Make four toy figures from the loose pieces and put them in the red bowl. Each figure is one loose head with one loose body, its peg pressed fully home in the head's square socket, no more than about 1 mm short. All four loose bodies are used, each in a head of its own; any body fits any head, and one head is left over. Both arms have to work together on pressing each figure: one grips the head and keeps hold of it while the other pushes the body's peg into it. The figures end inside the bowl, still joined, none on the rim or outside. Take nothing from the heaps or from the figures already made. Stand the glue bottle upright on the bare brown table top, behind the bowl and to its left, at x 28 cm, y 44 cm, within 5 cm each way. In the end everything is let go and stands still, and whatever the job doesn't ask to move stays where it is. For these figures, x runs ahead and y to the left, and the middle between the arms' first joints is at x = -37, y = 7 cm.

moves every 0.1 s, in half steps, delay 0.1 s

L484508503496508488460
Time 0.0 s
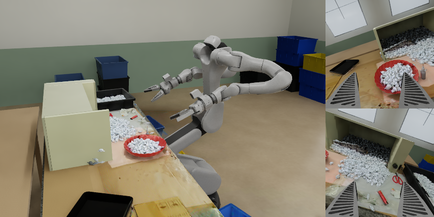C520 R475659755412537470458471586119e630619788 L512651631414532461471532590119e663595630

L469516504489516477460
L459514508487522472460
L454514509487522472475
L452510508484522473482
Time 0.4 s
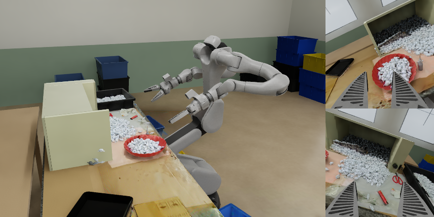C520 R475659755412537470458472586119e630619788 L506658633417547469489541591052e654597623

L448504502484522475500
L448502498482522474500
L447498493482522474500e367432421
L448498496481522476500e364388435
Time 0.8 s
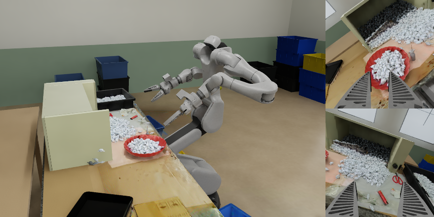C520 R475659755412537470458472586119e630619788 L499662636424561477512548587048e633595610

L453506500482522474500
L456508505484524475500
L457506506484526475500
L447492510489532479500e405554469
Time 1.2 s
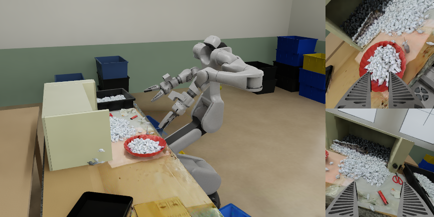C520 R475659755412537470458472586119e630619788 L496670638434573481531550581048e612581602

L429484525492542480500e401546472
L422484538493552478500e398520476
L424484538493554478500e399496480
L432484535495552479500e404480484
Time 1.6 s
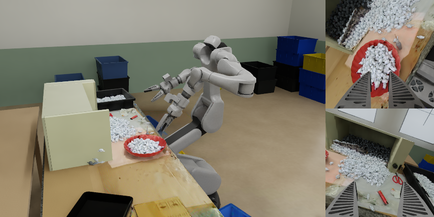C520 R475659755412537470458472586119e630619788 L492674642440579491550546574048e604586599

L441486532496550477500e410474489
L450494531497548478500e415476492
L453496536499548480500e416482497
L457498535499546480500e416486501
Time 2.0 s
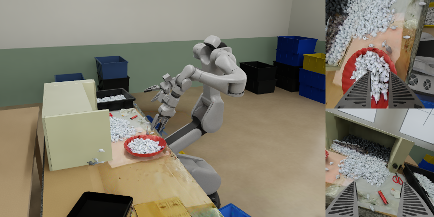C520 R475659755412537470458472586119e630619788 L486677650452587506574537557048e590585598

L460500534498542482500e417490506
L456498533498536487500
L462504535501534485500
L467510537501534485500
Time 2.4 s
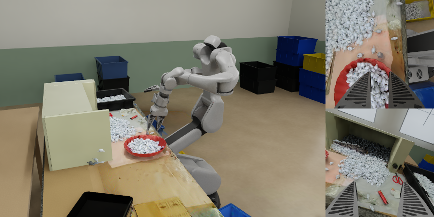C520 R475659755412537470458472586119e630619788 L482681658471594519592523531048e573583599

L469510533501532485500
L479506522501520492500
L479504518500516494500
L487510519499518491500e450472520
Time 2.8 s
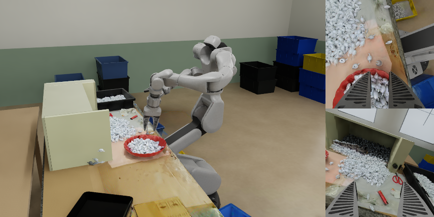C520 R475659755412537470458472586119e630619788 L479683663482596523598514515048e562582603

L485508518501518492500e449466524
L474490514501514496500
L484494509501508498500
L494502511501506498500
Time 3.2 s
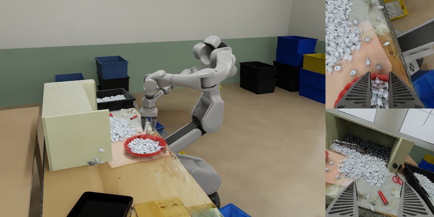C520 R475659755412537470458472586119e630619788 L477685665489596525599510506048e554579607

L497504508499508496500e476474514
L495506507499508496500e470466519
L480490508500508500500
L485494507501508498500
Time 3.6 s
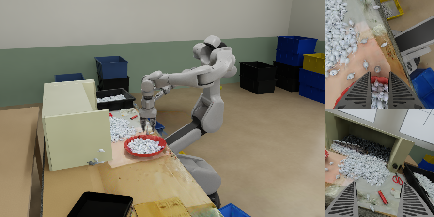C520 R475659755412537470458472586119e630619788 L477686666493597525600507501048e550576609

L495502509501508496500
L498504506e484482513
Le491482507
L489490500
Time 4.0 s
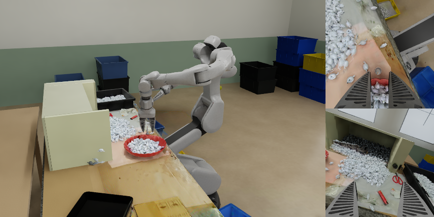C520 R475659755412537470458472586119e630619788 L477687667496597526600505497048e547574611

L495494502
L497498503
L497498501
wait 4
R500504500511494500460 L500510506
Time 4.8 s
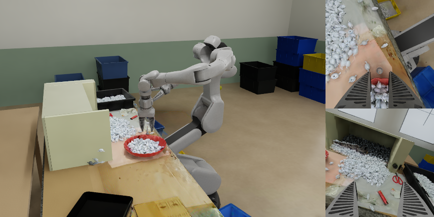C520 R475659755412537470458472586119e630619788 L476686667496597526600505497048e547573611

R498508499519488501460 L500520511
R496506499523486502460 L504528512
R496506499523488502460 L505532508e485496512
R496506499523488502460 L504534506e484494513
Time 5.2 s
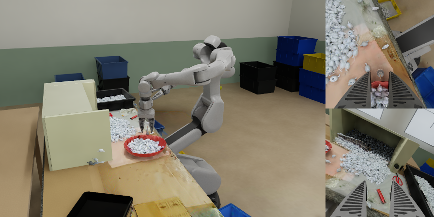C520 R475661755414540468453461579055e627622794 L477690669496596526600505497048e546574612

R497508497523486500477 L493522508
R497510497528482500492 L497522508
R496508499532480501500e463526548 L504524508
R494508498533480502500e458524551 L505520504498500499460
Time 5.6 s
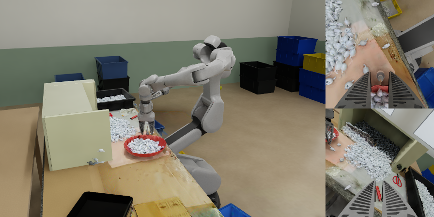C520 R475663756418548467443446562018e621627804 L476695671495596526600506498048e544574614

R494510498533480502500 L504514501498500499460
R495510496533480503500 L503508499498500499469e493490508
R495508496535478504500 L501506498500500500484e493486508
R497512497535478502500 L501502498500500500484
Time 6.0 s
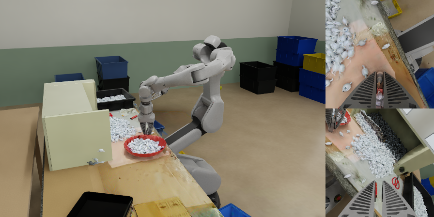C520 R474665756422554469437433539018e610631815 L476696671495596526600505498016e543574615

R495512496534480500500 L501504498498500499484
R495510496530482500500e438518535 L501492498
R492504497525486503500e454514521 L501480498
R495506496521486501500 L503472499
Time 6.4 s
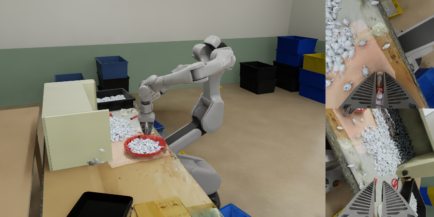C520 R473667756425560471434427519018e600633823 L476695671495597525600505498016e542572615

R496502499515490501500 L503480499
R495500502510492502500 L503480499
R497504501508492501500 L503474499e504474501
R499506497509490499500 L501468498e504468501
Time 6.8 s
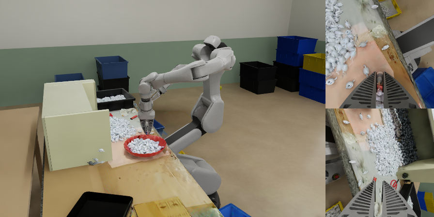C520 R472667757427562472434425506018e593634827 L477690671496597525600504498016e543569615

R503508499511490498500 L496466499
R501506498511488500500e486498508 L497468501
R496502499510490502500e491498507 L503474499
R503508497509490499500 L499474491
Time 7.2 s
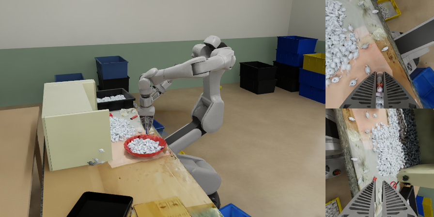C520 R472668757429565471433426496018e590633829 L476684671496597525600505497016e544565615

R499506497511488500500 L499476485500496500490
R501508498511488500500 L498474482e509472499
R501508498511488498500 L498474482500494500490e508470501
R503508499511488498500 L490468481
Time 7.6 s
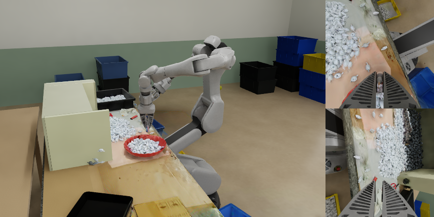C520 R471669757431566471434426488018e587632831 L476681668496597525600505500016e546562614

R499504497506492500500 L494482487
R501506498509490499500e473484522 L498492482500490500490
R500508500513486498500e461478531 L498494476501484498490
R500510500516484497500 L496492469500482500490e512484496
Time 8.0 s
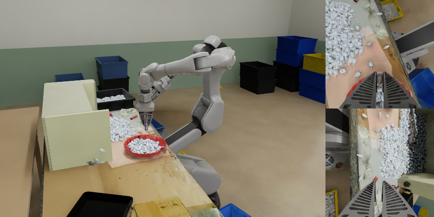C520 R470669757434569471435428476018e582630835 L475677665494597525600505506016e547558614

R503512499513486498500 L495492473500484500490e509482499
R501508498513486500500 L491492471499486502490
R501508498513486498500e461476524 L492498469500486500490
R503510499513486498500e456470527 L497502467498486499490
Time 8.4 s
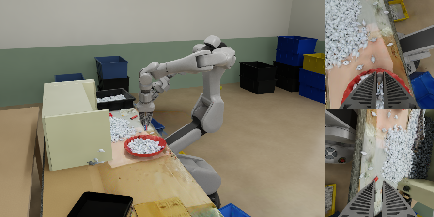C520 R470670756437572471438431464018e576627839 L473676660491596525599506516016e549557613

R502510501513488498500 L498502465498486499490
R503510499511490498500 L498500471500488500490
R501506498511488500500 L498500471501488498490
R498504499511488500500e466470517 L496502469501486498490
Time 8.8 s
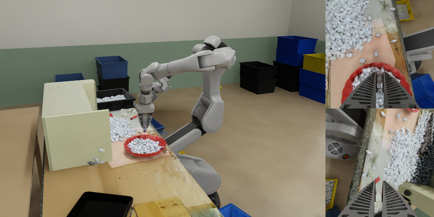C520 R470671757439574472441434454018e569622843 L472675654489597524597506523016e551557611

R502508501511488498500e460464522 L496502469500486500490
R502510501513486498500 L495502468500486500490
R502510501511488498500 L498502471500486500490
R503510499511488498500 L496502471500486500490
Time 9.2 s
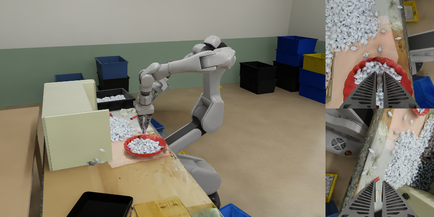C520 R469672757442577473444438445018e563618845 L470675649487596523595506531016e552557611

R500506500511488500500e464470510 L498504470501486498490e503496499
R498506499513488500500e462468510 L496504469501486498490
R506514500514486497500 L493498468498486499490
R502508501511488498500 L493498472497488501490
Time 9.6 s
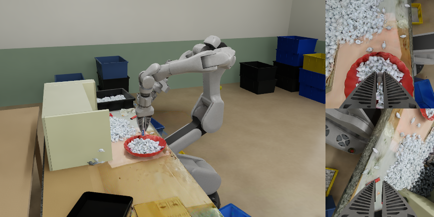C520 R469673757444579475448443436018e558614847 L469676644485596522592505540016e553557610

R498504499511488500500 L494500470500488500490
R500506500511488500500 L496500471500486500490
R500506500511488498500 L496502469500486500490
R500508500511488498500e470482500 L496504469500486500490
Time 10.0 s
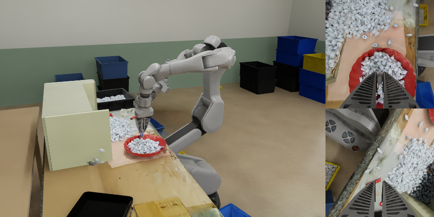C520 R469675757447582477454450427018e553611847 L467675637483597520587506548016e554557609

R496504499511488500500 L498504471501486498490
R503508499509486499500 L498502471501486498490
R502508501510486497500 L498502470500486500490
R502510501510486497500 L497504467500486500490
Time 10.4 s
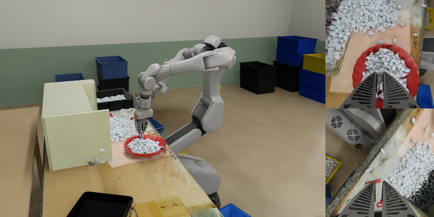C520 R468675756450583478460455420018e549609847 L466675632481596518583506556016e555557609

R500506500509484499500 L499504468501486498490
R500504500507486498500 L498504471501488498490
R502508501508486496500 L497504473498488499490
R500506500508486496500 L498504471498486499490
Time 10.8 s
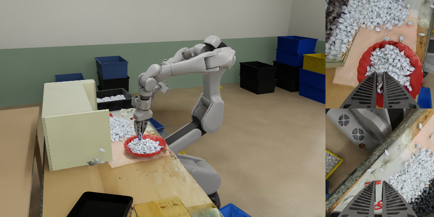C520 R468676757453585478468460414018e547608847 L464675626480597517578506563016e555558608

R499504497507484498500 L498502470500486500490
R499504497507484498500 L499502468501486498490
R499506497507486498500 L500504472501488498490
R496504499507488498500 L499504474501488498490e501512496
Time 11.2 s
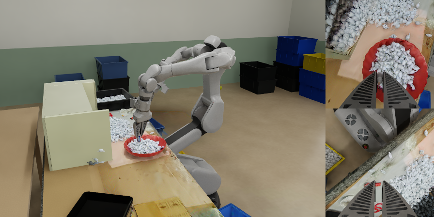C520 R468677756456587478476465409018e545606846 L463675620478597515572506569016e556558608

R498504499509486499500 L497504473500486500490
R498504499509484499500 L502510465499486497490
R499504497507484498500e481500493 L502508467499486497490
R497502497507486498500e483504494 L499504474501488498490
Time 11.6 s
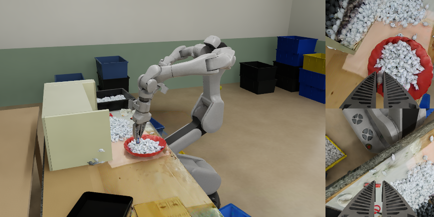C520 R467679756460589479485471406018e541605846 L462675614477597513565506575016e556560608

R496500499507486498500 L499504474500488500490
R494498500507486498500 L497504473500486500490
R496504499509486499500 L498504470501486498490
R497504497509484499500 L499504468501486498490
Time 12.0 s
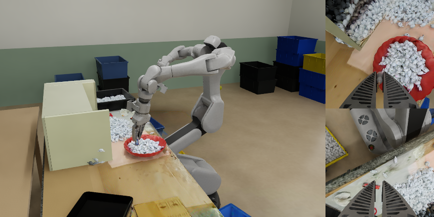C520 R466679756463591480494476403018e538604845 L460675608476596511558506581016e555560608

R501504498507486498500 L498504476500488500490
R498504499507486498500 L498504476500488500490
R499504497507486498500 L500504472501486498490
R499504497508484496500 L498504470501486498490
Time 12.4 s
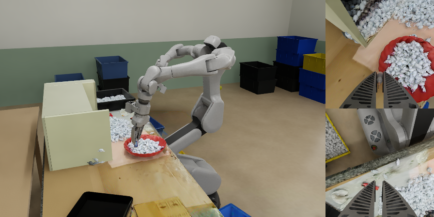C520 R466680756466592481502480402018e534601844 L459675604475596509552506585016e554561608

R494498498507484498500 L496504471501486498490
R477482494505486504500 L498506476501488498490
R484490496508486503500 L500506477500488500490
R484490496508484503500 L499508474500486500490
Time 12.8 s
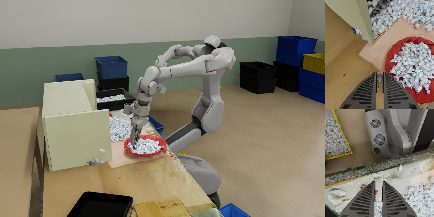C520 R468684757472594484512487402018e530603842 L458675597474596507544505590016e552562610

R476482491507482505500e469516485 L498508470499484497490
R481488493508482501500e471530481 L498508471499484497490
R474478488502490505500 L499506485501490498490e495512502
R473478486502486505500 L502510484501488498490
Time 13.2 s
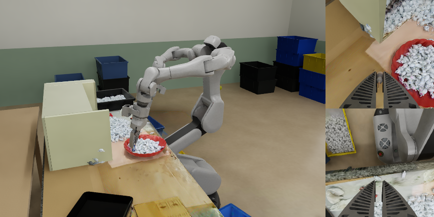C520 R466683756473595486523492403018e525607839 L456675592473596504535505594016e550563610

R492502497511478498500e474542471 L504520476499482497490
R483494494511476500500e469540467 L503518475499482497490
R480486484504478501500 L502520482501490498490
R488494491503478499500 L500524483
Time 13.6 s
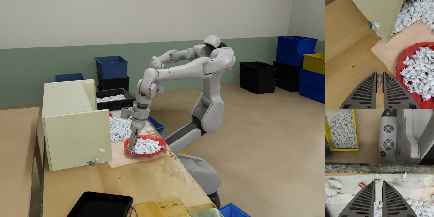C520 R465684755477597489537498407018e520612834 L456677587474597501525506597016e548566611

R493502495504478495500 L498526482
R495502496503484497500 L499520485
R493498495503484499500e479486492 L502524490
R496502499503482497500e477482494 L502530494
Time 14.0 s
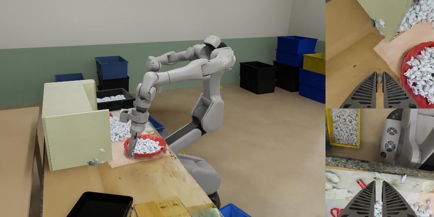C520 R466686754482598488549498413018e517614831 L455681584473596502525505597016e546568613

R480492501504480499500 L505536493
R485496499504482499500 L504534495
R493500495503482497500e477492487 L503530497
R497502497501482496500e478484490 L503526499
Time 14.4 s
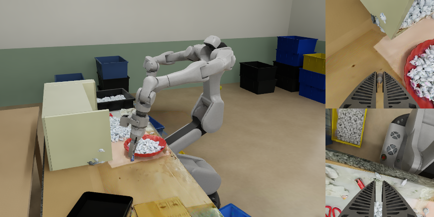C520 R466688755487599489560499420018e513613829 L455687584474596502525505597016e544571614

R481490499502486501500 L503524499
R489498500504486499500 L502524501
R495500496503486499500 L502522501
R498500495501490498500e486482497 L501516503
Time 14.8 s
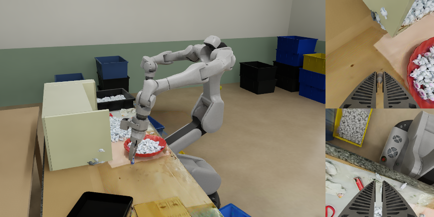C520 R464687754488599490567501426018e510612827 L455691583474597501525505597016e544573614

R498502499503488497500e482478496 L501514503
R481490499502486501500 L499516502
R486494497503484499500 L499516502
R496502499503484497500 L501514503
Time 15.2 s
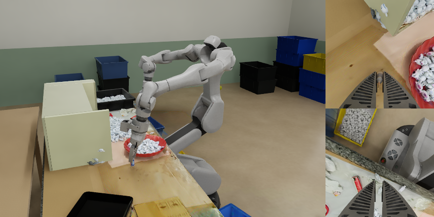C520 R464688754491599491573500432018e507610825 L455692583474597501525506597016e543575615

R497502497503486499500e482482491 L501512503
R492500497503484499500 L501512503
R486494497504480499500 L501512503
R476484496504480501500 L501514503
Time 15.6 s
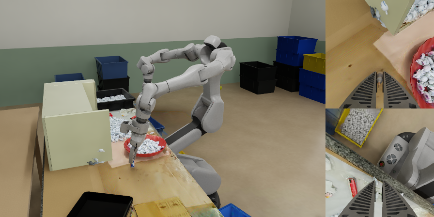C520 R466692755497600494580499440018e503607823 L455694583474597501525505597016e542576615

R472480490501484503500 L501512503
R476484489502480501500 L501510503
R483494494503474497500 L501508503
R481488489503474499500 L501508503
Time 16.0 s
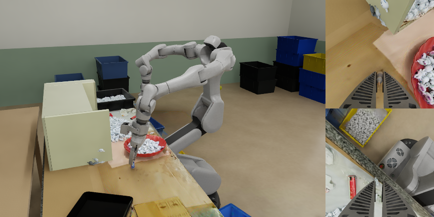C520 R465693755501600498589498455018e498597820 L455696583474597501525505597015e542577616

R481486487503474499500 L501506503
R492496493506472496500 L501506503
R494494493503484497500 L501506503500498500531
R495492492 L501504503500498500531
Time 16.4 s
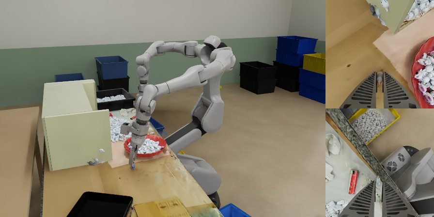C520 R463692753503600500595497469018e494591817 L455696583473596501525506597019e542577616

R496498501e496474499 L504506501501500498526
Re496468499 L504504501
R485488488 L504504501e503504497
R489492490 L504504499
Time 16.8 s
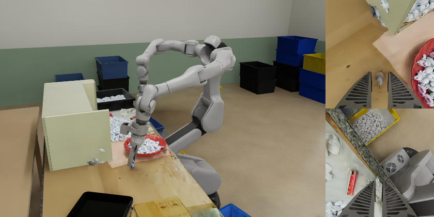C520 R463693754504600501595497469018e493588817 L454696584473596502524505597044e542577616

R498498495 L510508497
L508506496
L505504498
L504506499
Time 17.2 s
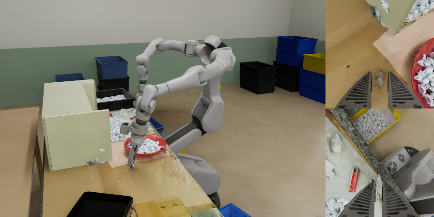C520 R462692753503600500595497469018e493587816 L454696584474596502524505597044e542577616

L504506499
L504504499
L504504499
L503504497
L503502497
L505502498
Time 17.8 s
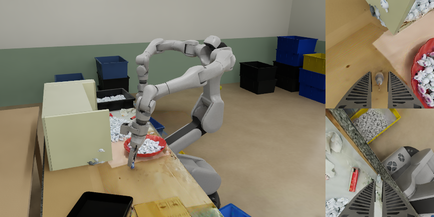C520 R462692753503600500595497469018e493587816 L455696584474596502524505597044e542578616

L504504499
L505504498
L503502497
L503502497
L503502497
L504504499
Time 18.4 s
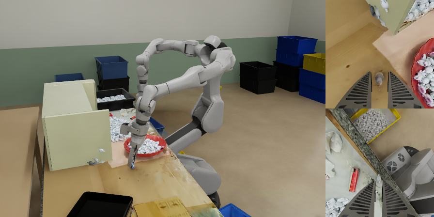C520 R462692753503600500595497469018e493587816 L455696584474596502525505597044e542578616

L504504499
L505502498
L505502498
L503502497
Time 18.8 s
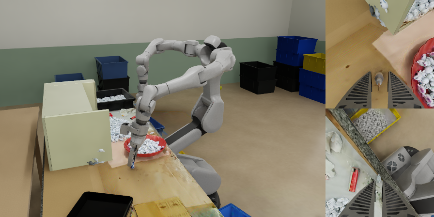C520 R462692753503600500595497469018e493587816 L455696584474596502525505597044e542578616

L503502497
L503502497
L503504499
L503504499
L503502499
L504502499
Re498486499 L504504499
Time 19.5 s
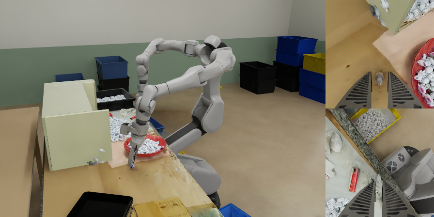C520 R462692753503600500595497469018e493586816 L455696584474597502525505597044e542578616

Re498486499 L503502497
R491494495 L503502497
R496498499 L503502497
L503502499
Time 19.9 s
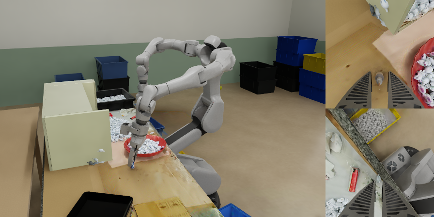C520 R462692753503600500595497469018e492585816 L455696584474597502524505597044e542578616

L503502499
L503502499
L503502499
L503502499
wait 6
R500504500
R499508502
R499510502
R501510503500498500500e495478496
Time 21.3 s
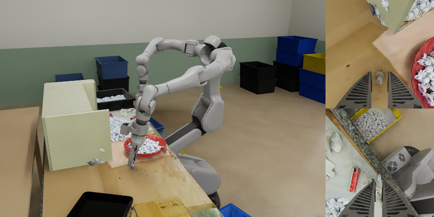C520 R462693753503600500595498469018e492584816 L455697583474597501525505597044e542578616

R502506501e495470496
R488490487
R500500500
R500500500
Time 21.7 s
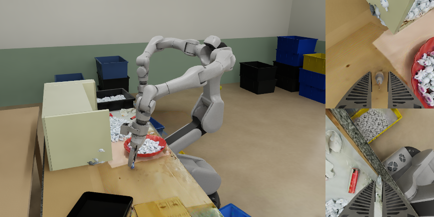C520 R462694754503600500595497470018e492582816 L455697584474597501525505597044e542578616

R497498497
R495496496
hold
hold
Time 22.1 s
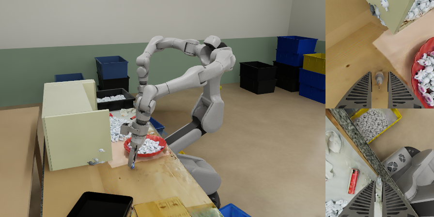C520 R462694754503600500595498470018e492582816 L455697584474597501525505597044e542578616

R499498497
R498498495
R499502497
R503508499e493480491
R503512499e493478491
R491500490
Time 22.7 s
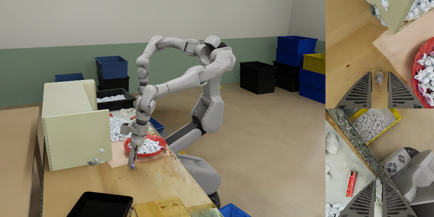C520 R462696754503600500595497470018e492580815 L455697584474597501525505597044e542578616

R496504494
R503508499
R504512501e495488492
R504512501e495484492
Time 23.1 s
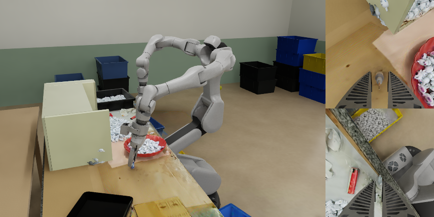C520 R462698754503600501595497470018e491579815 L455697584474597501525505597044e542578616

R495502492
R499504496
R504506499
R504508499
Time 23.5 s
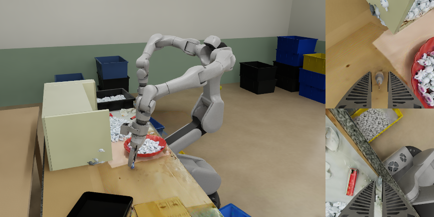C520 R461698753502600500595498470018e491577814 L455697584474597501525505597044e542578616

R504508499
R504508501e495490492
R504508501e495488492
R500500500
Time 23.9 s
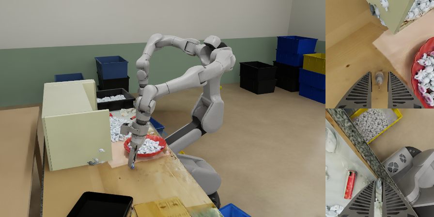C520 R462700754503600501595498470018e490577813 L455697584474597501525505597044e542578616

hold
hold
hold
hold
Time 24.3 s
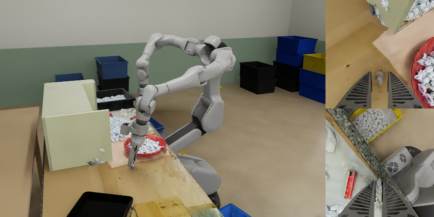C520 R462699754503600500595497470018e490576813 L455697584474597501525505597044e542578615

R500500500502500501482 L510492497
R500500500502500501482 L518486496
R503500499501500498490 L521478490
R504500501501502498490 L517476494
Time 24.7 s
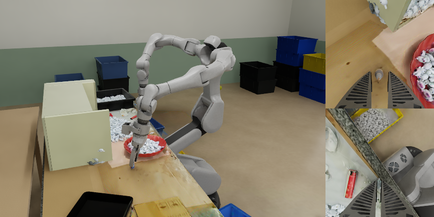C520 R462699754502600500595498470011e490576813 L458695583475597501525505597044e546576612

R502500501501500498490 L517476494
L519476494
L521476495499500502500
L520476497
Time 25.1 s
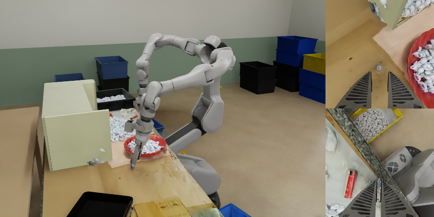C520 R462699754503600500595497470011e490575813 L462691582475597501526506596044e552573608

Re498488495 L520474497
Re498486495 L521474495502500501500
R501498498 L518476496
R499490497500504500490 L514478507500504500482
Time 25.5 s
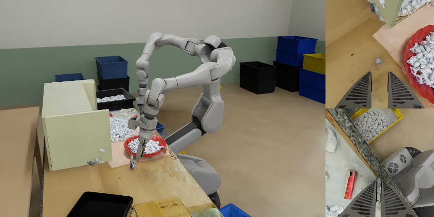C520 R462700754503600501596498471011e490574812 L467687581475597501526506596044e557570605

R500482494 L513480516498508499482
R498476495498504499490 L512482519498508499491
R498476495498504499490 L512480519498508499500
R499476496498506499490 L510480519498508499500
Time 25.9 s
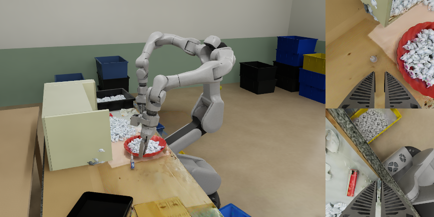C520 R461696754503600500595497468011e490573812 L470684586476597502531506595025e561568603

R499482497 L506484513
R499488497498506499490 L502490518500506500500
R501492496499510497490 L498496523498508499500
R499494497499512497490e501488498 L496496528498510499500
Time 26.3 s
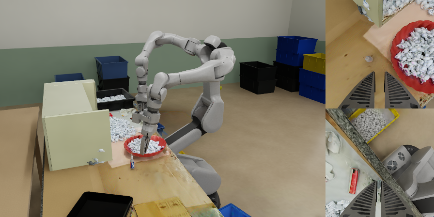C520 R461694753504600499593496464011e490572813 L471683590477597502536506593025e563567603

R499494497498510499490e500488500 L496496528498510499500
R494492493496510501490 L493494530498512499500
R496492494496512499490 L493494530498512499500
R497496497497512497490 L494494528498510499500
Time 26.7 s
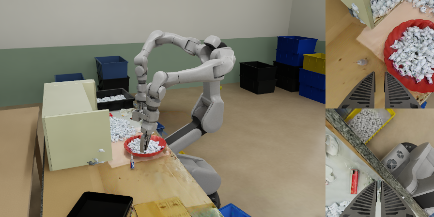C520 R461693753505600497590494457011e491571813 L471683596478597503543507590025e562566603

R496496494496510499490 L494496528498508499500
R498494493496510499490 L494498528498508499500
R498494493496510499490 L493498530498510499500
R496494492496512499490 L493498530498510499500
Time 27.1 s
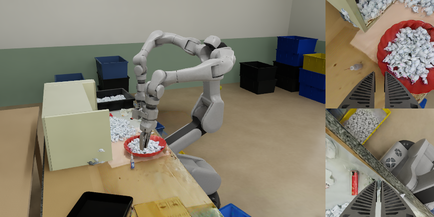C520 R460692753506600496587493452011e491571814 L470683601479598503548508587025e561566604

R496492492496512499490 L493496531498510499500
R495492492498510499490 L493496531498508499500
R495492492498510499490e499492497 L492498529498508499500
R496496494498508499490 L492498521498506499500
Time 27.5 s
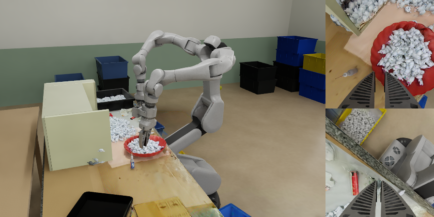C520 R460691752507600494584491446011e491571814 L470683607480598503553508584025e560565604

R494496493498508499490 L494496523498508499500
R496494494496510499490 L495496526498508499500
R496494494496510499490 L493496531498510499500
R496494494496512499490 L493498530498510499500
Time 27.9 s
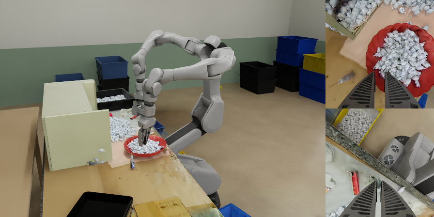C520 R459690752507599492580489442011e491570814 L469683612481598503558509581025e558565605

R496494494496512499490 L493498530498510499500
R496494494498512499490 L493498531498508499500
R496494494499510497490 L493498531498508499500
R495496496498506499490 L494496523500506500500
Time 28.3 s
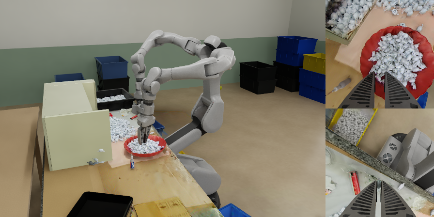C520 R459689751508599490576488437011e492570815 L469683618482598503562509578025e556565606

R499496496496508499490 L494496523500508500500
R500494494497510497490 L494496528498508499500
R496494492497512497490 L492498533498510499500
R496494494498510499490 L493498531498510499500
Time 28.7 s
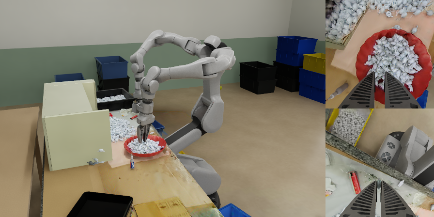C520 R458689750509599488572486432011e492570815 L468684623483599503567509574025e554564608

R498494495498510499490 L493498531498510499500
R498494495496512499490 L493496531498510499500
R496494494496512499490 L493496531498510499500
R495496496498508499490 L494496521500506500500
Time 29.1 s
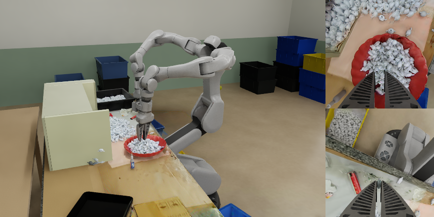C520 R458688750509599486567484428011e492570816 L467684629484599503571510569025e551564610

R495496496498508499490 L496498522500506500500
R496496494499510497490 L494498528498508499500e484486513
R496494494497512497490 L493498531498510499500e480484518
R496494494496510499490 L487492536500510500500
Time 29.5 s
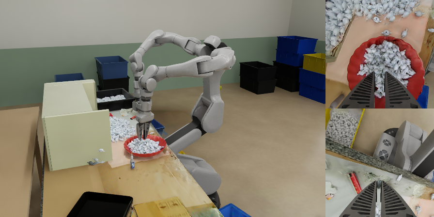C520 R457687749509598485563482424011e493570816 L467684634485599502575510566025e549563612

R495494496498510499490 L490494534500510500500
R496494494498512499490 L493498536500510500500
R494494493498512499490 L493498536498510499500
R496496494498508499490 L495498526498506499500
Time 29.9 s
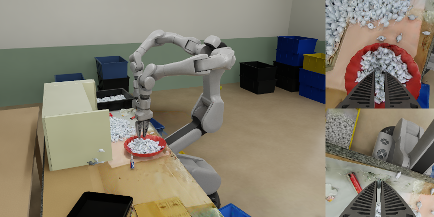C520 R457686749509598483558481421011e493570817 L466684639486599503578510561025e546562614

R495496496497508497490 L494496521498506499500
R497494497497510497490 L495496526500508500500
R499494496498510495490 L493498531500510500500
R499494496499510496490 L492498533499510497500
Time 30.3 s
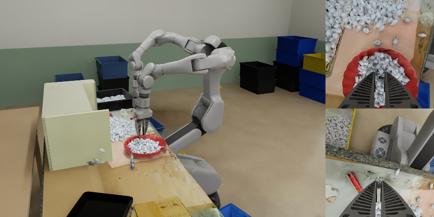C520 R456685748510598481553479418011e493570817 L466684644486599502581510558025e543561616

R498494495499510497490 L492498533499510497500
R499496497499510497490 L490496533498510499500
R495494496497512497490 L493498531498510499500
R495496496499508497490 L494498521500508500500
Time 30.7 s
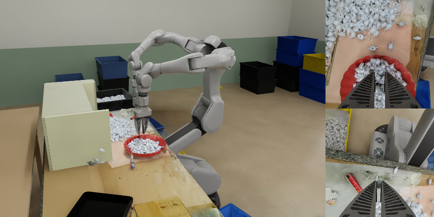C520 R456684747511597480547477415011e493570817 L466684650488599502585509552025e540561620

R495496496499508497490 L492498521500506500500
R498496495499510497490 L493498525498508499500e486486520
R497496497499512497490 L493498531498510499500e482486525
R494494493497510497490 L489494536499510502500
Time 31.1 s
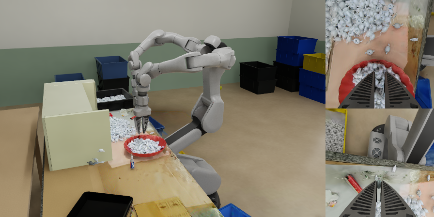C520 R455684747511597478541475412011e493570817 L465685655489599501588509546025e537560623

R493494495497510497490 L491496535500510500500
R498494495497512497490 L496498535499510497500
R499496496499512496490 L492498533498510499500
R498494495499508497490 L492496523500506500500
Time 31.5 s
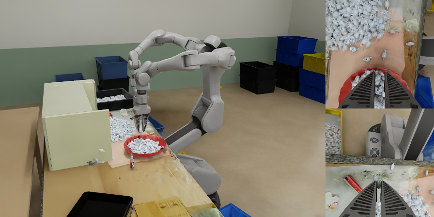C520 R455683746512596476534473410011e493570817 L465685662490600501591509541025e534559627

R495494496499508497490 L494500521500508500500
R496494494497512497490 L493502525498510499500
R493494495497514497490 L493506531498512499500
R493492495497514497490 L493506531498514499500
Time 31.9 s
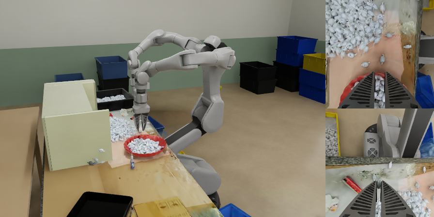C520 R454682746513596474528471408011e493570817 L464685666491600501593508535025e532559631

R493492495499512497490 L494506528499512497500
R493494495499512497490 L495504526499510497500
R493494495499512497490 L496510518498508499500
R493494495499510497490 L498516512500508500500
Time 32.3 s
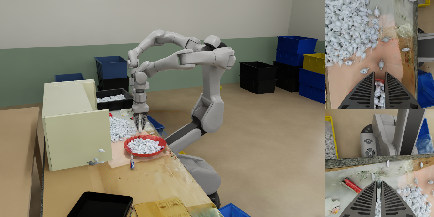C520 R454681745513595472520470407011e494569818 L464687671492600500596507528025e529559635

R493494495497510497490 L497516509501506498500
R495494496497510497490e501508503 L497514508501506498500
R497496497499510497490 L498514510
R498496495499508497490 L499514508500504500500
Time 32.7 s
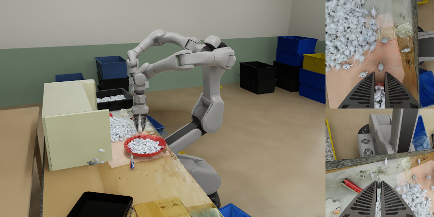C520 R453680745513595470515468406011e494570818 L464690672493600500597507525025e528561637

R499498496499508497490 L498512506500506500500
R499498497499508497490 L496510505
R499498497499506497490 L498508506
R497496497499506497490 L498508506500504500500
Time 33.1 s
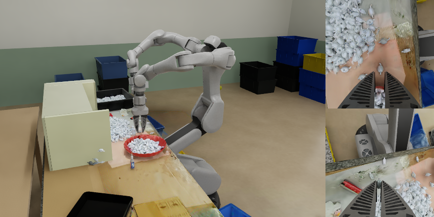C520 R453680744513594469510467406011e495570819 L464692673493600500597506522025e527562637

R497496497499506497490 L497510503
R499496497499508497490 L497510503500504500500
R497496497499508497490 L499510502
R497496497499508497490 L499510502501504498500
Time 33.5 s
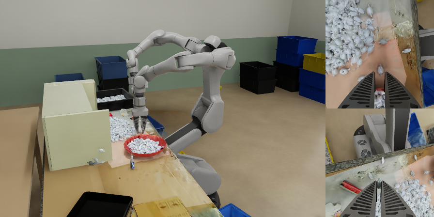C520 R452679743513594467505466406011e495570819 L464694673493600500598506520025e527563638

R497496497499508497490 L499510502
R494496498499508497490 L499510502
R494496498499508497490 L499510502500504500500
R496496499501506498490 L497506501
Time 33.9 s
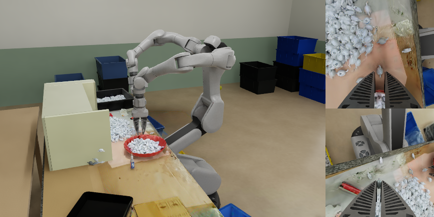C520 R452678743513593466501466406011e495570819 L464696673494600500598506518025e526564639

L497502503
hold
hold
hold
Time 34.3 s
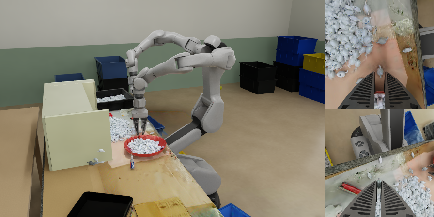C520 R452678743513593466500466406011e495570819 L464696673494600500598506518025e526565639

R502500490498512495490 L499508502
R504502482497520490490 L501518503
R506504479498524489490 L501526503
R509504480498524487490 L502528501
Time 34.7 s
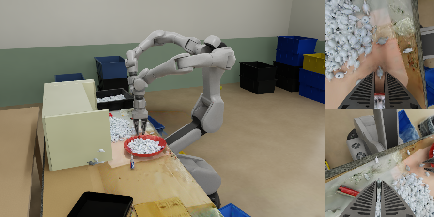C520 R452678740514592463486465407011e495570819 L464699673494600500598506518025e526566639

R509506480497522486490 L500524500
R509506482497522486490 L499518502
R506508483498524487490 L497510501
R507506481498524487490 L498506499
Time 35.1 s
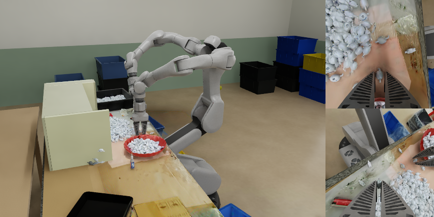C520 R453678736516589458468465412011e495571819 L464703673494600500598505517025e525569640

R509506480498524487490 L498504499500500500474
R509506480498524487490 L500502500500500500474
R509506480498524487490e507516509 L499500502500500500482
R511506483498524487490e507518511 L500498500500500500482
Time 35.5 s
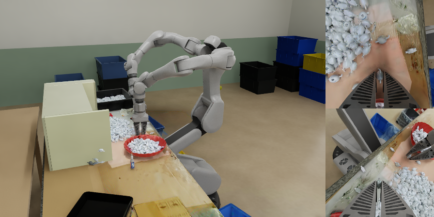C520 R455679732516587454451467419011e495572820 L464703673494600500598505518018e525569640

R509508486498518489490 L499488502502500501482
R506506489498512493490 L499476504
R506502489498510493490 L498466506
R506500489498510493490 L500464506
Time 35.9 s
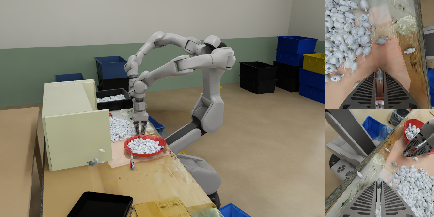C520 R456679729517586451440469426011e496573820 L464700674494600501598506517018e526567639

R505502493499508496490 L502472505
R505504491498510493490 L502476513510498502490
R505502487499512491490 L503476520516496504490e521496461
R504504489499512491490 L501474520518496504490
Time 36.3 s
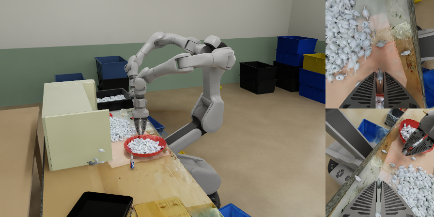C520 R457680728517584449434472431011e496574820 L464695676492600506598506518018e528565636

R504502489499510491490 L507482515514496503490
R507502488500512489490 L506482519518496504490
R505504485500514489490 L506480525524494504490
R505504485500514489490 L505482521526494505490
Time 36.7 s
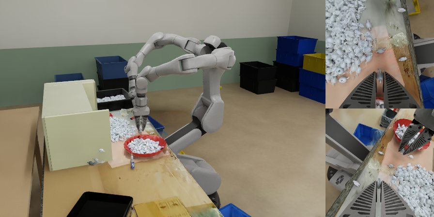C520 R457680725518583447426476437011e495574820 L464690680489598518597507521018e533565628

R507502486500512489490 L506484519524494504490
R507502488499512491490 L506482524523494506490
R507504488499512491490 L506480525523494506490
R504502489498510493490 L506486517518496502490
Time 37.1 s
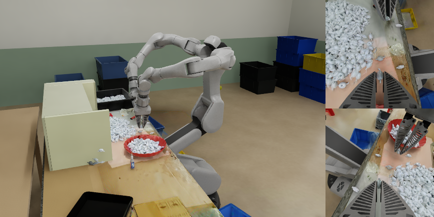C520 R458680723519582446420481443011e495575819 L465687684484594530596508525018e539567620

R504502489498510493490 L505486517516496502490
R503502486499512491490 L504482525519496505490
R503502486499512491490 L505480527521496506490e536526466
R504502489498510493490 L505484521518496502490e531524473
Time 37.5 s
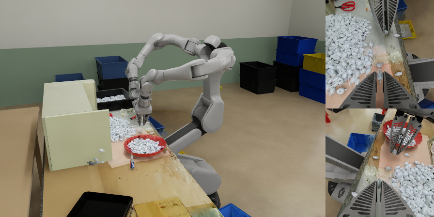C520 R459680721519580444415485449011e495576819 L465683688481589541596508528018e544569614

R504502489499510491490e501514503 L510492519520496503490
R504500489498512489490 L507486522521496506490
R507506494500512489490 L507484522522494504490
R504504495500510494490 L504486518518496502490
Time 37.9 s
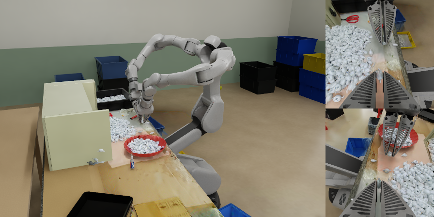C520 R460681719520578441410491457011e495577819 L466679692476581554595507532018e550574609

R502500490498510493490 L503488516518496504490
R502500490499510491490 L502486518519496505490
R500502494498510493490 L503486516519496505490
R502502494500510494490 L501488515518496504490
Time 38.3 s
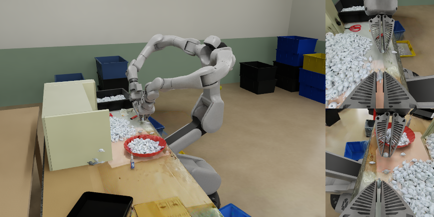C520 R460681718520577440408495462011e495578819 L466677695473574561594506534018e554577606

R502500494499506496490 L500492511512496502490
R503500492499504497490 L503492510510496502490
R502498488 L502488511510498502490
R504498489499504497490 L500488513510498502490
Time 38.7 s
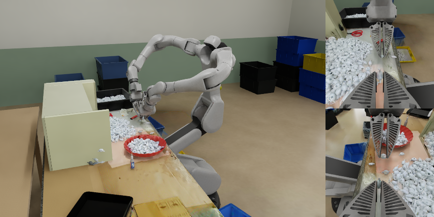C520 R461681717520576439406497466011e495578819 L467675697470568567593505536018e557580605

R504498489 L498490512508498501490
R502500488499502497490 L499492508508498501490
R502500490 L498492506508498503490
R502500494 L497494508
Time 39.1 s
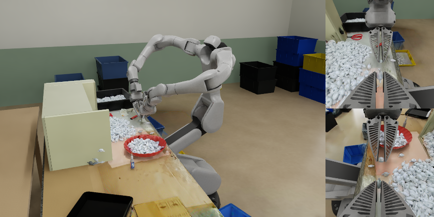C520 R461680715520576438405499468011e494578819 L467674699469564570593504537018e558581604

R503496492501502498490 L497494509
R502494490 L497494514
R499492491 L499496515
R499494491 L499496515
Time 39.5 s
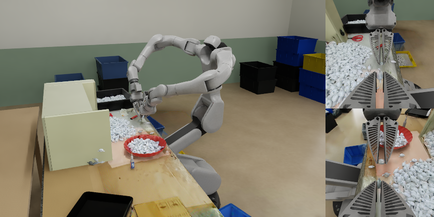C520 R462680714521576438405500468011e494578818 L466674700469564570593505537018e558582604

R501494492 L500496513
R501492492 L500496513
R499492491 L498496512503498499490
R498494493 L499496508e503510499
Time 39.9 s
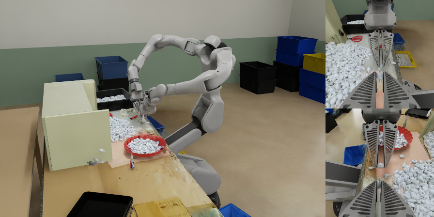C520 R462679713521576438405500468011e494577818 L466674702468564570593504538018e558582605

R498496495 L501496504
R497498497 L506504502
R497498497
R499498497
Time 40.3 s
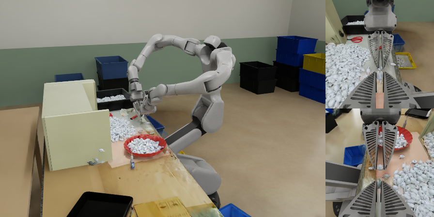C520 R462679713520576438405500468011e494577818 L466673703468563571592504538018e558583605

R499498497
R499498497
R497498497
R497498497
R499498497
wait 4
R499502491
R501504485
R504506489
R503506491
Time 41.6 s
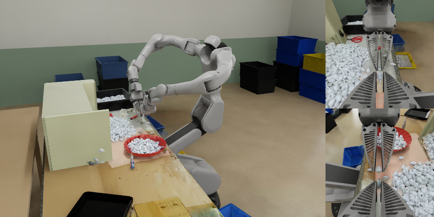C520 R462679711520576438405499468011e493577817 L466673703468563571592504538018e558583605

R504506489
R503506492
R504500495
R504496495
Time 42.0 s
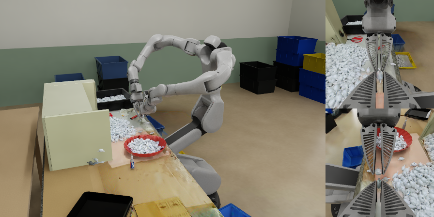C520 R463680709520576438405499468011e492577816 L466673703468563571592504538018e558583605

R503494491
R502492490
R503492492
R503492492
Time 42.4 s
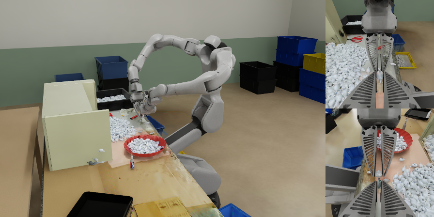C520 R464678708520576438405500468011e492577816 L466673703468563571592504538018e558583605

R502490490
R502488488
R502490488
R502490488
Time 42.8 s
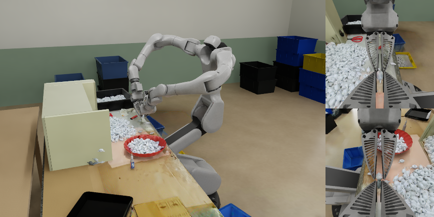C520 R464677707520576438405500468011e492576815 L466674702468563570592504538018e558583605

R501494492
R500494494
R500494494
R500494494
R500494494
R500494494
R500494494
R500494494
R499496496498500499514
R499498497498500499509
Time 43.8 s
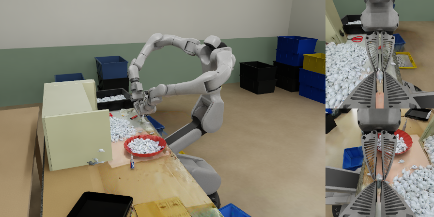C520 R464677706520576439405500469011e492576815 L466673702468563570592504538018e558583604

R497500509499498502508 L504494495
R497506525 L507490488
R497508533501494504500 L506486479
R497504526501494504500 L502486482
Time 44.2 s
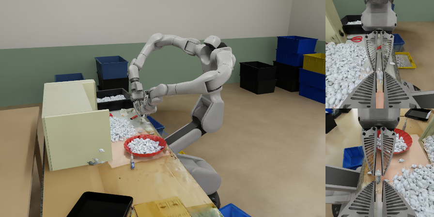C520 R463677709520576439405499468019e492576816 L467673701469563571592503538018e559582604

R498502516502492507500 L504490478
R500504511504490508500 L508494473
R504504508505488508500 L508498467
R505504508505486510500 L508500467
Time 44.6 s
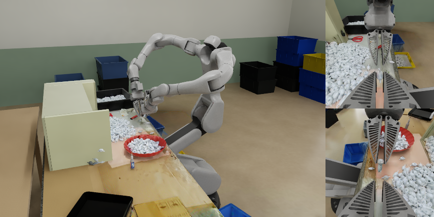C520 R463678712520578441407495463019e493575817 L469671697469563571592503538018e562581603

R505504508505486510500 L508502467
R504502506502490505500 L504502478
R505502504502490505500 L504502476
R504506508504490508500 L508504473
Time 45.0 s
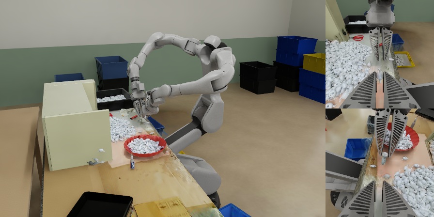C520 R463678713520581444410492456019e493574816 L470671693469563571592503538018e565581601

R504506508504488508500 L508506467
R504506508504488508500 L509506465498500499490
R503506510504488508500 L510506466
R504504508504488508500e500504500 L508506471
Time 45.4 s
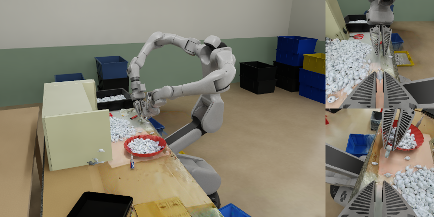C520 R463679714519583448415488449019e492573816 L473671687469563571593503537018e568581600

R505504508504488508500 L507506470
R507510511504490506500 L510506467
R506512513506490507500 L510508466
R506510513505488508500 L510508466496500499490
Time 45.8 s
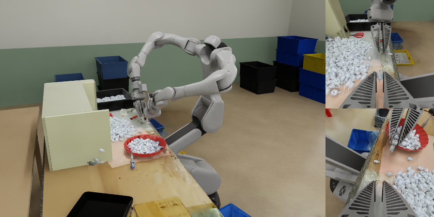C520 R464680715518585451419485443019e492573816 L474672682469563571593503537018e571580599

R504508512505488508500 L510508466
R503506510504490508500 L507504470e518510496
R504506508504488508500 L507504470e518510496
R504506508504488508500 L517518470
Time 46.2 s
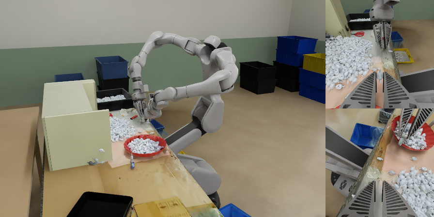C520 R464681717517588455424482437019e492572815 L476672677469564570593504537018e573581599

R505506508504488508500 L514512467
R505506510504488508500 L512508466
R505506508504488508500 L512508466
R504504508504488508500 L508508471
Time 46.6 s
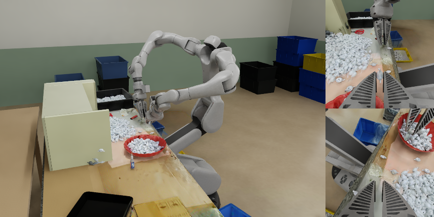C520 R465682719516589458429481432019e492571815 L478673672469564570593504537018e575581598

R504504508504488508500 L508508471
R504506508504488508500 L512508468
R504506508504488508500 L512508466
R505506508504488508500 L512508466496498499490
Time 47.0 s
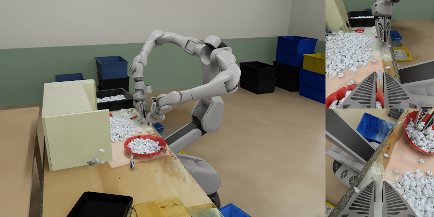C520 R465683720514591461435479427019e492570815 L480674667469564570593504537018e577581598

R505506508504488508500e501502503 L512508466
R504506508504490508500e501504503 L510506472
R503508510504490506500 L508506471
R504510512505488504500 L511508470
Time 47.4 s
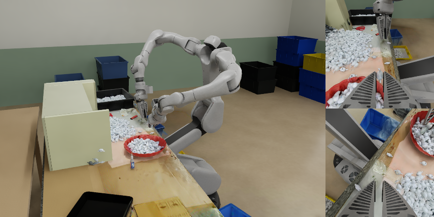C520 R465683721512593464442477422019e492569814 L482675661469565569593504538018e580581598

R506508513505486504500 L512508466
R506510513507486505500 L512508466
R506510513506486507500 L512508466
R507506511505488504500 L510508472
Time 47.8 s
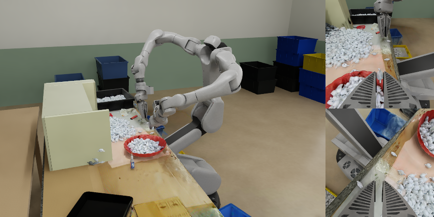C520 R466685723511594469450478416019e491569813 L484675656469565569593504538018e581581597

R505506508505488504500 L510508472
R502506511505486504500 L511508470499500497490
R504508512505486504500 L512508466
R504508512507486505500 L512508468
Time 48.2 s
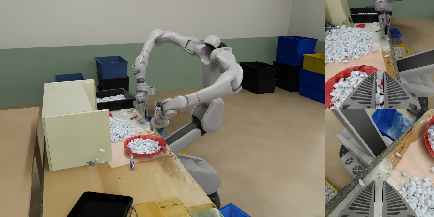C520 R466686724511595472457479412019e490568812 L486676650470566569593503538018e581581597

R504508512507486505500 L514510469
R505506510505488504500 L513510471
R506506513505488504500 L510510472496500499490
R505508515507486505500 L511512470
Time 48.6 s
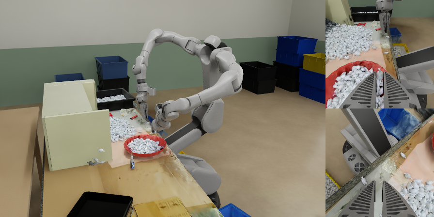C520 R467687725510596476464481409019e489567810 L488677645470566569593503537018e582581597

R505508515507484505500 L511510470
R506508513507484505500 L510512472
R507506511507486505500 L512512474
R505506510506490502500 L509510482
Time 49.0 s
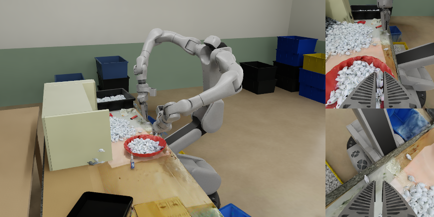C520 R467688727509598480473483405019e489566809 L490679640470567568593503537018e582582597

R502506511506488502500e497506497 L507512488
R502508513507486505500e497506497 L506516489
R506510513507486505500 L505518491
R507508511505488504500 L505516493
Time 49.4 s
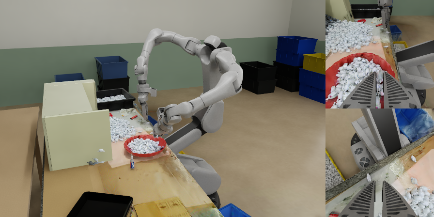C520 R467688728508598484480486403019e488566807 L491681638470567568593503537018e581583597

R505508510506488502500 L505514493
R506508513506488502500 L505514493
R503506510504492501500 L504510495
R505506510504492501500 L503510499e489492500
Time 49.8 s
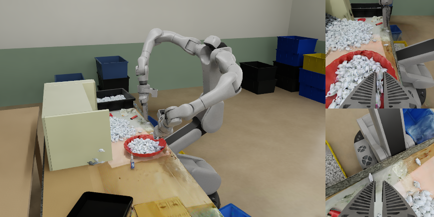C520 R468689729507599487487488402019e487566806 L491683637470567568593503537018e580584598

R504508512505488504500 L501510498e487492502
R505508515507486505500 L483494494
R506508513507486505500 L488500498
R504506512507486505500 L496506501
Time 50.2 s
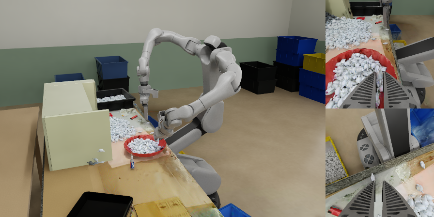C520 R469690730505599490495491401019e487565805 L492685637471567568593503537018e578583598

R504506512508488503500 L498508499
R504506512506488502500 L498506499498500499514
R502508513505486504500 L498502499498500499509
R503508514507486505500 L500500500500500500508
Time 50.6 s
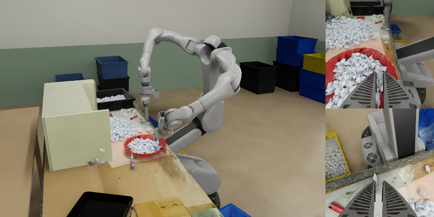C520 R469691731504600494502494400019e486564803 L491686637471567568593503537022e578584598

R505506510507486505500
R501504509505490504500
R499504508 Le493492502
R498502506 Le493492502
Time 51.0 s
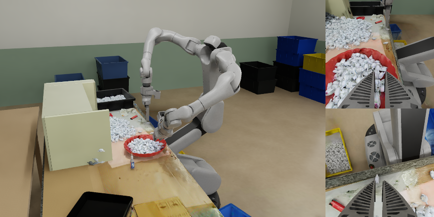C520 R470692732502600497509497400019e486564801 L493687638472567568593502537026e578583598

R498502506 L487488495
R498502506 L490492498
R496500505 L494496500
R497500503 L494498500
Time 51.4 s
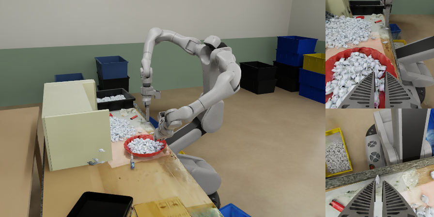C520 R470692732502600497509497400019e486564801 L492686637471567568593503537026e577583598

R497500503 L494498498
R497502503 L496498499
R497502503 L497496501
R496502505 L497496501
R496500505 L496498499
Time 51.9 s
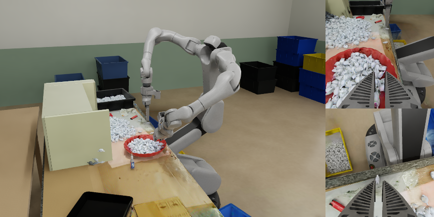C520 R470692732502600497509497400019e486564801 L492686637471567568593503536026e577583598

R497500503 L496498499
R497502503 L496498499
R496502505 L496498499
R496502505 L496498499
R497502503 L496498499
R497502503 L497498501
R496502505 L497498501
R496502505 L497498501
R497502503 L498498499
R497502503 L498498499
R496502505 L498498499
R496502505 L498498499
R497502503
R497502503
R495506507 L496488505
R495512509 L495478509
R494518511 L492472510497500501500
R496518511 L493474508
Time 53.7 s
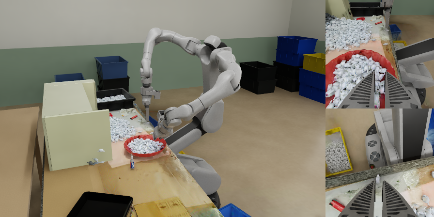C520 R470693733501600497509497400019e486564801 L491683639471567568593503537026e578581598

R497518509 L491484512493508502500
R498520506 L489494517489514502500
R499522504 L486496527488516504500
R499516504 L491496520492512504500
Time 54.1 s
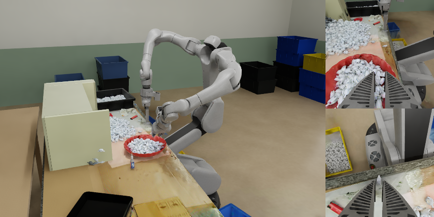C520 R469696733502600497509497400019e485566801 L489681642474570566595507530026e577579598

R498512506 L489498517492512504500
R496512505 L488500521488516504500
R498514506 L485500529487518506500e472482507
R499512504 L488498521490514505500e475482506
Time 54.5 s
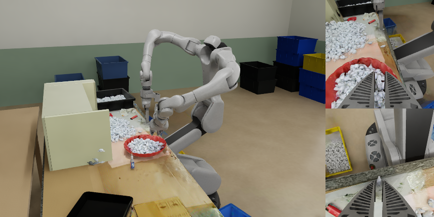C520 R469698733502600497509497400019e485567801 L488681646477573564597510522026e575578598

R499508504 L482492519490514505500
R497506503 L483496524490514505500
R497506503 L486502527490514505500
R497506503 L487502525488516504500
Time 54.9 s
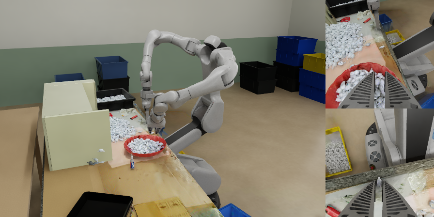C520 R470699734502600497509497400019e485567800 L486680651481576562598515513026e570575599

R497506503 L489502517491510501500
R497504503 L489502519493510502500
R497504503 L488502521490512503500
R497504503 L486502527490516505500
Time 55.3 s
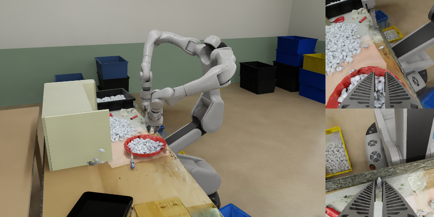C520 R469699734502600497509497400019e485567800 L484681655484579559599516504026e567574601

R497504503 L484500526490516505500
R497504503 L489500519492510504500
R497504503502498501481 L489500519492510504500
R499502504502498501481 L486502520490512505500
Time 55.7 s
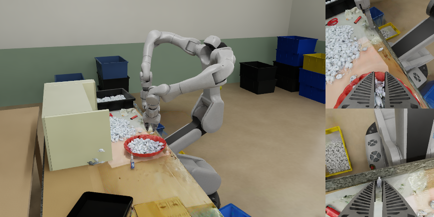C520 R469699734501600497509497400011e485567800 L482681660487582555598519494026e562573603

R501502503502500501490 L484502526488514504500e469482516
R501500503500500500490 L484500526488514504500e465480519
R501500503500500500490 L485496518492512505500
L485498518492512505500
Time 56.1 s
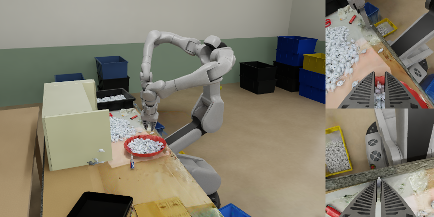C520 R469699734501600498509497400011e484568800 L480682664489585551597521486026e557571605

L488504521490514503500
L486502527488514504500
L485502524488514504500
L487500519492510504500
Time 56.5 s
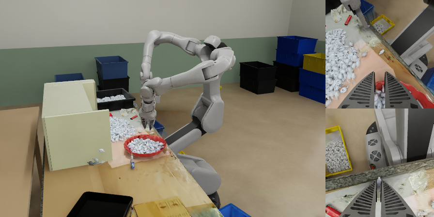C520 R469699734501600498509497400011e485567800 L478682668491588547595522476026e553569608

R499488504 L487502517492510504500
R494478504 L485502518490512505500
R492470505 L483500524488514504500e466482528
R493470506499502497490 L484500526488516504500e466480530
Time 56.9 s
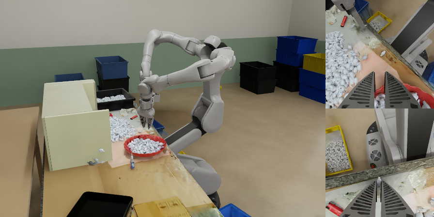C520 R468696734501600498510498401011e485566801 L476683673493590542591523466026e548568611

R496476505e507498515 L483498517492510504500
R494484504499508497490 L483500517492510504500
R494486504495512496490 L485502518490512505500
R492486505493514495490 L485502524490516505500
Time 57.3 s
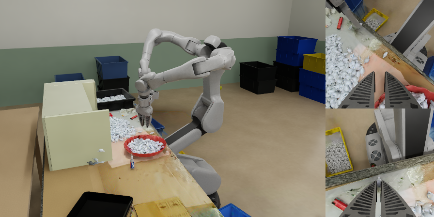C520 R467693735502600496506496400011e486566804 L474683677494592539589523459026e543566616

R492486504494516493490 L485500524490514505500
R493488502495512496490 L487500519492510504500e477484528
R492488504495510496490 L487500517490512503500e476482530
R492486504494514493490 L483496524490514505500
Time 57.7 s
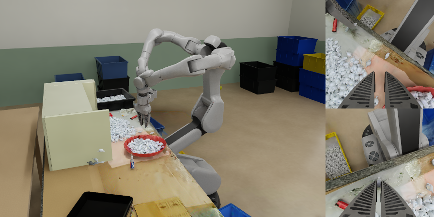C520 R465691737504600492496492400011e488566808 L472684681495594533584522450026e538564621

R490486503492516493490 L483498528489516507500
R490486505494516493490 L482500525487514506500
R495490502495512496490 L486500514492510504500
R492488505495512496490e511510521 L486502514492512504500
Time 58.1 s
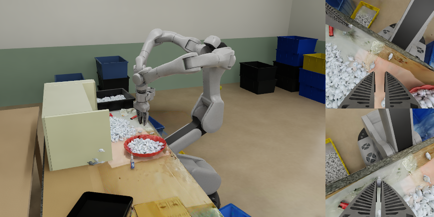C520 R463689738507599487486488402011e490567812 L469684686495596528578521441026e533562628

R486482508492518493490 L485504518488516504500e477484540
R485480507490520492490 L486506527485518505500e473482552
R489486507493514495490 L485498522490514505500
R489486507494514493490 L485502518490514505500
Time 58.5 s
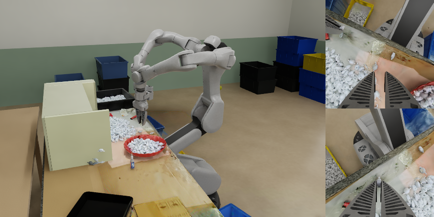C520 R460687739509598482476485404011e492569816 L468685689495597522572519434026e530560634

R487482506494516493490 L486510516490516505500
R485482507494516493490 L489512519490516503500
R486482508493516495490 L492512516489514502500
R492490505495510496490 L494508511493510502500e487492536
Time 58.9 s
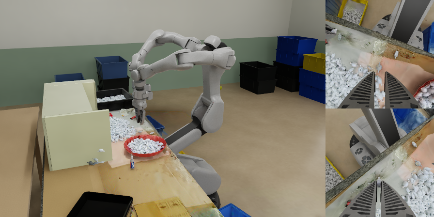C520 R458684741510597477465482408011e494570818 L465686692495598517565516426026e527560640

R495490502497508497490 L498512506494508500500e488494532
R495490502495508496490 L493510506496508501500
R492488504495510496490 L495514507494510500500
R492488504495508496490 L497518501494510500500
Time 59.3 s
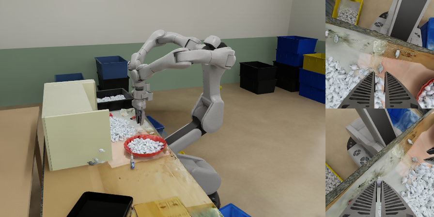C520 R456682742511596473458480411011e496570821 L465689694495599513560513421026e524560646

R495490502497508497490 L499516502494508498500
R495490502497508497490 L500516500494508498500e492502529
R495492502497506497490 L499514502496508501500e492498529
R495492502497506497490 L495506507497506501500
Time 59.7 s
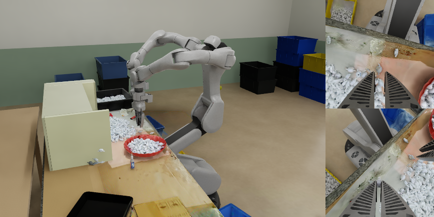C520 R454681743511595471454479414011e497571822 L465692693497599510556510418026e523562650

R497492501497506497490 L496506505498504499500
R497492501497506497490 L499510502496504499500
R495492502497506497490 L502512501496506499500
R495492502497506497490 L502512501496506499500
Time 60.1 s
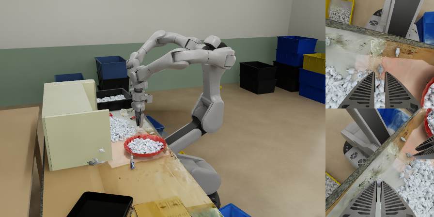C520 R454680743511594469450478416011e498571823 L464693694497600509554509416026e522562653

R497492501496506499490 L501512498496506501500
R497490501496506499490 L501514496496506501500e496500524
R496490501497506497490 L501514498496506499500e495502526
R494492500497506497490 L494504504496506499500
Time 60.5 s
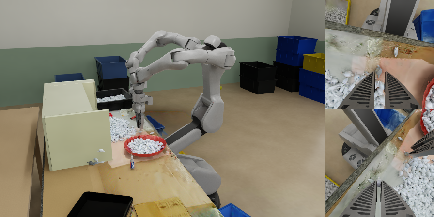C520 R453679744511594467447477418011e499572824 L465696693498600507551507414026e521563656

R496494501 L499506504
R501494498 L503506503
R503496497
R503496497
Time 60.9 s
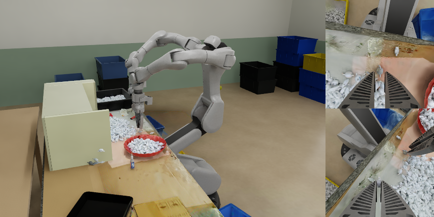C520 R452679745511593466445477420011e499572824 L465696694499600506550505413026e521564658

R503496497
R503496497
R503496497
R501496496
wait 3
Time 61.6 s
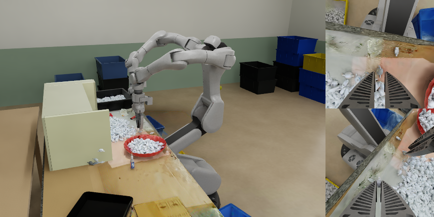C520 R452678744511593465445477420011e499572824 L465696694499600505549505413026e520564659

R503500492499504497490 L500510500499502502500
R503500486498508495490 L500518500
R504504484498512493490 L503526503
R504506484498512493490 L501528503
R504506484496512492490 L499524502
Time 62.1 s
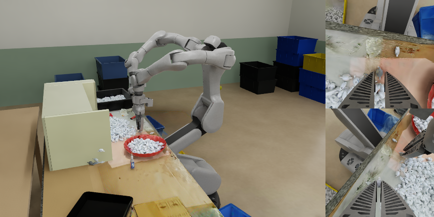C520 R453678741513592463439478424011e498572824 L465701694498600505549505413026e520566659

R504506482496512492490 L499518502
R504508482497512490490 L499512502
R504506482497512490490 L499506502
R504508484498512493490 L499502502502500501474
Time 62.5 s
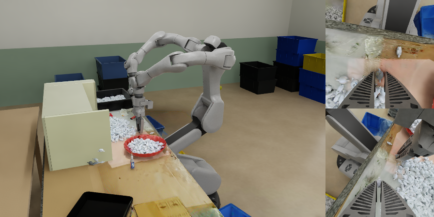C520 R454678737516590458432480430011e498573823 L465703694498600505549505413026e520568660

R504508484498512493490 L498500499502500501474
R507506481496512492490 L499500497500500500482
R506508483496512492490 L499500497500500500482
R503506486498510493490 L500488500502498501482
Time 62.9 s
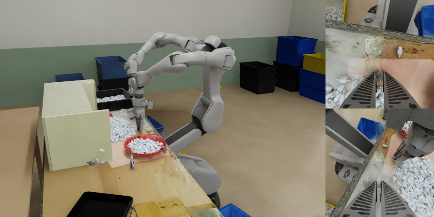C520 R455679734517588455426481435011e497574822 L464703694498600505549506413018e520568659

R503506491499506496490 L502476501
R502506494499506496490 L499466502504494501490
R502506494499506496490 L499464504504492501490
R500506494499506497490 L499466502504494501490
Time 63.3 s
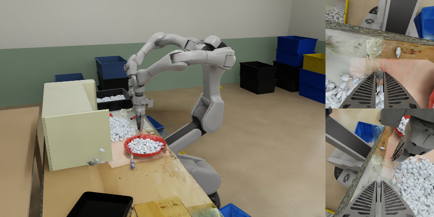C520 R456679732518587453423483439011e496575822 L465699694498600506550507414018e521565657

R502506490498508495490 L501470503513484500490
R504504484498510493490 L503472503520472499490
R504506484498512493490 L500476500522464499490
R504506482496512492490e500518500 L499476502523464500490
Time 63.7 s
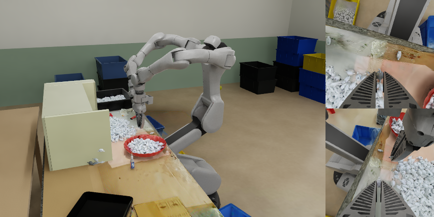C520 R457679728519585450418485444011e496576821 L465694695496599516564515424018e523561649

R506508483497512490490e501520503 L501476503523466500490
R510512489498512489490 L501476503523466500490
R508512490499512491490 L503476503523464500490
R504508489498512493490 L504476501523464500490
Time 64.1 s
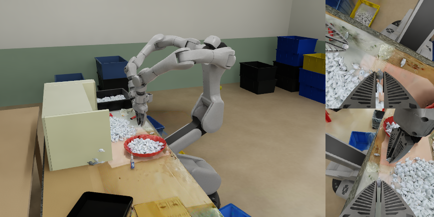C520 R458680725520582447414489451011e496578821 L466690697491595530579525445018e528559637

R505506487496512492490 L502476501523464500490
R505506487497514490490 L501476503523466500490
R504506489497514490490 L503474503522466497490
R504506489497512490490 L504474501523466496490
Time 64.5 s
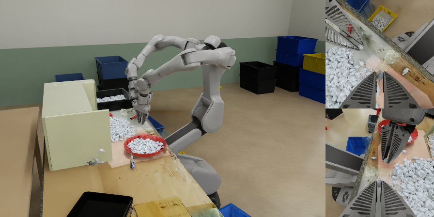C520 R459680722520580443410492458011e496579821 L466686698484590540589531466018e534559628

R505506491496512492490 L502476501526468493490e536524447
R503508492498512493490 L504478501528470489490e535530451
R505506493498510493490 L511486500527472484490
R504506495498508493490 L508484501526472486490
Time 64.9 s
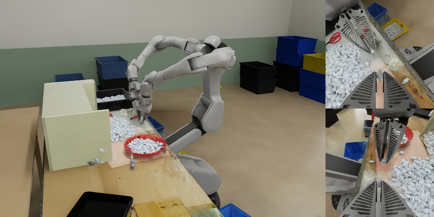C520 R460680719520577439406497466011e496581822 L467680700480583553596528493018e541562618

R501506498499506496490 L503488499518482492490
R499506496 L502488501515484493490
R502506490 L502484505520480492490
R506504489501502498490 L503486503518482492490
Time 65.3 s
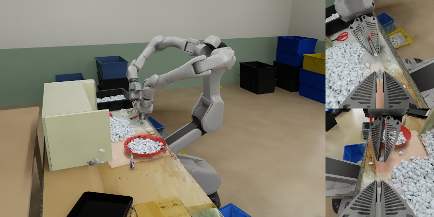C520 R460680718519576438405498468011e496581821 L467678700477578559597523507018e545565614

R505504491 L502490501515484493490
R503504492 L499490502513486494490
R503504491 L501492503513486494490
R505504491 L501490503513486494490
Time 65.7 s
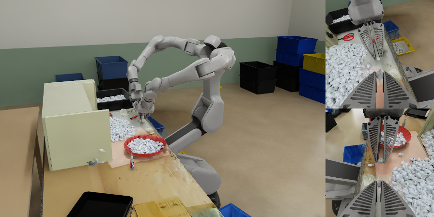C520 R461680716520576438405499468011e496581820 L467676700474572564597516520018e548568611

R504504495 L500492500510490495490
R505502493 L499490502515484493490
R504498489 L499486504523476489490
R503498491501502498490 L500492506518482492490e524526481
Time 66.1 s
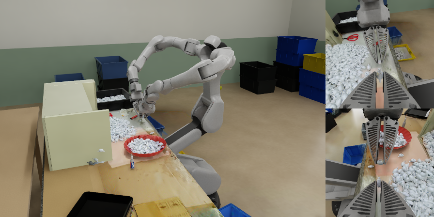C520 R462680714520576438405499468011e495581820 L467674700471567569594508532018e551570609

R502498494e501506503 L499498508510492497490e512520490
R501500498 L503504510505494498490
R505506504 L498502510505494498490
R502506505 L499500508505496498490
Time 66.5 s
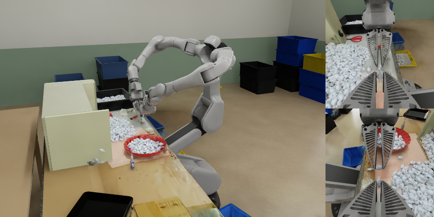C520 R462678712520575437405499469011e495581820 L466674702469564570593505537018e553573607

R501506504 L499498504
R501506504 L495494502
R501506504 L495494502
R501506504 L495494502
R501506504 L497494503
R501504503 L497494503
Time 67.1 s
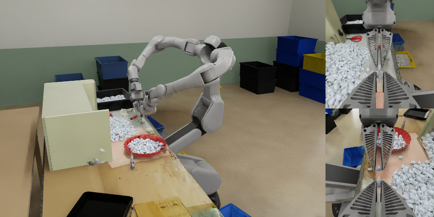C520 R462679713520576438405500469011e495581820 L467674702469564571593504537018e553573607

L497496501
L497496501
L497496501
L497496501
L497496501
hold
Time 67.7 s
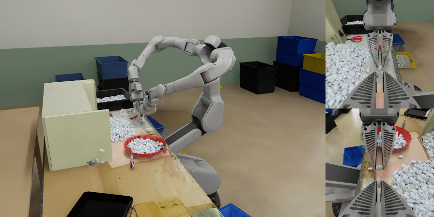C520 R462679713520576438405500469011e495581820 L466674702469563571593504538018e553573607

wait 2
R500504494
R502506490
R503506491
R503504491
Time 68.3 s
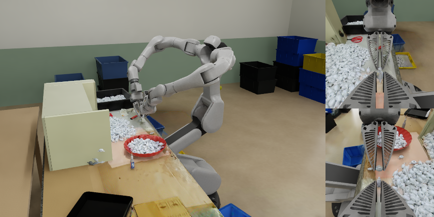C520 R462680712520576438405499469011e494581819 L466674702468563571592504538018e553573607

R504502489
R504498489
R506494489
R504492489
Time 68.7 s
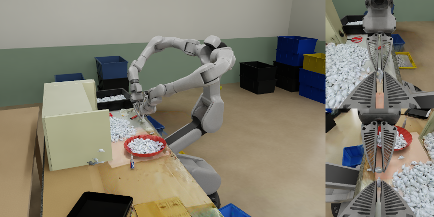C520 R463680710520576438405499469011e494581818 L466674702468563571592504538018e553573607

R502490490
R502488490
R502488490
R502488488
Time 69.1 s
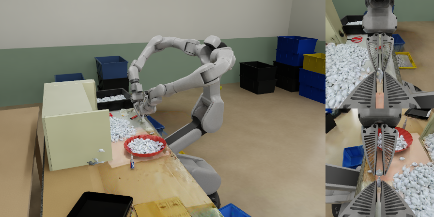C520 R463679709520576439405500469011e493581817 L466674702468563571592504538018e553573607

R503486486
R505486485
R506484483
R504490489
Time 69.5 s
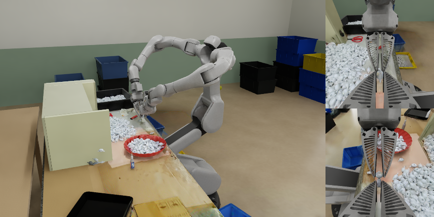C520 R463678708519577439405499469011e493580817 L466674702468563571592504538018e553573607

R505490491
R504494495 L501498503
R504494495 L501498503
R504494495 L501498504
R504494495 L501498504
R504494495 L501498503
R504494495 L501498503
R501498498498500499514 L501498503
R498500499498500499509 L501498504
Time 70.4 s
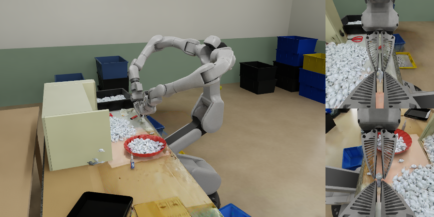C520 R464677707519577439405499469011e493580817 L466674702468563571592504538018e553573607

R500502506499494504508 L504492495
R503506516502490507500 L508486484
R503504514502490505500 L508486484
R503500503502488507500 L503494480
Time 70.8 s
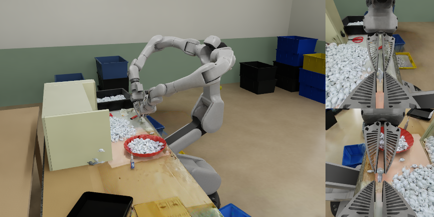C520 R463678709520578440406497465019e493580817 L466672700468563571592504538018e555573606

R504502499501486509500 L503500474498500499490
R506502496501484509500 L500502466
R508502496503484510500 L500500466496498499490
R505500498502490507500 L499502478
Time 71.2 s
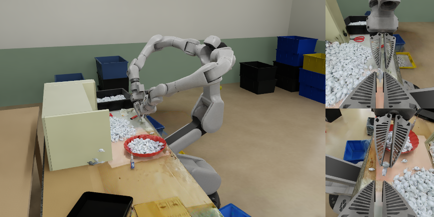C520 R464679709520580444411491455019e492579815 L466670695468563570592503539018e557572605

R506498496502490507500 L500504477
R504502495502488507500 L502508471494498498490
R507502494501486509500 L498508465494496498490
R506502496501486509500 L497506467494496498490
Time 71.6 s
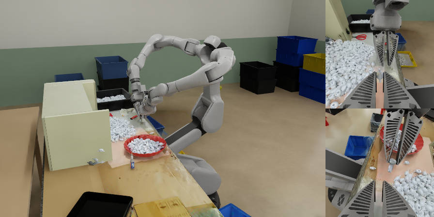C520 R464679708520582446415488450019e491578814 L466671691467564569591503541018e558571605

R507500494502488507500 L499506468494498498490
R507502494502488507500 L500508466494498498490e513506494
R508502495503486510500 L498508465e514508492
R509502493503486510500 L502516465497496497490
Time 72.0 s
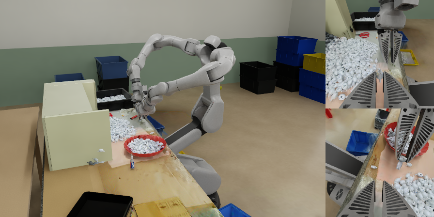C520 R465680707519584450421483441019e489577812 L464671685466566567590504542018e560571604

R507502492502486507500e495504492 L502512467496496499490
R507504494502488507500e496506492 L499508468496498499490
R511508498504488508500 L498508465494498498490
R512508496504486508500 L497508467
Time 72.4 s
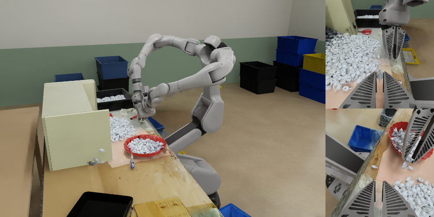C520 R466681706519586453427480435019e488577810 L464672680465568565590504544018e561571603

R506504496504486508500 L500508466496498499490
R507504494501486509500 L498508465496496499490
R507504494501488509500 L497508467
R511504493502488507500 L499508468494498498490
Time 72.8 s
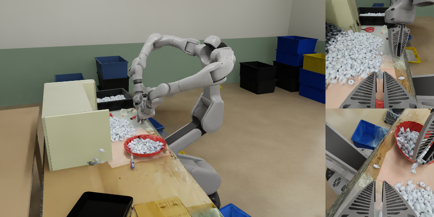C520 R467682704517588456435477427019e487575807 L462673673464569563588504547018e562571603

R508504495504486508500 L499508468494498498490
R508504496504486508500 L498506465
R508504495504486508500 L499508463496498499490
R510504495504486508500 L499508468496496499490
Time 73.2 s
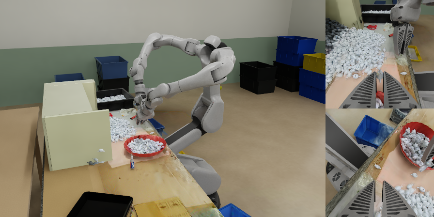C520 R468683703516590460443475421019e486574805 L461673667463570561588504548018e562571603

R510504495501486509500 L498508470
R508504495501486509500e496502492 L498508465494498498490
R508504495504488508500 L498508465494498498490
R510506495504488508500 L499508468e505508498
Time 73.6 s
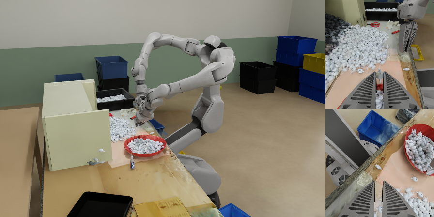C520 R469683702513592463453473416019e485573803 L460674661462572559586504550018e563571602

R510508497504488508500 L499508468497498497490e505510498
R508504495504486506500 L505516468495496496490
R506506496504486506500 L503514467495496496490
R508504496504484506500 L499510468
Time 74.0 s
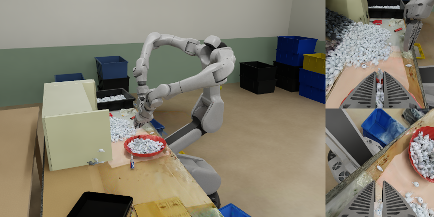C520 R470685701512593466460473412019e484573800 L460674657462573557586504551018e563572602

R508504495505484504500 L498508465496498499490
R508504495505486504500 L498508471496498499490
R508504495503486503500 L498506471496498499490
R510506497505484504500 L498506470494498498490
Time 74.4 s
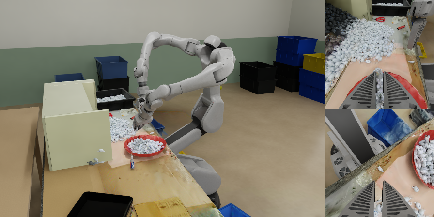C520 R471685699511595470472474408019e483572795 L459675650461574555584504554018e563572602

R510506497505484504500 L498506470
R510506495505484504500e494508481 L498506470496498499490
R510506495506486502500e495510483 L498508470496498499490
R511510498506486502500 L500510470495498496490
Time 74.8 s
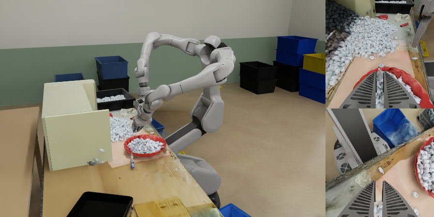C520 R472686698511596474481476405019e482572792 L458676645461575553583505555018e563572602

R511508498506484502500 L498510470495498496490
R512506496505484504500 L498510470494498498490
R510506495505484504500 L498510470494496498490e501508498
R510506497506484502500 L500508472
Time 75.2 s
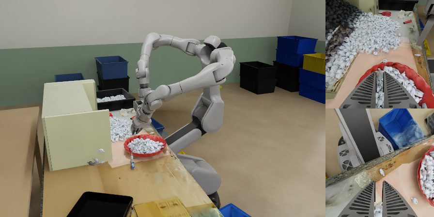C520 R473687696511597479493479402019e481573787 L456676638460577549582506557018e562572603

R510506497506484502500 L507518470497496497490
R510508497505484504500 L503518474
R510508497505484504500 L500514477496498499490
R510506497505484504500 L499514478
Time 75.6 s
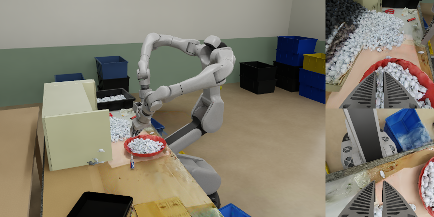C520 R474688695510598483504482402019e480572783 L456678633459578547580506559018e561573603

R510506497504486501500 L501514481497500497490
R507504498502492501500 L502510490
R506504500504490501500 L503512497
R507504498505488504500 L504518495498500499490
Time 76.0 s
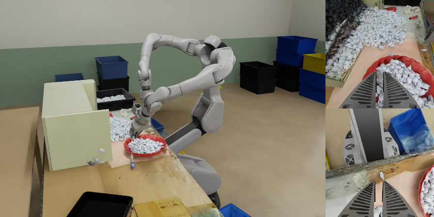C520 R475689694509598485511484402019e480572779 L455680631460579547580506560018e560574603

R510506497505486504500 L504520495
R510506497506486502500 L504518495496500499490
R507506498506488502500 L504518495
R507504498504490501500 L505516498
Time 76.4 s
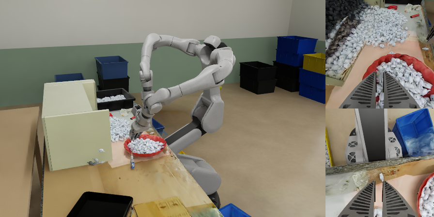C520 R476689693508599489520488403019e480573775 L455682630459579546580506560018e560575603

R509504499503488503500e500510489 L505516498498498499490
R507506498505486504500 L503516499
R513510500506484502500 L507516498
R510508497506484502500 L507516498
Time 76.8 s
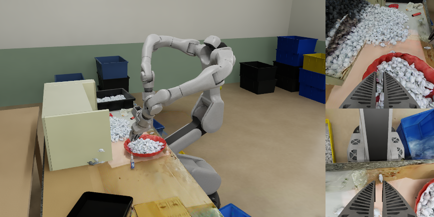C520 R477690691506600492529491405019e480573772 L455684630459579545579507561018e560575603

R510506497505484504500 L504514499497500497490
R509506499505484504500 L504512501497500497514
R509506499505484504500 L502508501499500497509
R507506498507486505500 L503504499498502499508
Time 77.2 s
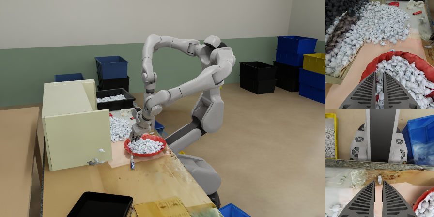C520 R479691690504600495538494408019e480574768 L455685630459580544579506561022e560576604

R507506498506488502500 L504504499
R506504500504492501500 L504504501
R504502501 L504504499
L504504499
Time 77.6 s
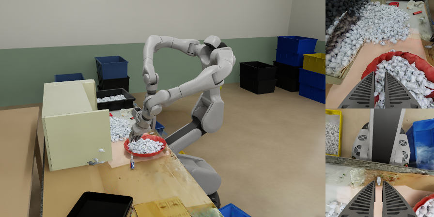C520 R480692689502600498544497410019e481574765 L455685630459580544579507561026e559576604

L504504499
L504504499
L504504499
L504504499
L503502499
hold
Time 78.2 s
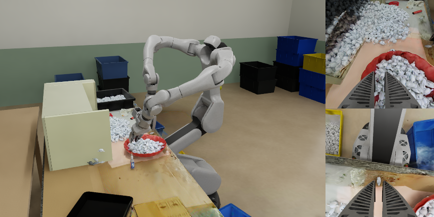C520 R480692690502600498544498410019e481574765 L455685630460580544579507561026e559576604

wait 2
R501510503
R502520505
R501528503
R499530502
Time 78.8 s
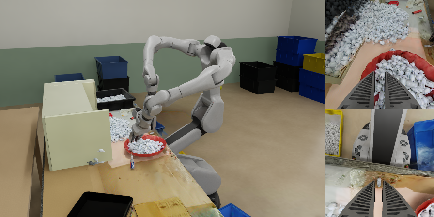C520 R480694690502600498544498410019e481575764 L455685630460580544579507561026e559576604

R498524499
R498520499
R498514499
R497510501
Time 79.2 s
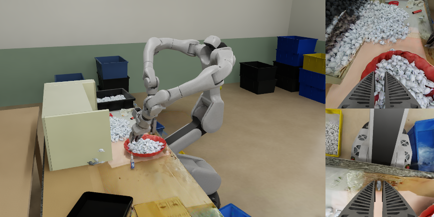C520 R480698690502600499544498410019e481578764 L455686630460580544579507561026e559576604

R497506501
R498506499
R498504499498500499481
R498502499498500499481
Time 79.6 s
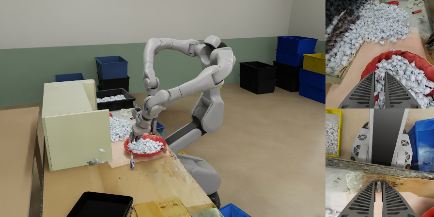C520 R480699690502600498544497410011e481578764 L455686630460580544579507561026e559575604

R497502503500500500490 L500490506
R497502503500500500490 L499480515
R499500502500500500490 L498474516
R499500502 L496474516
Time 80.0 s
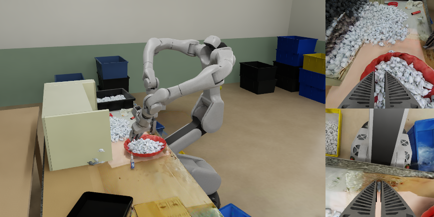C520 R480699690502600498544497410011e481578764 L455683632460581544580507560026e560574603

R498496506 L495484519
R495490507 L494492528500500500500
R495486509 L497496533501502498500
R495486509 L495498537
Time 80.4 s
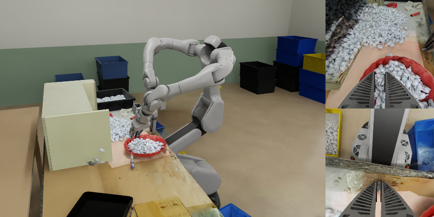C520 R480698690502600498544497410011e481578765 L455681635461581543580507560026e560572603

R494486511 L495498537498502499500
R494484511 L496498535
R496484511 L496498535499502497500
R497486509 L496500535499502497500
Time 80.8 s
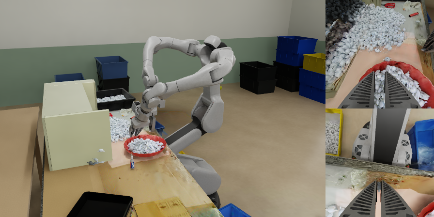C520 R479696692502600498545497411011e480576767 L454681641462582543581507559026e559572604

R495488513498496499490e497500520 L495500537e492508504
R494490517498494499490e497500526 L498502535501502498500e495510502
R491494518496492499490 L503510533
R492494516496492499490 L500510534499504497500
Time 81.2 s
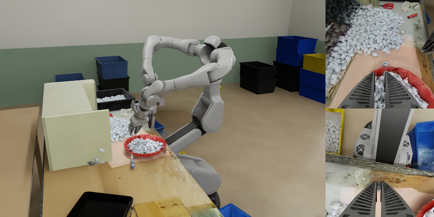C520 R477693694503600496548496412011e480575771 L453682648464583542582507557026e557572605

R492492516496492501490 L498504535
R490492516496492501490 L498504535
R490492516496492501490 L498504535498502499500
R489492517496492501490 L498504535
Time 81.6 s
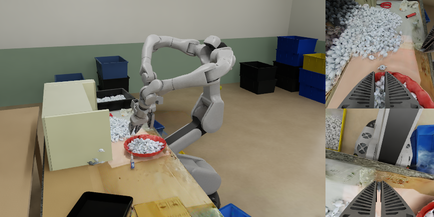C520 R476692697503600494553493416011e480574775 L453683654465584542583507556026e555572606

R493494512 L497500525
R493492514498496499490 L497498525501502498500
R489492517496494501490 L497500531
R487492523496492501490 L495500537
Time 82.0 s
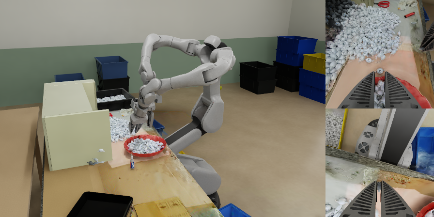C520 R474691700503600491557491418011e480573779 L453683658466584541584507554026e553572607

R487492523496492499490 L495502537501502498500
R488490521496492499490 L500502536
R485490522496492501490 L500502536501502498500
R487490523496492501490 L500504536
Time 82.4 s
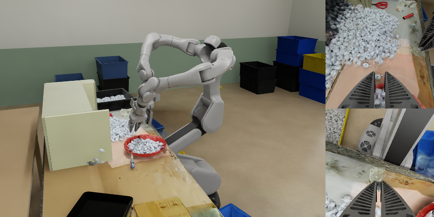C520 R472690704504599489562489422011e480572784 L452684664467585541584507553026e550572609

R489492524494492500490 L497504537499502497500
R493494514e504506525 L499504525
R492494516498496499490 L499500527e495512502
R491494518498494499490 L496500528500500500500e495514502
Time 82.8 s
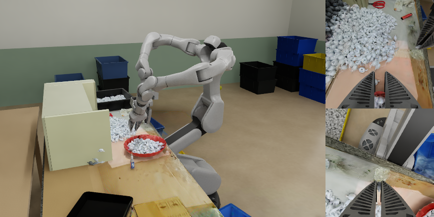C520 R470689708504599487565487425011e481572790 L450683669468585541585507552026e547573611

R490492522496492499490 L505512534
R487490523494492500490 L501510532499504497500
R487490523494492500490 L500504534
R489492524496492501490 L498504533
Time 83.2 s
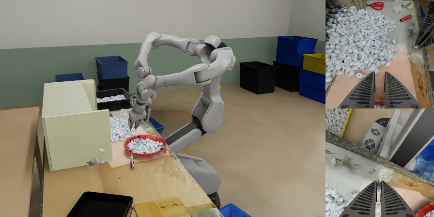C520 R468687711505599484569485429011e482572794 L451685674469586541586507551026e546574612

R489492524496492499490 L498504535498502499500
R489490524496492499490 L501504539
R490492516 L500502528
R491492514496496501490 L501502526
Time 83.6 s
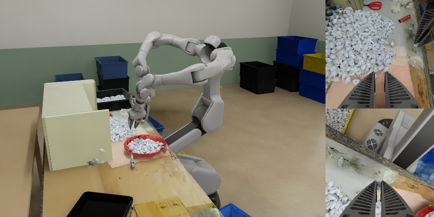C520 R466686716506598482573483434011e484572799 L450686680470587540587507549026e542574615

R489492517496494501490 L500504530501502498500
R490490522496492501490 L500504536
R489488519496492501490 L500504534499502496500
R489488519494492498490 L500504534
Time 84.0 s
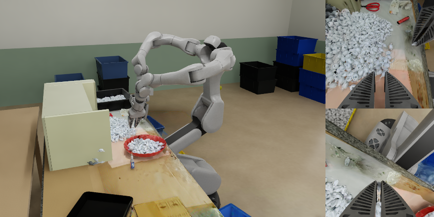C520 R464685719506598480576482438011e485573803 L449686685471587540587507548026e540575617

R489488519494492498490e512514526 L500504536
R487490523496492501490e511514528 L498504535500502500500
R494496528496494499490 L500504534499502497500
R499496515 L500502523
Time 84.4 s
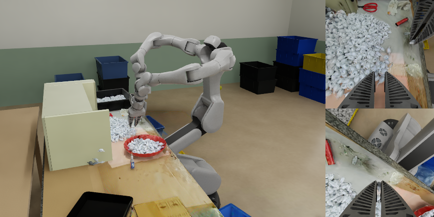C520 R461683724508597477580480443011e487574807 L449687691472588539588507547026e537575620

R495494513496496499490 L499502525e492512510
R491492518496492501490 L498502529501502498500e490514511
R490492522496492501490 L502510530
R491490520496492499490 L501508532499502497500
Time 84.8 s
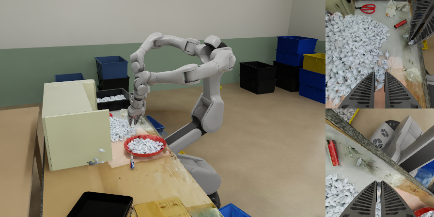C520 R459683727509597475582479447011e489575810 L448687696474588539589506546026e535577623

R491490520494492498490 L499506532
R489488519494492500490 L498504533498502499500
R489488519496494501490 L500504534
R491488520496494501490 L500504536499502497500
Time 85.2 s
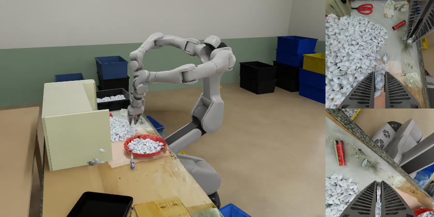C520 R457681732511596473585477453011e491576814 L448689702475589538589507545026e531577628

R493492512 L502504524
R496494511496496499490 L502504524
R493494512496494499490 L502504524
R491494514496496499490 L500504528501502498500
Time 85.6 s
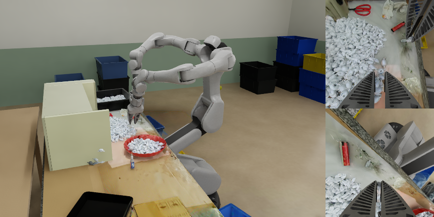C520 R456680735512595472587476457011e492576816 L447689706475589537590506544026e529578631

R492494510497496501490 L501506526
R493494508497496501490 L502506524499502497500
R493492506496496501490 L501506520
R493494506 L502504518
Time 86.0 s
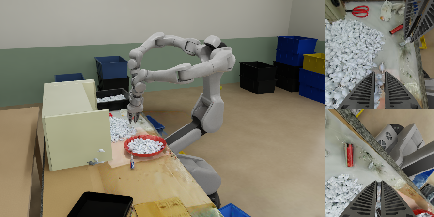C520 R454679737513595471588476460011e493576818 L447690711477590537590506543026e527578635

R493494506497498501490 L501504515
R494494504497496501490 L501504515499502497500
R495494502 L502504513
R497496503496498499490 L500502513e497508508
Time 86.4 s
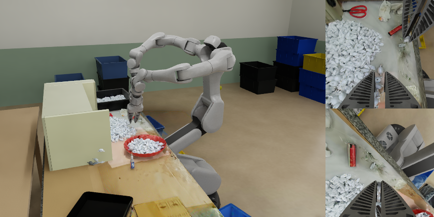C520 R454679739513594470589475462011e494576819 L447691713478590537591505542026e526579637

R495496502 L498502510
R495496502497498501490 L504508508
R494496504 L502510505
R497496503498496499490 L500510506
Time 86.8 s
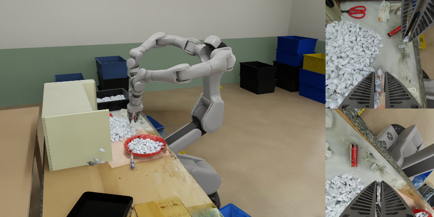C520 R453679740514594469590475463011e495576819 L447691714478590537591505542026e525580638

R497496503 L502510507
R495496502 L501510509
R497496503497498501490 L499510508500502500500
R497494503 L499510508
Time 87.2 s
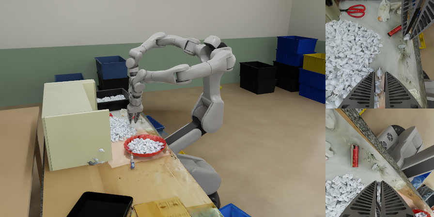C520 R452678741514594469590475465011e495575820 L446693715478591536591505541026e525581639

R497494503497496501490 L502510507
R497496501 L502508505
L501504503
hold
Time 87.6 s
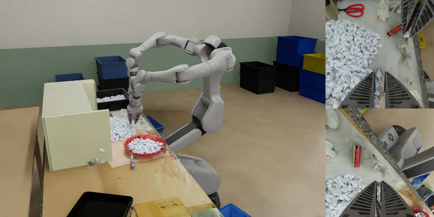C520 R452678742514594469591475466011e496575821 L447694716479591537591505541026e524581640

hold
hold
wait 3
L498508506
L498516512
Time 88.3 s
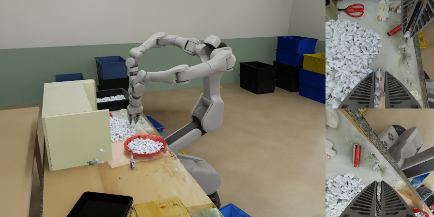C520 R452678742514594468591475467011e496575821 L447694716479591537591505541026e524581641

L499520508
L501520503
L500514500
L500510500
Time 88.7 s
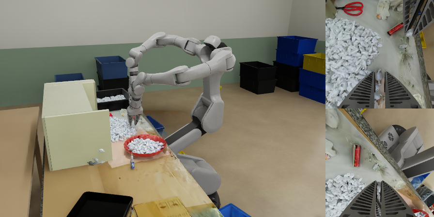C520 R452678742514594468591475467011e496575821 L446697718479590537591505541026e524583642

L506506502
L509506503
L508510501
L503512499
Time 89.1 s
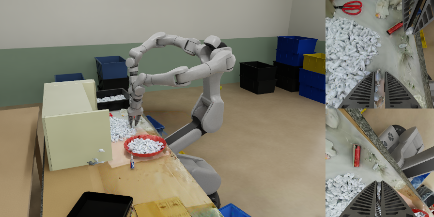C520 R452678742514594468591475467011e496575821 L447699718478590537591506541026e524584642

L503512499
L504512499
L506508500499500497474
L502502501498500499474
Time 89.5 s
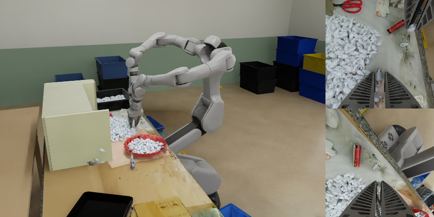C520 R452678742514594468591475467011e496575821 L447701718478590537591505541022e524585642

L503500499498500499483
L501500496500500500483
L501488496500500500483
L502476494
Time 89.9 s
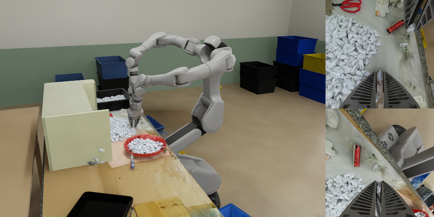C520 R452678742514594468591475467011e496575821 L447700718479591536591505541018e524585642

L504468495502500501490
L506466496
L502476494
R502500490496496501490 L505478491506500500490
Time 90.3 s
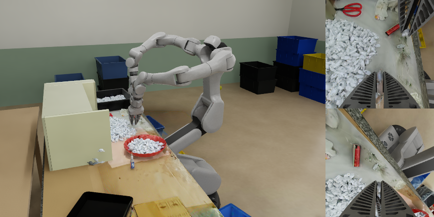C520 R452678742514594468591475467011e496575821 L448696718478590537591506540018e525583639

R505502481490490503490 L514476490512500502490
R509504476490486505490 L516474487515500505490e536512437
R509504480492488504490 L516480487513500505490e533514446
R511504476490486503490 L517486483516500504490
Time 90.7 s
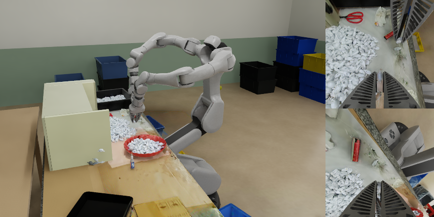C520 R452677737514592464594476476011e497576822 L450690716476586545591505540018e531584630

R510506474488484504490 L514484486521500508490
R513506471487482506490 L516484485523500508490
R509504482492488504490 L513492488516500504490
R509504480492490504490 L514490486516500504490
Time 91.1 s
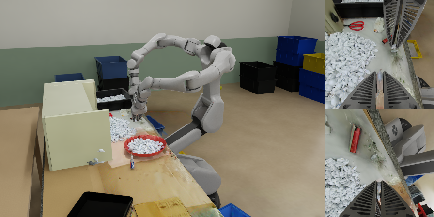C520 R454678733515590459597478488011e498578823 L453687713472578555592504540018e539587620

R509506476490486505490 L516482487519500507490
R512506473488482504490 L520482482523500508490
R511506483493488502490 L516488487516500504490
R508506484492490504490 L514490484514500503490
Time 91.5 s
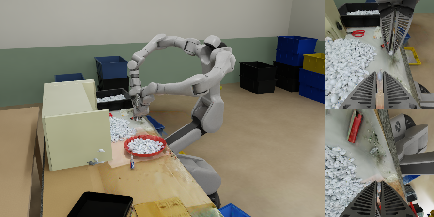C520 R455678728516587454598481499011e499579824 L455684710469570565591504540018e546590613

R508506479490488505490 L516482487517500506490
R511504476488486504490 L520482482521500508490
R509506482492488504490 L518486485518500504490
R506506483492486504490 L518488485518500504490
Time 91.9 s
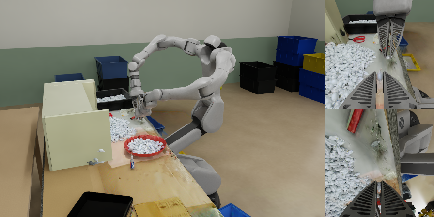C520 R456678724517585450598485509011e499581824 L458680708466560573592504540018e553593609

R508506479490484505490 L516482485521500506490
R508504477488484504490 L517484483521500506490
R507504486492490504490 L514490486515500505490e529526491
R505504485492488504490 L513490488515500505490e525528494
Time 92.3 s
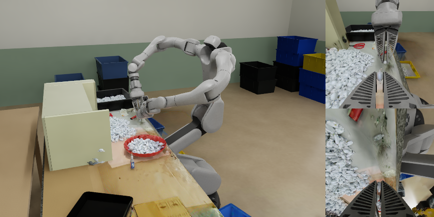C520 R458679720520582446597489519011e499583824 L461675705464548580592503540018e558597607

R504502482490486505490 L517496489518500504490
R504502482490486505490 L516494487519500505490
R505504487492488504490 L510490489518500504490
R505502487495492502490 L507494492514500503490
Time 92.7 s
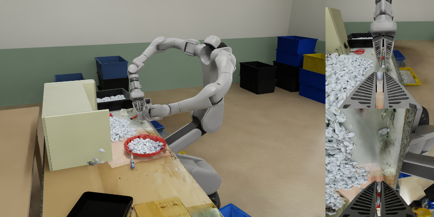C520 R459679718523579443595494529011e498584823 L464674703463537585592502539018e562602607

R505502487e493492491 L505494493509500503490
R503502486497496501490e491490490 L505492498509500503490
R496494482 L503490497510500502490
R497494484496498501490 L503494497508500501490
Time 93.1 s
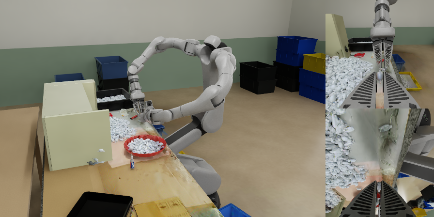C520 R460679715524578443594495532011e497583822 L465673702462531587592502539018e563605607

R500498487 L503494497508500503490
R502500488497498501490 L503492499508500503490
R503496486 L503494499
R502496488 L502496501
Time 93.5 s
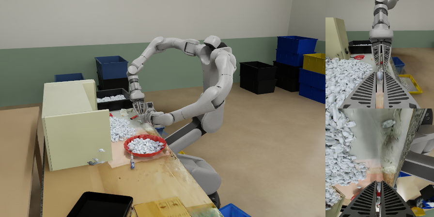C520 R460679714524578442594496534011e496583821 L466672701462528588592502539018e563606608

R502496488 L503494499
R500494489 L503494499
R500494489 L503494499
R498492487 L502494501
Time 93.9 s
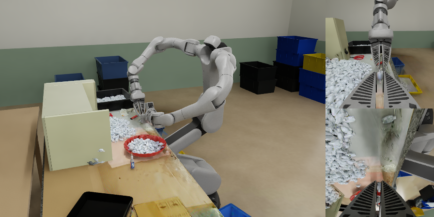C520 R461678712524578442594496534011e496583821 L466672701462527589592502539018e563607607

R498492487 L500494500
R500494489 L501496498
R498496493 L501496498
R497496497 L500496500
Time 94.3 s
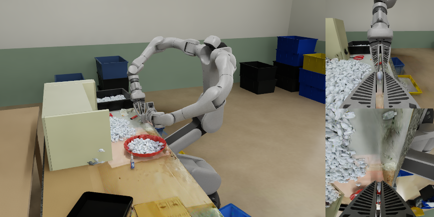C520 R461678711524578442594496535011e495583820 L467672701462527589592502539018e564606607

R497498497 L498496499
R497498497
R497498497
R497498497
R497498497
hold
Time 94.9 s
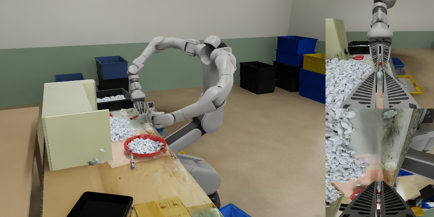C520 R461677710524578442594496534011e495583820 L467672701462527589592502539018e564606607

hold
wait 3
R500502494
R502504490
R505506493
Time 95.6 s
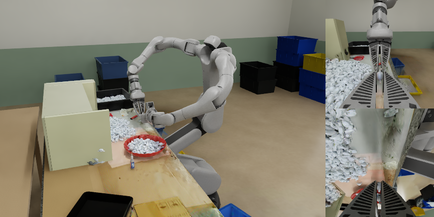C520 R461677709524577441594497534011e495583820 L467671701462527589592502539018e564606607

R505506493
R505504491
R505500491
R507496492
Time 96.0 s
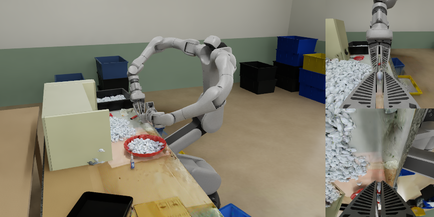C520 R461678708524578441594497534011e494583819 L467671701462527589592502539018e564606607

R507494492
R503492491
R503490491
R503490491
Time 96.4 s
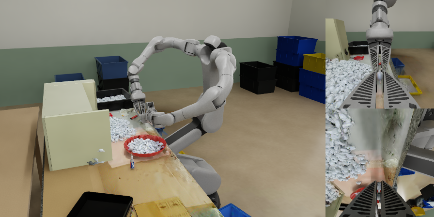C520 R462677706524578442594496534011e494582818 L467671701462527589592502539018e564606607

R503490491
R503490491
R503490491
R503490491
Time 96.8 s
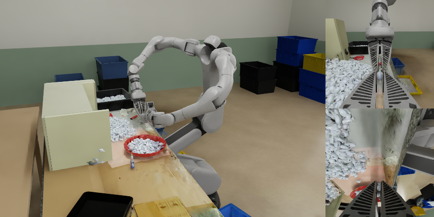C520 R463675705524578442594496534011e493582818 L467671701462527589592502539018e564606607

R503492492
R502494494
R502494494
R502494494
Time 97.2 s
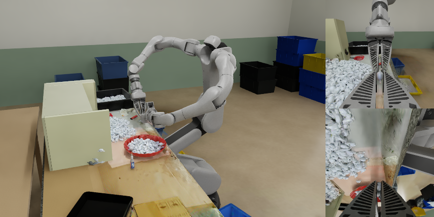C520 R463675705524578442594496533011e493581818 L466671701462527588592502539018e564606607

R502494494
R502494494
R502494494
R504494495
R501498498498498499514
R499500502498498499509
R498502512498500499508 L505498493
R497510526 L507494486
R493512536 L509490480
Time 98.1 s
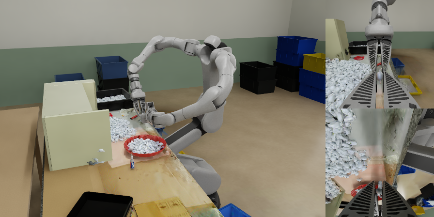C520 R462674705524577441594496534019e494581818 L467671700462527588592502539018e564606607

R491512537 L506486479
R493512531503502499500 L504486482
R496512524504504499500 L506490479
R499510519507508498500 L507492475500498500490
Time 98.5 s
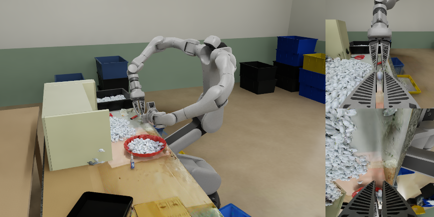C520 R461675710524577441594496533019e496582820 L469670696462527589592501539018e566604605

R498510516509510499500 L507496470498496499490
R497508514509510499500 L508498471498496499490
R498506512507510498500 L507498469498496499490
R500506513507510498500 L507498469498496499490
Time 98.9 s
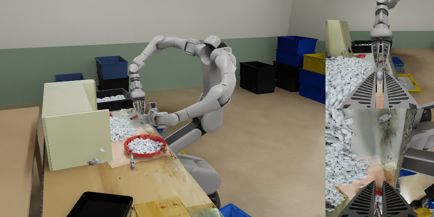C520 R460676712521579443596494527019e496581821 L470669691461528587591501541018e569603604

R500508513507508498500 L509498476
R497508514507508498500 L509500476498498499490
R499508515507510498500 L510500474498496499490
R499508515507510498500 L508500471
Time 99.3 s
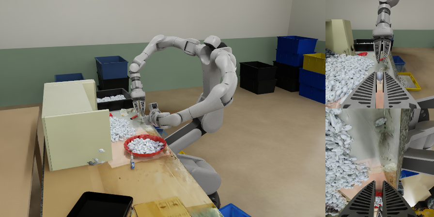C520 R460677713518582445598492519019e497580822 L472670685459530586590501543018e573601602

R499508515507510498500 L508500471498498499490
R499508515509510499500 L509502469496498499490
R499508515509510499500 L507500469496496499490e524498494
R499508515507510498500 L507500470e521500495
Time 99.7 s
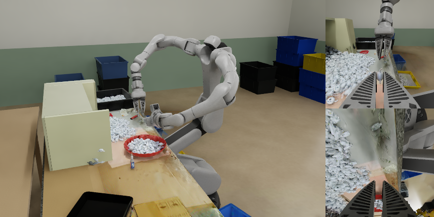C520 R459678715515584448599490512019e497579822 L472668679457531585589502545018e575599601

R499510515507510498500 L520516475497498497490
R499510515507510498500 L515512471
R499510515507510498500 L513506471496498499490
R499508515507508498500 L511506470
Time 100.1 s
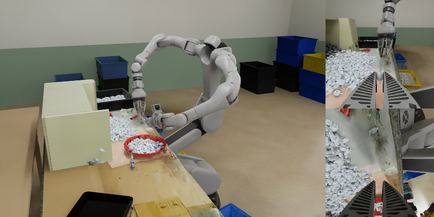C520 R459679716513585450599489506019e497578822 L475670674456533584589501546018e578599600

R499508515507508498500 L511504470498496499490
R499506515507510498500 L509504469
R497506514507510498500 L508502471498496499490
R497506514509508499500 L508502471
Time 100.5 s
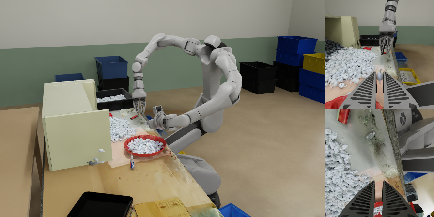C520 R459680719510587453599487498019e497578822 L477671668455535582588501548018e581597600

R497508514509508499500 L508500471496498499490
R499508515507510498500 L509502469
R499508515507510498500 L509502469498496499490
R497506514507510498500 L507502469
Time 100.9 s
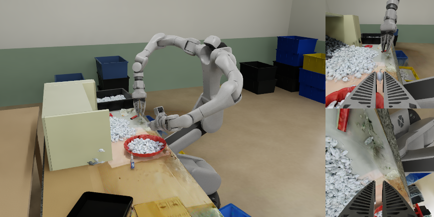C520 R458681720509589456599486492019e496577821 L479672663454537581587501549018e582596599

R496506516507508498500 L507502469498496499490
R498508516507508498500 L507502470
R496508516507510498500 L508500471496498499490
R496508516509510499500 L508500471
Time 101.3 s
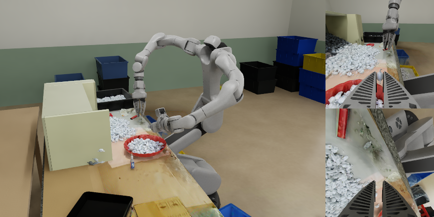C520 R458681722507591459598485485019e495576820 L480673658453538580586501550018e584595599

R496508516509508499500 L509500469496496499490
R496508516507508498500 L507502469e517500500
R496508516507510498500 L507500469e515502499
R498510516507510498500 L519516473498498495490
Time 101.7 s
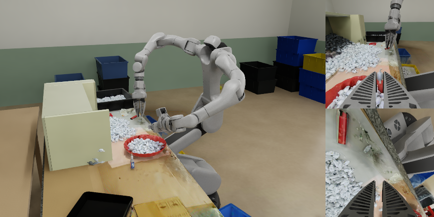C520 R457682724505593463596485477019e494576819 L482672651451540578585502552018e587594598

R499512519509508499500 L512510474
R499512519509508499500 L510506472496496499490
R498510516507510498500 L509504469
R498510516507510498500 L511502470497498501490
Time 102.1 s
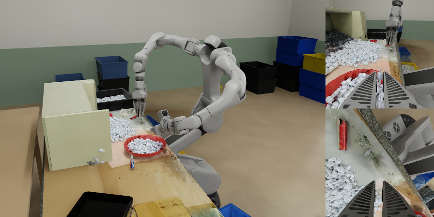C520 R457683726504594466595486471019e493575818 L484674646451542576584501554018e588594598

R498510518507510498500 L509502469498496499490
R500510517507510498500 L508502471
R500510517507508498500 L509502469498498499490
R500512517509508499500 L508502471496498499490
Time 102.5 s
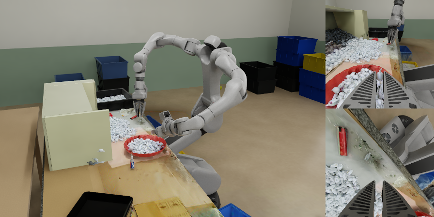C520 R456684728502595470592486463019e493575817 L486674640450543575583502555018e589593598

R498510518509510499500 L507502470496496499490
R498510518508510496500 L507502469
R498510518508508496500 L509504469498496499490
R500512517509508499500 L507502470497496501490
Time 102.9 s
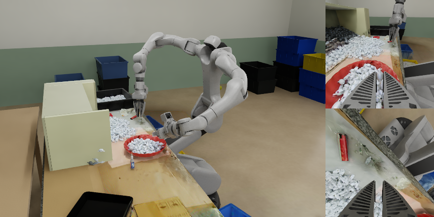C520 R456685730502597474589486456019e491575815 L488675634449545573582502557018e590592598

R500510517509510499500e496510494 L509504469496496499490
R500510517507510498500e496510494 L509504469
R503514522508508496500 L508504473496496499490
R501514522508510496500 L504506478
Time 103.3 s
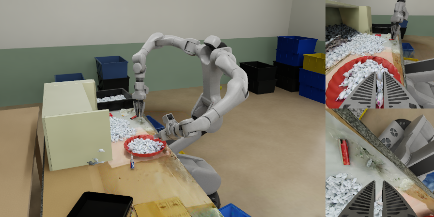C520 R455686732501598478586488450019e490576813 L489676629447547571581502559018e590592598

R499514521510512497500 L506510479
R500514523510512497500 L507516481498498499490
R501512522509510499500 L505514487
R501512522509508499500 L505514487
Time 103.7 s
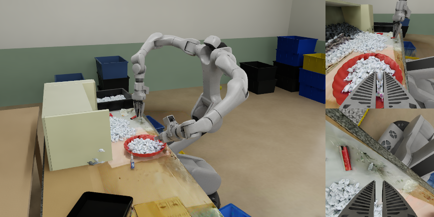C520 R455687735501598483581489442019e489575811 L490678625446548569580503560018e590592598

R500510517507508498500 L505512487498498499490
R501510515505506498500 L502508494
R500510517507506498500 L503510499
R501512520510510497500 L502514501
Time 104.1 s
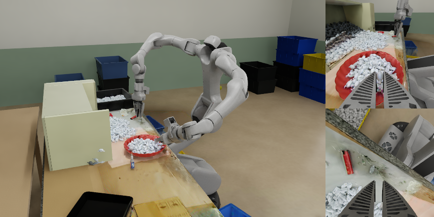C520 R454688736501599486578491438019e488575810 L491680623446549568579503561018e590593598

R501512520510510497500 L502514501
R499512519507508498500 L502512501
R500510517507508498500 L502512501498498499490
R500510517507508498500 L501514503
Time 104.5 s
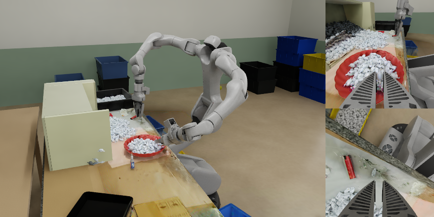C520 R454689738501599490574492433019e487575808 L490681623445549568579503561018e589594598

R497510514507508498500 L506514502
R498508512504506499500 L504512501
R498508512504506499500 L502508501498500499514
R500508513504506499500 L501506503500500500510
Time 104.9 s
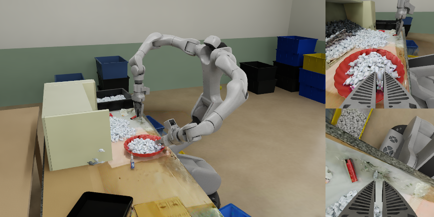C520 R454690740502600493571494430019e487574806 L490682623445549567578503562018e590594598

R497508514504508499500 L504506501500502500509
R497510514505508498500 L504504501
R497510514507508498500
R499510515507508498500
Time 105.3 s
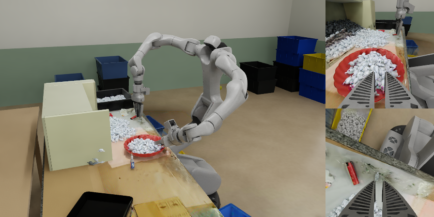C520 R454691742503600497566496425019e486574805 L491683623445549567579503562026e589594598

R500508513504506499500
R499506508
R500506506
R501504504
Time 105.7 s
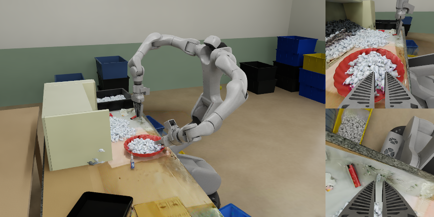C520 R453691743503600498564497424019e486574804 L491683623445549567579503562026e589594598

R501504504
R501504504
R501504504
R501504504
R501504504
R501504504
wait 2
R499506502
R499508502
R499510502
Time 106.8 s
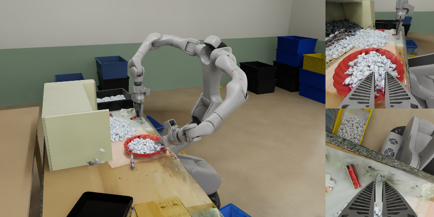C520 R454692743503600498564497423019e486575804 L491683623445549568579503561026e589594598

R497512501
R499508502
R499508502
R498510499
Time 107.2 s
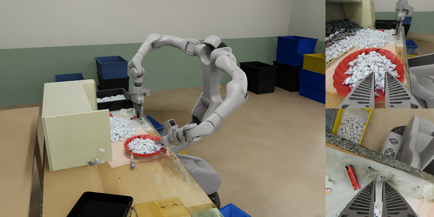C520 R454694743503600498564497423019e486575804 L491683623445549568579503561026e589594598

R500512500
R497510501
R497506501
R497508501
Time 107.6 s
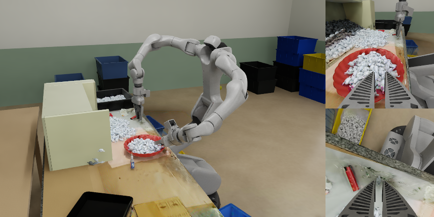C520 R454696743503600498564497423019e485576804 L491683623445549568579503561026e589594598

R498510499
R498510499
R498508499
R498508499
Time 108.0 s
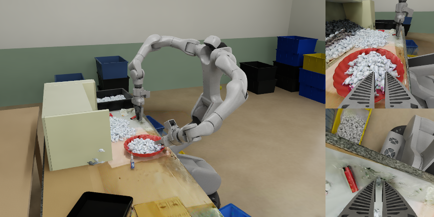C520 R454697743503600498564497423019e485577804 L491683623445549568579503561026e589594598

R498508499
R497508501
R497506501
R498506499
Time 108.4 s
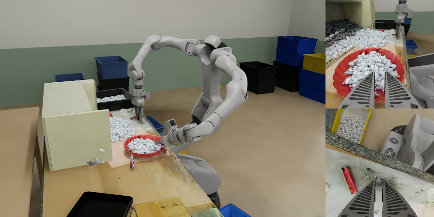C520 R454699743503600498564497423019e485578803 L491683623445549568579503561026e589594598

R498506499
R498506499
R497504501
R500500500
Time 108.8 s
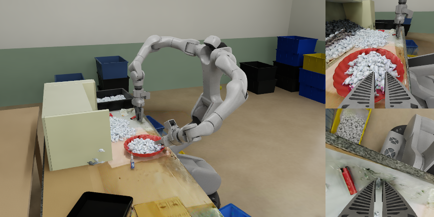C520 R454700743503600499564497423019e485578803 L491683623445549568579503561026e589594598

hold
R500498500
R500496500
R499494502
R497496501
hold
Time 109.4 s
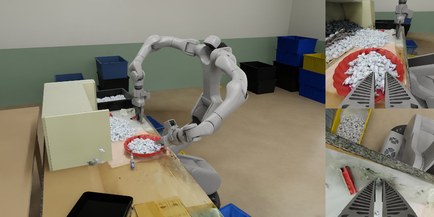C520 R454699743503600498564497423019e485578803 L491683623445549568579503561026e589594598

hold
hold
R499498502500500500481 L494490504
R499498502500500500481 L491480507497500501500
R500498500500498500490 L487474506
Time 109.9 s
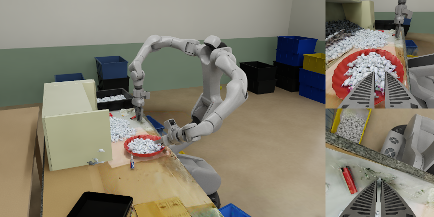C520 R454699743503600498564497423011e485578803 L490682625446549568579504561026e590593598

R502498501503498499490 L486472503
R499498502502498501490 L491482501
L486492503487504506500
L480496508474510512500
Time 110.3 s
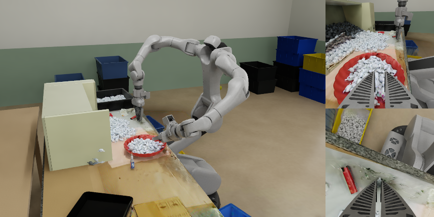C520 R454699743503600499565497424011e485578803 L488679626446551566580507560026e591590598

L482490508481508510500
R497488501500502500490 L482490508481508510500
R497480501 L479498511476510513500
R500480500498502499490 L479494511479508510500
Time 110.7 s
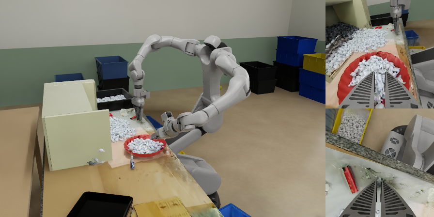C520 R454698743503600499564498423011e485577803 L485679629446557562583521553026e593588598

R501480503498504499490 L479494510482506508500
R501476504 L477496511479508510500
R498474506499504497490 L476498514479510511500
R501482504498508495490 L474498514479508511500
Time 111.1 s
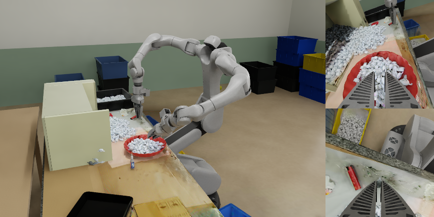C520 R453694744503600498562497422011e486575805 L482679632446562557584533543026e594586597

R501490503498512495490 L474498514479508510500
R502494501497512497490 L474498514479508510500
R499494502498508499490 L479496510486504508500e506506502
R498494499497510497490 L481496512486506508500e506508502
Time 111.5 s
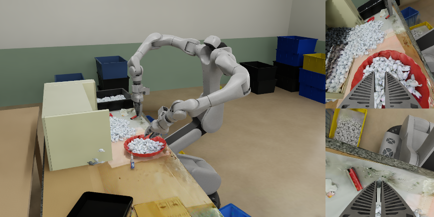C520 R453692745505600496557494418011e487575806 L476679635444565552583545532026e594585597

R500494500497512497490 L491520518483508505500
R499494502497512497490 L482510521482508508500
R498496499497508497490 L482500515487504506500
R496496499497510497490 L481498512485506505500
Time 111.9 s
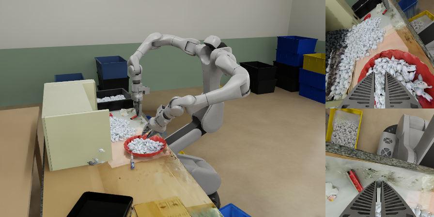C520 R453691745506600494551492415011e487574808 L474681639444568547582552523026e594586598

R503494499497512497490 L476498513482508508500
R501494503497512497490 L472496518481508512500
R498494499497508497490 L479496511486504508500
R496494501497508497490 L479498511486506508500
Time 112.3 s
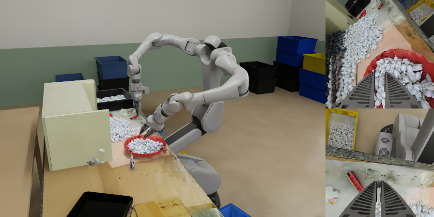C520 R452690746508599492544489411011e488574809 L470682642442570541580559511026e593587598

R500494500497510497490 L476498513482508508500e495520502
R502494501497512497490 L473498520481508510500e495524502
R498494499497510497490 L492516521488506504500
R498494499497510497490 L487508517487506502500
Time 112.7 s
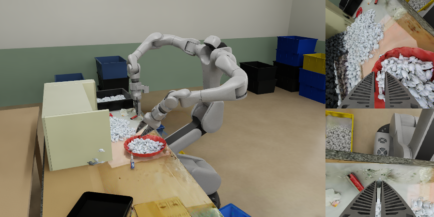C520 R452689746509599489538487409011e489575810 L466682645440571536576565499026e591589598

R500492500497512497490 L478500513482508504500
R499492502497512497490e508510514 L473498520481510506500
R496494501496508499490e505510510 L481500517486508503500
R501498503497510497490 L480498514487508502500
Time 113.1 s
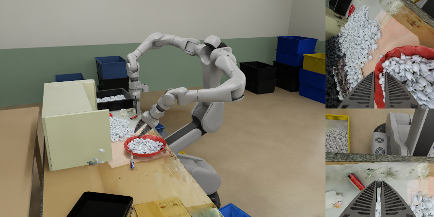C520 R451687746510599487532484406011e489575812 L462683647440574531574566486026e587592598

R504496501498510495490 L477498515482510502500
R497492501497512497490 L472496519480510503500e471530509
R497494501499510497490 L479496516486508503500e480526508
R496494501497510497490 L486506520489508500500
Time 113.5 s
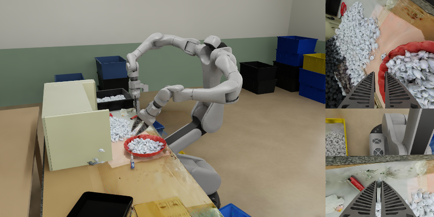C520 R452687747512598485525482405011e490575813 L458683649441576526572565474026e583595599

R496492501497510497490 L483506517483510500500
R497492501497512497490 L474498518480510503500
R497492501496510499490 L477494515486508503500
R496492501496510499490 L479496516487508502500
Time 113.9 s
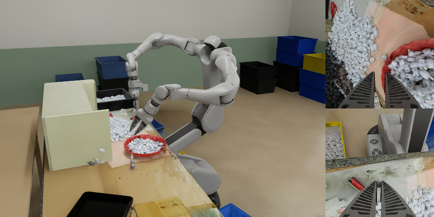C520 R451686748512598482518480404011e491575814 L455684653442579520569561461026e577599601

R498492499497510497490 L476498514482510502500
R497492501497512497490 L472496519480510503500
R496494501499510497490 L480496514486508503500
R496494501497510497490 L480496514486508503500
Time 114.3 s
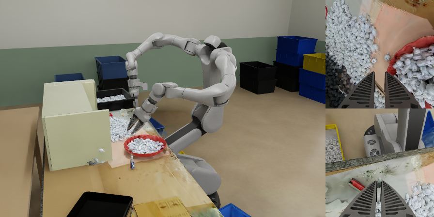C520 R451684749513597480511478403011e492575816 L451685655441580514565557449026e570601603

R496492501497512497490 L476500513482510502500
R497490503497514497490 L473498520480512503500
R496492501498508499490 L481496512487508502500
R496492499496510499490 L482498515485508501500
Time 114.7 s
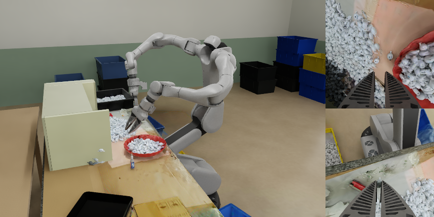C520 R450683749513597477504477403011e493575818 L447686658441580509560551438026e564601606

R498492499495512496490 L477502511478512503500e458488516
R497492503497514497490 L477500517480512503500e458484516
R495490502497516497490 L469490510475512506500
R496488501495516496490 L470494512470514506500
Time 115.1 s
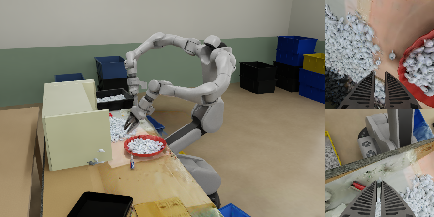C520 R450682750513596474494475403011e495576820 L444687659440580500554540426026e557601609

R496490501495512496490e510512512 L479498516480512503500
R495492502497510497490e509512512 L483502513485510501500
R501498503497510497490 L483508506485508501500e466482517
R499496502497510497490 L483510511485508499500e463480520
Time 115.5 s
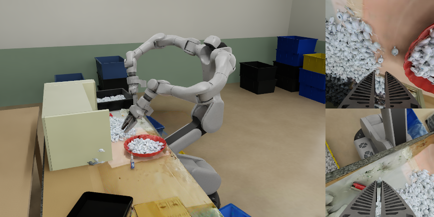C520 R449680751513595471487473405011e497577822 L442690662440580495547530417026e550600613

R498494499497510497490 L475496506487506502500
R498494499498508499490 L482496504489504502500
R498496499498506499490 L493506502489506500500
R498494499499506497490 L496512499490506498500
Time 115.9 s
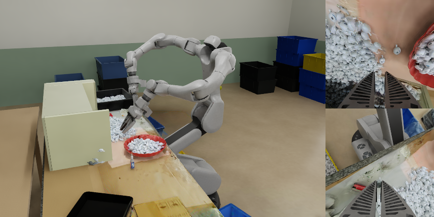C520 R450680751513594469482471406011e498577823 L438690663439579491543523413026e545598616

R497496501499506497490 L496512499490504498500e481482512
R497496501 L496510499490504498500e478480513
R498496499498506499490 L490500498493502502500
R499496497498506499490 L494504500494502500500
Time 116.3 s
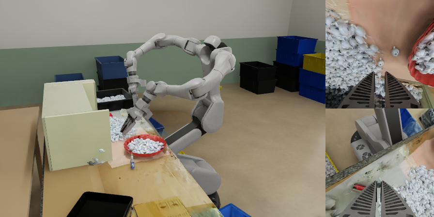C520 R449679751513594468478471407011e498577824 L438693663439579487540516410026e542596619

R499496497 L496508499494502500500
R498496499499504497490 L497508497492504499500
L499506497e486480508
R500498500498504499490 L499504497496502501500e484476509
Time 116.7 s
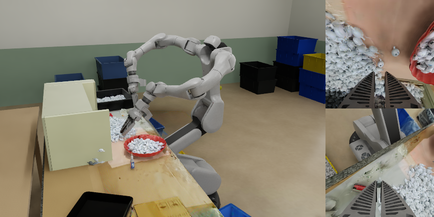C520 R449679752513594467476471407011e499577824 L439696663440579485537511408026e540596621

L491496497496500501500
R501496498498504499490 L494502500494502500500
R498496499 L498508499494502500500
R498496499499504497490 L501510498494502500500
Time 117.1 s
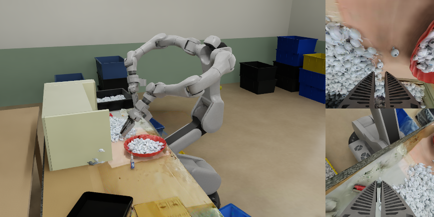C520 R449678752512593466474470408011e500578825 L438696663439578483536508407026e537593622

R498496499499506497490 L499510496494502500500e487486512
L501510498494504498500e484482513
L492494499
L496496499
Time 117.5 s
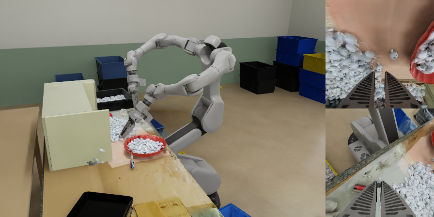C520 R449678752512593466472470409011e500578825 L438697662439577482534504406026e536592624

hold
hold
hold
hold
hold
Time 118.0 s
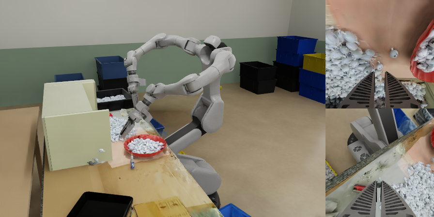C520 R449678752513593466472470409011e500578825 L438698662439577482534504406026e535591624

hold
hold
L490508492
L480514486
L486518493
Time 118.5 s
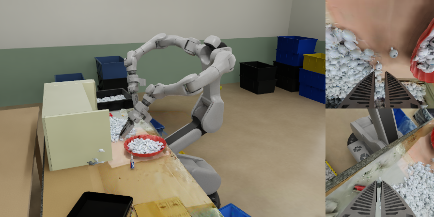C520 R449678752513593466471470409011e500578825 L436699661439577482534504406026e535592625

L497522501
L502520505
L499512502e490494511
L499504497e491488507
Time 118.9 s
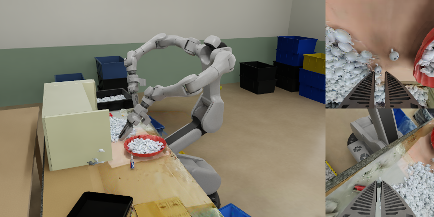C520 R449678752513593466471470409011e500578825 L436703660440578482534504406026e534592626

L496494494
L496498499
L499508504
L499510504
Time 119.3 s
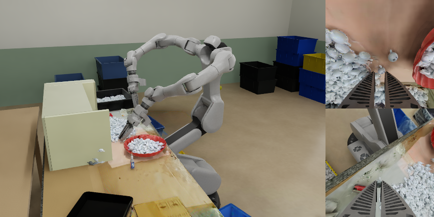C520 R449678752513593466471470409011e500578825 L436703660440578482534504406026e534591626

L501510504
L499504504499498502473e491494512
L499500504499500502473e490490511
L496496505499500502482
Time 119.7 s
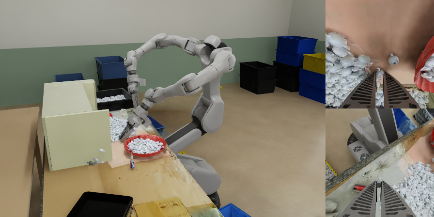C520 R449678752513593466471470409011e500578825 L436705660440578481535504406018e533591627

L497496503500500500482
L499470504502500501482
L499442502504498499490
L501432504518494498490
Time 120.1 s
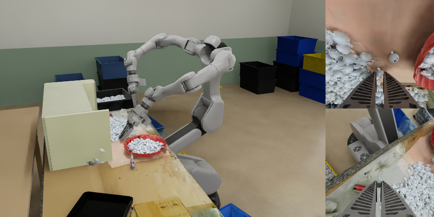C520 R449678752513593466471470409011e500578825 L436701660440578482535505406018e533589626

L502438507529490496490
L510460519531486492490e518464475
L518478532530484488490e508474490
L515484540530484488490
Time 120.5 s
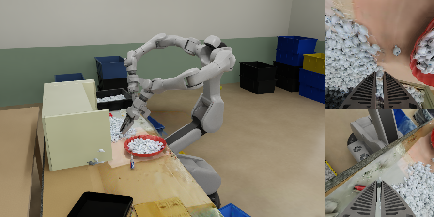C520 R449678752513593466471470409011e500578825 L438692665445583493543520412018e537582621

L514490533529484485490
L519498535530482483490
L522502540530484483490
L526504546530484483490
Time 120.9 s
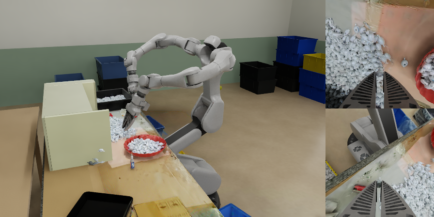C520 R449678752513593466471470409011e500578825 L442689673455589505556533424018e537580620

L526504546530484483490e497498503
L526504546528482481490e497498503
L520496544528482482490
L523500549530484483490
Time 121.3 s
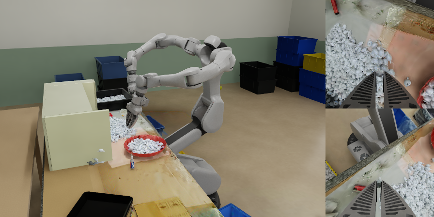C520 R449678752513593466471470409011e500578825 L447688684465592520569539439018e537581620

L527506548530484483490
L526506546530482483490
L528506546530482481490
L528506544528482481490
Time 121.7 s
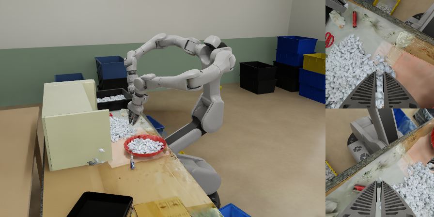C520 R449678752513593466471470409011e500578825 L452687696474589538581542459018e538585619

L526506546528482481490e506518496
L526506546530482483490
L525504543530482483490
L528506544530482481490
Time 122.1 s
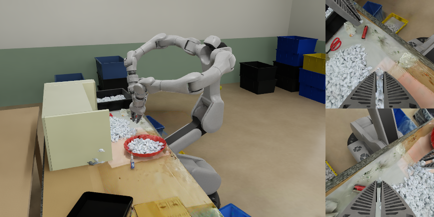C520 R449678752513593466471470409011e500578825 L457686706479582554590538477018e540590619

L528508544528482481490
L525510541528484481490
L522508538530484481490
L522510534530482481490
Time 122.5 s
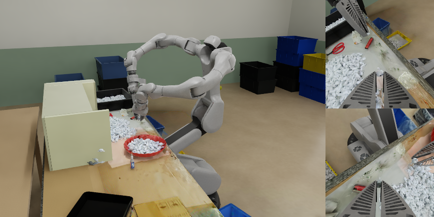C520 R449678752513593466471470409011e500578825 L461685714482571568596529496018e543596618

L521512531530482481490
L521524531527486478490
L521534531523490477490
L518526528516496485490
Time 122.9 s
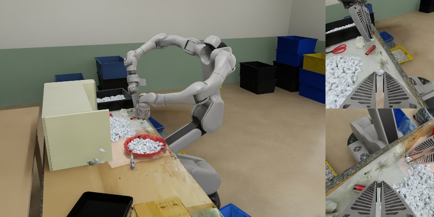C520 R449678752513593466471470409011e500578825 L463687719483561577598516509018e545603619

L509526516513498488490
L505526508513496488490
L504526506510496489490
L504520506507500494490
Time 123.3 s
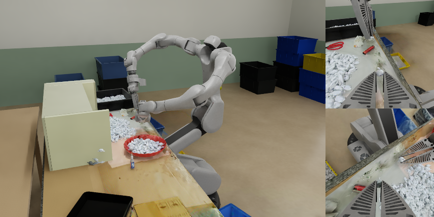C520 R449678752513593466471470409011e500578825 L464693721486555582599505514018e543609623

L502516505
L502512505
L502512505
L503512503501500498490
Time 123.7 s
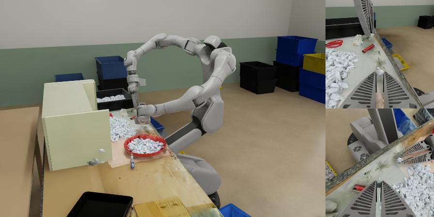C520 R449678752513593466471470409011e500578825 L464695721486554583599504514018e542611625

L505512504
L505512504
L505510504
L506508502501502498514
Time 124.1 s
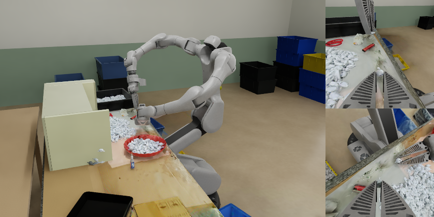C520 R449678752513593466471470409011e500578825 L464696721486553583599504514018e542611626

L506506502500502500511
L505504504500500500510
L505502504
L504504499
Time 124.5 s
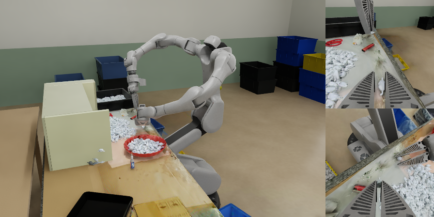C520 R449678752513593466471470409011e500578825 L464697722486553584599503514027e542612627

L503504499
L502504501
L504504501
L504502501
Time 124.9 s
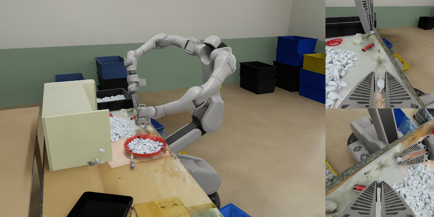C520 R449678752513593466471470409011e500578825 L464697721486553584599503514027e542612626

L504502501
L504502501
L504502501
L502504501
L502504501
hold
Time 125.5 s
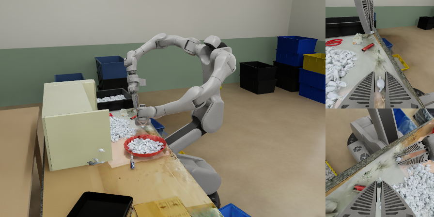C520 R449678752513593466471470409011e500578825 L464697721486553583599503514027e542612626

L503502503
L503502503
L504502501
L504502501
L503502503
L504502501
L504502501
hold
L502504501
L502504501
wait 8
L501498498485500499500
L500496494474500497500
L497488490467498497500
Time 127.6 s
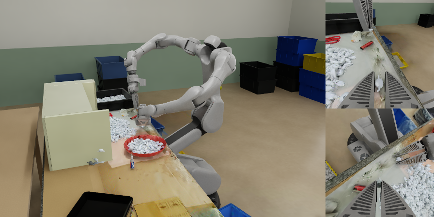C520 R449678752513593466471470409011e500578825 L465698722488561579599503514027e541609625

L494490487465498496500
L495490490465498498500
L494488493467498498500
L496488494467500498500
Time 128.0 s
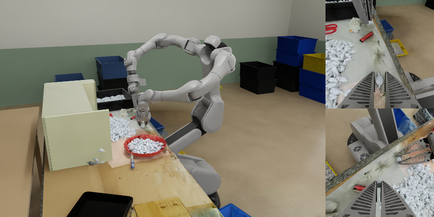C520 R449678752513593466471470409011e500578825 L465698720489578562599503515027e537600625

L496488494467500498500
L495488496467498498500
L495488496467498498500
L495488496467498498500
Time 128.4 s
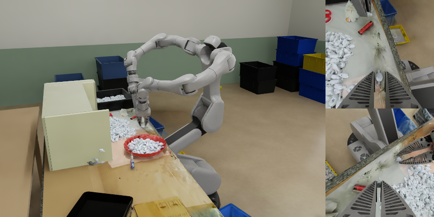C520 R449678752513593466471470409011e500578825 L465698719490589544599503515027e531592631

L497486497467498498500
Re498488499 L496502499479500499500
Re499488497 L494514504493502502500
R496492494 L497520501e501520504
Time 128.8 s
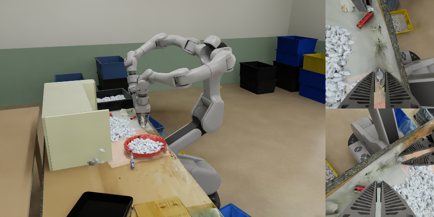C520 R449678752513593466471471409011e500577825 L464699719491596528599505515027e525587641

R498496495 L501518503
L506514502
L502508501
L500504500500500500472
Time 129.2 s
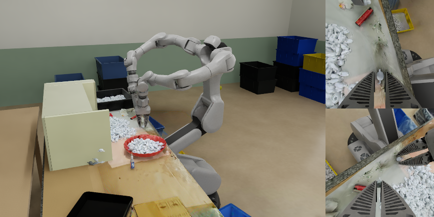C520 R449678752512593466472470409011e500576825 L464701719490596528599505515027e525590641

L500502500500500500472
L500502500500500500482
L500500500500500500482
R505500491499506496490 L500488500500500500482
R508502484498512493490 L501476498
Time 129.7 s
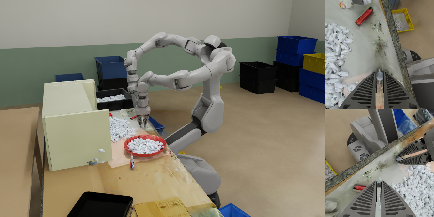C520 R449678751513593465471470409011e499576825 L465701719491596528599505515018e525589641

R506504483499514491490 L499468496502498501490
R507504481499514491490 L502468494
R504504489500510494490 L502476494502500501490
R507506486499510491490 L503478492508498501490
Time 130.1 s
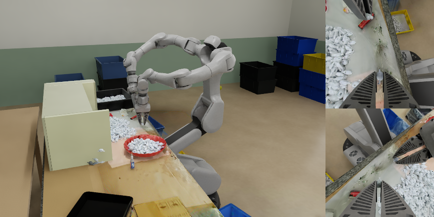C520 R450678747515591462460470413011e499576824 L464696718490595528599506516018e526588638

R510506478498516489490 L504476489514496503490
R509506476498518489490 L506478483516496504490
R509504482499514491490 L507484486513498500490
R509506482500514489490 L507488488515496501490
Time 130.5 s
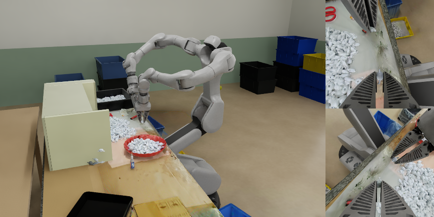C520 R452678742517589458449472419011e498577823 L464691716487592536598507518018e531589630

R510506478500516487490 L507486492520496503490
R509506476500518487490 L509490486522496504490
R507504481499514491490 L509494488516496502490
R509504480499514491490 L509492488516494504490
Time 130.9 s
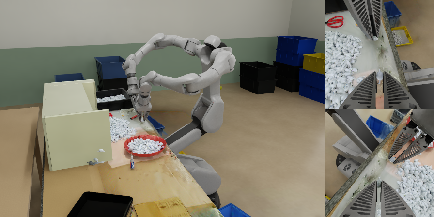C520 R453679738519587455438475426011e497577822 L465687714483586547597507522018e538592621

R510502474498516489490 L506486489519494505490
R508504471498518489490 L508488484522496504490
R506504479499514491490 L509492488516496502490
R508502477499514491490 L509490488516496502490
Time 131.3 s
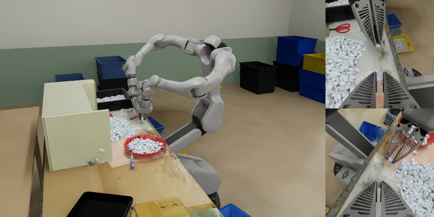C520 R455680733520585452428479434011e497578822 L465684711479579557596507526018e547595614

R508502473498516489490 L507484488520496503490
R508502471496518488490 L506486483522494504490
R506504479497514490490 L507490488516496502490
R508502479499514491490 L507490488518496502490
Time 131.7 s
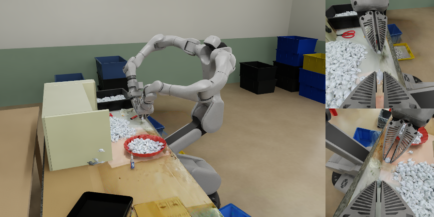C520 R457680728521582447420484443011e496579821 L465681708475571566595507529018e554598610

R508502473498518489490 L505484487521494506490e547524481
R508502471497520486490e502516501 L507488481524494504490
R506502483499512491490e501514503 L512498491515496501490
R510506491500512489490 L508496490515496501490
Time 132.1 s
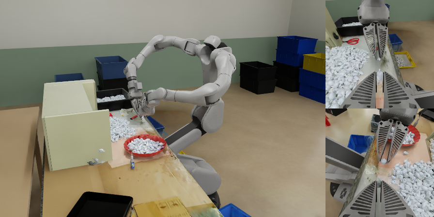C520 R458680724521580443413489452011e496580821 L466678706471561574594506533018e561602607

R510502484498516489490 L503486492520496503490
R507502481498518489490 L505490487522494504490
R505502487499514491490 L505494491516496502490
R504502489500510494490 L505496493512496502490
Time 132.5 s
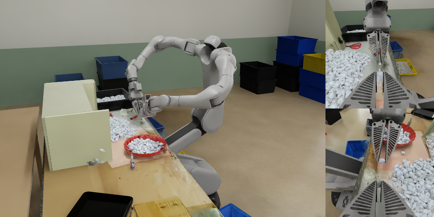C520 R460681720520577440408495462011e496581821 L466675704467551580593504536018e566604606

R505500487499506496490 L501492496512496502490
R505498485499506496490 L500494494512496502490
R505500487499506496490 L500494494510498502490
R504500489 L501494496510498502490
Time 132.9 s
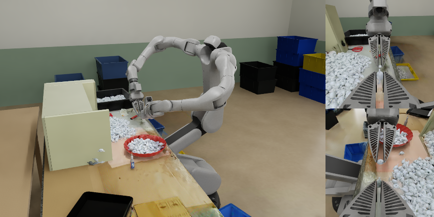C520 R460681718520577439406498466010e496581821 L467674703465545582593504537018e568606606

R504500489499504497490 L501494498510498502490
R503498491 L501496498506498500490
R503498492 L501496498
R503496492 L498494499
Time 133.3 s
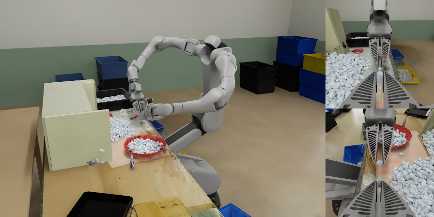C520 R461681716520576438405499468010e496582821 L467673702464541584592503538018e569608606

R503496491 L500494500
R503494491 L498492499
R502492488 L498492499
R502492488 L498492499
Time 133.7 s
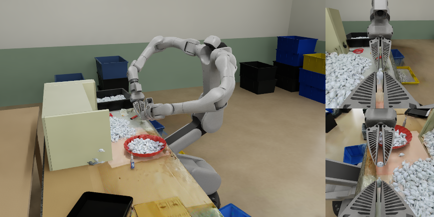C520 R462680715520576438405499469010e496581820 L467673702464541584592503538018e569607606

R500492489 L498492499504500501490
R500492489 L498492499
R500492489 L498496499
R500494494 L499496502
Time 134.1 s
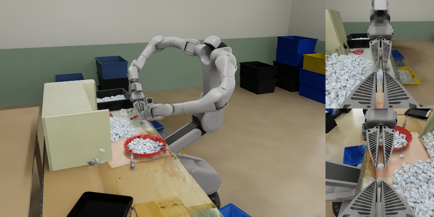C520 R462680714520576438405499468010e495581820 L466672701464540584592503538018e569608606

R499496497 L499496502
R499496497 L501496503
R498496499 L501498503
R498496499
R498496499
R498496499
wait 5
R502502494
R502504488
R502506490
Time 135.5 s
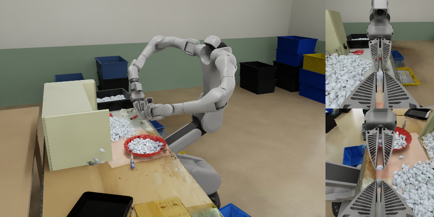C520 R462679712520576438405499468010e495581819 L466672702464539584592503538018e569608606

R503508492
R503506491
R504502489
R506498489
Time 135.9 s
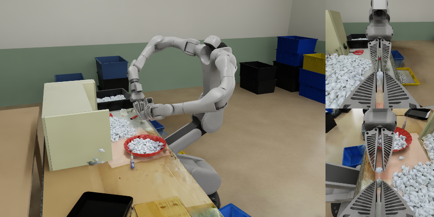C520 R462679711520576438405499468010e494581818 L466672702464539584592503538018e569608606

R505496491
R503494491
R502492490
R502492490
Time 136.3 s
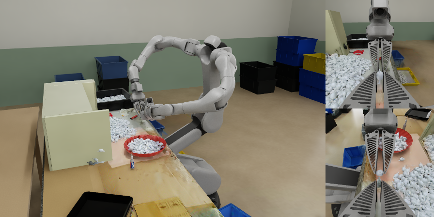C520 R463678709520576438405499468010e493580818 L466672702464539584592503538018e569608606

R502492488
R505490487
R504492489
R505490487
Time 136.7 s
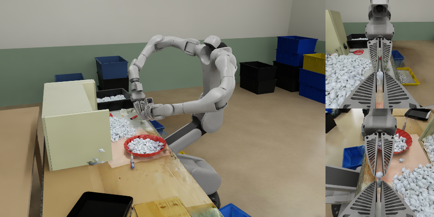C520 R464677707520576438405499469010e493580817 L467672701464539584592503538018e569608606

R505496493
R505496493
R503496492
R503496492
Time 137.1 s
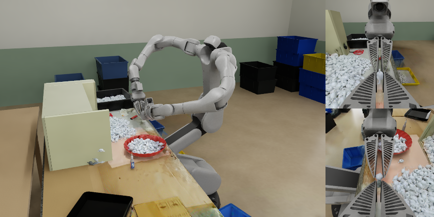C520 R464677707519576439405499469010e493579817 L467672701464539584592503539018e569608606

R505496493
R504496495
R504496495
R504496495
R501498496499500497514
R500500500499500497509
R499500504498500499508 L502494490
R499500508 L503490480
R498502510 L502488471
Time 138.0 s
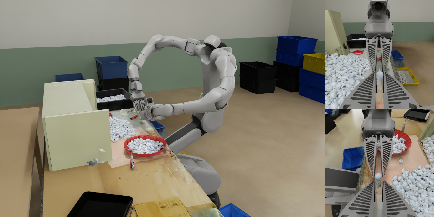C520 R463676708520576438405500469019e493579817 L467671700464539585592502538018e570607605

R498502510 L501488468
R497502509 L500490472
R497500509 L500494470498496499490
R497500509 L497498467498494499490
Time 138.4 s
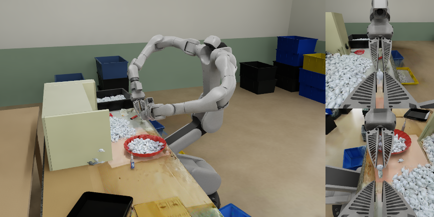C520 R463676709520576438405500469019e494580818 L468670695463539584592503539018e572605604

R497500509 L498502465498492499490
R498500512 L500504466499492497490
R498500512 L500502466499494497490
R498498510 L498502465498494499490
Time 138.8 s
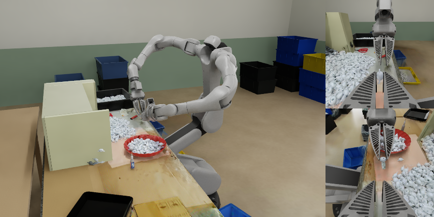C520 R463676711520576438405500469019e494579819 L467670690460540582590502543018e574604603

R498498510 L499504463498492499490
R498500510 L499504468498494499490
R498500510 L501502468499494497490
R498498512 L499502468
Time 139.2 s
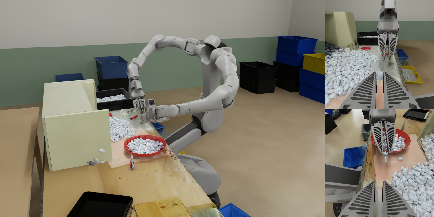C520 R462675713520576438405500469019e495579820 L467670684457541580588502547018e577602602

R495498513 L498504465498494499490
R497498514 L498504465498494499490
R497498514 L500504466
R498498512 L498504465498494499490e513504498
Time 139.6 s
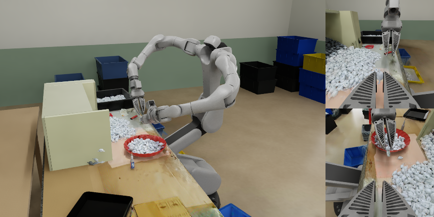C520 R462675715520576438405500469019e496579821 L467671678455542579587502549018e579601601

R498498512 L498502465498494499490e516504497
R497498514 L507514469499494497490
R497498514 L504514465499494497490
R497498514 L500508464
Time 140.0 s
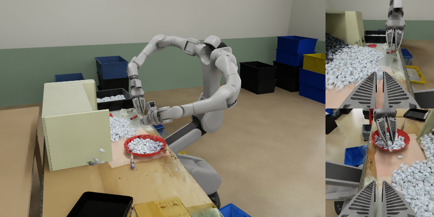C520 R461674717520576438405500469019e497579822 L466671673452542577585502552018e581602601

R497498514 L499504463498496499490
R497498514 L498504465498494499490
R497498514 L498502465498494499490
R497498514 L499504463499494497490
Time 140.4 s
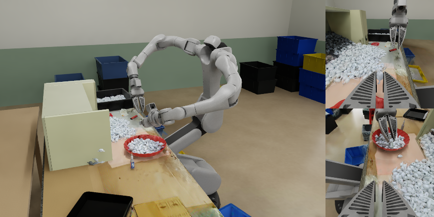C520 R461673719520576438405500469019e499579824 L466672666449543575583502555018e582601600

R497498514 L499502463499494497490
R497498514 L498502465
R497498514 L500504466498494499490
R496498516 L497502467498494499490
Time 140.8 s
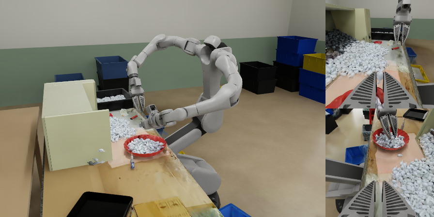C520 R461672721520576438405500469019e500579825 L466673661448544573582501558018e583600600

R496498516 L500502466498494499490
R497498514 L498502465
R497498514 L498502465500494500490
R497498514 L498502465500494500490e510506502
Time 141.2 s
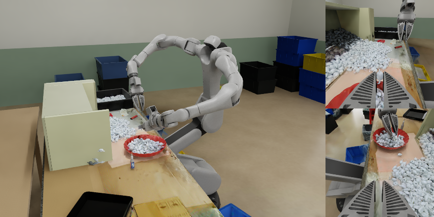C520 R460671724520576438405500469019e501580826 L465673654445545571579501561018e584599600

R497498514 L498504465498494499490
R497498514 L505516470497496497490
R497498514 L505512470499496497490
R497498514 L502508465498494499490
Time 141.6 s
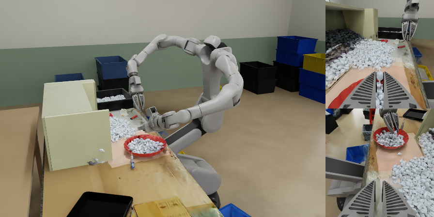C520 R460671726520576438405500469019e502580827 L464673648443545568577501564018e585600600

R497498514 L500506464498494499490
R497498514 L499504463498494499490
R497498514 L498502465
R498498512 L500500466498496499490
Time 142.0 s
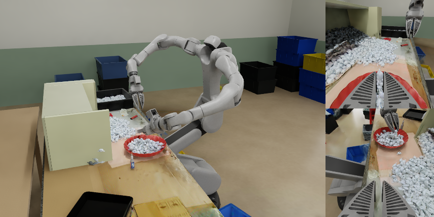C520 R459670729520576438405500469019e503579828 L465675642441546566575501566018e586599600

R498500512e501488503 L497500467498494499490
R498500512e502486501 L498500465498494499490
R492490505 L497502463499494497490
R493492506 L498500465500494500490
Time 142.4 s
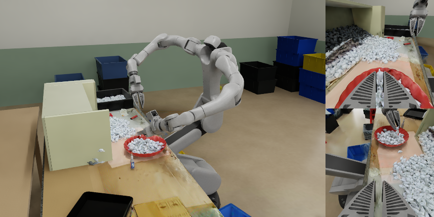C520 R459670731520576438405500469019e503578829 L464675637439547564573502568018e586599600

R499496508 L497500467500494500490e506506502
R498498510 L499502468498494499490
R498498510 L505516470498494495490
R498500512 L503512467497494497490
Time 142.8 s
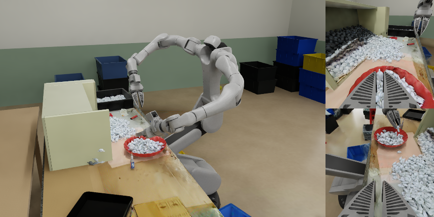C520 R459669732520576438405500469019e504578829 L463675631437547561570501572018e587599600

R498500512e502486501 L501508462498494499490
R498500510e500484500 L500506464498494499490
R492488504 L500510470
R494492504 L500510472498496499490
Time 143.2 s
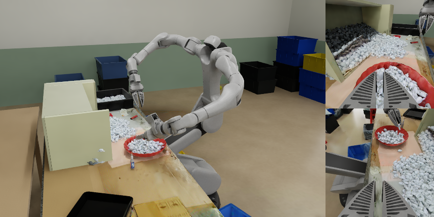C520 R459669734520576438405500469019e505577830 L463676625435548559567501574018e587599600

R497498508 L499510474498494499490
R499500508 L500512477
R499500508 L502512477498496499490
R499500508e500486500 L501510481
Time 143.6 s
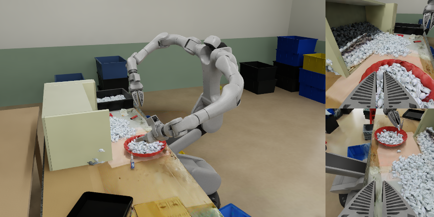C520 R458668735520576438405500469019e505576830 L463678620433549556565502576018e586600600

R499500508e498484499 L500510483498496499490
R494492500 L501510485
R496494501 L503508486
L502508488
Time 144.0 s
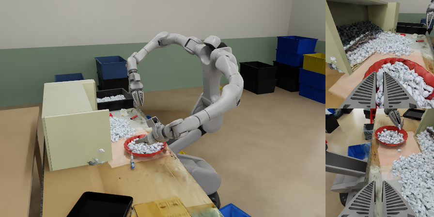C520 R458668737520576438405500469019e505575830 L463679617432549555563502577018e586601600

R499500502 L499508496500498500490
R499500504 L501510498
R500500506 L503512499
R501498504 L501512498
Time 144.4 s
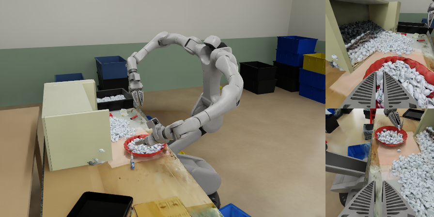C520 R458667737520576438405500469019e505574830 L463681617431549554563502578018e585601600

R501498504e498490499 L502514501499498497490
R501500504e498490499 L503514499
R494494500 L505514498498498499490
R496496501 L503516497
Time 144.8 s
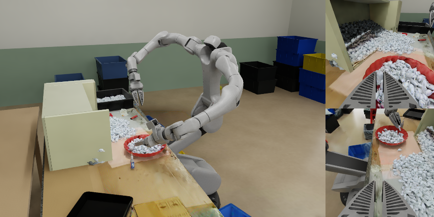C520 R458667738520576438405500469019e505574830 L462683617431549553562502579018e585602600

R497498501 L504512499
R498498506 L503508499500498500514
R499496508 L503506497501498498509
R500498506 L503502499501500498509
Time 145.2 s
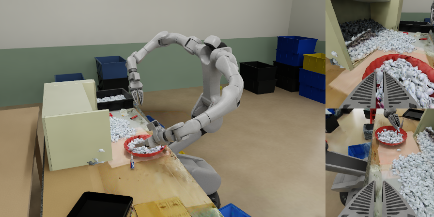C520 R457667739520576438405500469019e506574830 L463684617430549552561502579022e586603601

hold
hold
hold
hold
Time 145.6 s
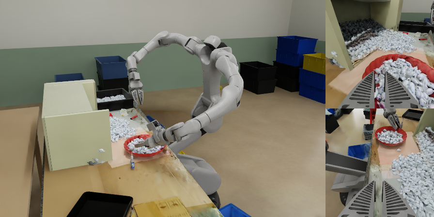C520 R457666739520576438405500469019e506574831 L463684617430549553561502579026e586602600

hold
hold
L501478498
L503454497
L518428479
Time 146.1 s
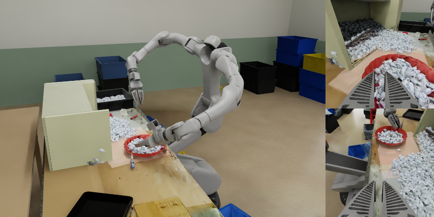C520 R457667739520576438405499469019e506574831 L463682617431549553561501579026e587601600

L537422462
L548436456
L549454458
L538468467
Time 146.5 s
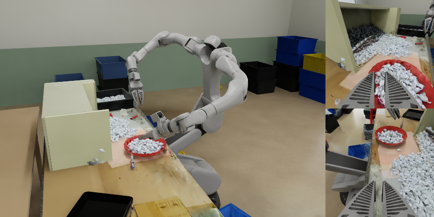C520 R457667739520576438405499469019e506574831 L470669611431549553561501579026e593593598

L526474475e523492502
L513484488e515500501
L515516499
L508510501
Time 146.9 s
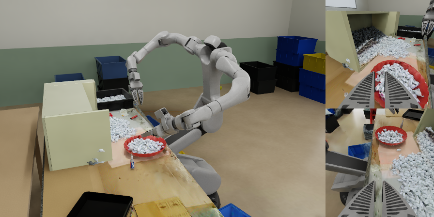C520 R457667739520576438405499469019e506574831 L473663607430549553561502579026e597590598

L503504499
hold
hold
hold
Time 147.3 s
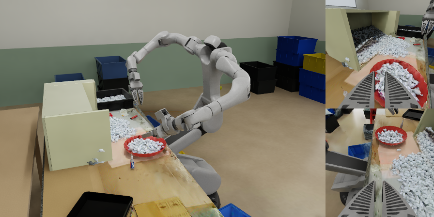C520 R457667739520576438405499469019e506574831 L474664607430549553561501579026e597590598

hold
hold
hold
hold
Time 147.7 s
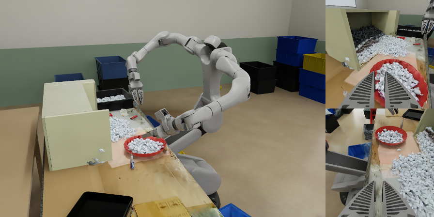C520 R457667739520576438405499469019e506574831 L474664607430549553561502579026e597590598

hold
hold
hold
hold
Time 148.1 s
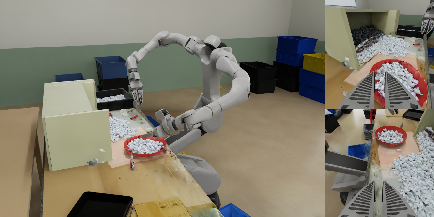C520 R457667739520576438405499469019e506574831 L474664607431549553561501579026e597590598

done
